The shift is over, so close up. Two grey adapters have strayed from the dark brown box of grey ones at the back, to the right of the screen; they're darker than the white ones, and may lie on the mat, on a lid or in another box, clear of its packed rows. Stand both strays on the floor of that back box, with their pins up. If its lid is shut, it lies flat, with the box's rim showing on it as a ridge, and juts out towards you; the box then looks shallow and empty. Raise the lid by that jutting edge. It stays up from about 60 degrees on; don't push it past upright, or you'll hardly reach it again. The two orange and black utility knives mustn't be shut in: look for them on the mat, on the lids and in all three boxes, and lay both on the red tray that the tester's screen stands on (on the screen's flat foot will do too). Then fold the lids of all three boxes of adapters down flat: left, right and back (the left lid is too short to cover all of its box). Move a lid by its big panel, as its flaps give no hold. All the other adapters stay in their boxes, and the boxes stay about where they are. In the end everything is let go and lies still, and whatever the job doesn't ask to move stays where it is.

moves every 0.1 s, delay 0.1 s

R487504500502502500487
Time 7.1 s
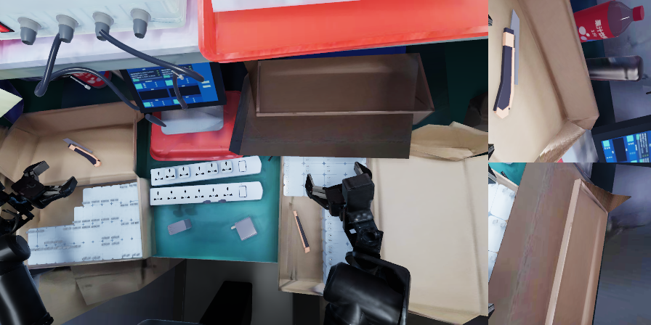C580 R533665268482558580597499523107e516625144 L347668271537557573591494459107e372629160

R473508500504505501487
R463512498504505503477
R463512498504505502485e492493485
R464513498503505502478e501493487
R463515496501502501485
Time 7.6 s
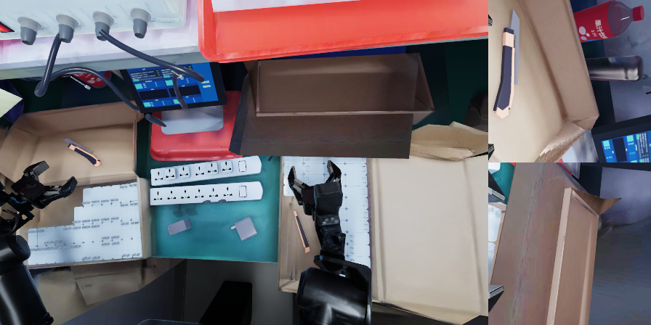C580 R518669269490550586599499513077e509624140 L347668271537557573591494459107e372629160

R463515498501501501477
R463514499501502501484e500498497
R464514500501502501478e505499499
R463514499501500501485
R466513500501501501478
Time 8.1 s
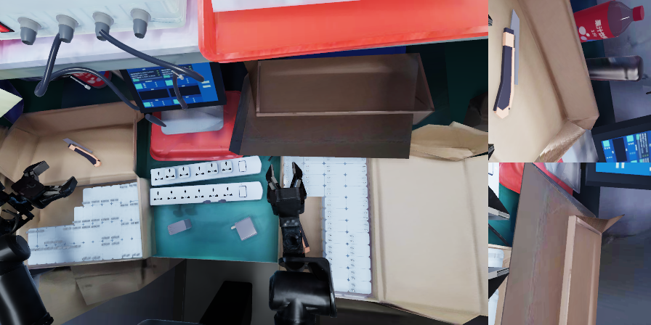C580 R501675268493548588600499509044e508623139 L347668271537557573591494459107e372629160

R467512501501502501484e502503505
R472513503502502501478e509504508
R476515504502500500485
R486517508502501500482
R494517512502502501489e510509519
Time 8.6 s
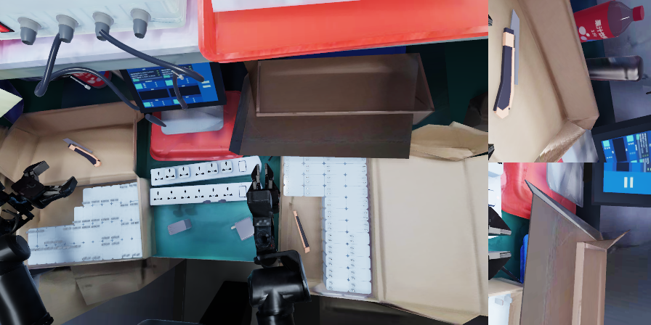C580 R489682270496544589600500505011e508625143 L347668271537557573591494459107e372629160

R499513516501502500490e518509522
R500508518
R500503519
R501501517e516505519
R500500511e521503515
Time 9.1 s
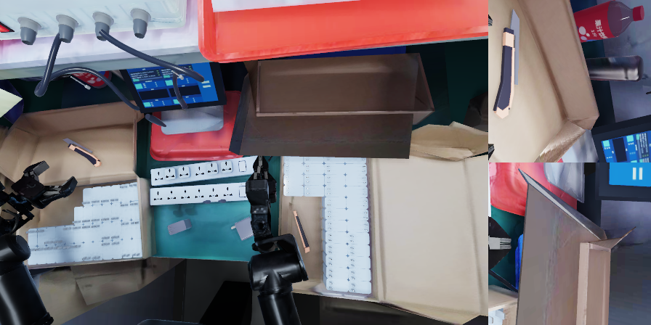C580 R489687277498544590600501502000e512629151 L347668271537557573591494459107e372629160

R500500509
R500501509
R500501509e515501513
R500500506e519500512
R500499506
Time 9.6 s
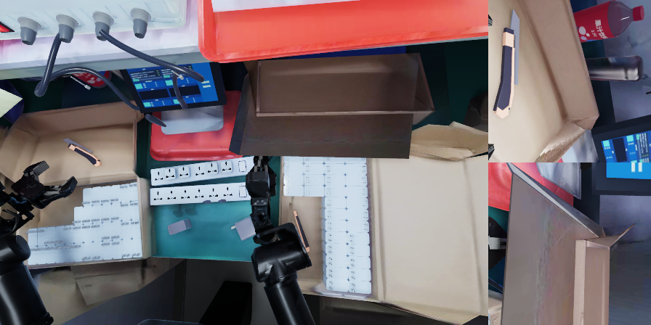C580 R489687281497544590600500503000e518630157 L347668271537557573591494459107e372629160

R500500506
R500501507
R500501506e512500511
R499500503e512499509
R500499502
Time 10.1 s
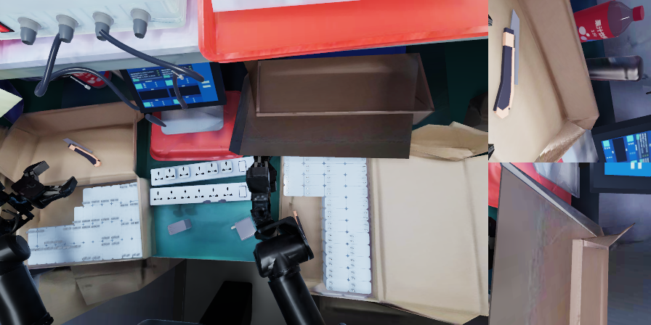C580 R489687284497544590600500503000e522630161 L347668271537557573591494459107e372629160

hold
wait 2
R501484502503500501500
R502467504506500500500
R504458506507500500500
R505455507507500500500
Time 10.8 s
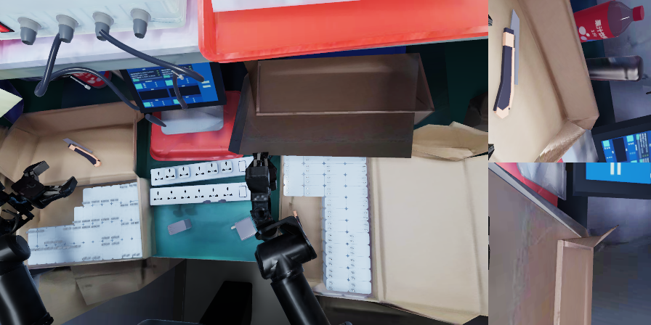C580 R489676285496538592600500504000e525629161 L347668271537557573591494459107e372629160

R507453513507500500500
R507454517507500500500
R508457523508501500500
R508461526509501500500
R507470528508500500500e505502521
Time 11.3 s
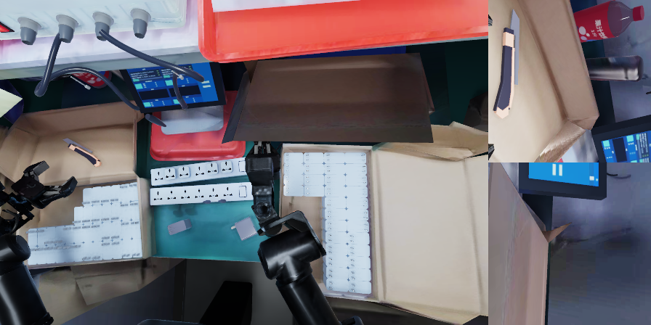C580 R492656294497526596600500503000e528628164 L347668271537557573591494459107e372629160

R506476530507500500500e504502523
R506485532504500499500
R505489533
R505492534
R505493535502500500500
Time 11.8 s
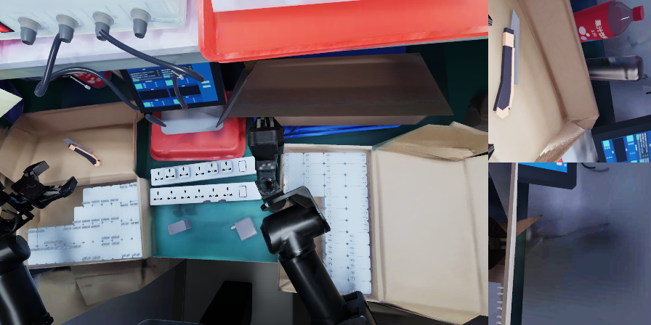C580 R494649309496521598600500504000e528630176 L347668271537557573591494459107e372629160

R504495533
R504495531502500500500
R503495529
R503496527502501500500
R502496524e502495524
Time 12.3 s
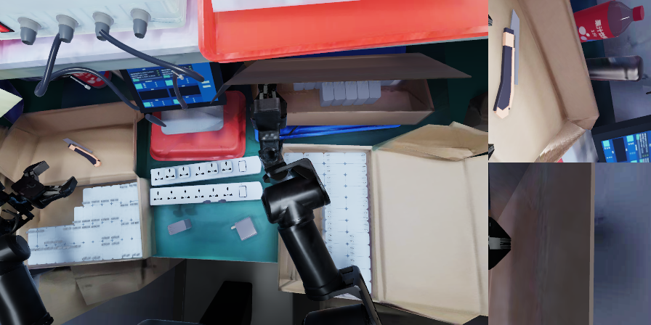C580 R496648324497518598600500503000e525629188 L347668271537557573591494459107e372629160

R502497522502500500500e504494523
R503497521
R502498519
R501497517501500501500
R501497516
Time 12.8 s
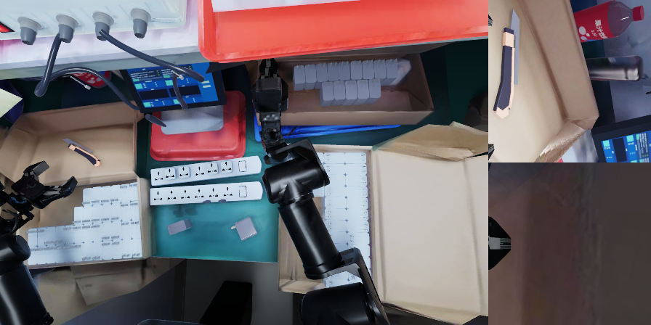C580 R497647334497516599600500503000e525627198 L347668271537557573591494459107e372629160

R500499510e504495511
R500498508501500500500e506495510
R501499508
R501499508
R500499506
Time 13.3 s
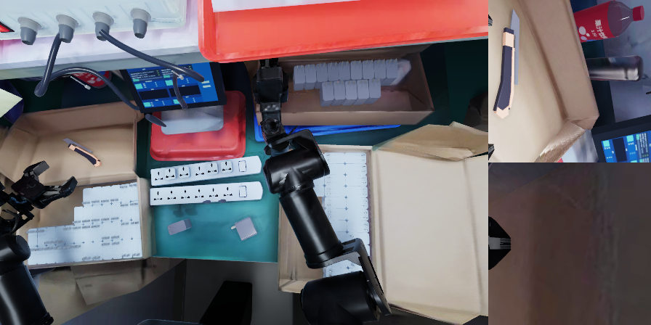C580 R497647338497515599600500503000e525626203 L347668271537557573591494459107e372629160

R499499505501500500500
R500499506
R500500506e504495508
R500499505e505495508
R500499503
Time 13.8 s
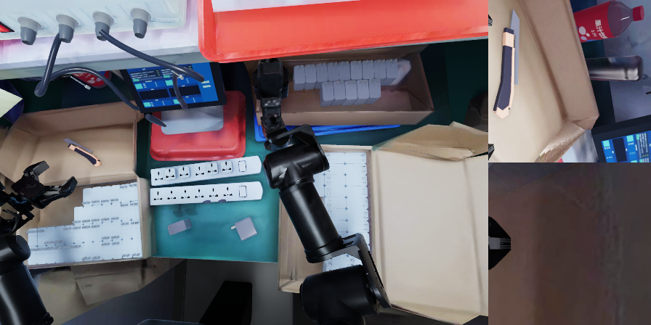C580 R497647341497515599600500503000e525625205 L347668271537557573591494459107e372629160

hold
hold
hold
R499500487497499500514
R499502473493498500506
R502507466491497499500
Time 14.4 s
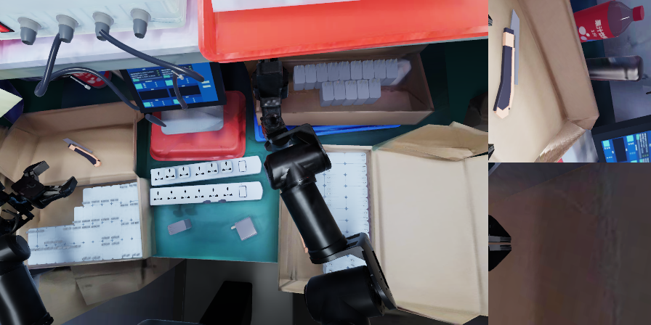C580 R497647336496519598600500504007e529624203 L347668271537557573591494459107e372629160

R504511465490498499500
R505512466490498499500
R505513467490497499505
R507513467490498499506
R506513467490498499505
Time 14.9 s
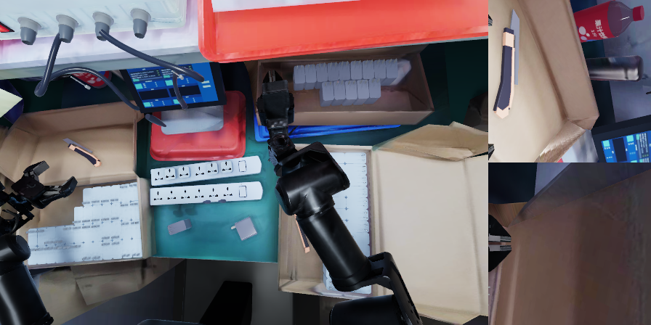C580 R500653320492537593600500509006e538624192 L347668271537557573591494459107e372629160

R505513466490498499505e510499478
R506513466491498499500e508499478
R505513467491498500500
R506514466490498499500
R506512467490498499500
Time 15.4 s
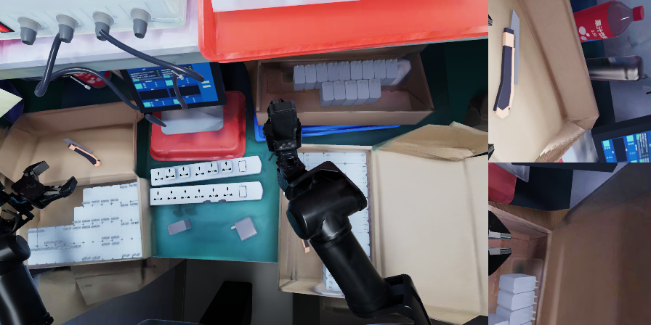C580 R502659303489553584599500513010e545622182 L347668271537557573591494459107e372629160

R506513467491498499500
R507513467491498498505
R506514466491498498505
R506512467491498498505
R506513466491498498500
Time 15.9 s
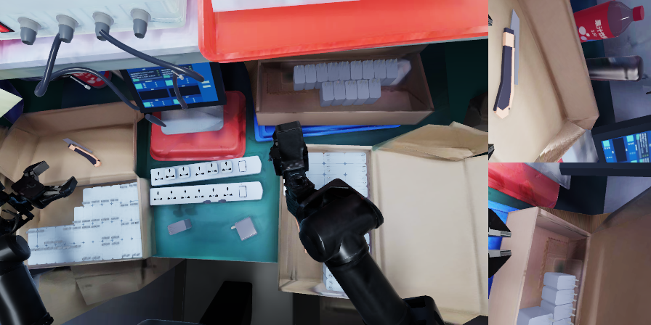C580 R505665287488566574599500516015e550618175 L347668271537557573591494459107e372629160

R506512467491499498500e503497483
R505514466491499498500e501497483
R504512467491498499500
R505513466490498499500
R507512468491498498506
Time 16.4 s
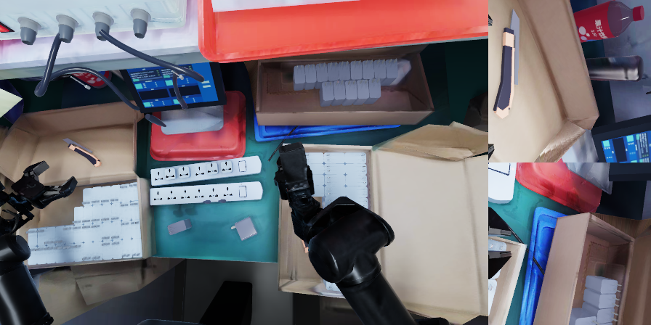C580 R508671271488578562598500519016e553615168 L347668271537557573591494459107e372629160

R506513467491498499506
R506513466491498499506
R506513466491498498500
R506513466492498498500e500496485
R506514467493498498500e500495483
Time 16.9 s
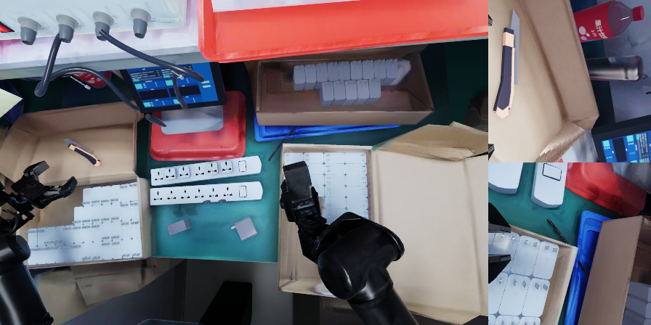C580 R511677255488586549597500523024e556612162 L347668271537557573591494459107e372629160

R504514468493499499500
R504513469493499498500
R504511472493499498506
R504511474493498499506
R504510477494498499506
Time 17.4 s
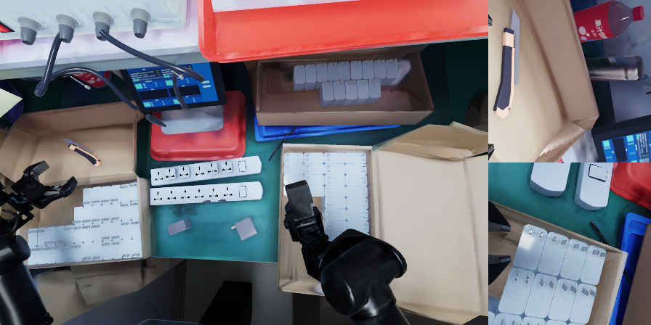C580 R514683241490592539597500525029e557609156 L347668271537557573591494459107e372629160

R504510477494499498500
R503509479493499498500
R503508481493499499500
R503507485494499499500
R503506486495499498500
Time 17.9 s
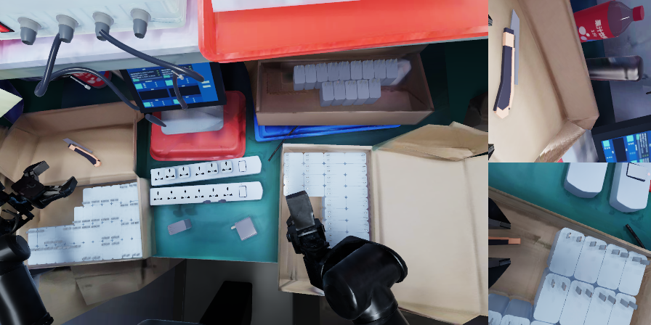C580 R516688231492596528596500528031e557608155 L347668271537557573591494459107e372629160

R502504491497499499500
R501504492496499500506
R501504491496499499506
R501503494497499499500e506497506
R500502495e508495507
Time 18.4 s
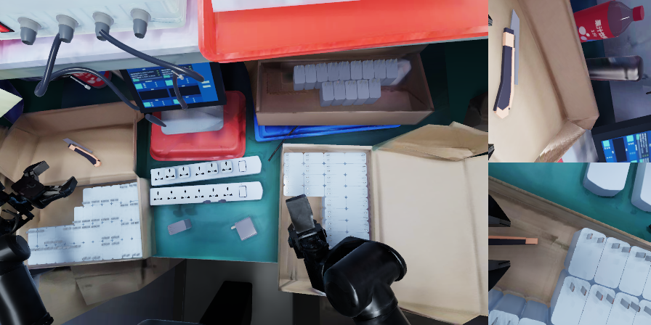C580 R516689227493597522596501529037e558608156 L347668271537557573591494459107e372629160

R504502496497499499500
R502503494496499499500
R501503495497500499500
R500502495498500499500e506496506
R500502497e507495506
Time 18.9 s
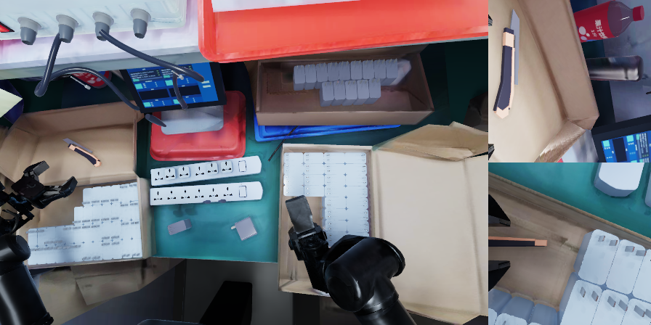C580 R516690224494598517596501529037e559608158 L347668271537557573591494459107e372629160

R502501499
hold
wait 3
R500507499
R499513498
R499515499
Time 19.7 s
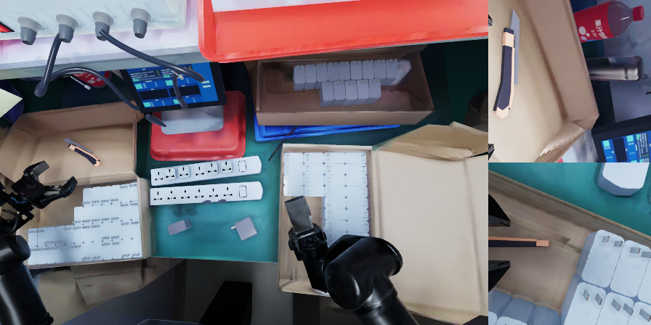C580 R517693224495598517595500530037e560607159 L347668271537557573591494459107e372629160

R498514500
R499512501
R499511501
R499511502
R499510502
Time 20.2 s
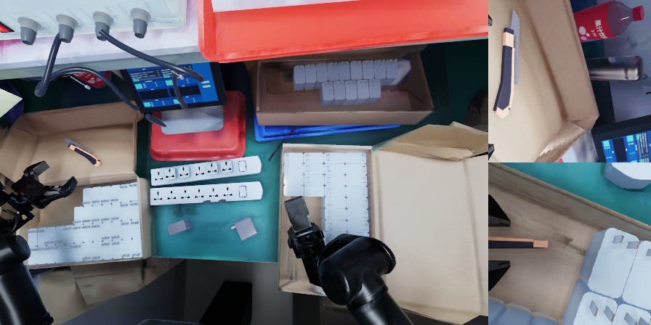C580 R517700224495598517595500530037e559608160 L347668271537557573591494459107e372629160

R499506501500501500469
R499502501500501500469
R501500500500501500480
R502501499500500500495
R500500500
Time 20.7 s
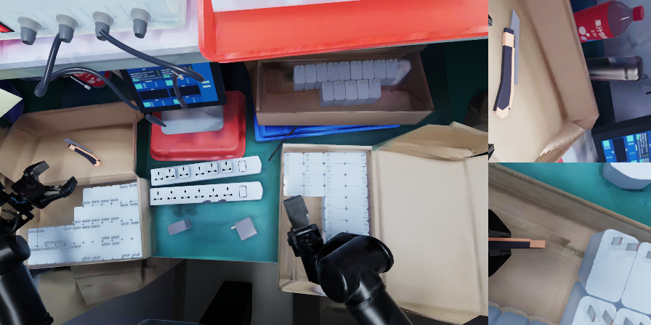C580 R516700225494598517595500530012e559609161 L347668271537557573591494459107e372629160

R500500500
R499500501500500500514
hold
R500500501501500500496
R500500501501500500489
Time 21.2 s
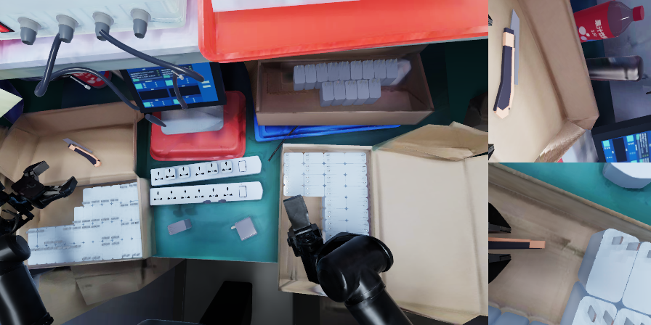C580 R516700225494598517595500530020e559609161 L347668271537557573591494459107e372629160

R500500499500500500492
hold
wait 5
R500500500500500500494
R500500500500500500494
R500500500500500500495
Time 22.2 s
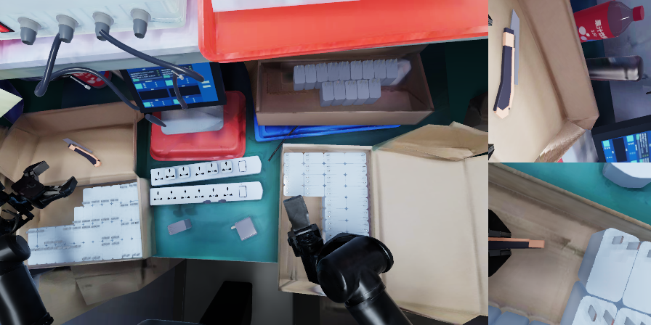C580 R516700225494598517595500530012e559608160 L347668271537557573591494459107e372629160

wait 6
R500487499
R501475498
R502467499
R503464498
R502463500
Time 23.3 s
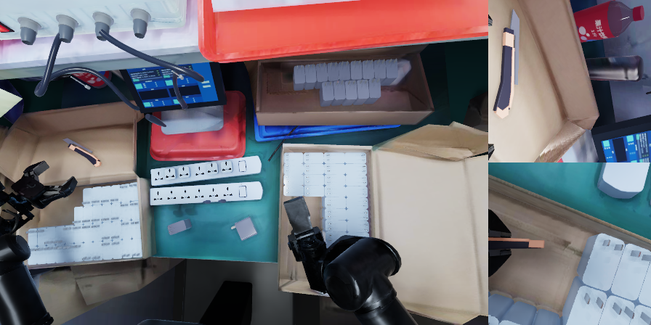C580 R516687223494598517595501530012e561606159 L347668271537557573591494459107e372629160

R502464501e515483504
R502480502e514485506
R505495501
hold
hold
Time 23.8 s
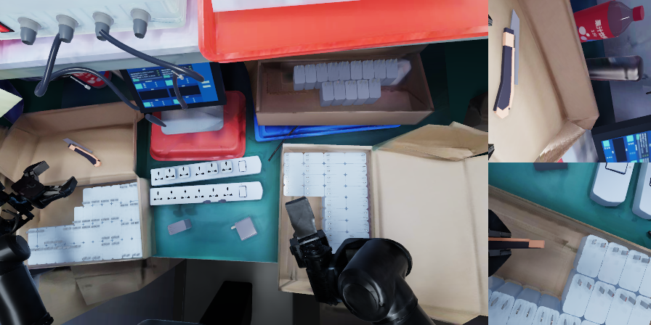C580 R517678224494598517595500530012e564602161 L347668271537557573591494459107e372629160

hold
R493500511500501501490
R485499523
R482499532501502501490
R481498535501503501490e495513535
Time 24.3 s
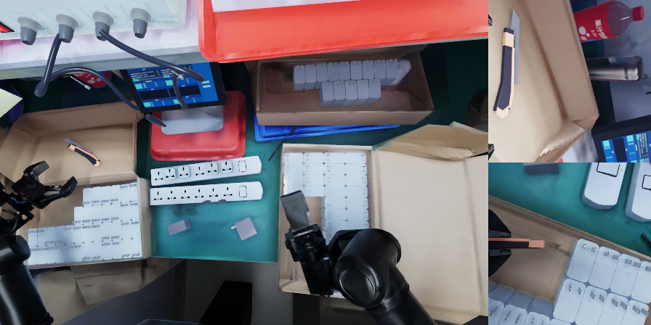C580 R512678230494598516596501528012e562607167 L347668271537557573591494459107e372629160

R481498535501503502490e495510536
R484498535
R482498534501502501490
R480497533
R481497533501502501490e489506533
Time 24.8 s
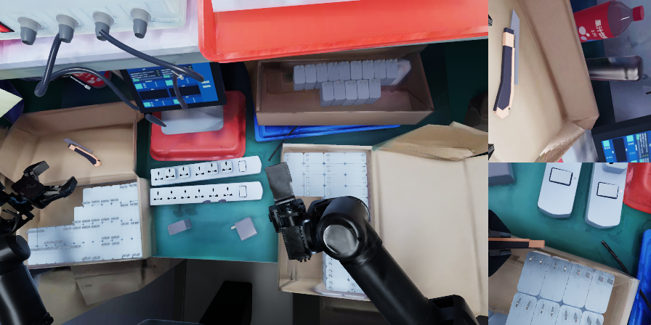C580 R503678245493598517597503524012e556613182 L347668271537557573591494459107e372629160

R481497534501503501490e490503533
R483498533501502501490
R481498533501502502490
R481497533
R480497532500502501490e485500532
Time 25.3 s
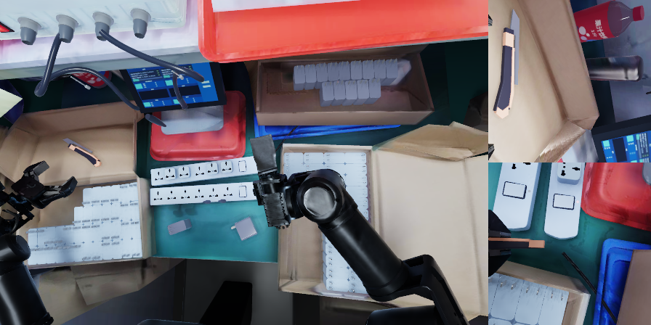C580 R493678260492598517598505519012e548616196 L347668271537557573591494459107e372629160

R480497532500502501490e486497532
R482497533501502501490
R481496533501502501490
R480497532500502501490
R480497533500502501490
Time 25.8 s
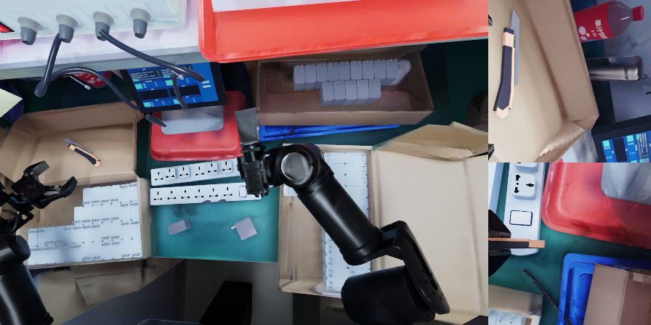C580 R483677275491598517599507515012e539616210 L347668271537557573591494459107e372629160

R481497533501502501490
R481496532501502501490e482490528
R481497531500503501490e482488528
R483499530
R483501528501502500490
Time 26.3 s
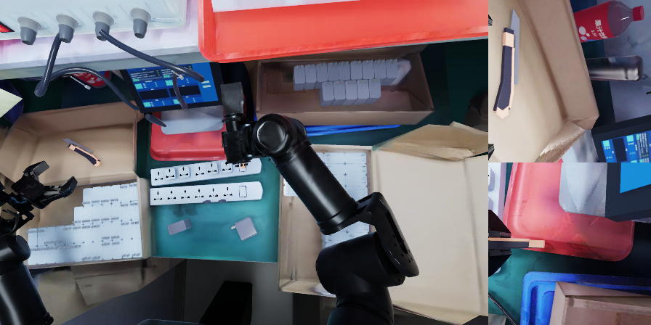C580 R474678289490598517599508510012e528612222 L347668271537557573591494459107e372629160

R484504524501502501490
R484506521500502501490
R487508518500503500490
R487509517
R490510514500502501490
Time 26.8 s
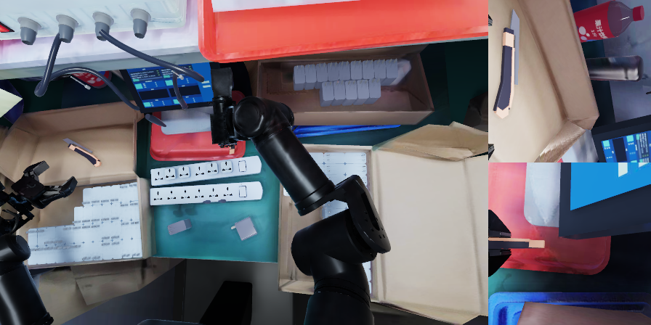C580 R466682299489598518599510506012e518609230 L347668271537557573591494459107e372629160

R491509512
R494510509500502500490
R495510507
R497507504
R499506502e500494505
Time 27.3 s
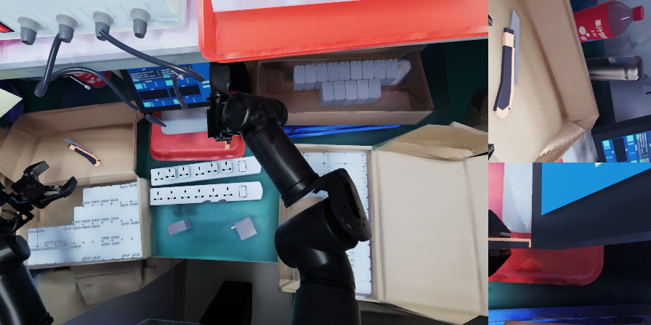C580 R463687302489598518599511503012e513606233 L347668271537557573591494459107e372629160

R499506502e501494505
R504507503
R502504503
R500503502
R499504502
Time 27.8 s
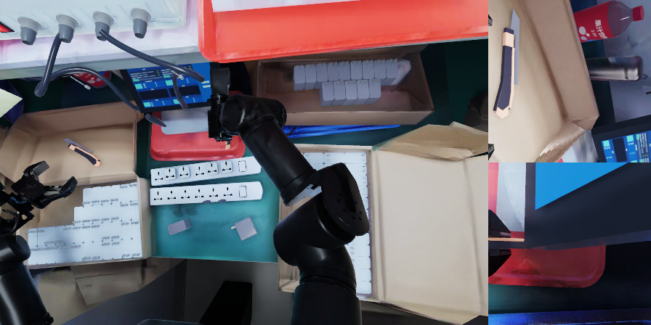C580 R463690303489598518599511503012e512605235 L347668271537557573591494459107e372629160

R500505501
R500504501
R500502501500500500517
R500500502501500500517
R500499502501500500513
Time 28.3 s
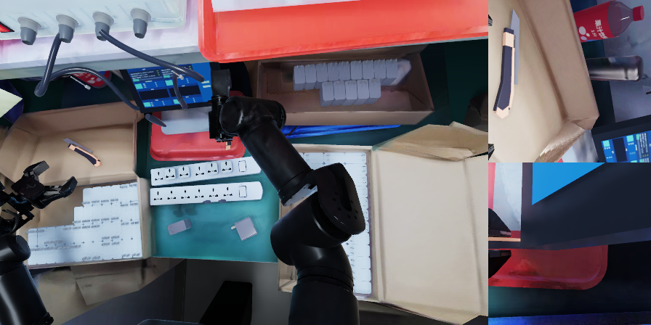C580 R463692303489598518599511503025e511605235 L347668271537557573591494459107e372629160

hold
hold
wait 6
R501486496
R501472493500499500500
R500475484503492501500
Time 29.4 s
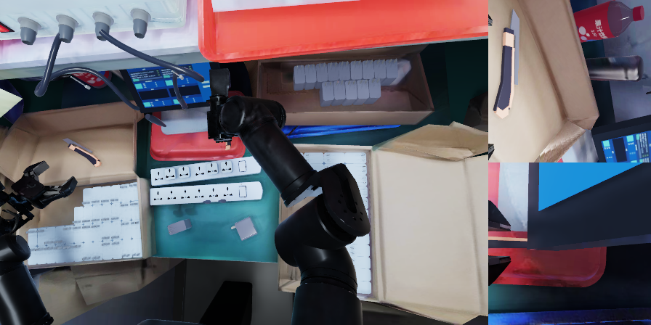C580 R463686302489598518599510504027e515606233 L347668271537557573591494459107e372629160

R500484474505485501500
R502491466504483500505
R503491465504483500505
R500491465505483501506
R499492466505483500500
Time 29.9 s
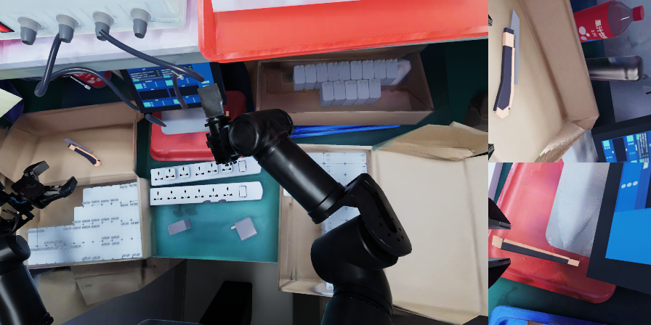C580 R464679287482596523594510533033e529609226 L347668271537557573591494459107e372629160

R494493466504483500500
R490492467504484501500
R486493468505483502505
R483494470504483502505
R479494471504483502505
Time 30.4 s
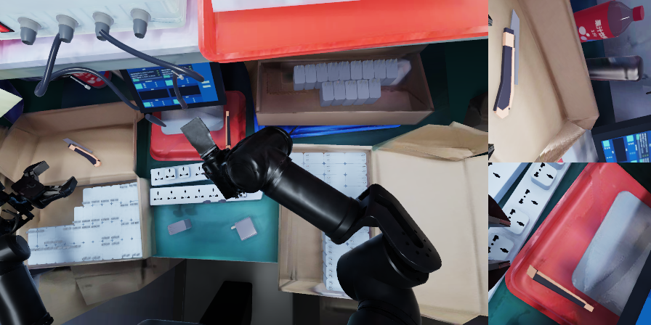C580 R458676270472593523579508561038e537610220 L347668271537557573591494459107e372629160

R476494474505483502500
R475496474504483502500
R475496474504483503500
R475497474504483504505
R477499473503483504505
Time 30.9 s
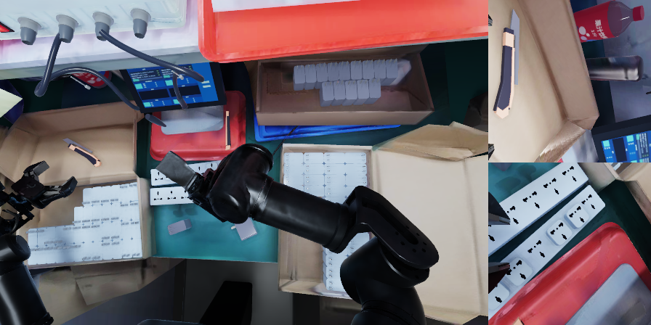C580 R446674256461590520556506583042e538609220 L347668271537557573591494459107e372629160

R480500474503483503505
R481501475502484504500
R483502477502484504500
R486503478502484504500
R487503480502484504505e503496502
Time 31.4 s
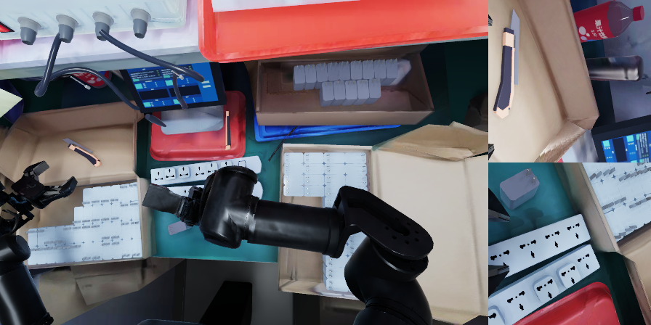C580 R437676242449586509528507596047e539608222 L347668271537557573591494459107e372629160

R489503481502484504505e502496502
R489502482502485505506
R491503484502485504500
R493503486502484504500
R493502489502485504500
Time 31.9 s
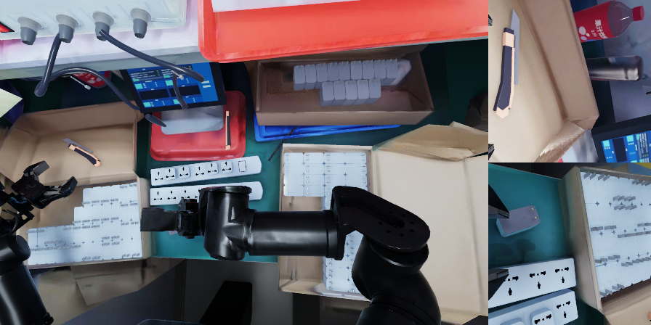C580 R431677232441581495498505600054e539605224 L347668271537557573591494459107e372629160

R498502495501492501500
R498502496502493501505
R495501495502490503505
R496501495501491502500
R498501499501495501500
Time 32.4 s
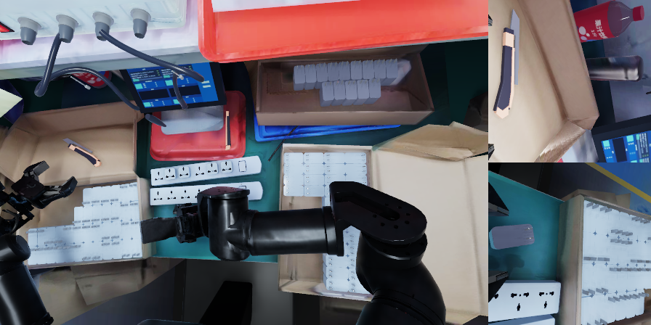C580 R430678229440579486481503598058e539603226 L347668271537557573591494459107e372629160

R497500498501494502500
R497501497501492502500
R497501497501492502500
R497500498501493502500
R498500500501496501500
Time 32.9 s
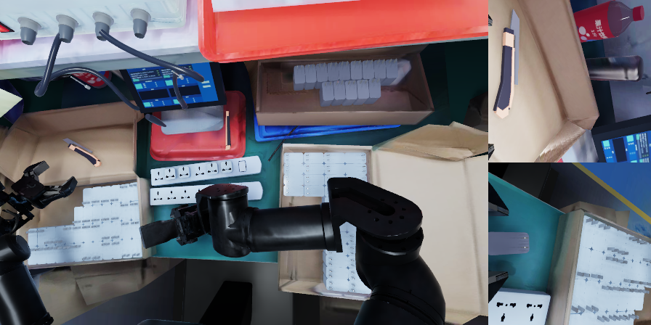C580 R428679226439576479469501595058e538602228 L347668271537557573591494459107e372629160

R499500502
hold
hold
hold
hold
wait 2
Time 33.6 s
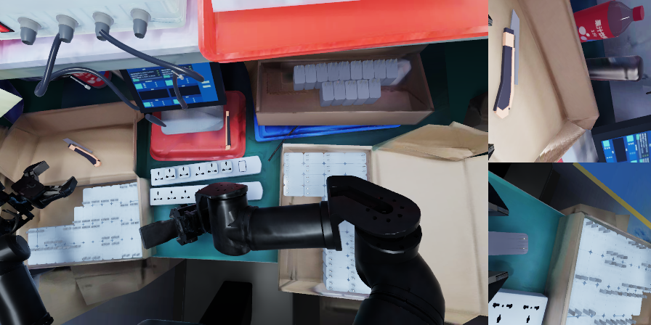C580 R428679226439576479468501595058e537602228 L347668271537557573591494459107e372629160

hold
R497507499
R495515498500499500500
R494519495
R494518494
R494516495
R494515496
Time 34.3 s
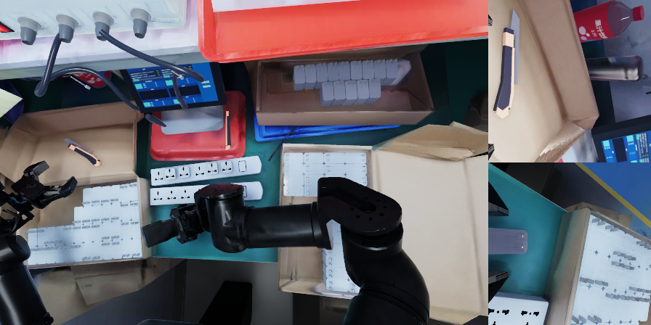C580 R425686226439576478467500594058e534605228 L347668271537557573591494459107e372629160

R494514496
R494513496
R495512496
R496511496
R497507497500499500461
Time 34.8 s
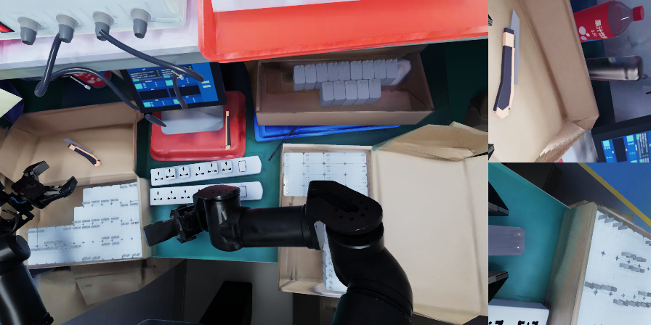C580 R423692225439576478467500594058e530608227 L347668271537557573591494459107e372629160

R499502498500499500461
R500500498500500500474e501503496
R500500499500500500490e502503496
R500500498499501500490
R500500499499501500490
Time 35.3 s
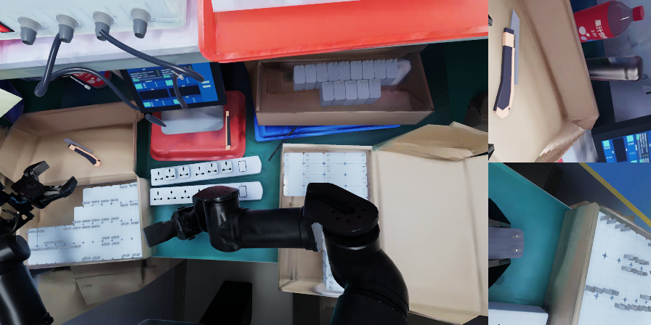C580 R422693224439577478466500594031e530608226 L347668271537557573591494459107e372629160

R504491500
R508482502
R511475505
R512472507
R507482505
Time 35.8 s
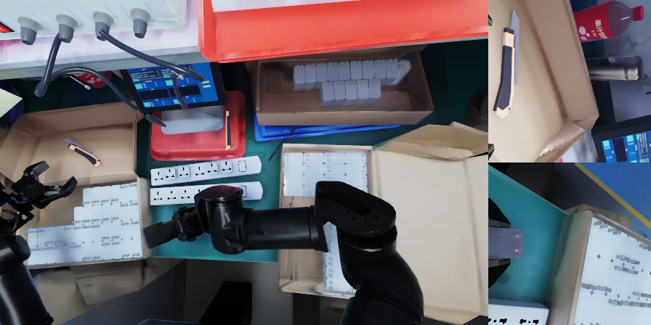C580 R427685225440576477466501594031e534606227 L347668271537557573591494459107e372629160

R502493504
hold
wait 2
R501496514
R502493528500502500490
R502492538501503500490
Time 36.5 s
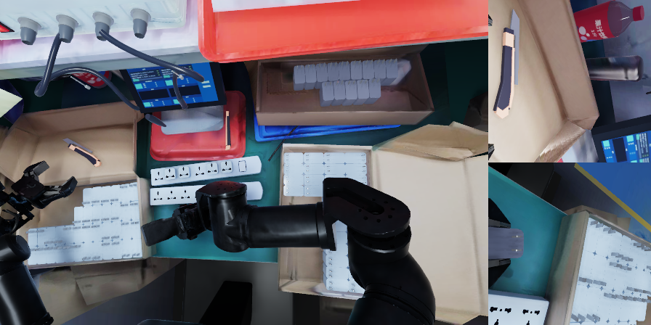C580 R428682230439576478467501594031e536603228 L347668271537557573591494459106e372629160

R502492537501503500490
R502492538501503500490
R502492537501503501490
R504492537e498499502
R505492536501502500490e497499502
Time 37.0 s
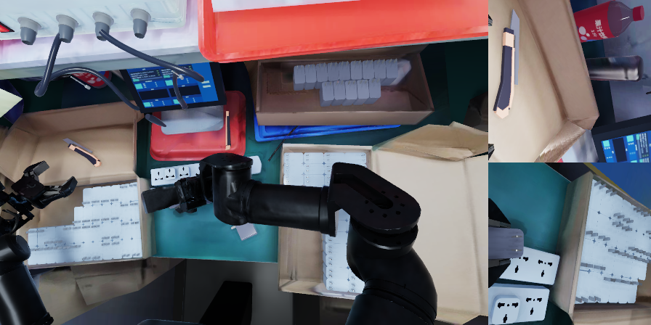C580 R429678248438576481471501596031e535600231 L347668271537557573591494459107e372629160

R507492535500503500490
R509492534500503500490
R513492536501506500490
R515492534501509500490
R519493532500514500490
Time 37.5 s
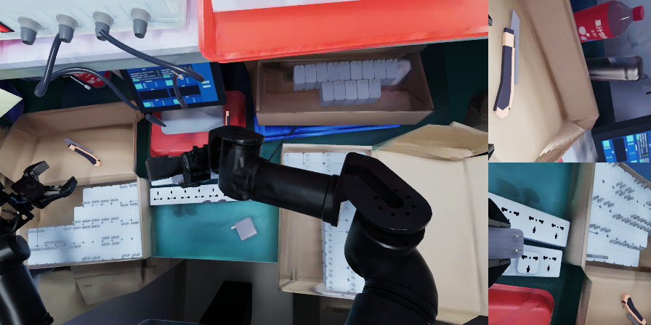C580 R434674265437576486479501598031e536598232 L347668271537557573591494459107e372629160

R522493531500518500490
R524494526500518500490
R525494523500518500490e515505486
R527495522500518500490e515506485
R526495520500518501490
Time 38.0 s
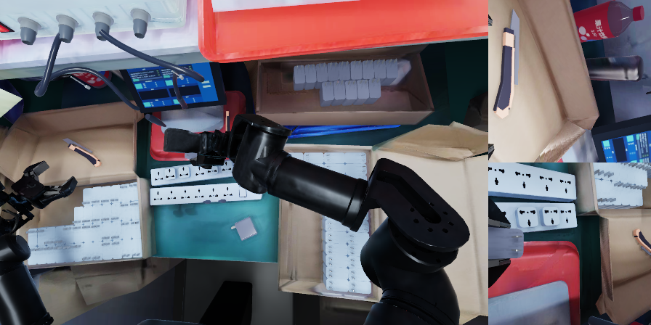C580 R446670280436576508512500599031e543597228 L347668271537557573591494459107e372629160

R528495519500518500490
R528495519499518500490
R528495520500518500490
R529495521500518500490
R529495520500518500490
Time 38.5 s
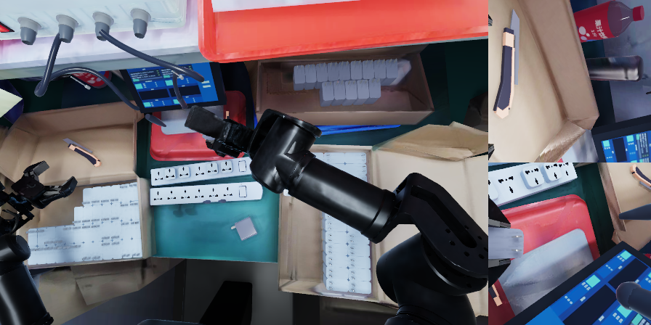C580 R460667292442576529544500590031e548598223 L347668271537557573591494459107e372629160

R529495521500518500490
R528495519499518501490e502509489
R529496520500518500490e500510490
R528497520500518501490
R527496520499518501490
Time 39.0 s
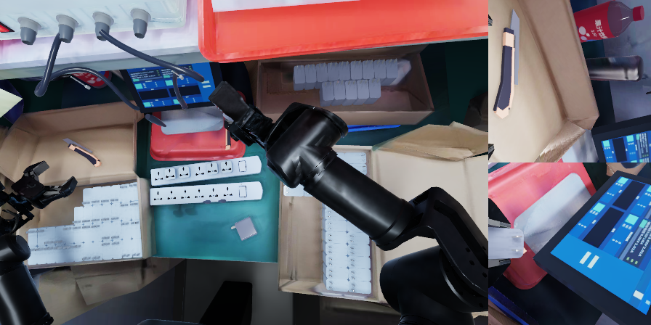C580 R474664303454576546571500570031e550601219 L347668271537557573591494459107e372629160

R529496520499519500490
R528495520500518500490
R527497520500518500490
R528498521500518500490
R525503521499518501490
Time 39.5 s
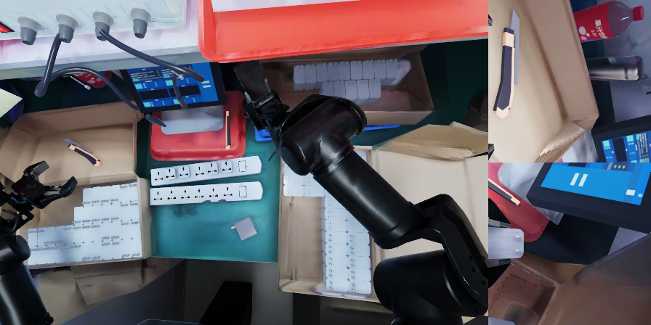C580 R489661315473576559591499542031e548604218 L347668271537557573591494459106e372629160

R525507521499519501490
R520512519500520501490e480516501
R517515517500520501490e477518501
R511519512499519501490
R510519512499519501490
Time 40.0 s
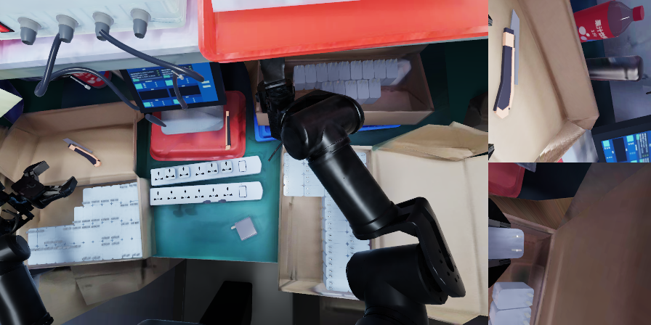C580 R500666325496576565600499508031e540609219 L347668271537557573591494459107e372629160

R505521510499511501490
R503522507
R503520506
R502518506
R500517505
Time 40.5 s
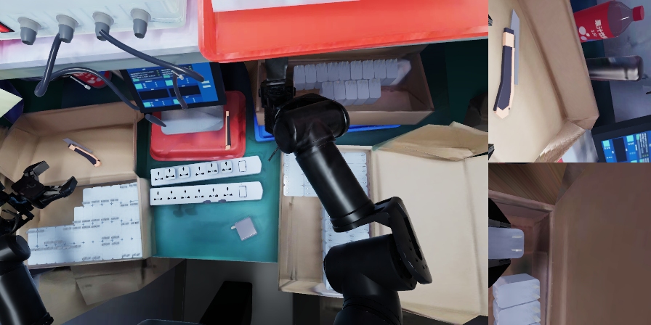C580 R502676330501576565600500498031e533611221 L347668271537557573591494459107e372629160

R500515504
R500510502
R500508502
R500508502
R500507502
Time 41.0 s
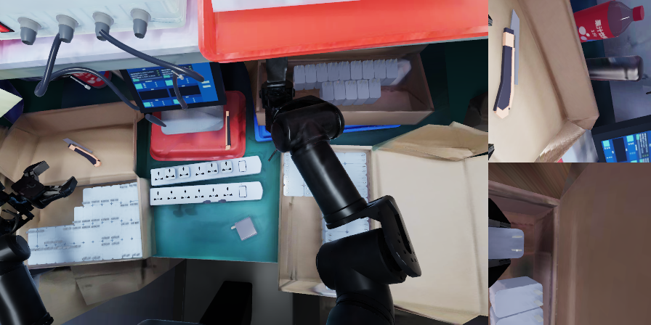C580 R502682331501576565600500498031e530612223 L347668271537557573591494459107e372629160

R500505501
R500505502
R500506502
R500506502
R500505501
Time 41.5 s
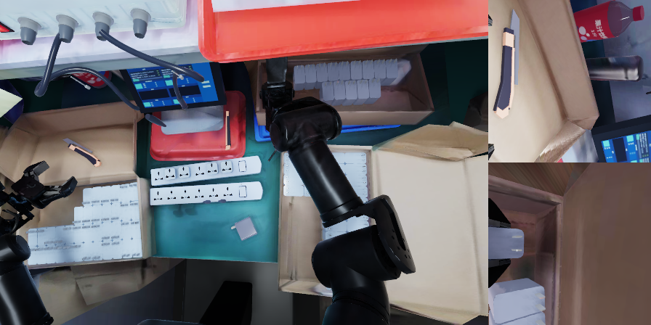C580 R502685332501576565600500498031e528612224 L347668271537557573591494459106e372629160

R500503501500499500514
R500501500500499500512
R501500500500500499509
hold
hold
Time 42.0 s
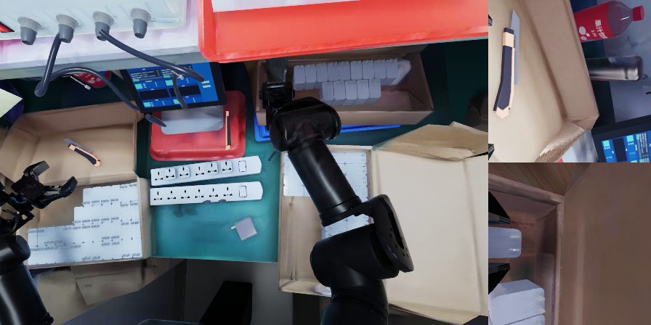C580 R502685332501576565600500498042e529611223 L347668271537557573591494459106e372629160

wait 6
R499483495
R499465490
R498465484501496500500
R495474477499492498500
R493486470497489496500
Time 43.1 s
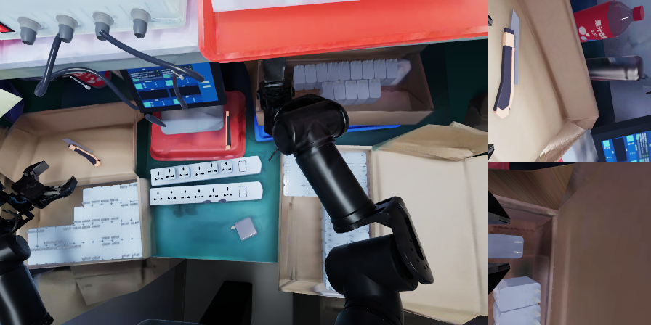C580 R500673325499577563600498504042e536611220 L347668271537557573591494459106e372629160

R491489471497487495500
R491494468496487494506
R490493468497486495506
R490496467497486495507
R491499466496486495500e510500489
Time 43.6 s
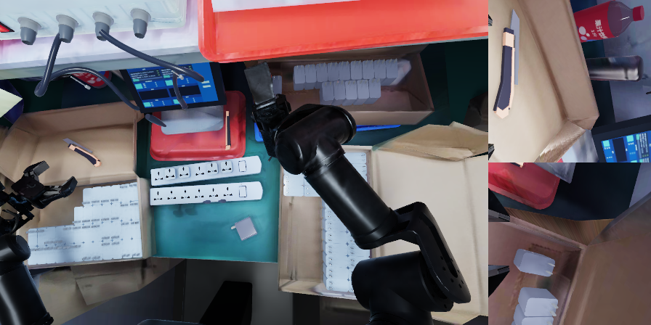C580 R496669309492581558595489529048e545609215 L347668271537557573591494459106e372629160

R490501466496486495505e508500490
R490502468496487495500
R491506467496486495500
R491507467496486495500
R492507468496486494505
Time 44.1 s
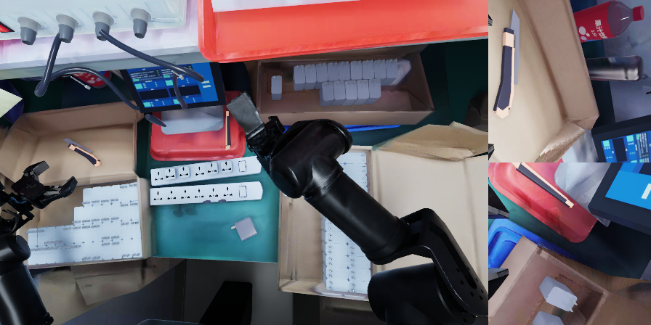C580 R491671292486586549583483553053e550607211 L347668271537557573591494459106e372629160

R491507469497486495505
R491507469497486495505
R492508467496486494500
R491507468497486495500
R491507469497486495500
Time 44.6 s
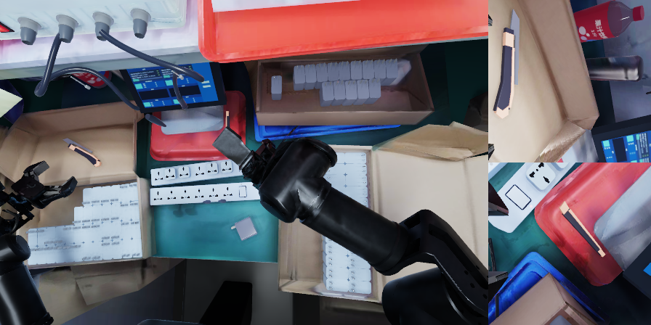C580 R486675275484590540565480573059e553605211 L347668271537557573591494459106e372629160

R492508468496485494506
R490507468496485495506
R491507468496486495506
R491507468496486495500
R491507469497486495500e499492511
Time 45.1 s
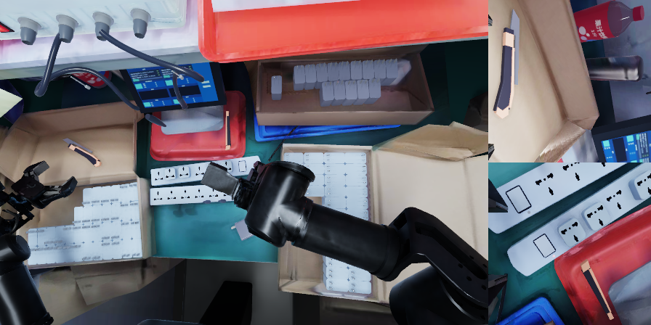C580 R482680258484594529542480588066e554603213 L347668271537557573591494459106e372629160

R491507469497486495500e497493513
R492506471497486494505
R491506472496485495505
R490506474496485496506
R494505477497486495500
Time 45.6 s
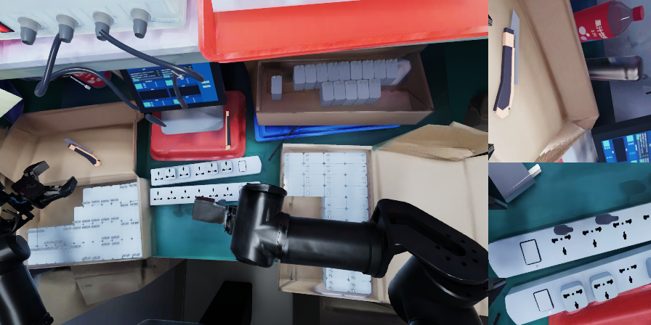C580 R479684243487597519516483597072e550600219 L347668271537557573591494459106e372629160

R493504478496486494505
R493504479496485494500e485489525
R493503483497485495500e485486526
R497503487498486495500
R496503488497486495505
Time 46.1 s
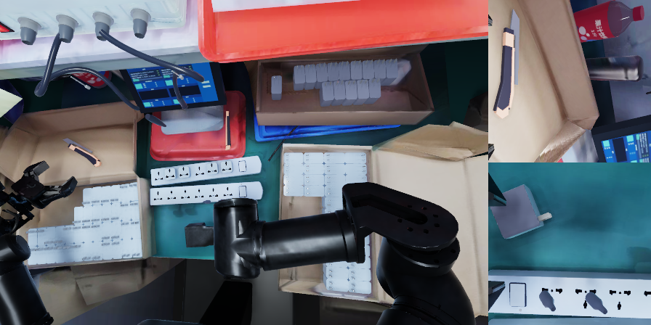C580 R476686232494599510490489599076e544597228 L347668271537557573591494459106e372629160

R496503487497487495505
R497501494499491497500
R498501494498492497500e485485519
R498501493498492497500e482483521
R499500499499492497500
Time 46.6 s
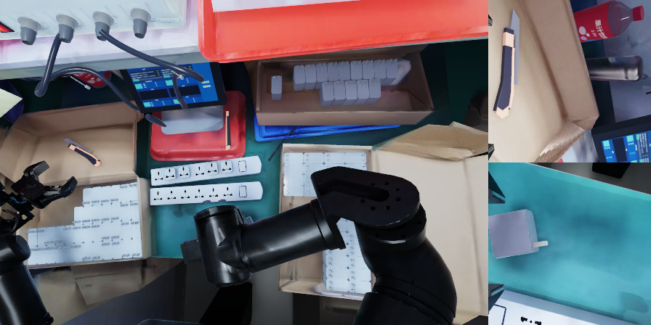C580 R475688226499600505472495596081e536593235 L347668271537557573591494459106e372629160

R500500499499494498500
R499501498499494498505
R499501495498493497505
R498501496498492497500
R498501497499494497500e482487513
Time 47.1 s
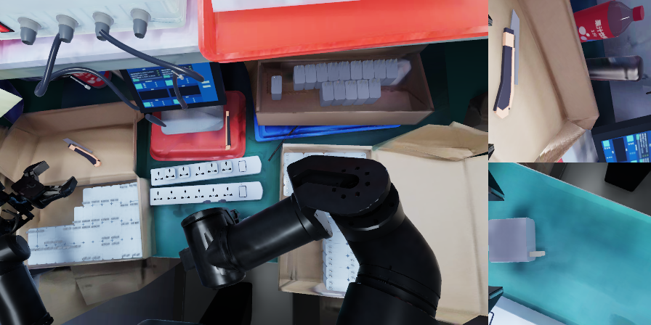C580 R474688223503600502460500591085e529588241 L347668271537557573591494459106e372629160

R500500499500497498500e488490509
R500499503
hold
hold
hold
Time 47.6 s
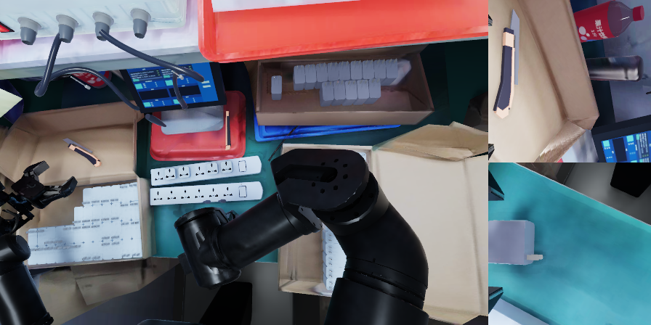C580 R474688223505600502457500590085e524588243 L347668271537557573591494459106e372629160

R500509500501500498500
R500517499502500495500
R499519495502500493500
R498518494502501494500
R497517495502501494500
R499516495502501494500e476512498
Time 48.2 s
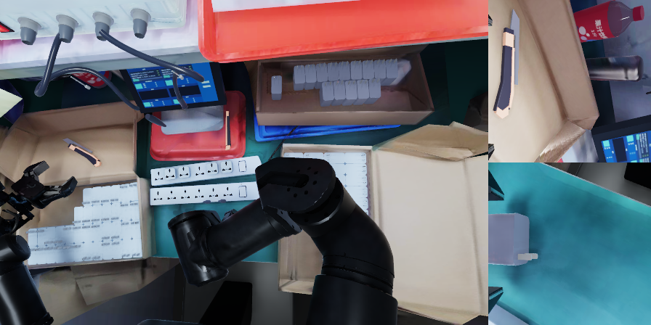C580 R475696224516598508458500591085e517595241 L347668271537557573591494459106e372629160

R498514495502500494500e475509499
R500512500502500493500
R499507497501500496460
R499503496500500499460
R499501498499500500471
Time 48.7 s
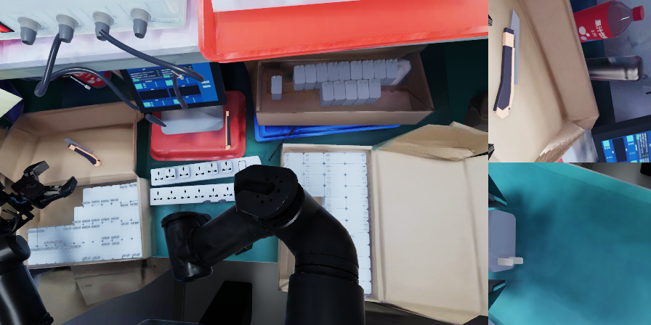C580 R474701223524597511458500591056e509599239 L347668271537557573591494459106e372629160

R500501499500500500490
R500501499500500500490
R500500498499500500490
R500495498497501506490
R499490499495500511490
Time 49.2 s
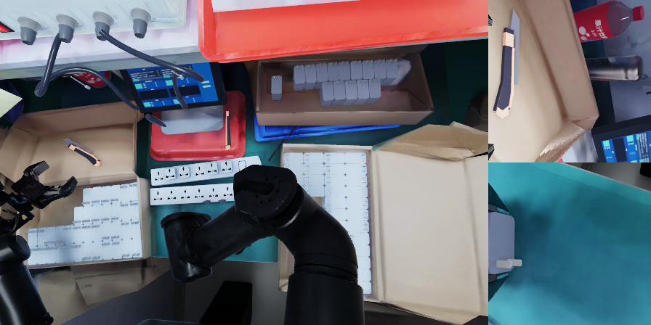C580 R473701222520598508458501591056e511597240 L347668271537557573591494459106e372629160

R503485503496500511490
R503481505497500511490
R502480503496500512490e532467507
R503480504495500512490
R504488506498500506490
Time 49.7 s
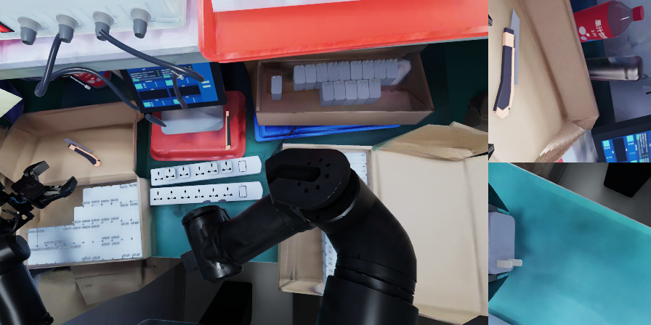C580 R473692221497600497458501591056e524585244 L347668271537557573591494459106e372629160

R504495506
hold
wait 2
R487498500498501507490
R473498499496503514490
R470498500496504515490
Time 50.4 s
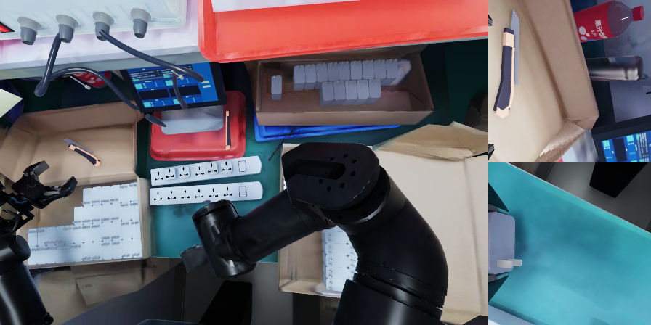C580 R467691222486599495460499591056e530582243 L347668271537557573591494459106e372629160

R469499501496504515490
R467499500496504516490
R468500499495504516490e514515487
R469500498495504516490e513518486
R469500497495505516490
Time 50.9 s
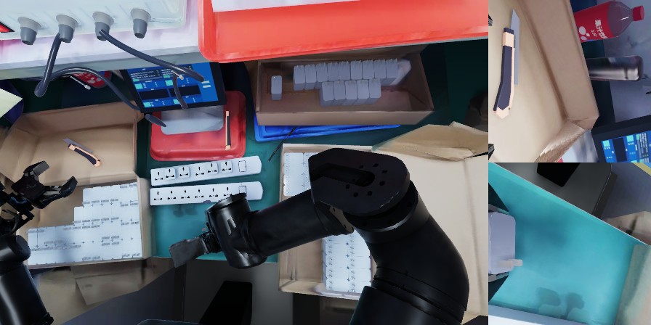C580 R449689222457590489466496594056e535586239 L347668271537557573591494459106e372629160

R468500497495504515490
R468500498495504515490
R469500498495504516490
R472501498495503516490
R475502498495503515490e502526481
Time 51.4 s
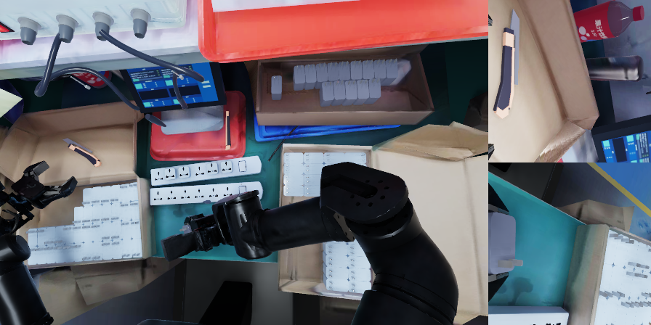C580 R432688221432572485473495596056e537595233 L347668271537557573591494459106e372629160

R476501498495504515490e500527480
R478501497494505516490
R480502497494504516490
R481502497495503515490
R482502496495503515490
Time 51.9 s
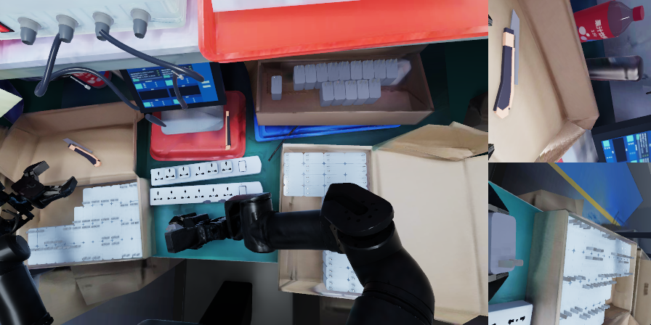C580 R421686221413547484480497598056e535607225 L347668271537557573591494459106e372629160

R484505496495503514490
R486509496496503512490
R490512496498502507490
R494512496
R496507498
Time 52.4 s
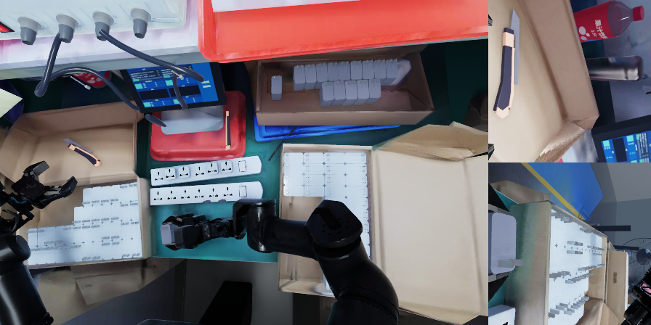C580 R415690220406531486485500599056e528616218 L347668271537557573591494459106e372629160

R497505499500500502490
R498506499e493508491
R498508497
R498504498499500501490
R498501498499499501523
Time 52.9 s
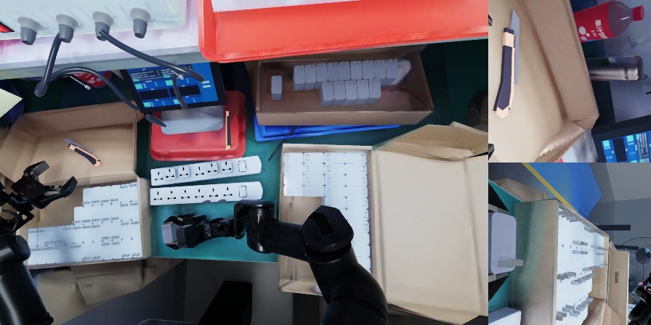C580 R414693220406529485484500599056e525619215 L347668271537557573591494459106e372629160

R499500500499500501523
R499499500500500500517
R500501499
hold
hold
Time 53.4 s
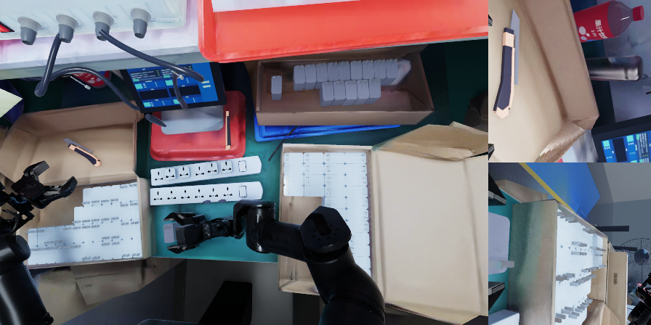C580 R414693220405529485484500599077e525618216 L347668271537557573591494459106e372629160

hold
R501501499501500492500
R501501500502500484500
R500493502503499482500
R500492503503499482500
R500493502503499483500e501485517
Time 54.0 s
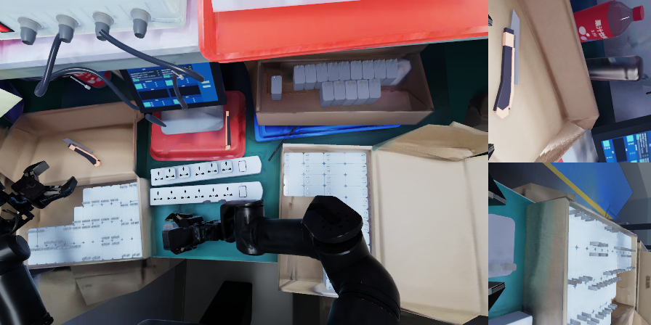C580 R415694219417554487485501599077e527613223 L347668271537557573591494459106e372629160

R499494501503499482500e494489515
R497493501503500482500
R495491501503499483500
R496493501503499483500
R496494502503499483500
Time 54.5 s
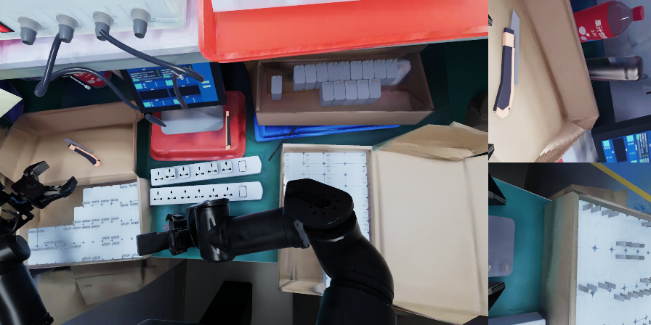C580 R417695220442581491486501599077e520608230 L347668271537557573591494459106e372629160

R496494501503499483500
R495494501503499482500e462504503
R494495501502499490500e477505498
R492495497
hold
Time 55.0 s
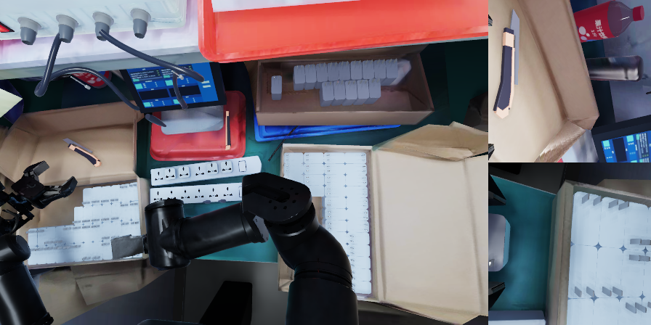C580 R416693220461592494484500599077e508607233 L347668271537557573591494459106e372629160

hold
hold
R501501500500502500491
R503502501500505500491
R502501500499504500470
R500500499499501500475
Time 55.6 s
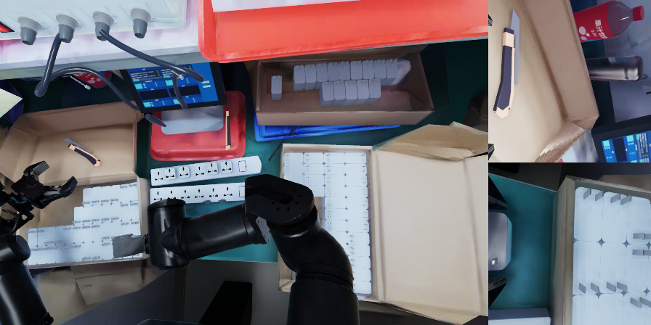C580 R417693221461592495489500599061e509608232 L347668271537557573591494459106e372629160

R500500500500500500484
R500500500500500500490
R500500500501500500490
R500500501501500500490
R502490500
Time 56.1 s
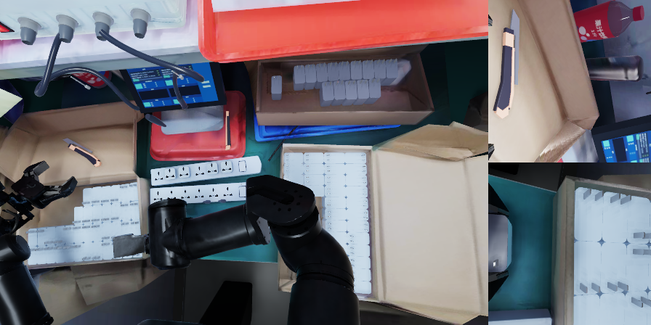C580 R417693220461592495489500599056e509608232 L347668271537557573591494459106e372629160

R505481500
R505473503
R506470504e512498500
R502480504e508501498
R499493500
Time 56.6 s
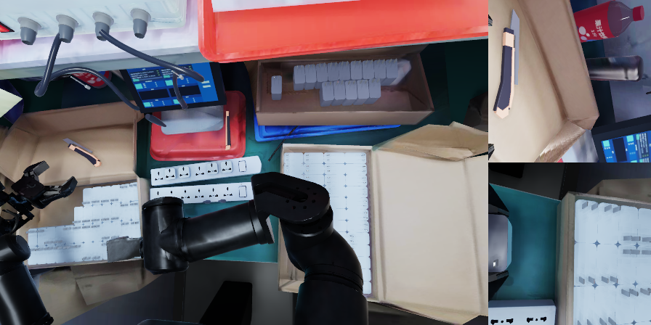C580 R419683221461592496488500599056e512607233 L347668271537557573591494459106e372629160

hold
hold
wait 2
R506495511500506501490
R513491523500512502490
R518490528500514502490
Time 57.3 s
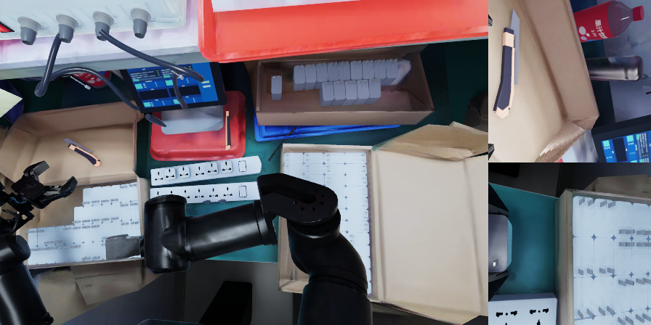C580 R422681225460592499497500600056e516608231 L347668271537557573591494459106e372629160

R518490527500514501490
R518490527500514501490
R518490527500514502490
R520491526500514502490
R521492526500514501490
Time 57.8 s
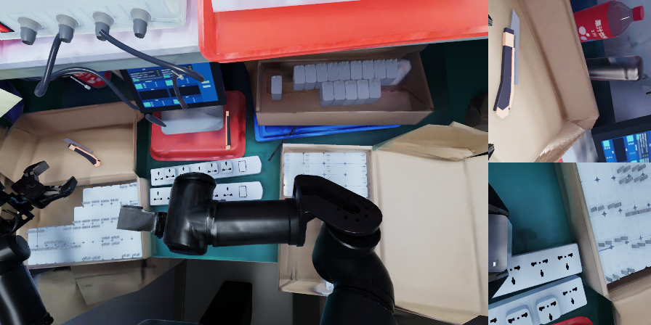C580 R431676240458590510522500598056e527608227 L347668271537557573591494459106e372629160

R521492526500514501490
R522493526501513501490
R523495525501513501490e519495494
R523496524501514501490
R526496526501514501490
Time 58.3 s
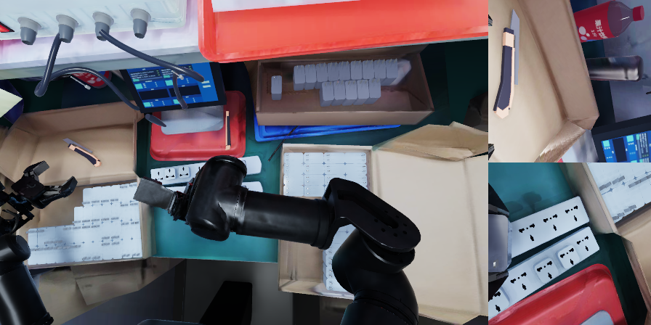C580 R442672253460589521544499590056e535608224 L347668271537557573591494459106e372629160

R526496525501513501490
R526497525501513500490
R525497524501514501490
R525496525501514501490
R526497524501513501490
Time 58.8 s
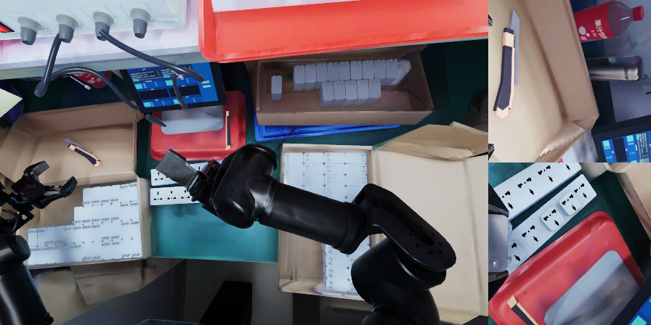C580 R454670266465588532564498576056e542607220 L347668271537557573591494459106e372629160

R525496525501514501490
R526497524500514500490
R525497524501513501490
R525496525501513501490e504503492
R526497524501514500490e502504493
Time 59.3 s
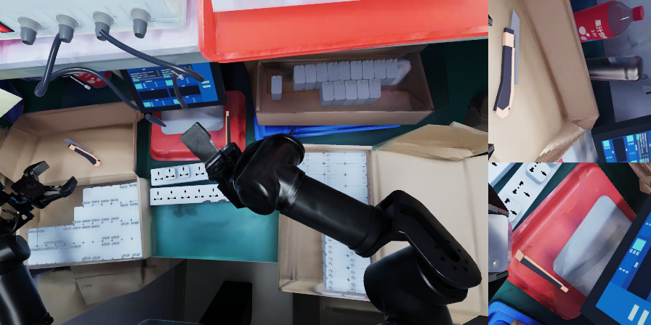C580 R466667279473587541581498559056e546606217 L347668271537557573591494459106e372629160

R524497523501514501490
R524497523501513501490
R526496525501514501490
R525496524501514501490
R525496524501513501490
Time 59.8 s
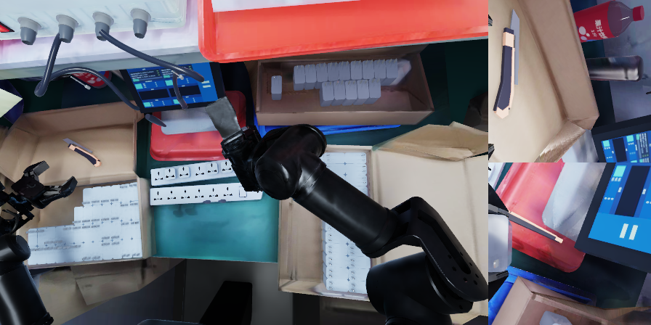C580 R478665292482586549593498538056e548606216 L347668271537557573591494459106e372629160

R525496524501513501490
R526496524501514501490
R525496524501514501490
R523496524501513501490
R524496524501513501490e493504503
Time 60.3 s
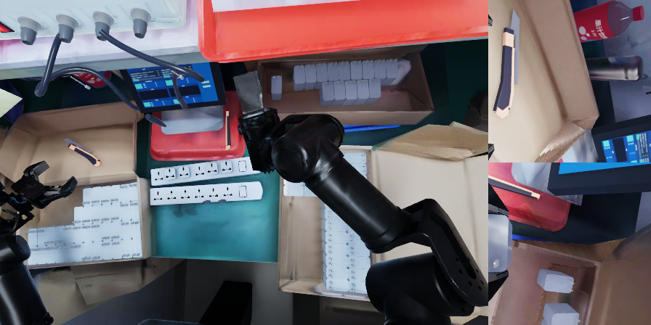C580 R491664304493585553599499514056e547606216 L347668271537557573591494459106e372629160

R525495524501513501490e492504503
R526500520501511501490
R528503518501508501490
R530505515500504501490
R533505514
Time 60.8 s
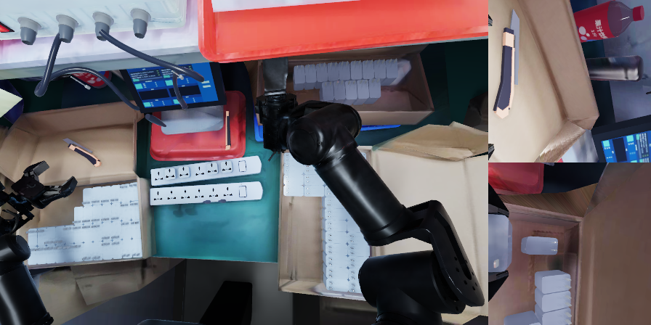C580 R504665314500584554600501499056e546606217 L347668271537557573591494459106e372629160

R533506512
R530507509
R524510507
R521513507
R513516505496501499490
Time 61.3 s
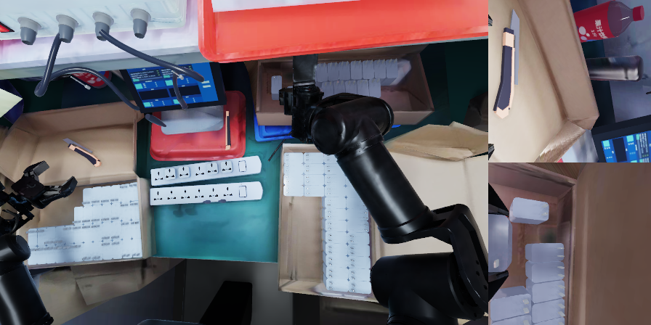C580 R517670319500584555600501499056e548603219 L347668271537557573591494459106e372629160

R509518503493501499490
R501516504493500501490
R500515503493500501490
R499514503494500500490
R499511503495500500490
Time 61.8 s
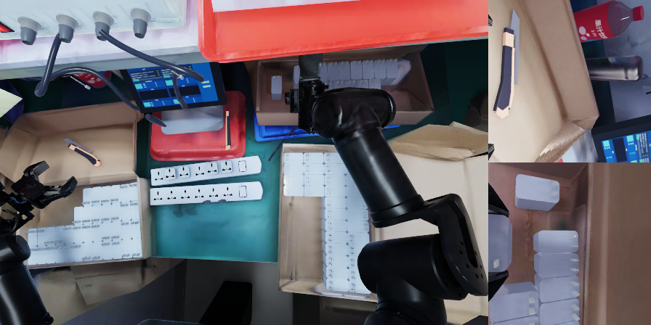C580 R519680319501590543600500498056e543602224 L347668271537557573591494459106e372629160

R499506503
R500504503
R500506502
R500507501
R499504501499500500490
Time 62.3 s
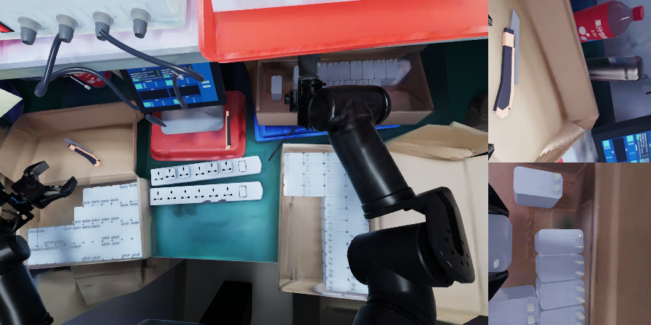C580 R519683319500591541600500498056e540601227 L347668271537557573591494459106e372629160

R499504501e493502503
R499504503
R498506501
R500506500
R500503500499500500514
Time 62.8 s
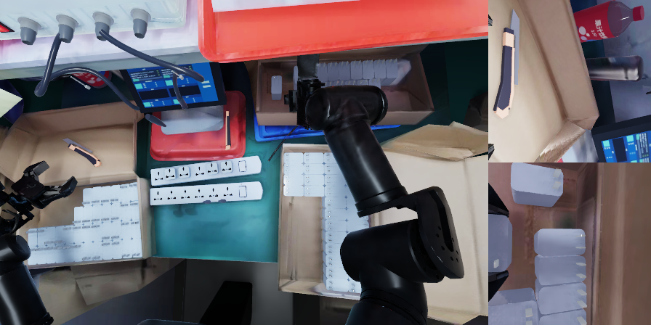C580 R519686320500592540600500498056e538602228 L347668271537557573591494459106e372629160

R500501500499500500512
R499499501500500500509
hold
hold
hold
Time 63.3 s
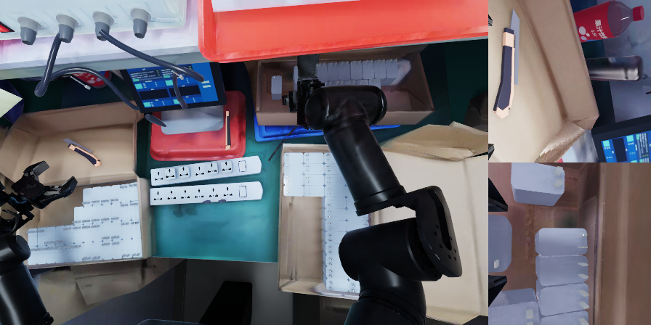C580 R519686320500592540600500498066e539602226 L347668271537557573591494459106e372629160

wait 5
R500483498502500500500
R500467495504500500500
R501465495511501499500
R499471495517502499500
R492482495516504499505
R491487498515507498505
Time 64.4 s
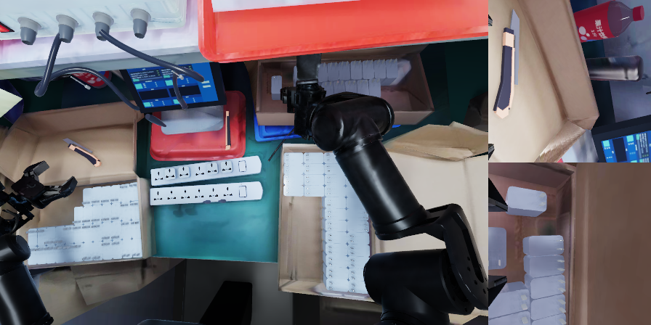C580 R518669320504581559600500494068e547606217 L347668271537557573591494459106e372629160

R487487502516507498507
R486488503515507498505
R483487505515507497507e484521486
R482486507515507496505e480521490
R480486507515507497507
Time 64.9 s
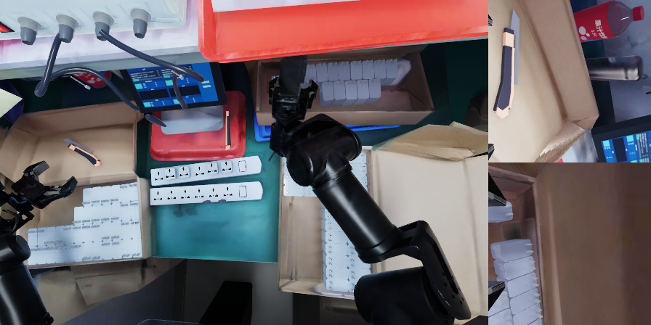C580 R511660324518559579598498479078e543614209 L347668271537557573591494459106e372629160

R481486507515507497505
R480486507515507497506
R482487508515507496500
R483486509514508495507
R483485510514508495505
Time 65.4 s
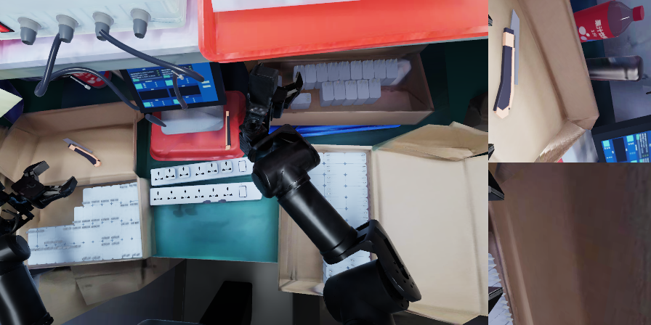C580 R503651328534531589593499464087e531620209 L347668271537557573591494459106e372629160

R482481512515507494507
R485481512514507492505
R486482513514507492507
R488482513514508493505
R493485514512507494505
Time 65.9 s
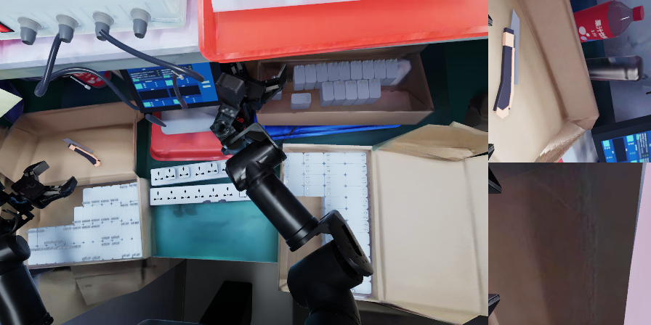C580 R497640333549501587587500451097e516621215 L347668271537557573591494459106e372629160

R497487517510505494500
R503491517505503496500
R505493517
R508494515e501488516
R509496513e502488514
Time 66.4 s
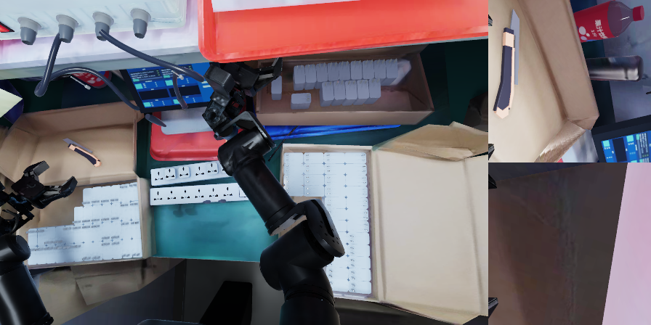C580 R497637341553492584585501447100e506617223 L347668271537557573591494459106e372629160

R506494509
R505496507
R505499507
R505499507
R504498505
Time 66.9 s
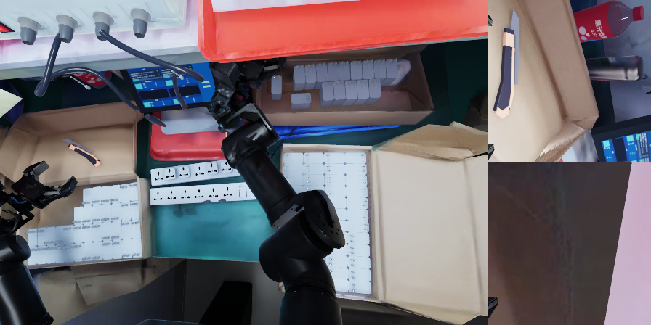C580 R499636345553491585585500447100e505613227 L347668271537557573591494459106e372629160

R503498504e502494507
R504499505e502493508
R504496507
R504497506
R501498503
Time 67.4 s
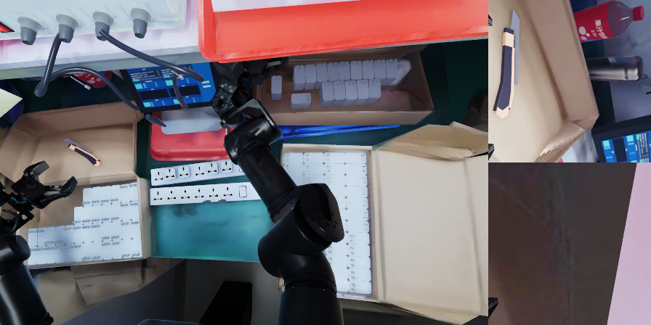C580 R501636347553491584585500447100e506612229 L347668271537557573591494459106e372629160

R501499501
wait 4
R504501490500502500500
R507503479500504500500
R503510470500504500500
R499514466500504499500
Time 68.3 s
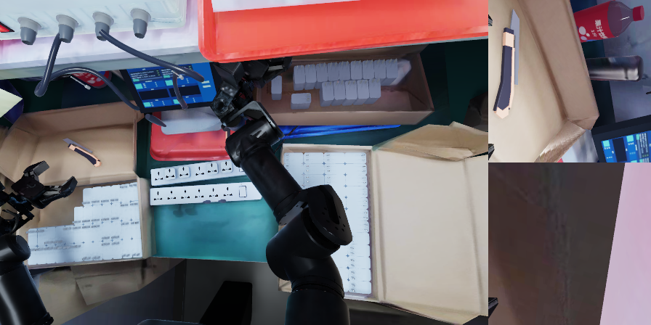C580 R503636340557490581582501443100e509614226 L347668271537557573591494459106e372629160

R498517466502502497500
R497517467505500495500
R496521467505500494500
R496523469505500494500
R491522474500493499500
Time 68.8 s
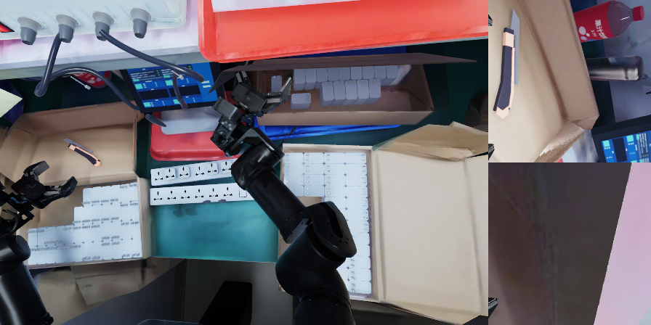C580 R502643324558478579581501441100e514620217 L347668271537557573591494459106e372629160

R486519480494486502500
R487515480493484503500e534512466
R487514479492483504500e532509466
R492512478492484504500
R496509479492483502500
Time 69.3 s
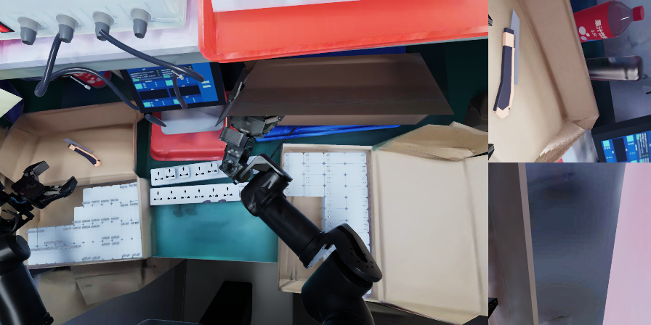C580 R495649315533491594594500467100e527623206 L347668271537557573591494459106e372629160

R498508480492482500500
R499506480493482500500
R500507480493483501500
R499508480492483501500
R499510479492484500494
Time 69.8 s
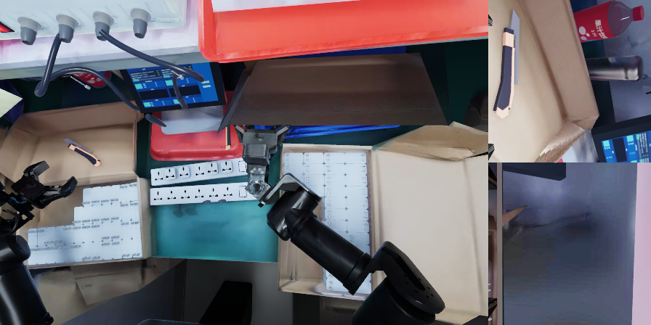C580 R493653307501505600600500499100e546618197 L347668271537557573591494459106e372629160

R499510479492485500494
R498518476491491499473e516492483
R498523474491497498477e507498483
R495527473490499499463
R496528475490499499475
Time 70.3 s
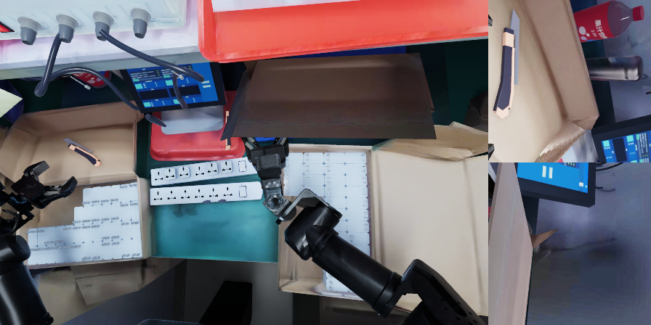C580 R492662296487520597599500513066e554613191 L347668271537557573591494459106e372629160

R495530478490501500468
R495532480489504500480
R492532483490505499474
R492531485490505499482
R494526489492504500484
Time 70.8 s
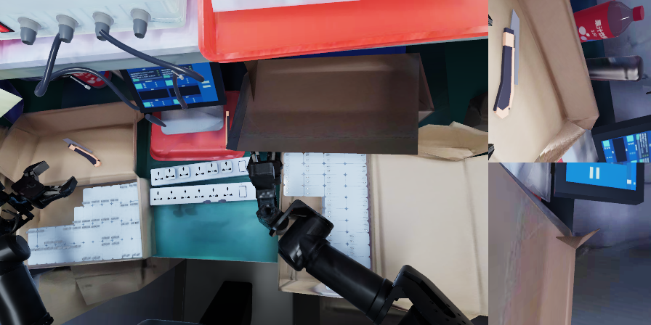C580 R490677287494538592600500506021e552616188 L347668271537557573591494459106e372629160

R495520492495503500492e488510493
R497518492496503500494e489510492
R497517490497503501500
R498510485
R498504481
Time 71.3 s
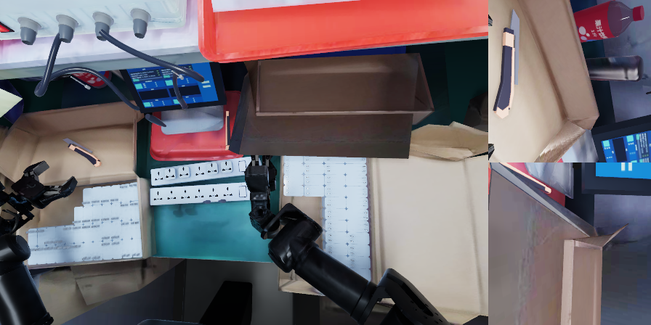C580 R489685283498543590600501501012e548619186 L347668271537557573591494459106e372629160

R498502485
R498501487
R499499487
R499499486
R499500490
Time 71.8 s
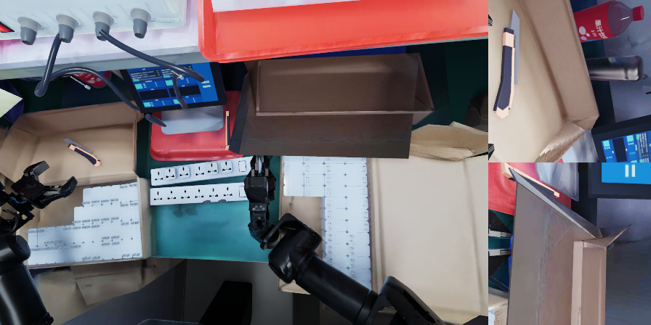C580 R489684277498543590600501501012e549619183 L347668271537557573591494459106e372629160

R498500492
R499500492
R499500492
R499500492
R499499491
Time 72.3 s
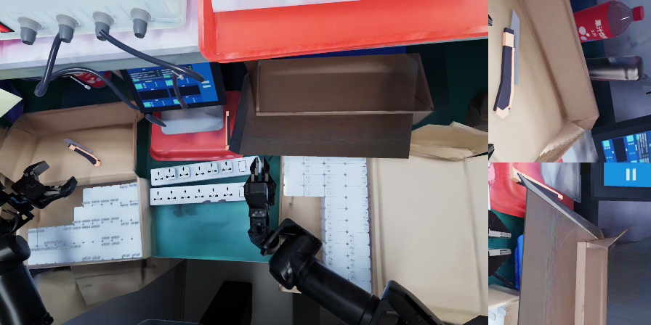C580 R488684274498543590600501502012e550618181 L347668271537557573591494459106e372629160

R499500493
R499501496
R500500498
hold
hold
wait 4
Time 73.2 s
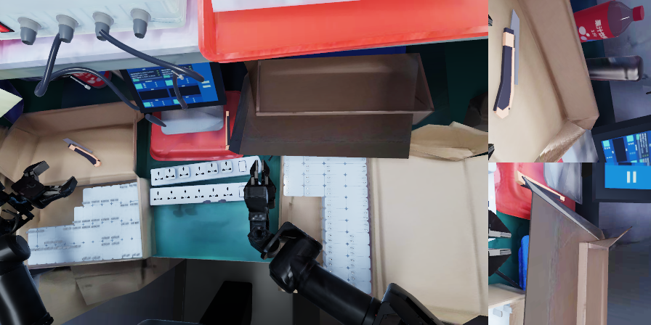C580 R488684272498543590600500502012e550619179 L347668271537557573591494459106e372629160

Re494505487
Re487509475
R500502498e482511469
R501502498e479511468
R502502498e476510466
R504504497e472510464
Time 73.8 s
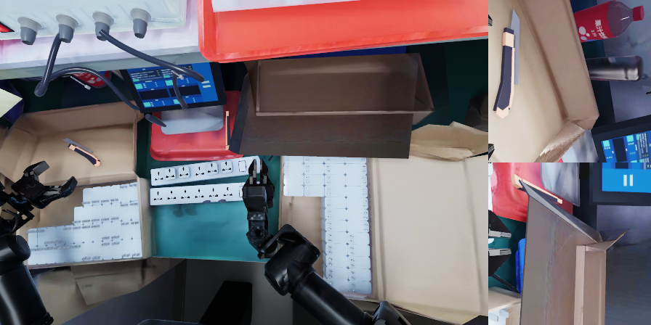C580 R487683273497542591600501503012e543622169 L347668271537557573591494459106e372629160

R506504497e469509463
R508504497e466508464
R509504497e463507465
R509505496
R509505496
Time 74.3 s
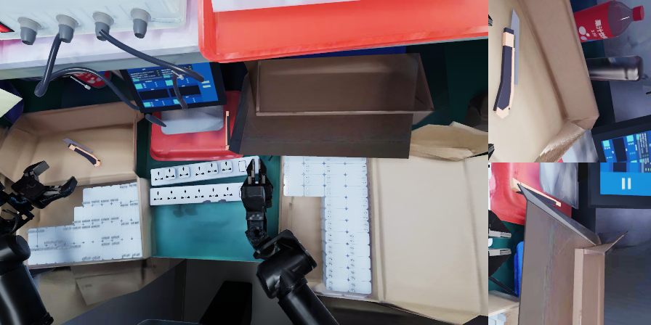C580 R487683272498543590600502502012e534625159 L347668271537557573591494459106e372629160

R506503499
R503502500
R502501499
R502501499
hold
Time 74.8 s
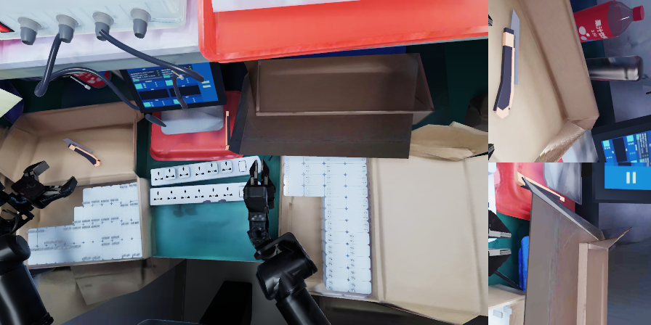C580 R488684272498543590600501502012e531626155 L347668271537557573591494459106e372629160

hold
hold
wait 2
R507488492499500500500
R514475484497500500500
R520474480497500499500
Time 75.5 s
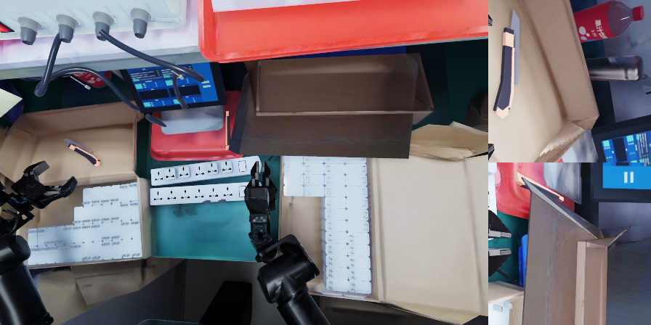C580 R491679269498545589600501502012e534623152 L347668271537557573591494459106e372629160

R521479478498500499500
R523489475498500500500
R524495474498500500500
R525500473
R525501473498500500500
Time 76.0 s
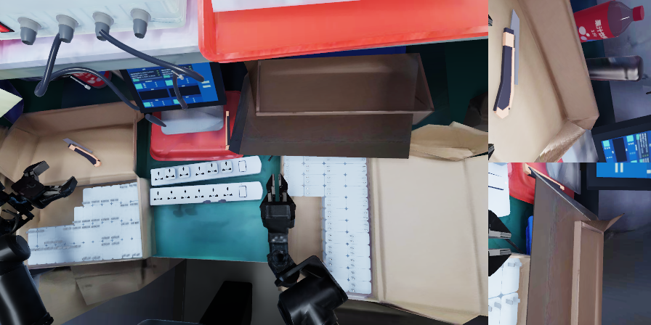C580 R503672259498547588600500501012e545612143 L347668271537557573591494459106e372629160

R525503472497500500500
R525502473
R525502473497500499500
R525502472497501499500
R525501473
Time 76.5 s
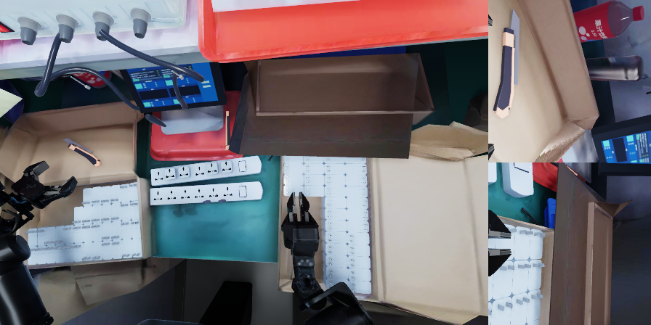C580 R516672246499550587600500501012e553600136 L347668271537557573591494459106e372629160

R525503472497500500500
R526504471497500500500
R526502472
R526504471497500499500
R526503472497500499500
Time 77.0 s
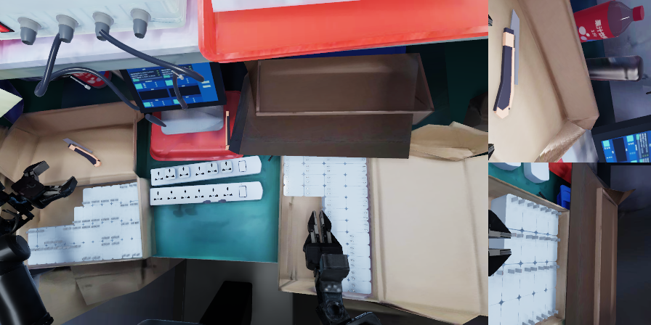C580 R528672234499551586600501501012e557587130 L347668271537557573591494459106e372629160

R526502472497500500500
R527503472497501500500
R527503472
R526503472498500499500
R527503472497501499500
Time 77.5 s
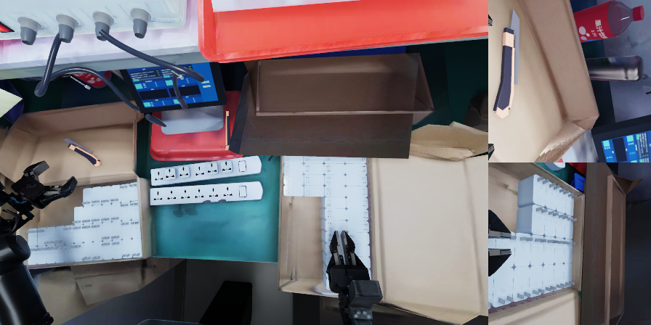C580 R541672222498553585600501501012e559577126 L347668271537557573591494459106e372629160

R527502472497501500500
R526501472
R527502472498501499500
R527502473
R527501473498501499500
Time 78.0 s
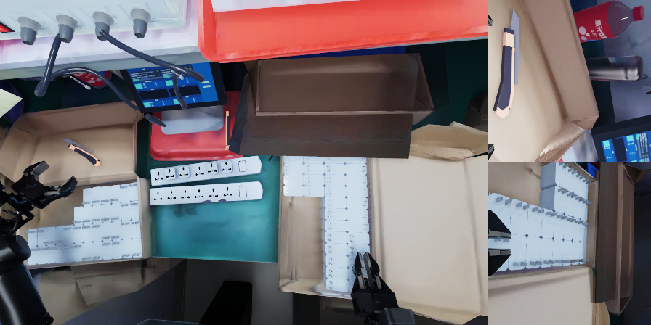C580 R554672209499556583600501501012e558570123 L347668271537557573591494459106e372629160

R527501473497501499500
R527501474
R527501474498501500495
R527501473498501500495
R526500474
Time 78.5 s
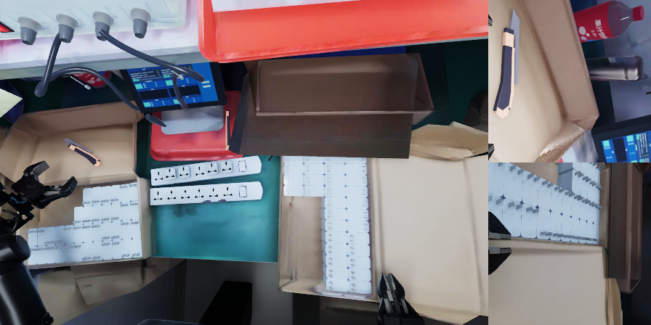C580 R567673197499558581600501501004e557566121 L347668271537557573591494459106e372629160

R527500474498501499500
R527501474
R527500474498500499500
R528502476
R528502478499501499500
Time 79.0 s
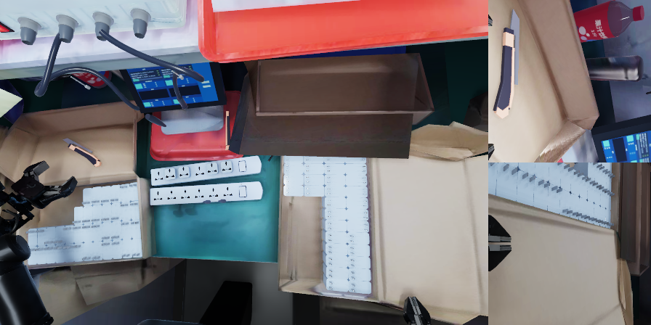C580 R580673184499561580600501501003e556566121 L347668271537557573591494459106e372629160

R528505479497502499500
R528508480495501500500
R529510483494501500496
R531511486493501499500
R528513490493500500500
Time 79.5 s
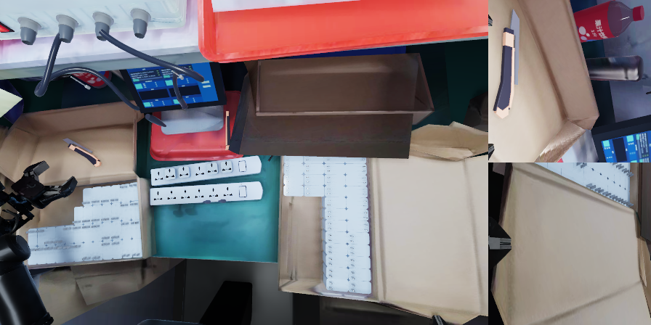C580 R595677173500568573600501499000e557569122 L347668271537557573591494459106e372629160

R527514493493500500500
R520518501496501499500
R513520507
R505520513
R503519516
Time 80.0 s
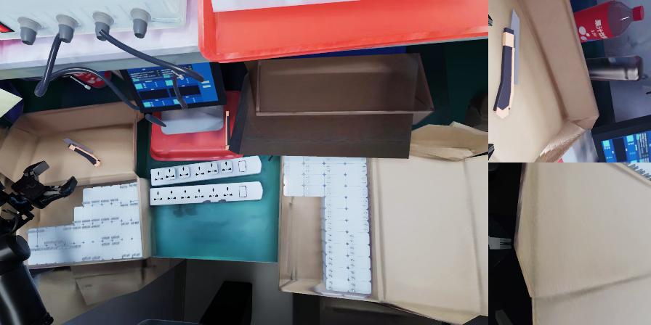C580 R603686173501573568600500498000e560576127 L347668271537557573591494459106e372629160

R502515518
R502512518
R502507518
R502503517
R500501513
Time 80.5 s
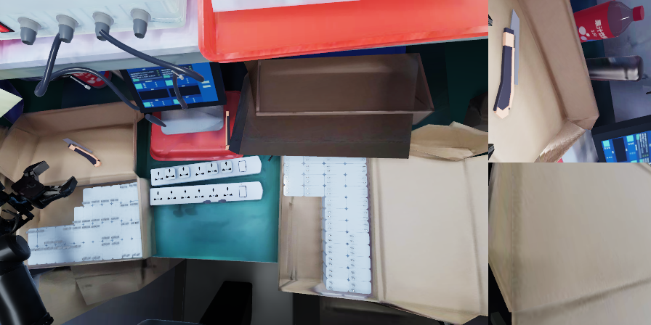C580 R604691180502573568600500498000e560581130 L347668271537557573591494459106e372629160

R500500511
R501500510
R501500510
R501499508
R501499508
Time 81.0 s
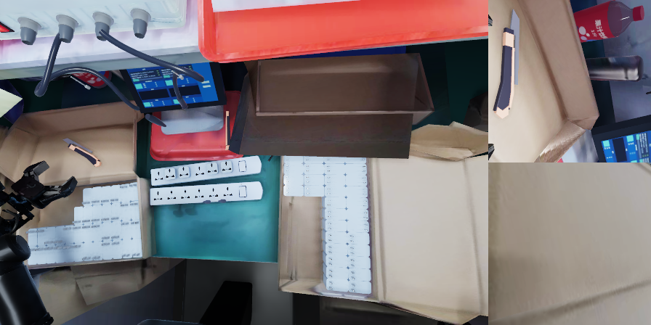C580 R603692184501573569600500498000e561581131 L347668271537557573591494459106e372629160

R502499508
R502499508
R502499507
R501500505
R501500503
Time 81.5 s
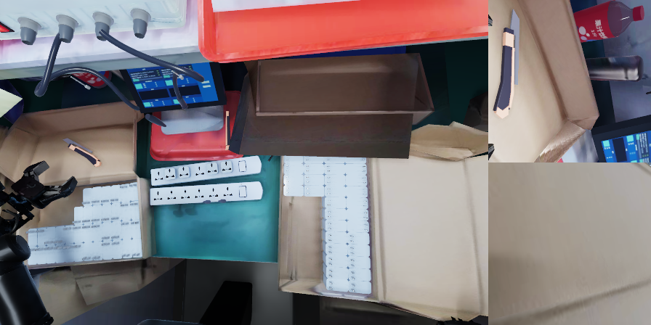C580 R604692186501573568600500498000e562581132 L347668271537557573591494459106e372629160

R501499503
R501499502
R501500502
hold
hold
hold
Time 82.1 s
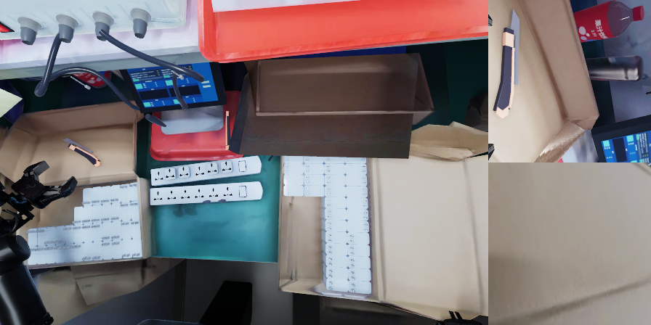C580 R604692187501572569600500498000e562579132 L347668271537557573591494459106e372629160

hold
R499486500
R498473500
R496467497
R496466496
R493464497
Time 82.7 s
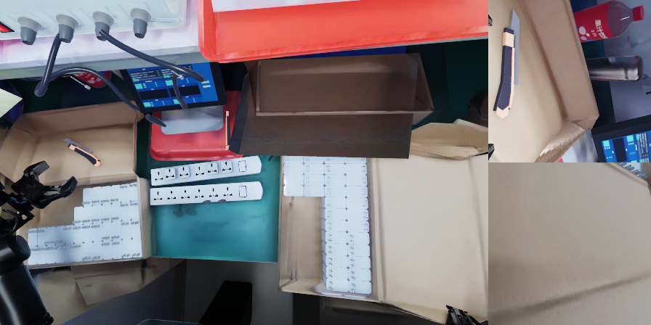C580 R603680188502572569600500498000e564568130 L347668271537557573591494459106e372629160

R491463498
R485460498
R480457498
R476461498499497500500
R474466499499495500500
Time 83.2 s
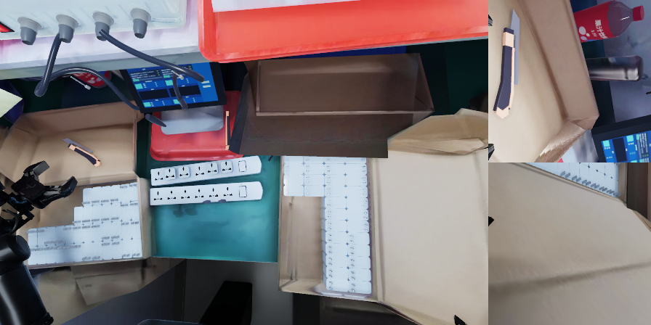C580 R594660188500572569600500499000e562548127 L347668271537557573591494459106e372629160

R474472499499493500500
R473475499499492500500
R471478500500491500500
R470481501500490500500
R468485502500489500500
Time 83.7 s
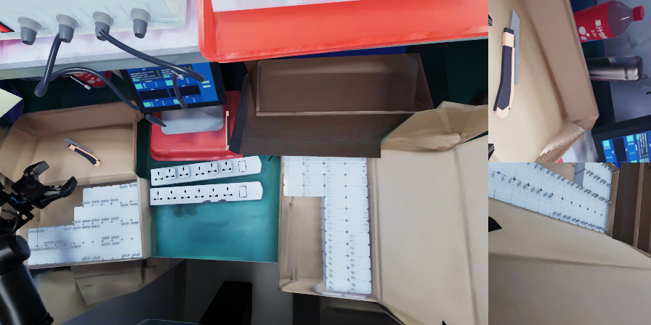C580 R580648188490573568599500514000e557535126 L347668271537557573591494459106e372629160

R467487502500488500500
R466490503499488501500
R466492504499488501500
R465496505499489500500
R465500505498491499500
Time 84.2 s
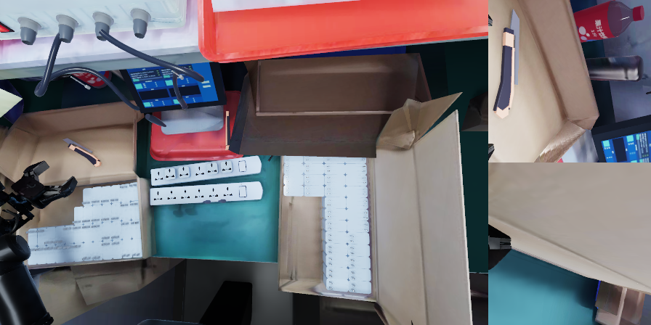C580 R563644189476574564594500535000e555529127 L347668271537557573591494459106e372629160

R465502507497492499500
R465504508497493500500
R466507510497494500500
R466509511497496499500
R467512512497497499500
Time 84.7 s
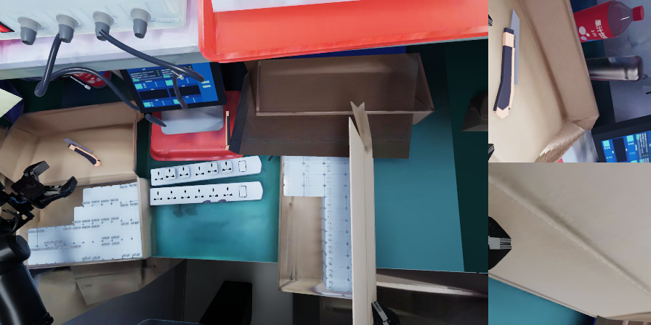C580 R546648193473578556590499544000e557529129 L347668271537557573591494459106e372629160

R468514512496498499500
R470516514496499499500
R470517516497499500500
R474518515497499500500
R476519515498499500500
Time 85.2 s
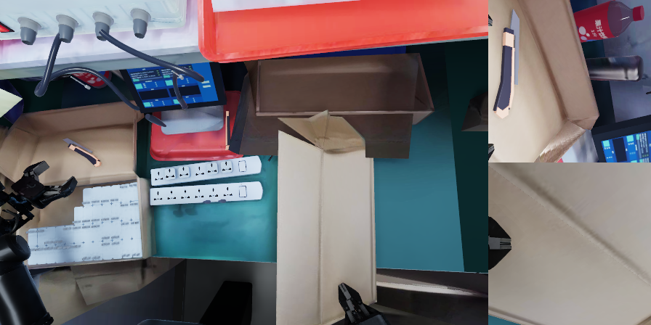C580 R533658198475583550590500544000e564536134 L347668271537557573591494459106e372629160

R479518514498499500500
R481517513498499500500
R485517512498499499500
R486516510497499499500
R489515509
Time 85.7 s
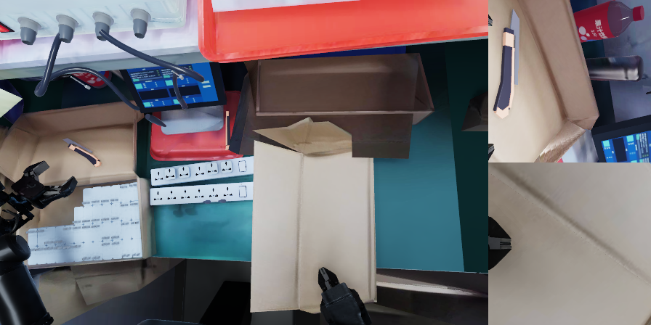C580 R526668203478587545590500544000e573549143 L347668271537557573591494459106e372629160

R491515509
R493515507
R493514506499499500500
R495513505
R495512505
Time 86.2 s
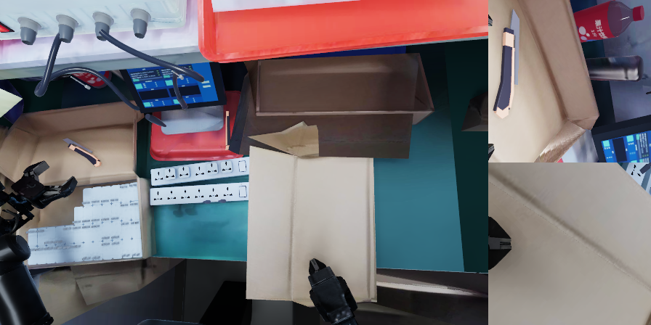C580 R522675206478587543589500545000e577558152 L347668271537557573591494459106e372629160

R496511505
R496510504499499500500
R497509504
R497508504499500499500
R498497503499500499521
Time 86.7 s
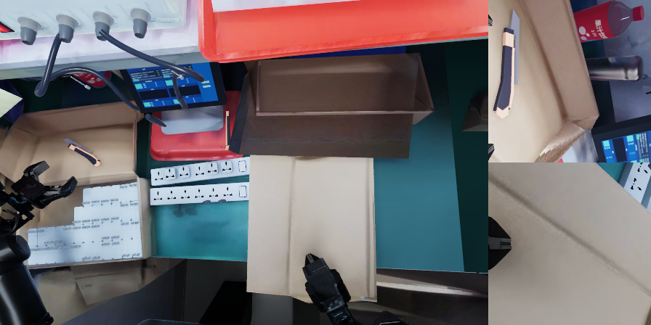C580 R521680207479588542590500545000e579562158 L347668271537557573591494459106e372629160

R498485504500499500521
R500477505501500501538
R500475503501500500526
R501474503501501500536
R500475503501501500524
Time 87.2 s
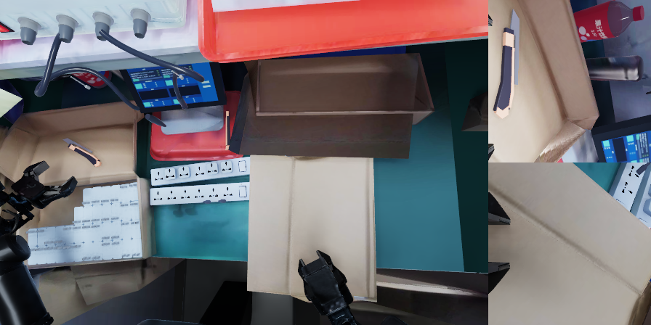C580 R520670209478588542589501546050e576558150 L347668271537557573591494459106e372629160

R501477503500501500535
R500477502500500500525
R501478503501500500536
R500479502500500500525
R501488501500500500515
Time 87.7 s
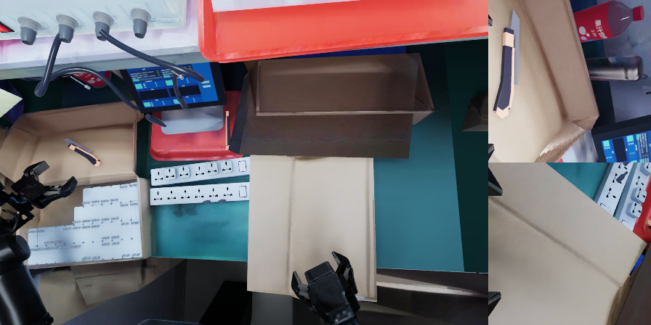C580 R520659210478588541589501545104e573552142 L347668271537557573591494459106e372629160

R500495501
hold
hold
hold
L500501503497492499494
L500502506495485498494
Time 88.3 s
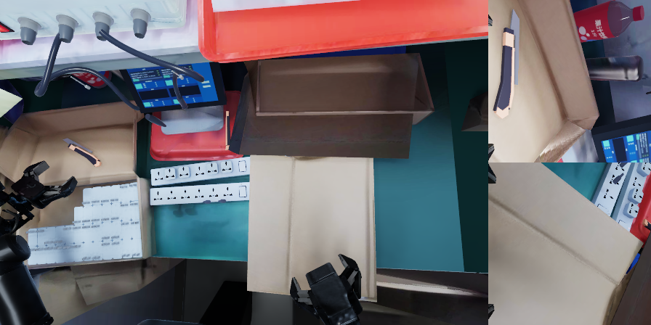C580 R520658210478588542589501545107e571551140 L346669271533559573593493464105e373629160

L505499509496483498489e509503503
L506500510495483498492e506502503
L506501506494485498489
L506499509495484498493
L505499510495483498490
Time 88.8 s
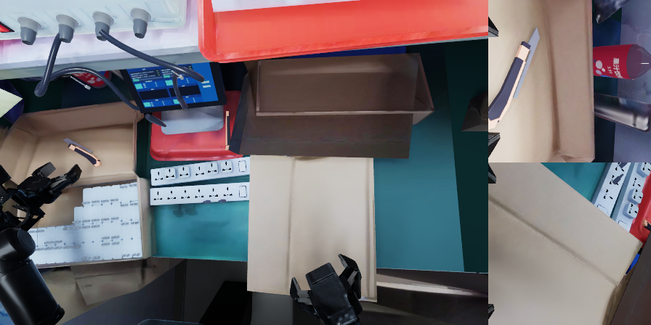C580 R520658210478588542589501545107e571551140 L346671274510567574599488498089e379631164

L506498511496484498493e513505517
L505498510496484498490e511504518
L504499507495484498493
L506498510495483497489
L504498509495483498493
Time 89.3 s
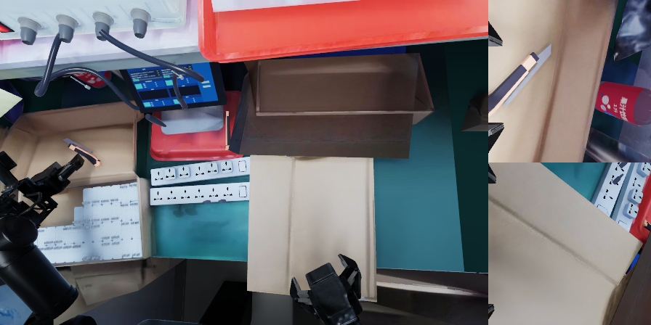C580 R520658210478588542589501545107e571551140 L347672277490575566594486531075e386633173

L499498507496483498490
L497501504495482498493
L497501504494482498489
L498501505494482498492
L497501505495482498490
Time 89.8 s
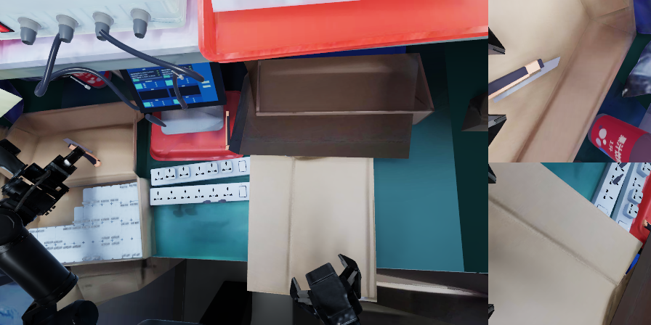C580 R520658210478588542589501545107e571551140 L347672279472581551578488562059e386634181

L500502505495483498493
L504502506494484498490
L505502507494484497493
L505501507495484497490
L505501506495483498493e499498515
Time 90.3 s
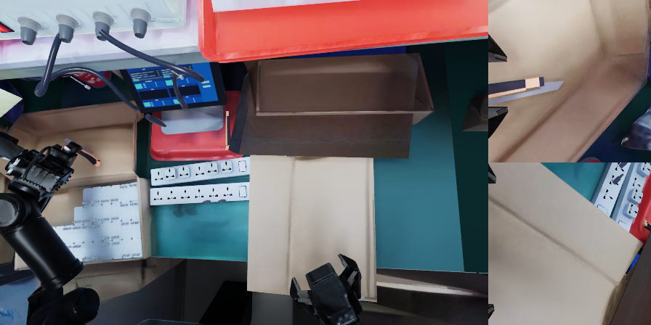C580 R520658210478588542589501545107e571551140 L346673281461587531552493585045e386633187

L506501505497491498495
L505500504
L501499502
hold
hold
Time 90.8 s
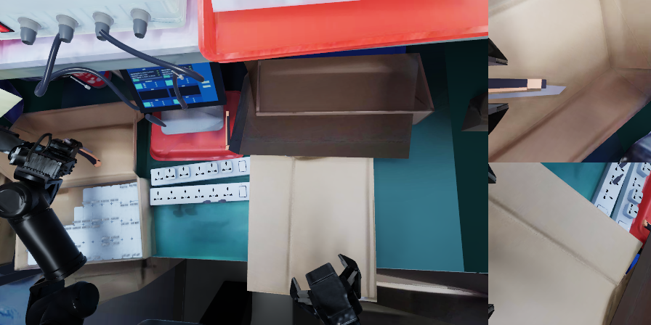C580 R520658210478588542589501545107e571551140 L347673282461588525545495589041e385633190

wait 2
L501502501
L501505501
L500506502e485499495
L500506502e481499493
L498508498
L500508498
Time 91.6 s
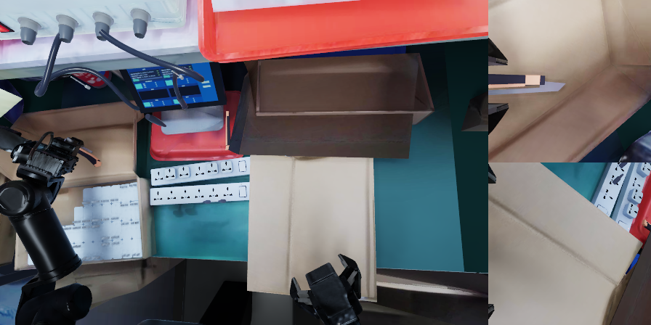C580 R520658210478588542589501545107e571551140 L347675283461588525545495589041e381632189

L499507500
L499505500e481498494
L498504500e478497493
L497507497
L500508498
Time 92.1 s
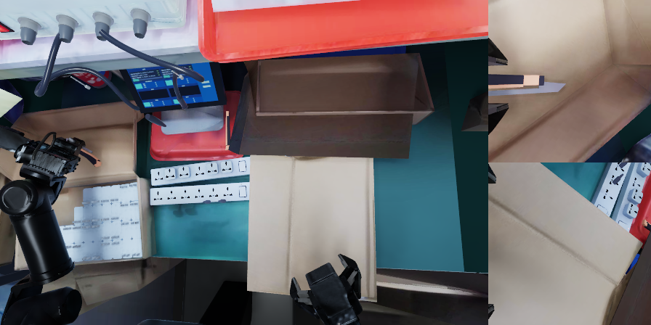C580 R520658210478588542589501545107e571551140 L346677283461588525545494589041e375631187

L499505499
L498505500e486497497
L498506500e484496496
L499506498
L501505499
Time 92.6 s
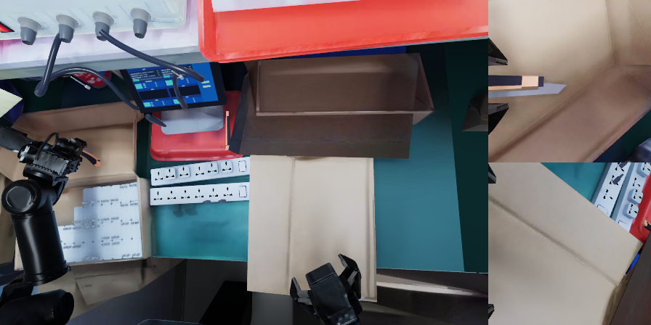C580 R520658210478588542589501545107e571551140 L346680284460588525545495589041e371630187

L500505500
L499504500e490497498
L499503500e488497498
L498504498
L500505498
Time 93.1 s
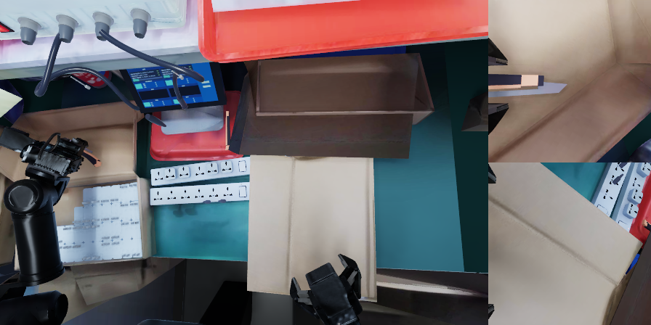C580 R520658210478588542589501545107e571551140 L346681284460588525545495589041e369630187

L499504499
L499504499
L499503500
L500500500
hold
L500499500
hold
L500499500500500500491
L500499500500500500491
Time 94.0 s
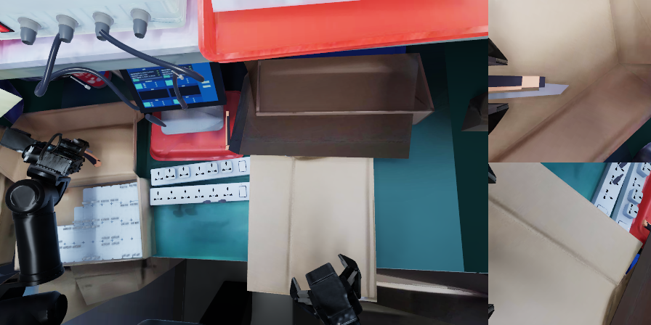C580 R520658210478588542589501545107e571551140 L345682284460588525545495589038e368630186

L501499500501500500469
L501499501501500500473
L500500499500500500484
L500501499500500500492
L500501499500500500492
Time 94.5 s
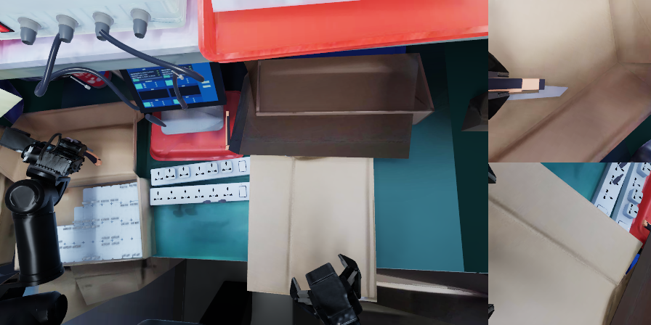C580 R520658210478588542589501546107e571551140 L346681284461588526545494589015e368630186

L500501499500500500492
L503486497
L507472495
L503478499
L499492501e494498500
L498499499e494498500
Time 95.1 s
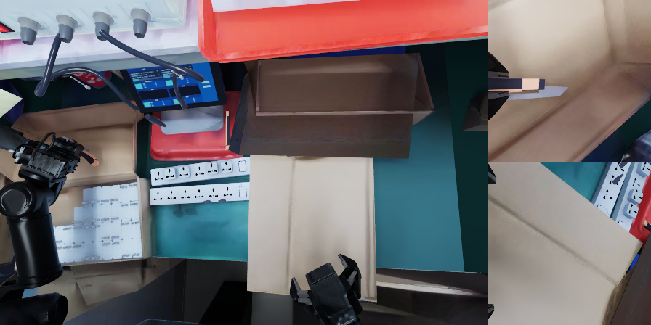C580 R520658210478588542589501546107e571551140 L348674283461588526545494589015e368630185

hold
hold
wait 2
L514496501500505499490
L527494502500510499490
L533494502501512499490
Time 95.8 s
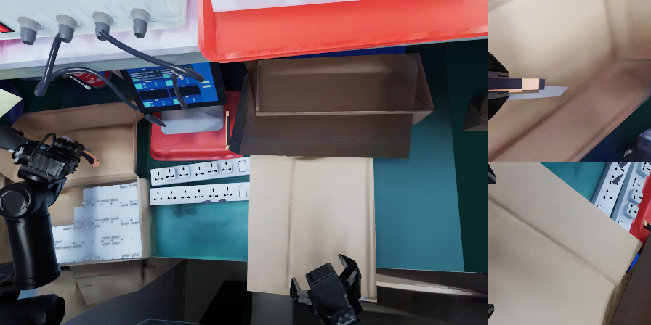C580 R520658210478588542589501546107e571551140 L353673283463589528551494586015e367629185

L534494501501512499490
L534494501501512499490
L534494501501512499490e494498500
L535494501500513499490e493497502
L534493501500513499490
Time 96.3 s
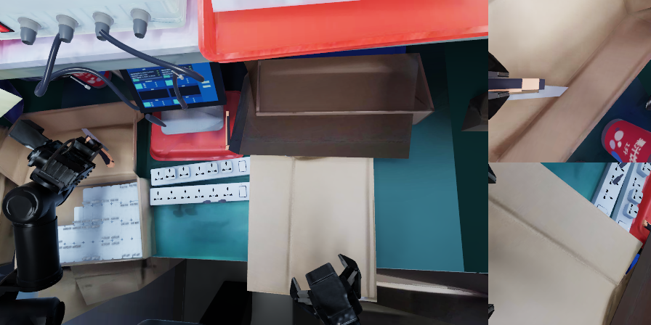C580 R520658210478588542589501546107e571551140 L370670284472589536569492572015e367629185

L534493502501512499490
L534493502502512499490
L536495502502512499490
L536496502501511499490
L535498501504501501490
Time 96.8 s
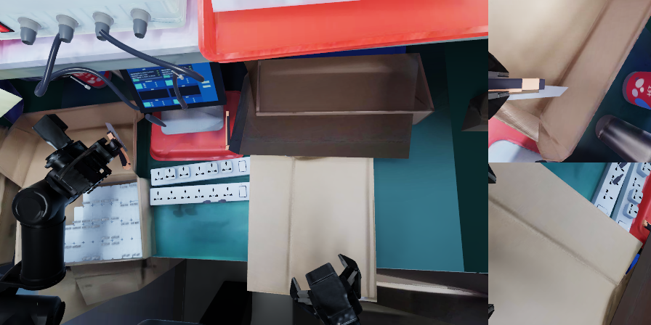C580 R520658210478588542589501546107e571551140 L388668285482589542582490556015e370630186

L534499501508492503490e523507494
L540504497507490503490e526507492
L539506496507490503490
L539508496507490503490
L538509495507490503490
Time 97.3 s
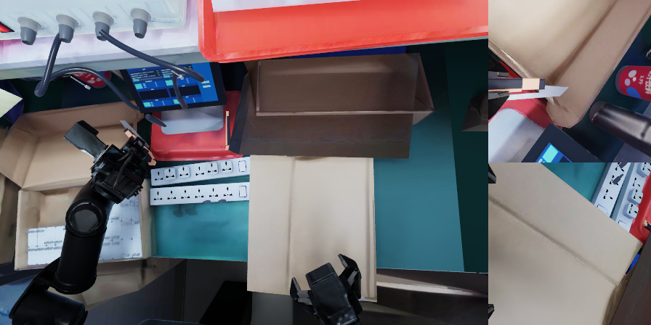C580 R520658210478588542589501546107e571551140 L404668286465579550571487569015e382633185

L535512497506490503490
L532515499506490503490e526500507
L522519504502491497490e516498514
L512521509498492492490
L502519512497490491490
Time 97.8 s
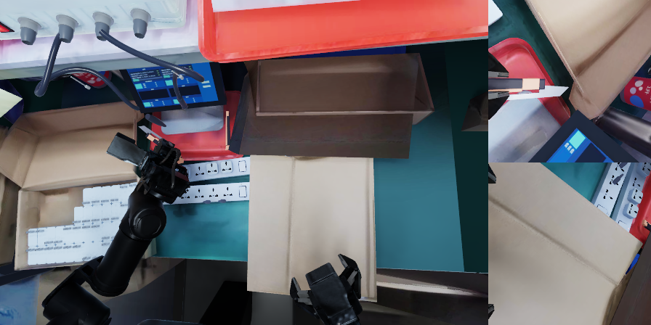C580 R520658210478588542589501546107e571551140 L417677287458578547557482580015e395633187

L496518512497489491490e500497522
L497516511497490492490e497496522
L502514509498492494490
L506512507499495497490
L508511505
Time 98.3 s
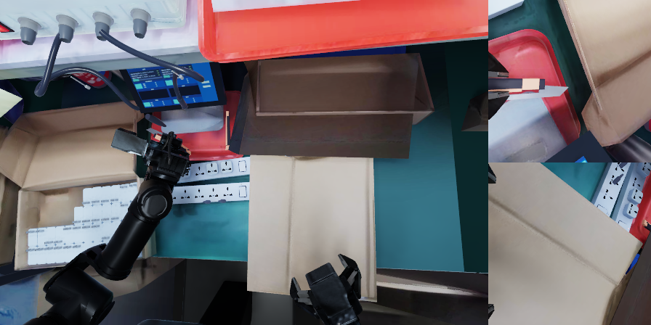C580 R520658210478588542589501546107e571551140 L417686290462585537540479589015e396632195

L506506504
L506504502
L507504502e495497513
L507504502501499500490e495496514
L502501504
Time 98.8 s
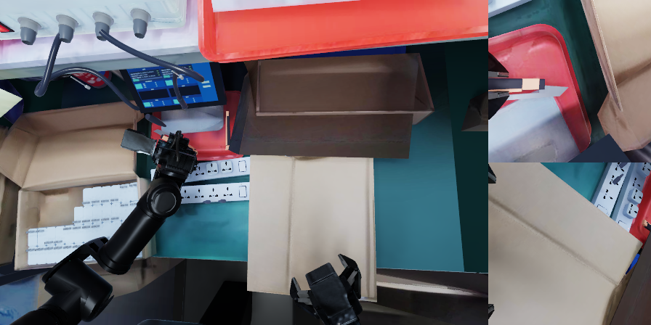C580 R520658210478588542589501546107e571551140 L420689291462585537539479590015e397631200

L503502502
L504503502
L505503502e498496511
L505502502500499500490e496496513
L501499504500500501515
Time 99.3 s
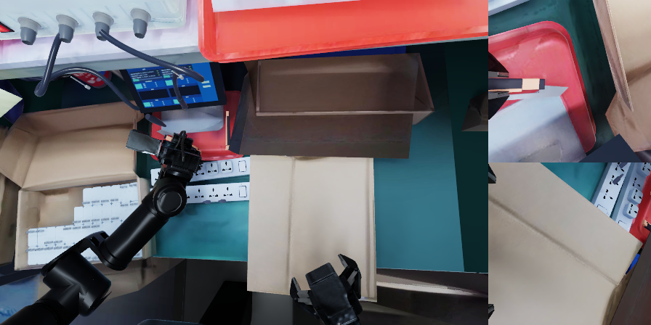C580 R520658210478588542589501546107e571551140 L422691291462585536538479590015e396630203

L501499503501500500515
L499499502501500500512
hold
hold
hold
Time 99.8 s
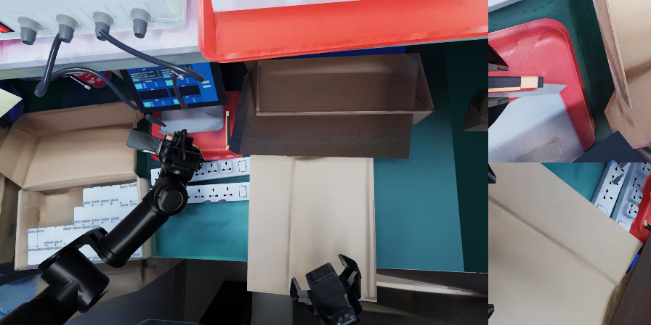C580 R520658210478588542589501546107e571551140 L423691292462585536538479590029e395629204

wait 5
L499490499500500501500
L497480499501499502500
L487486503504497506492
L477497505506495510492
L472504504505494511488
L473504505505494511492e501497508
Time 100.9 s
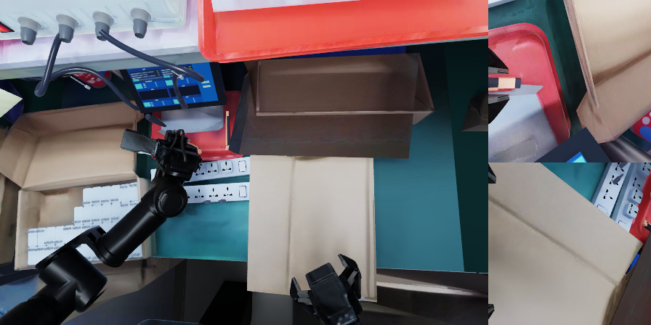C580 R520658210478588542589501546107e571551140 L414686293449576539536477591019e395629205

L476503505506494512489e505496509
L476501506506494512492
L480503504506494511487
L481503504506495511492
L483504501503497507500
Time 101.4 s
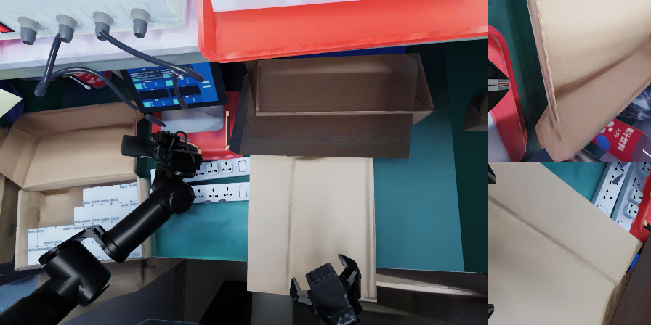C580 R520658210478588542589501546107e571551140 L402688294430559540531474592000e398627208

L484504502
L485504501
L486505498
L490504498
L491504498
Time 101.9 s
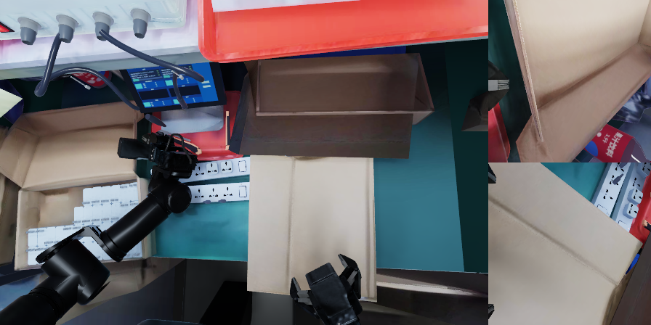C580 R520658210478588542589501546107e571551140 L396689295428556541532474591000e397627209

L491503499
L491503498
L493502499
L493502499e493499503
L493502499e492499503
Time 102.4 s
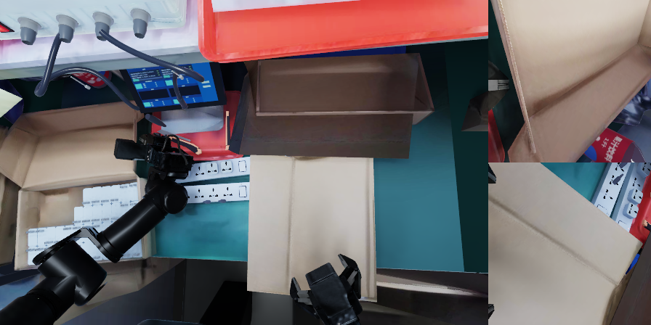C580 R520658210478588542589501546107e571551140 L392691294428557540531474592000e394628208

L494500501
L496500500
L498500500
hold
hold
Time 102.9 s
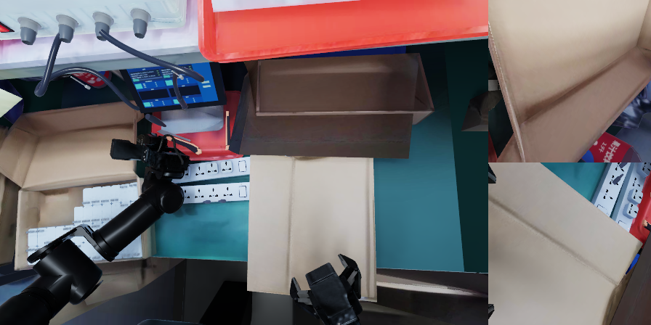C580 R520658210478588542589501546107e571551140 L390690294428557540531474592000e392628208

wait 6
L494489498504499504500
L488477496509498508500
L491472495510502511500
L497471494508505513500
L500471492508507513500
L497474488508506512500
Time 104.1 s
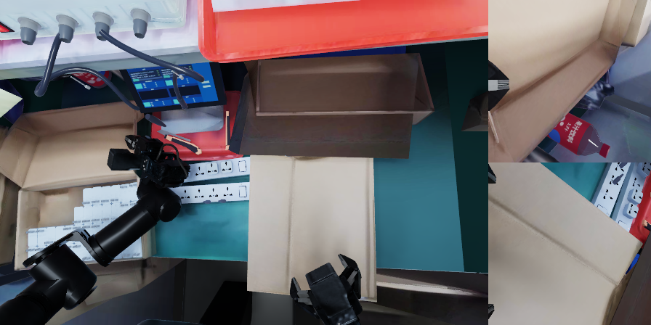C580 R520658210478588542589501546107e571551140 L389675292422533553543467584000e388629203

L495475485508504510500
L495476483506502508500
L496476481503502507500e492506466
L495476478500502506500
L495477476497503504500
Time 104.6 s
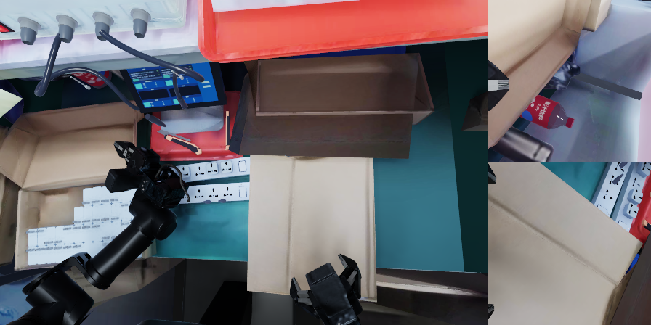C580 R520658210478588542589501546107e571551140 L389662284423515561555469577000e383632188

L496476477494505504500
L496477478489506502500e481498460
L496479478486507500500e483496460
L494485473486507497500
L494489470486507497500
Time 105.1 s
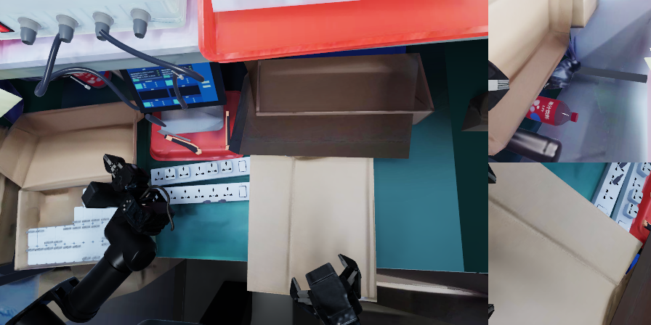C580 R520658210478588542589501546107e571551140 L390652272431529567566486574000e374631169

L494495468487507497500e489489459
L495498468488508497500e496488454
L493505464486506497500
L493505466487507497500
L493507469489507497500e495482462
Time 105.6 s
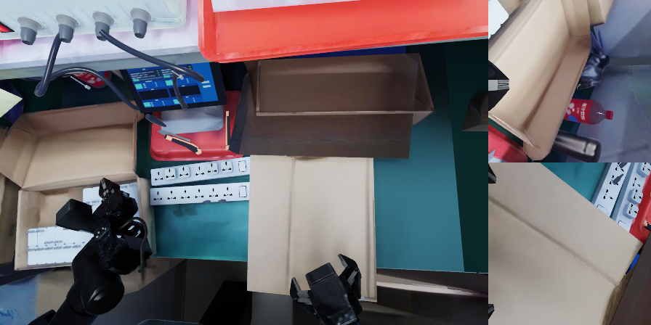C580 R520658210478588542589501546107e571551140 L390654255444550566576498565000e367624152

L492510471491506497500e503482458
L491514471491504497500
L492515475491505497500
L493515480492506497500e495484479
L492514483492506497500e498486481
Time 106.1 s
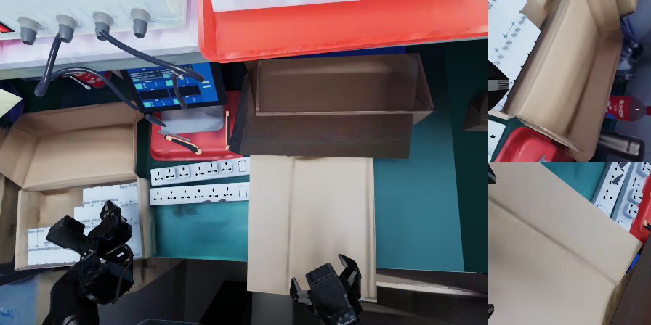C580 R520658210478588542589501546107e571551140 L389661242457564564584502554000e363616139

L492515485492503498500
L492514490495503499500
L494515493496502499500
L493516494497501500500
L495514497497501499500
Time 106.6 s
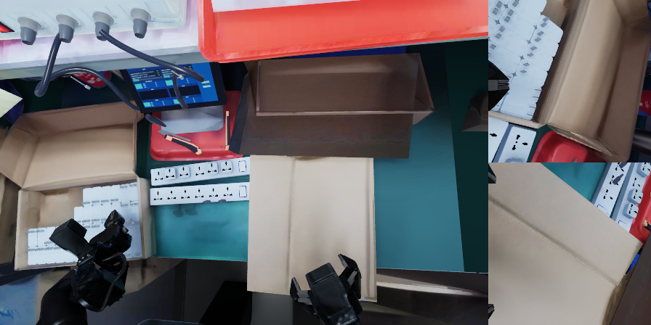C580 R520658210478588542589501546107e571551140 L388669236464573559587503549000e362612134

L495514497497501499500
L495512499498502499500e502499498
L495512499497502499500e502500499
L494510498497501499500
L495509500497501499500
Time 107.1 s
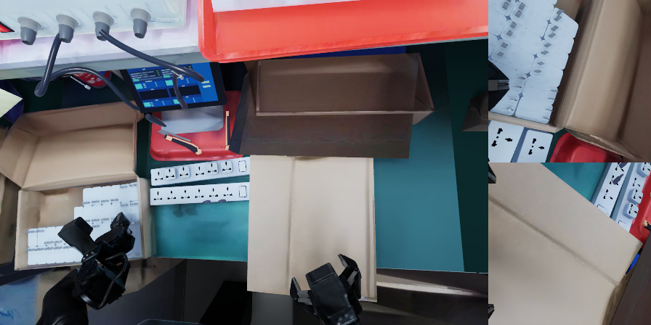C580 R520658210478588542589501546107e571551140 L388676234469577555589502546000e362611133

L495508500497501500500
L495507502498501500500
L495497504499501500521
L495486506500500500521
L495478508502499501537
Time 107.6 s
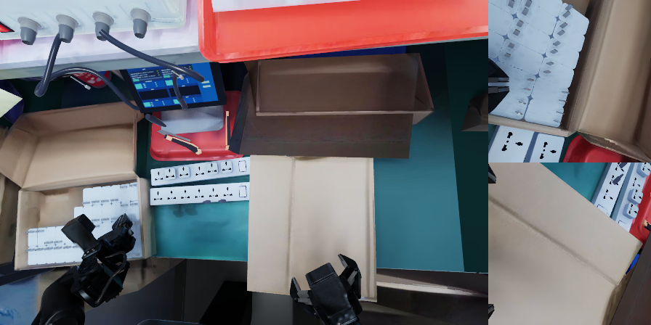C580 R520658210478588542589501546107e571551140 L388677233472581552590502544017e361611134

L495476508502500501525
L495476507501500501536
L494477507501500501525
L496478507501500501536
L495478507502499501525e505503500
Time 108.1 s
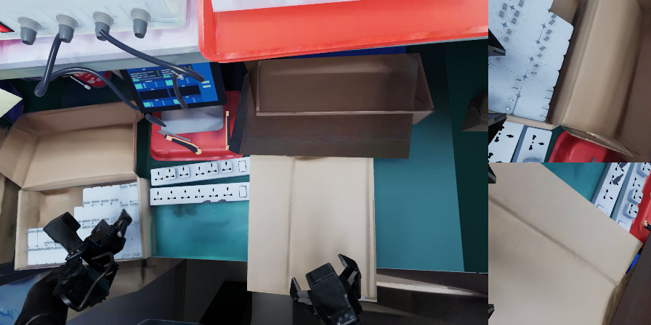C580 R520658210478588542589501546107e571551140 L387667234472581552590503544070e359611135

L496478508502499501536e507504499
L495480506501499501524
L495486506502500501515
L496493505
L497498503
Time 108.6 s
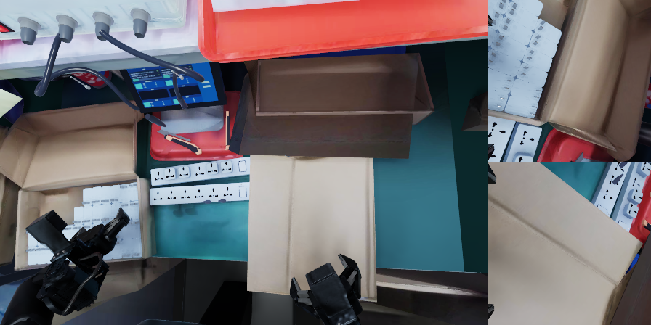C580 R520658210478588542589501546107e571551140 L387660236472580553590503544106e360612136

L497498502
L497498502
L497498502
L497498502
L499499501
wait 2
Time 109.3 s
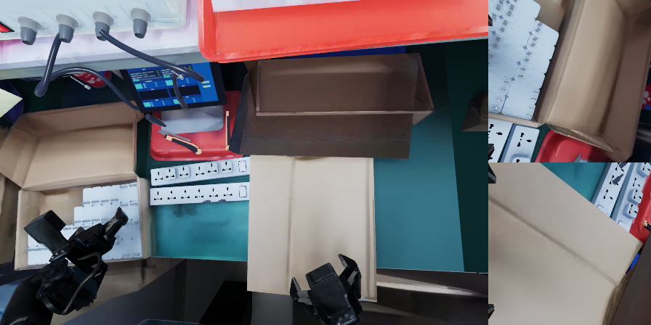C580 R520658210478588542589501546107e571551140 L386660237471580553589503545106e358612138

hold
L492504509496507501500
L484507518493515502500
L474504527495516505500
L475504527496516506500
L478504527497517506500
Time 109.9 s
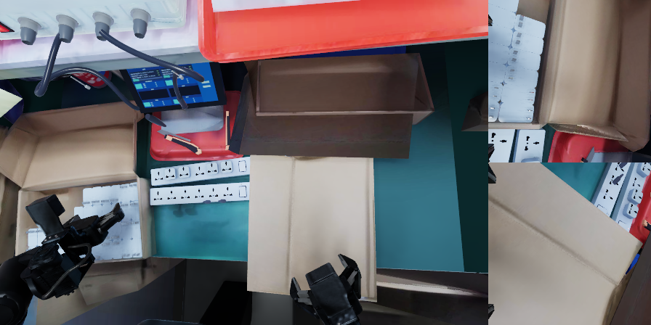C580 R520658210478588542589501546107e571551140 L380663243481584550597509521106e347611149

L481503526498517507500
L482502525498517507500e478490532
L484502524498518506500
L483501526498518506500
L483502525498518507500
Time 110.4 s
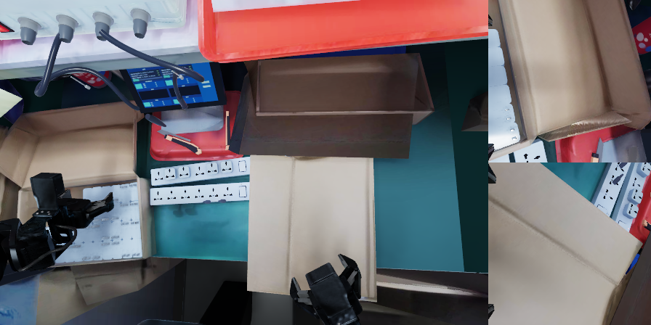C580 R520658210478588542589501546107e571551140 L371665256490585551597520487106e334604165

L485504523498518507500
L486505521497518506500
L486505521497518506500
L485504521497517507500
L486505520497518507500
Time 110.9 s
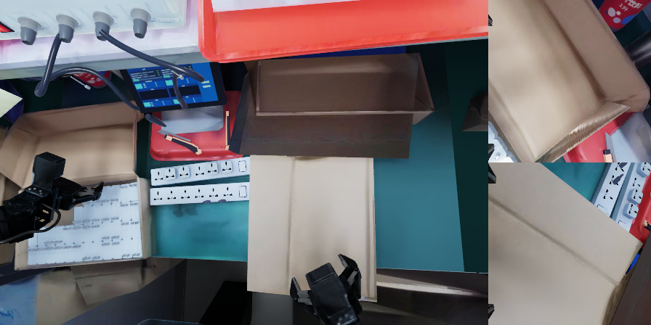C580 R520658210478588542589501546107e571551140 L364667267498587549585528455106e325592180

L486504521497518506500
L486505520497518506500
L486505521498518506500
L487506521497517506500
L488506521497517506500
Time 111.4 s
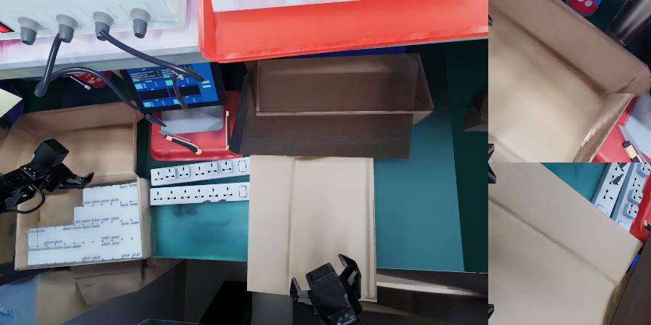C580 R520658210478588542589501546107e571551140 L356669278505590544561533428106e322585190

L493506523497517506500
L495507523497517506500
L502508528497512510500
L503509530498506516500
L518508531499506517500
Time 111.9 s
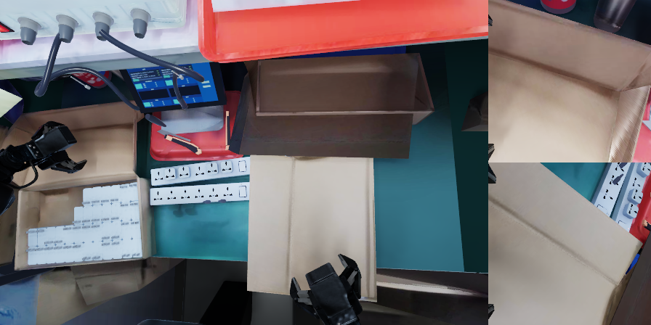C580 R520658210478588542589501546107e571551140 L353672292498592538535537414106e328590201

L519508530498506518500
L522508529498505517500
L521507529498505518500
L519509525496506516500
L516511522495505515500
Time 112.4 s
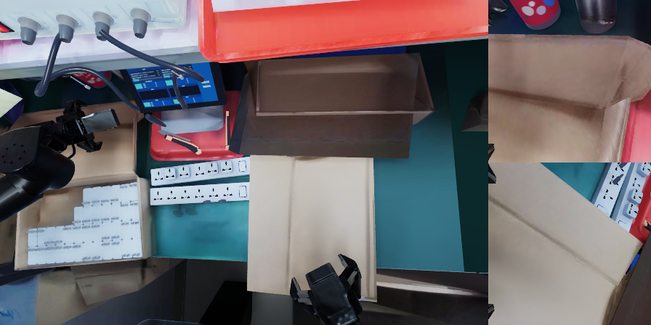C580 R520658210478588542589501546107e571551140 L362676306472590534514539409106e344598221

L508515511489503509500e530504524
L504519500483502502500e523501517
L497518492483500500500
L499515487483499500500
L500512483484500500500
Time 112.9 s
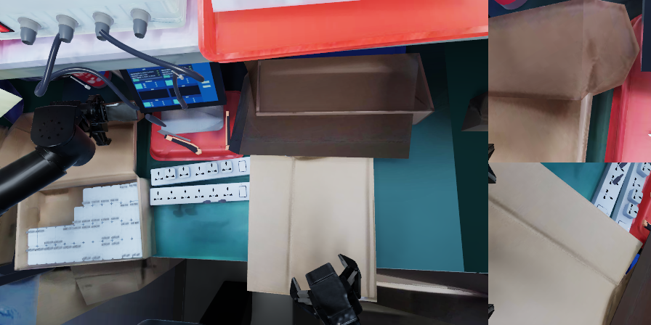C580 R520658210478588542589501546107e571551140 L365684305469595509510513401106e355598231

L500509482485500500500
L499508481485500500500
L500507483485501500500
L499507485487500500500
L499506488490500500500
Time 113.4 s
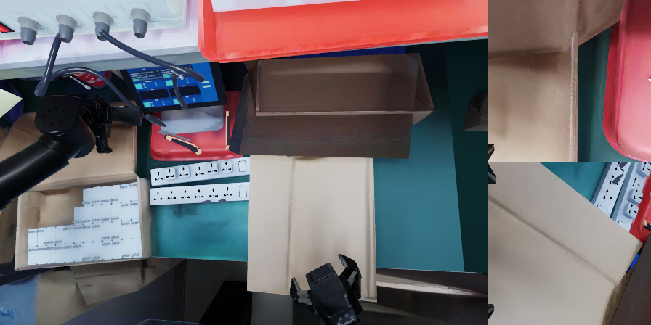C580 R520658210478588542589501546107e571551140 L366688296471594484510486401106e360598234

L499504492494500500500
L500504493495500500500
L500505492494501500500
L500504493495501500500
L499503495497500501500
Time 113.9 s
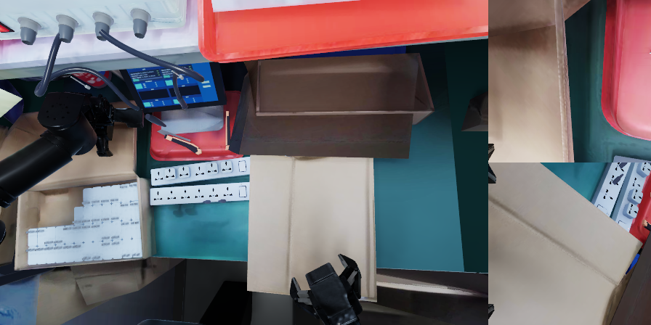C580 R520658210478588542589501546107e571551140 L366690292472592474509476403106e363598236

L499503495496500501500
L500503494495500500500
L499503495495500500500
L499503495495500500500
L499502497
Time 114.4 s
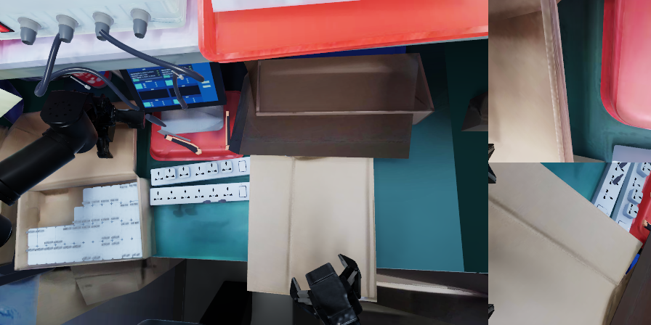C580 R520658210478588542589501546107e571551140 L366691290473590467510468406106e365598237

hold
hold
hold
hold
hold
hold
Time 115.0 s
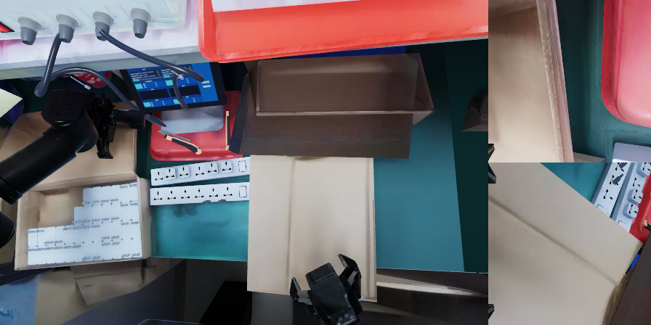C580 R520658210478588542589501546107e571551140 L366691289472590466510468406106e366599237

L500500498
L501500496
L500500495
L499501495
L499502494
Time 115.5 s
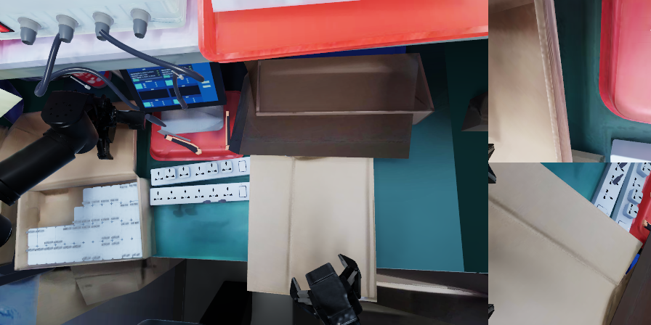C580 R520658210478588542589501546107e571551140 L367691288473590466510468406106e365598236

L499501494
L499501494
L499501495
L499502494
L499502494
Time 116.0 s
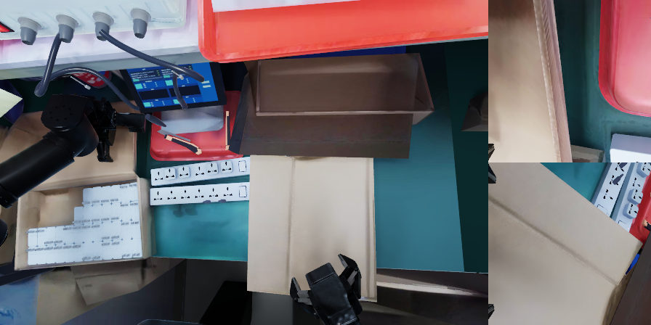C580 R520658210478588542589501546107e571551140 L367691286473590466510468406106e363598236

L499502494
L499501494e496496501
L500500500
L500500500500500500500
hold
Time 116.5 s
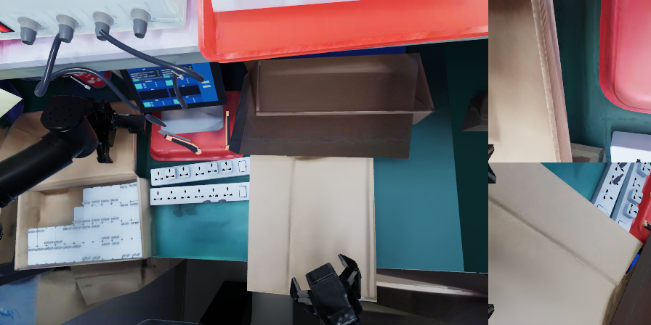C580 R520658210478588542589501546107e571551140 L367691286473590467510468406107e361597236

hold
hold
hold
L498496499503500500500
L497490500505500501500
L497486499507500501500
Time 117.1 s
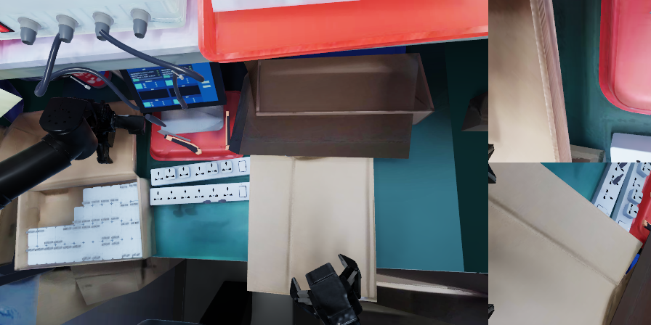C580 R520658210478588542589501546107e571551140 L367689286472592471509473404107e358596234

L497484499509500501500
L498484498509499500500
L498485497509499500500
L498487496509499500500
L500488495508500500500
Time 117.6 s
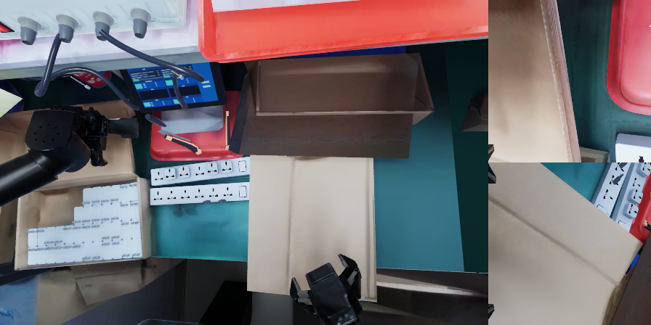C580 R520658210478588542589501546107e571551140 L366681286470595488509491401107e349593230

L500489494506500500500
L500490493505500500500
L500491493505500500500
L500493493504499500500
L500497495
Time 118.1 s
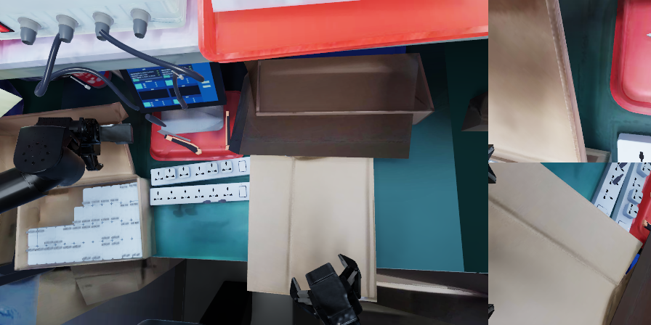C580 R520658210478588542589501546107e571551140 L366675285469595499510502400107e344591226

L500500496
L500501496
L500502497
L500502497
L500502497
L500502497
L500502497
L499489488501500498500
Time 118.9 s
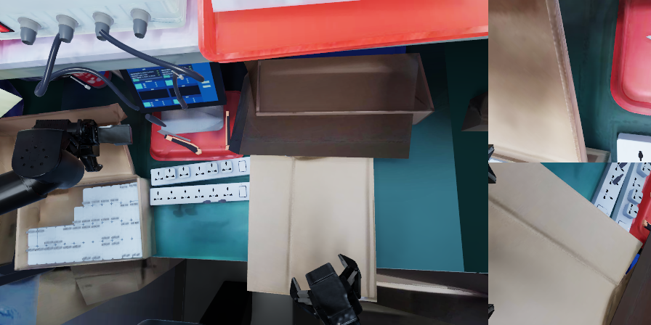C580 R520658210478588542589501546107e571551140 L366675285469595500510503401107e341590224

L499477480502500496500
L498475474500500494500
L496477472498500494500
L496481470497499495500
L498481471497500494500
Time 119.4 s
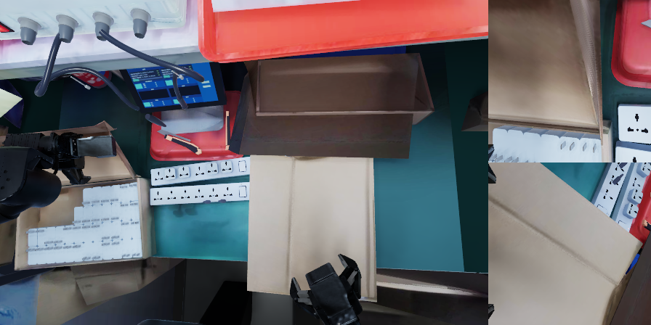C580 R520658210478588542589501546107e571551140 L365664272477597500510502401107e332584216

L498483472496500494500
L496484473496500495500
L496486472496500494500
L495487471497500494500
L494489472498500495500
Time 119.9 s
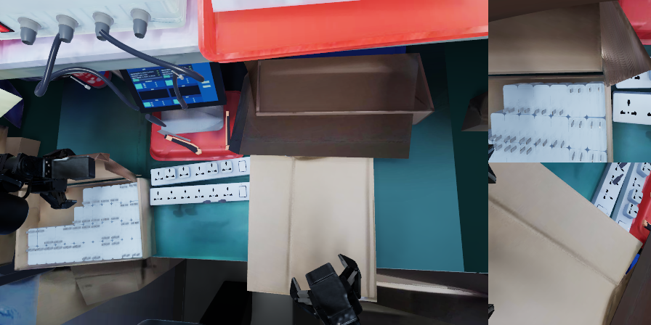C580 R520658210478588542589501546107e571551140 L364657256488599491510493401107e324577205

L495491471498499496500
L494494471499499496492
L493497471499500496492
L492501471498500497490
L492504471498500497494
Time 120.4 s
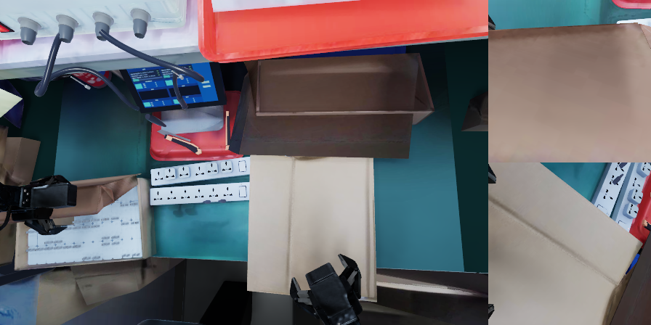C580 R520658210478588542589501546107e571551140 L361656239496599487510487401098e318568192

L492508473498500497493
L491512473497499498500
L492516474496499498494
L493517477496500497500
L493518481496500499500
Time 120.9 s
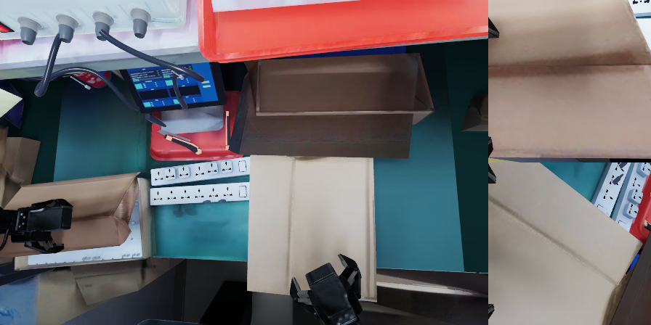C580 R520658210478588542589501546107e571551140 L359662226502598482509482402089e317562185

L493519483497499500500
L496519487498500500500
L496518488497500500500
L497517491497500500500
L496516492
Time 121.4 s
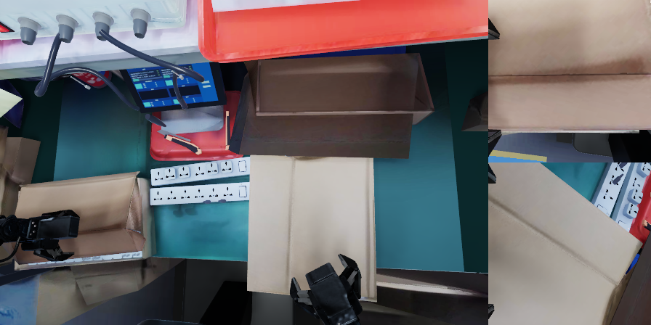C580 R520658210478588542589501546107e571551140 L356671219502597477510477403088e317563185

L497515494
L498515495
L498514497
L498513497
L498512498
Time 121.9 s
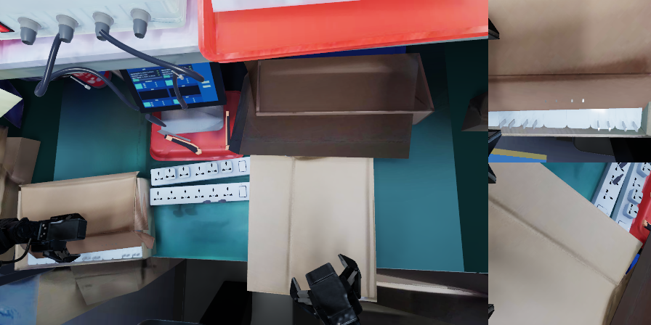C580 R520658210478588542589501546107e571551140 L355678217502597476510476403088e317566186

L499511498
L499510498
L499510498
L499494501500501500505
L500477503500501500505
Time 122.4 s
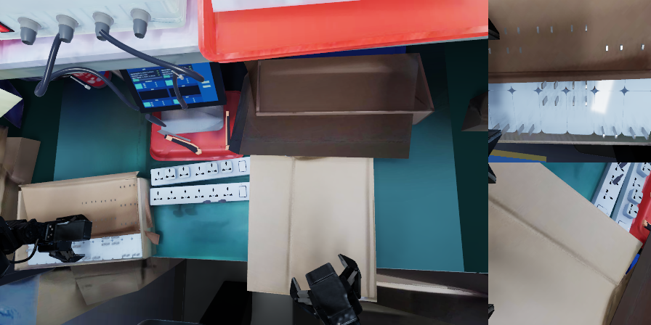C580 R520658210478588542589501546107e571551140 L355681215502597475510475404089e317567186

L500468508501500500510
L500466512502500500508
L501468511503500500511
L501469510503500500508
L501481508502500500505e500485500
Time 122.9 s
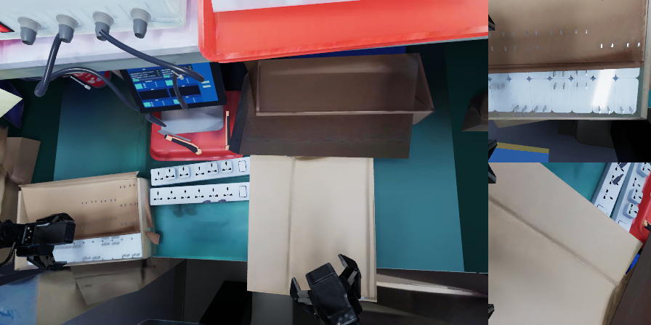C580 R520658210478588542589501546107e571551140 L355666216502597474510474404105e316560182

L500493508e500492504
L500499502
L500499503
L500499504
L500499504
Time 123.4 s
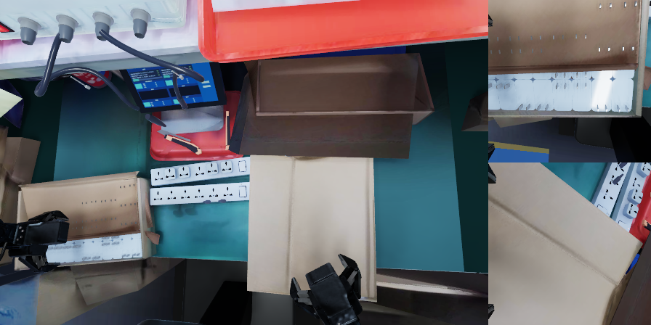C580 R520658210478588542589501546107e571551140 L355664217502597475510475404106e316557182

L500499503
hold
hold
hold
hold
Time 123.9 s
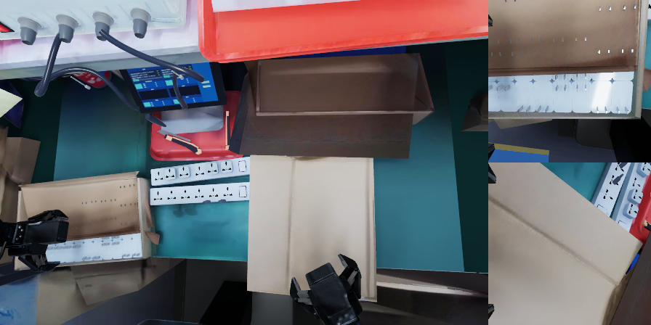C580 R520658210478588542589501546107e571551140 L355664218502597476510476403106e316557182

hold
hold
hold
hold
hold
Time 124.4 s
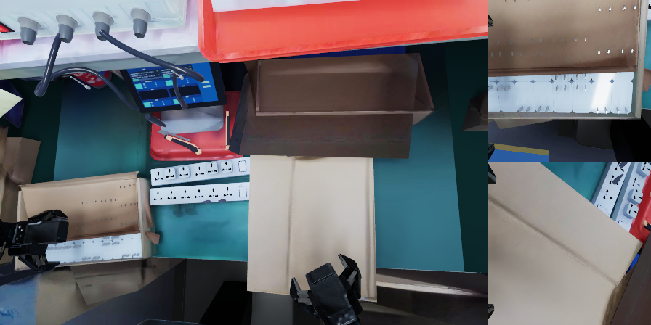C580 R520658210478588542589501546107e571551140 L355664218502597476510476403106e316557182

hold
hold
hold
hold
hold
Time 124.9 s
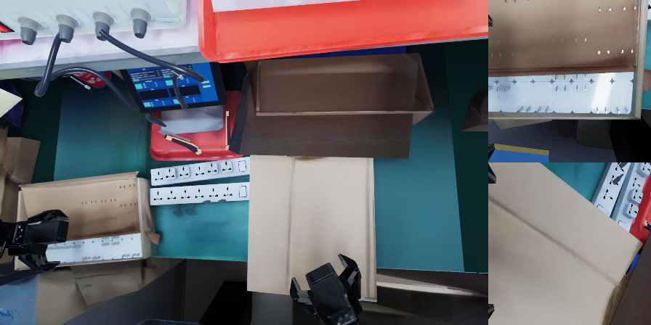C580 R520658210478588542589501546107e571551140 L355664218502597476510476403106e316557182

done
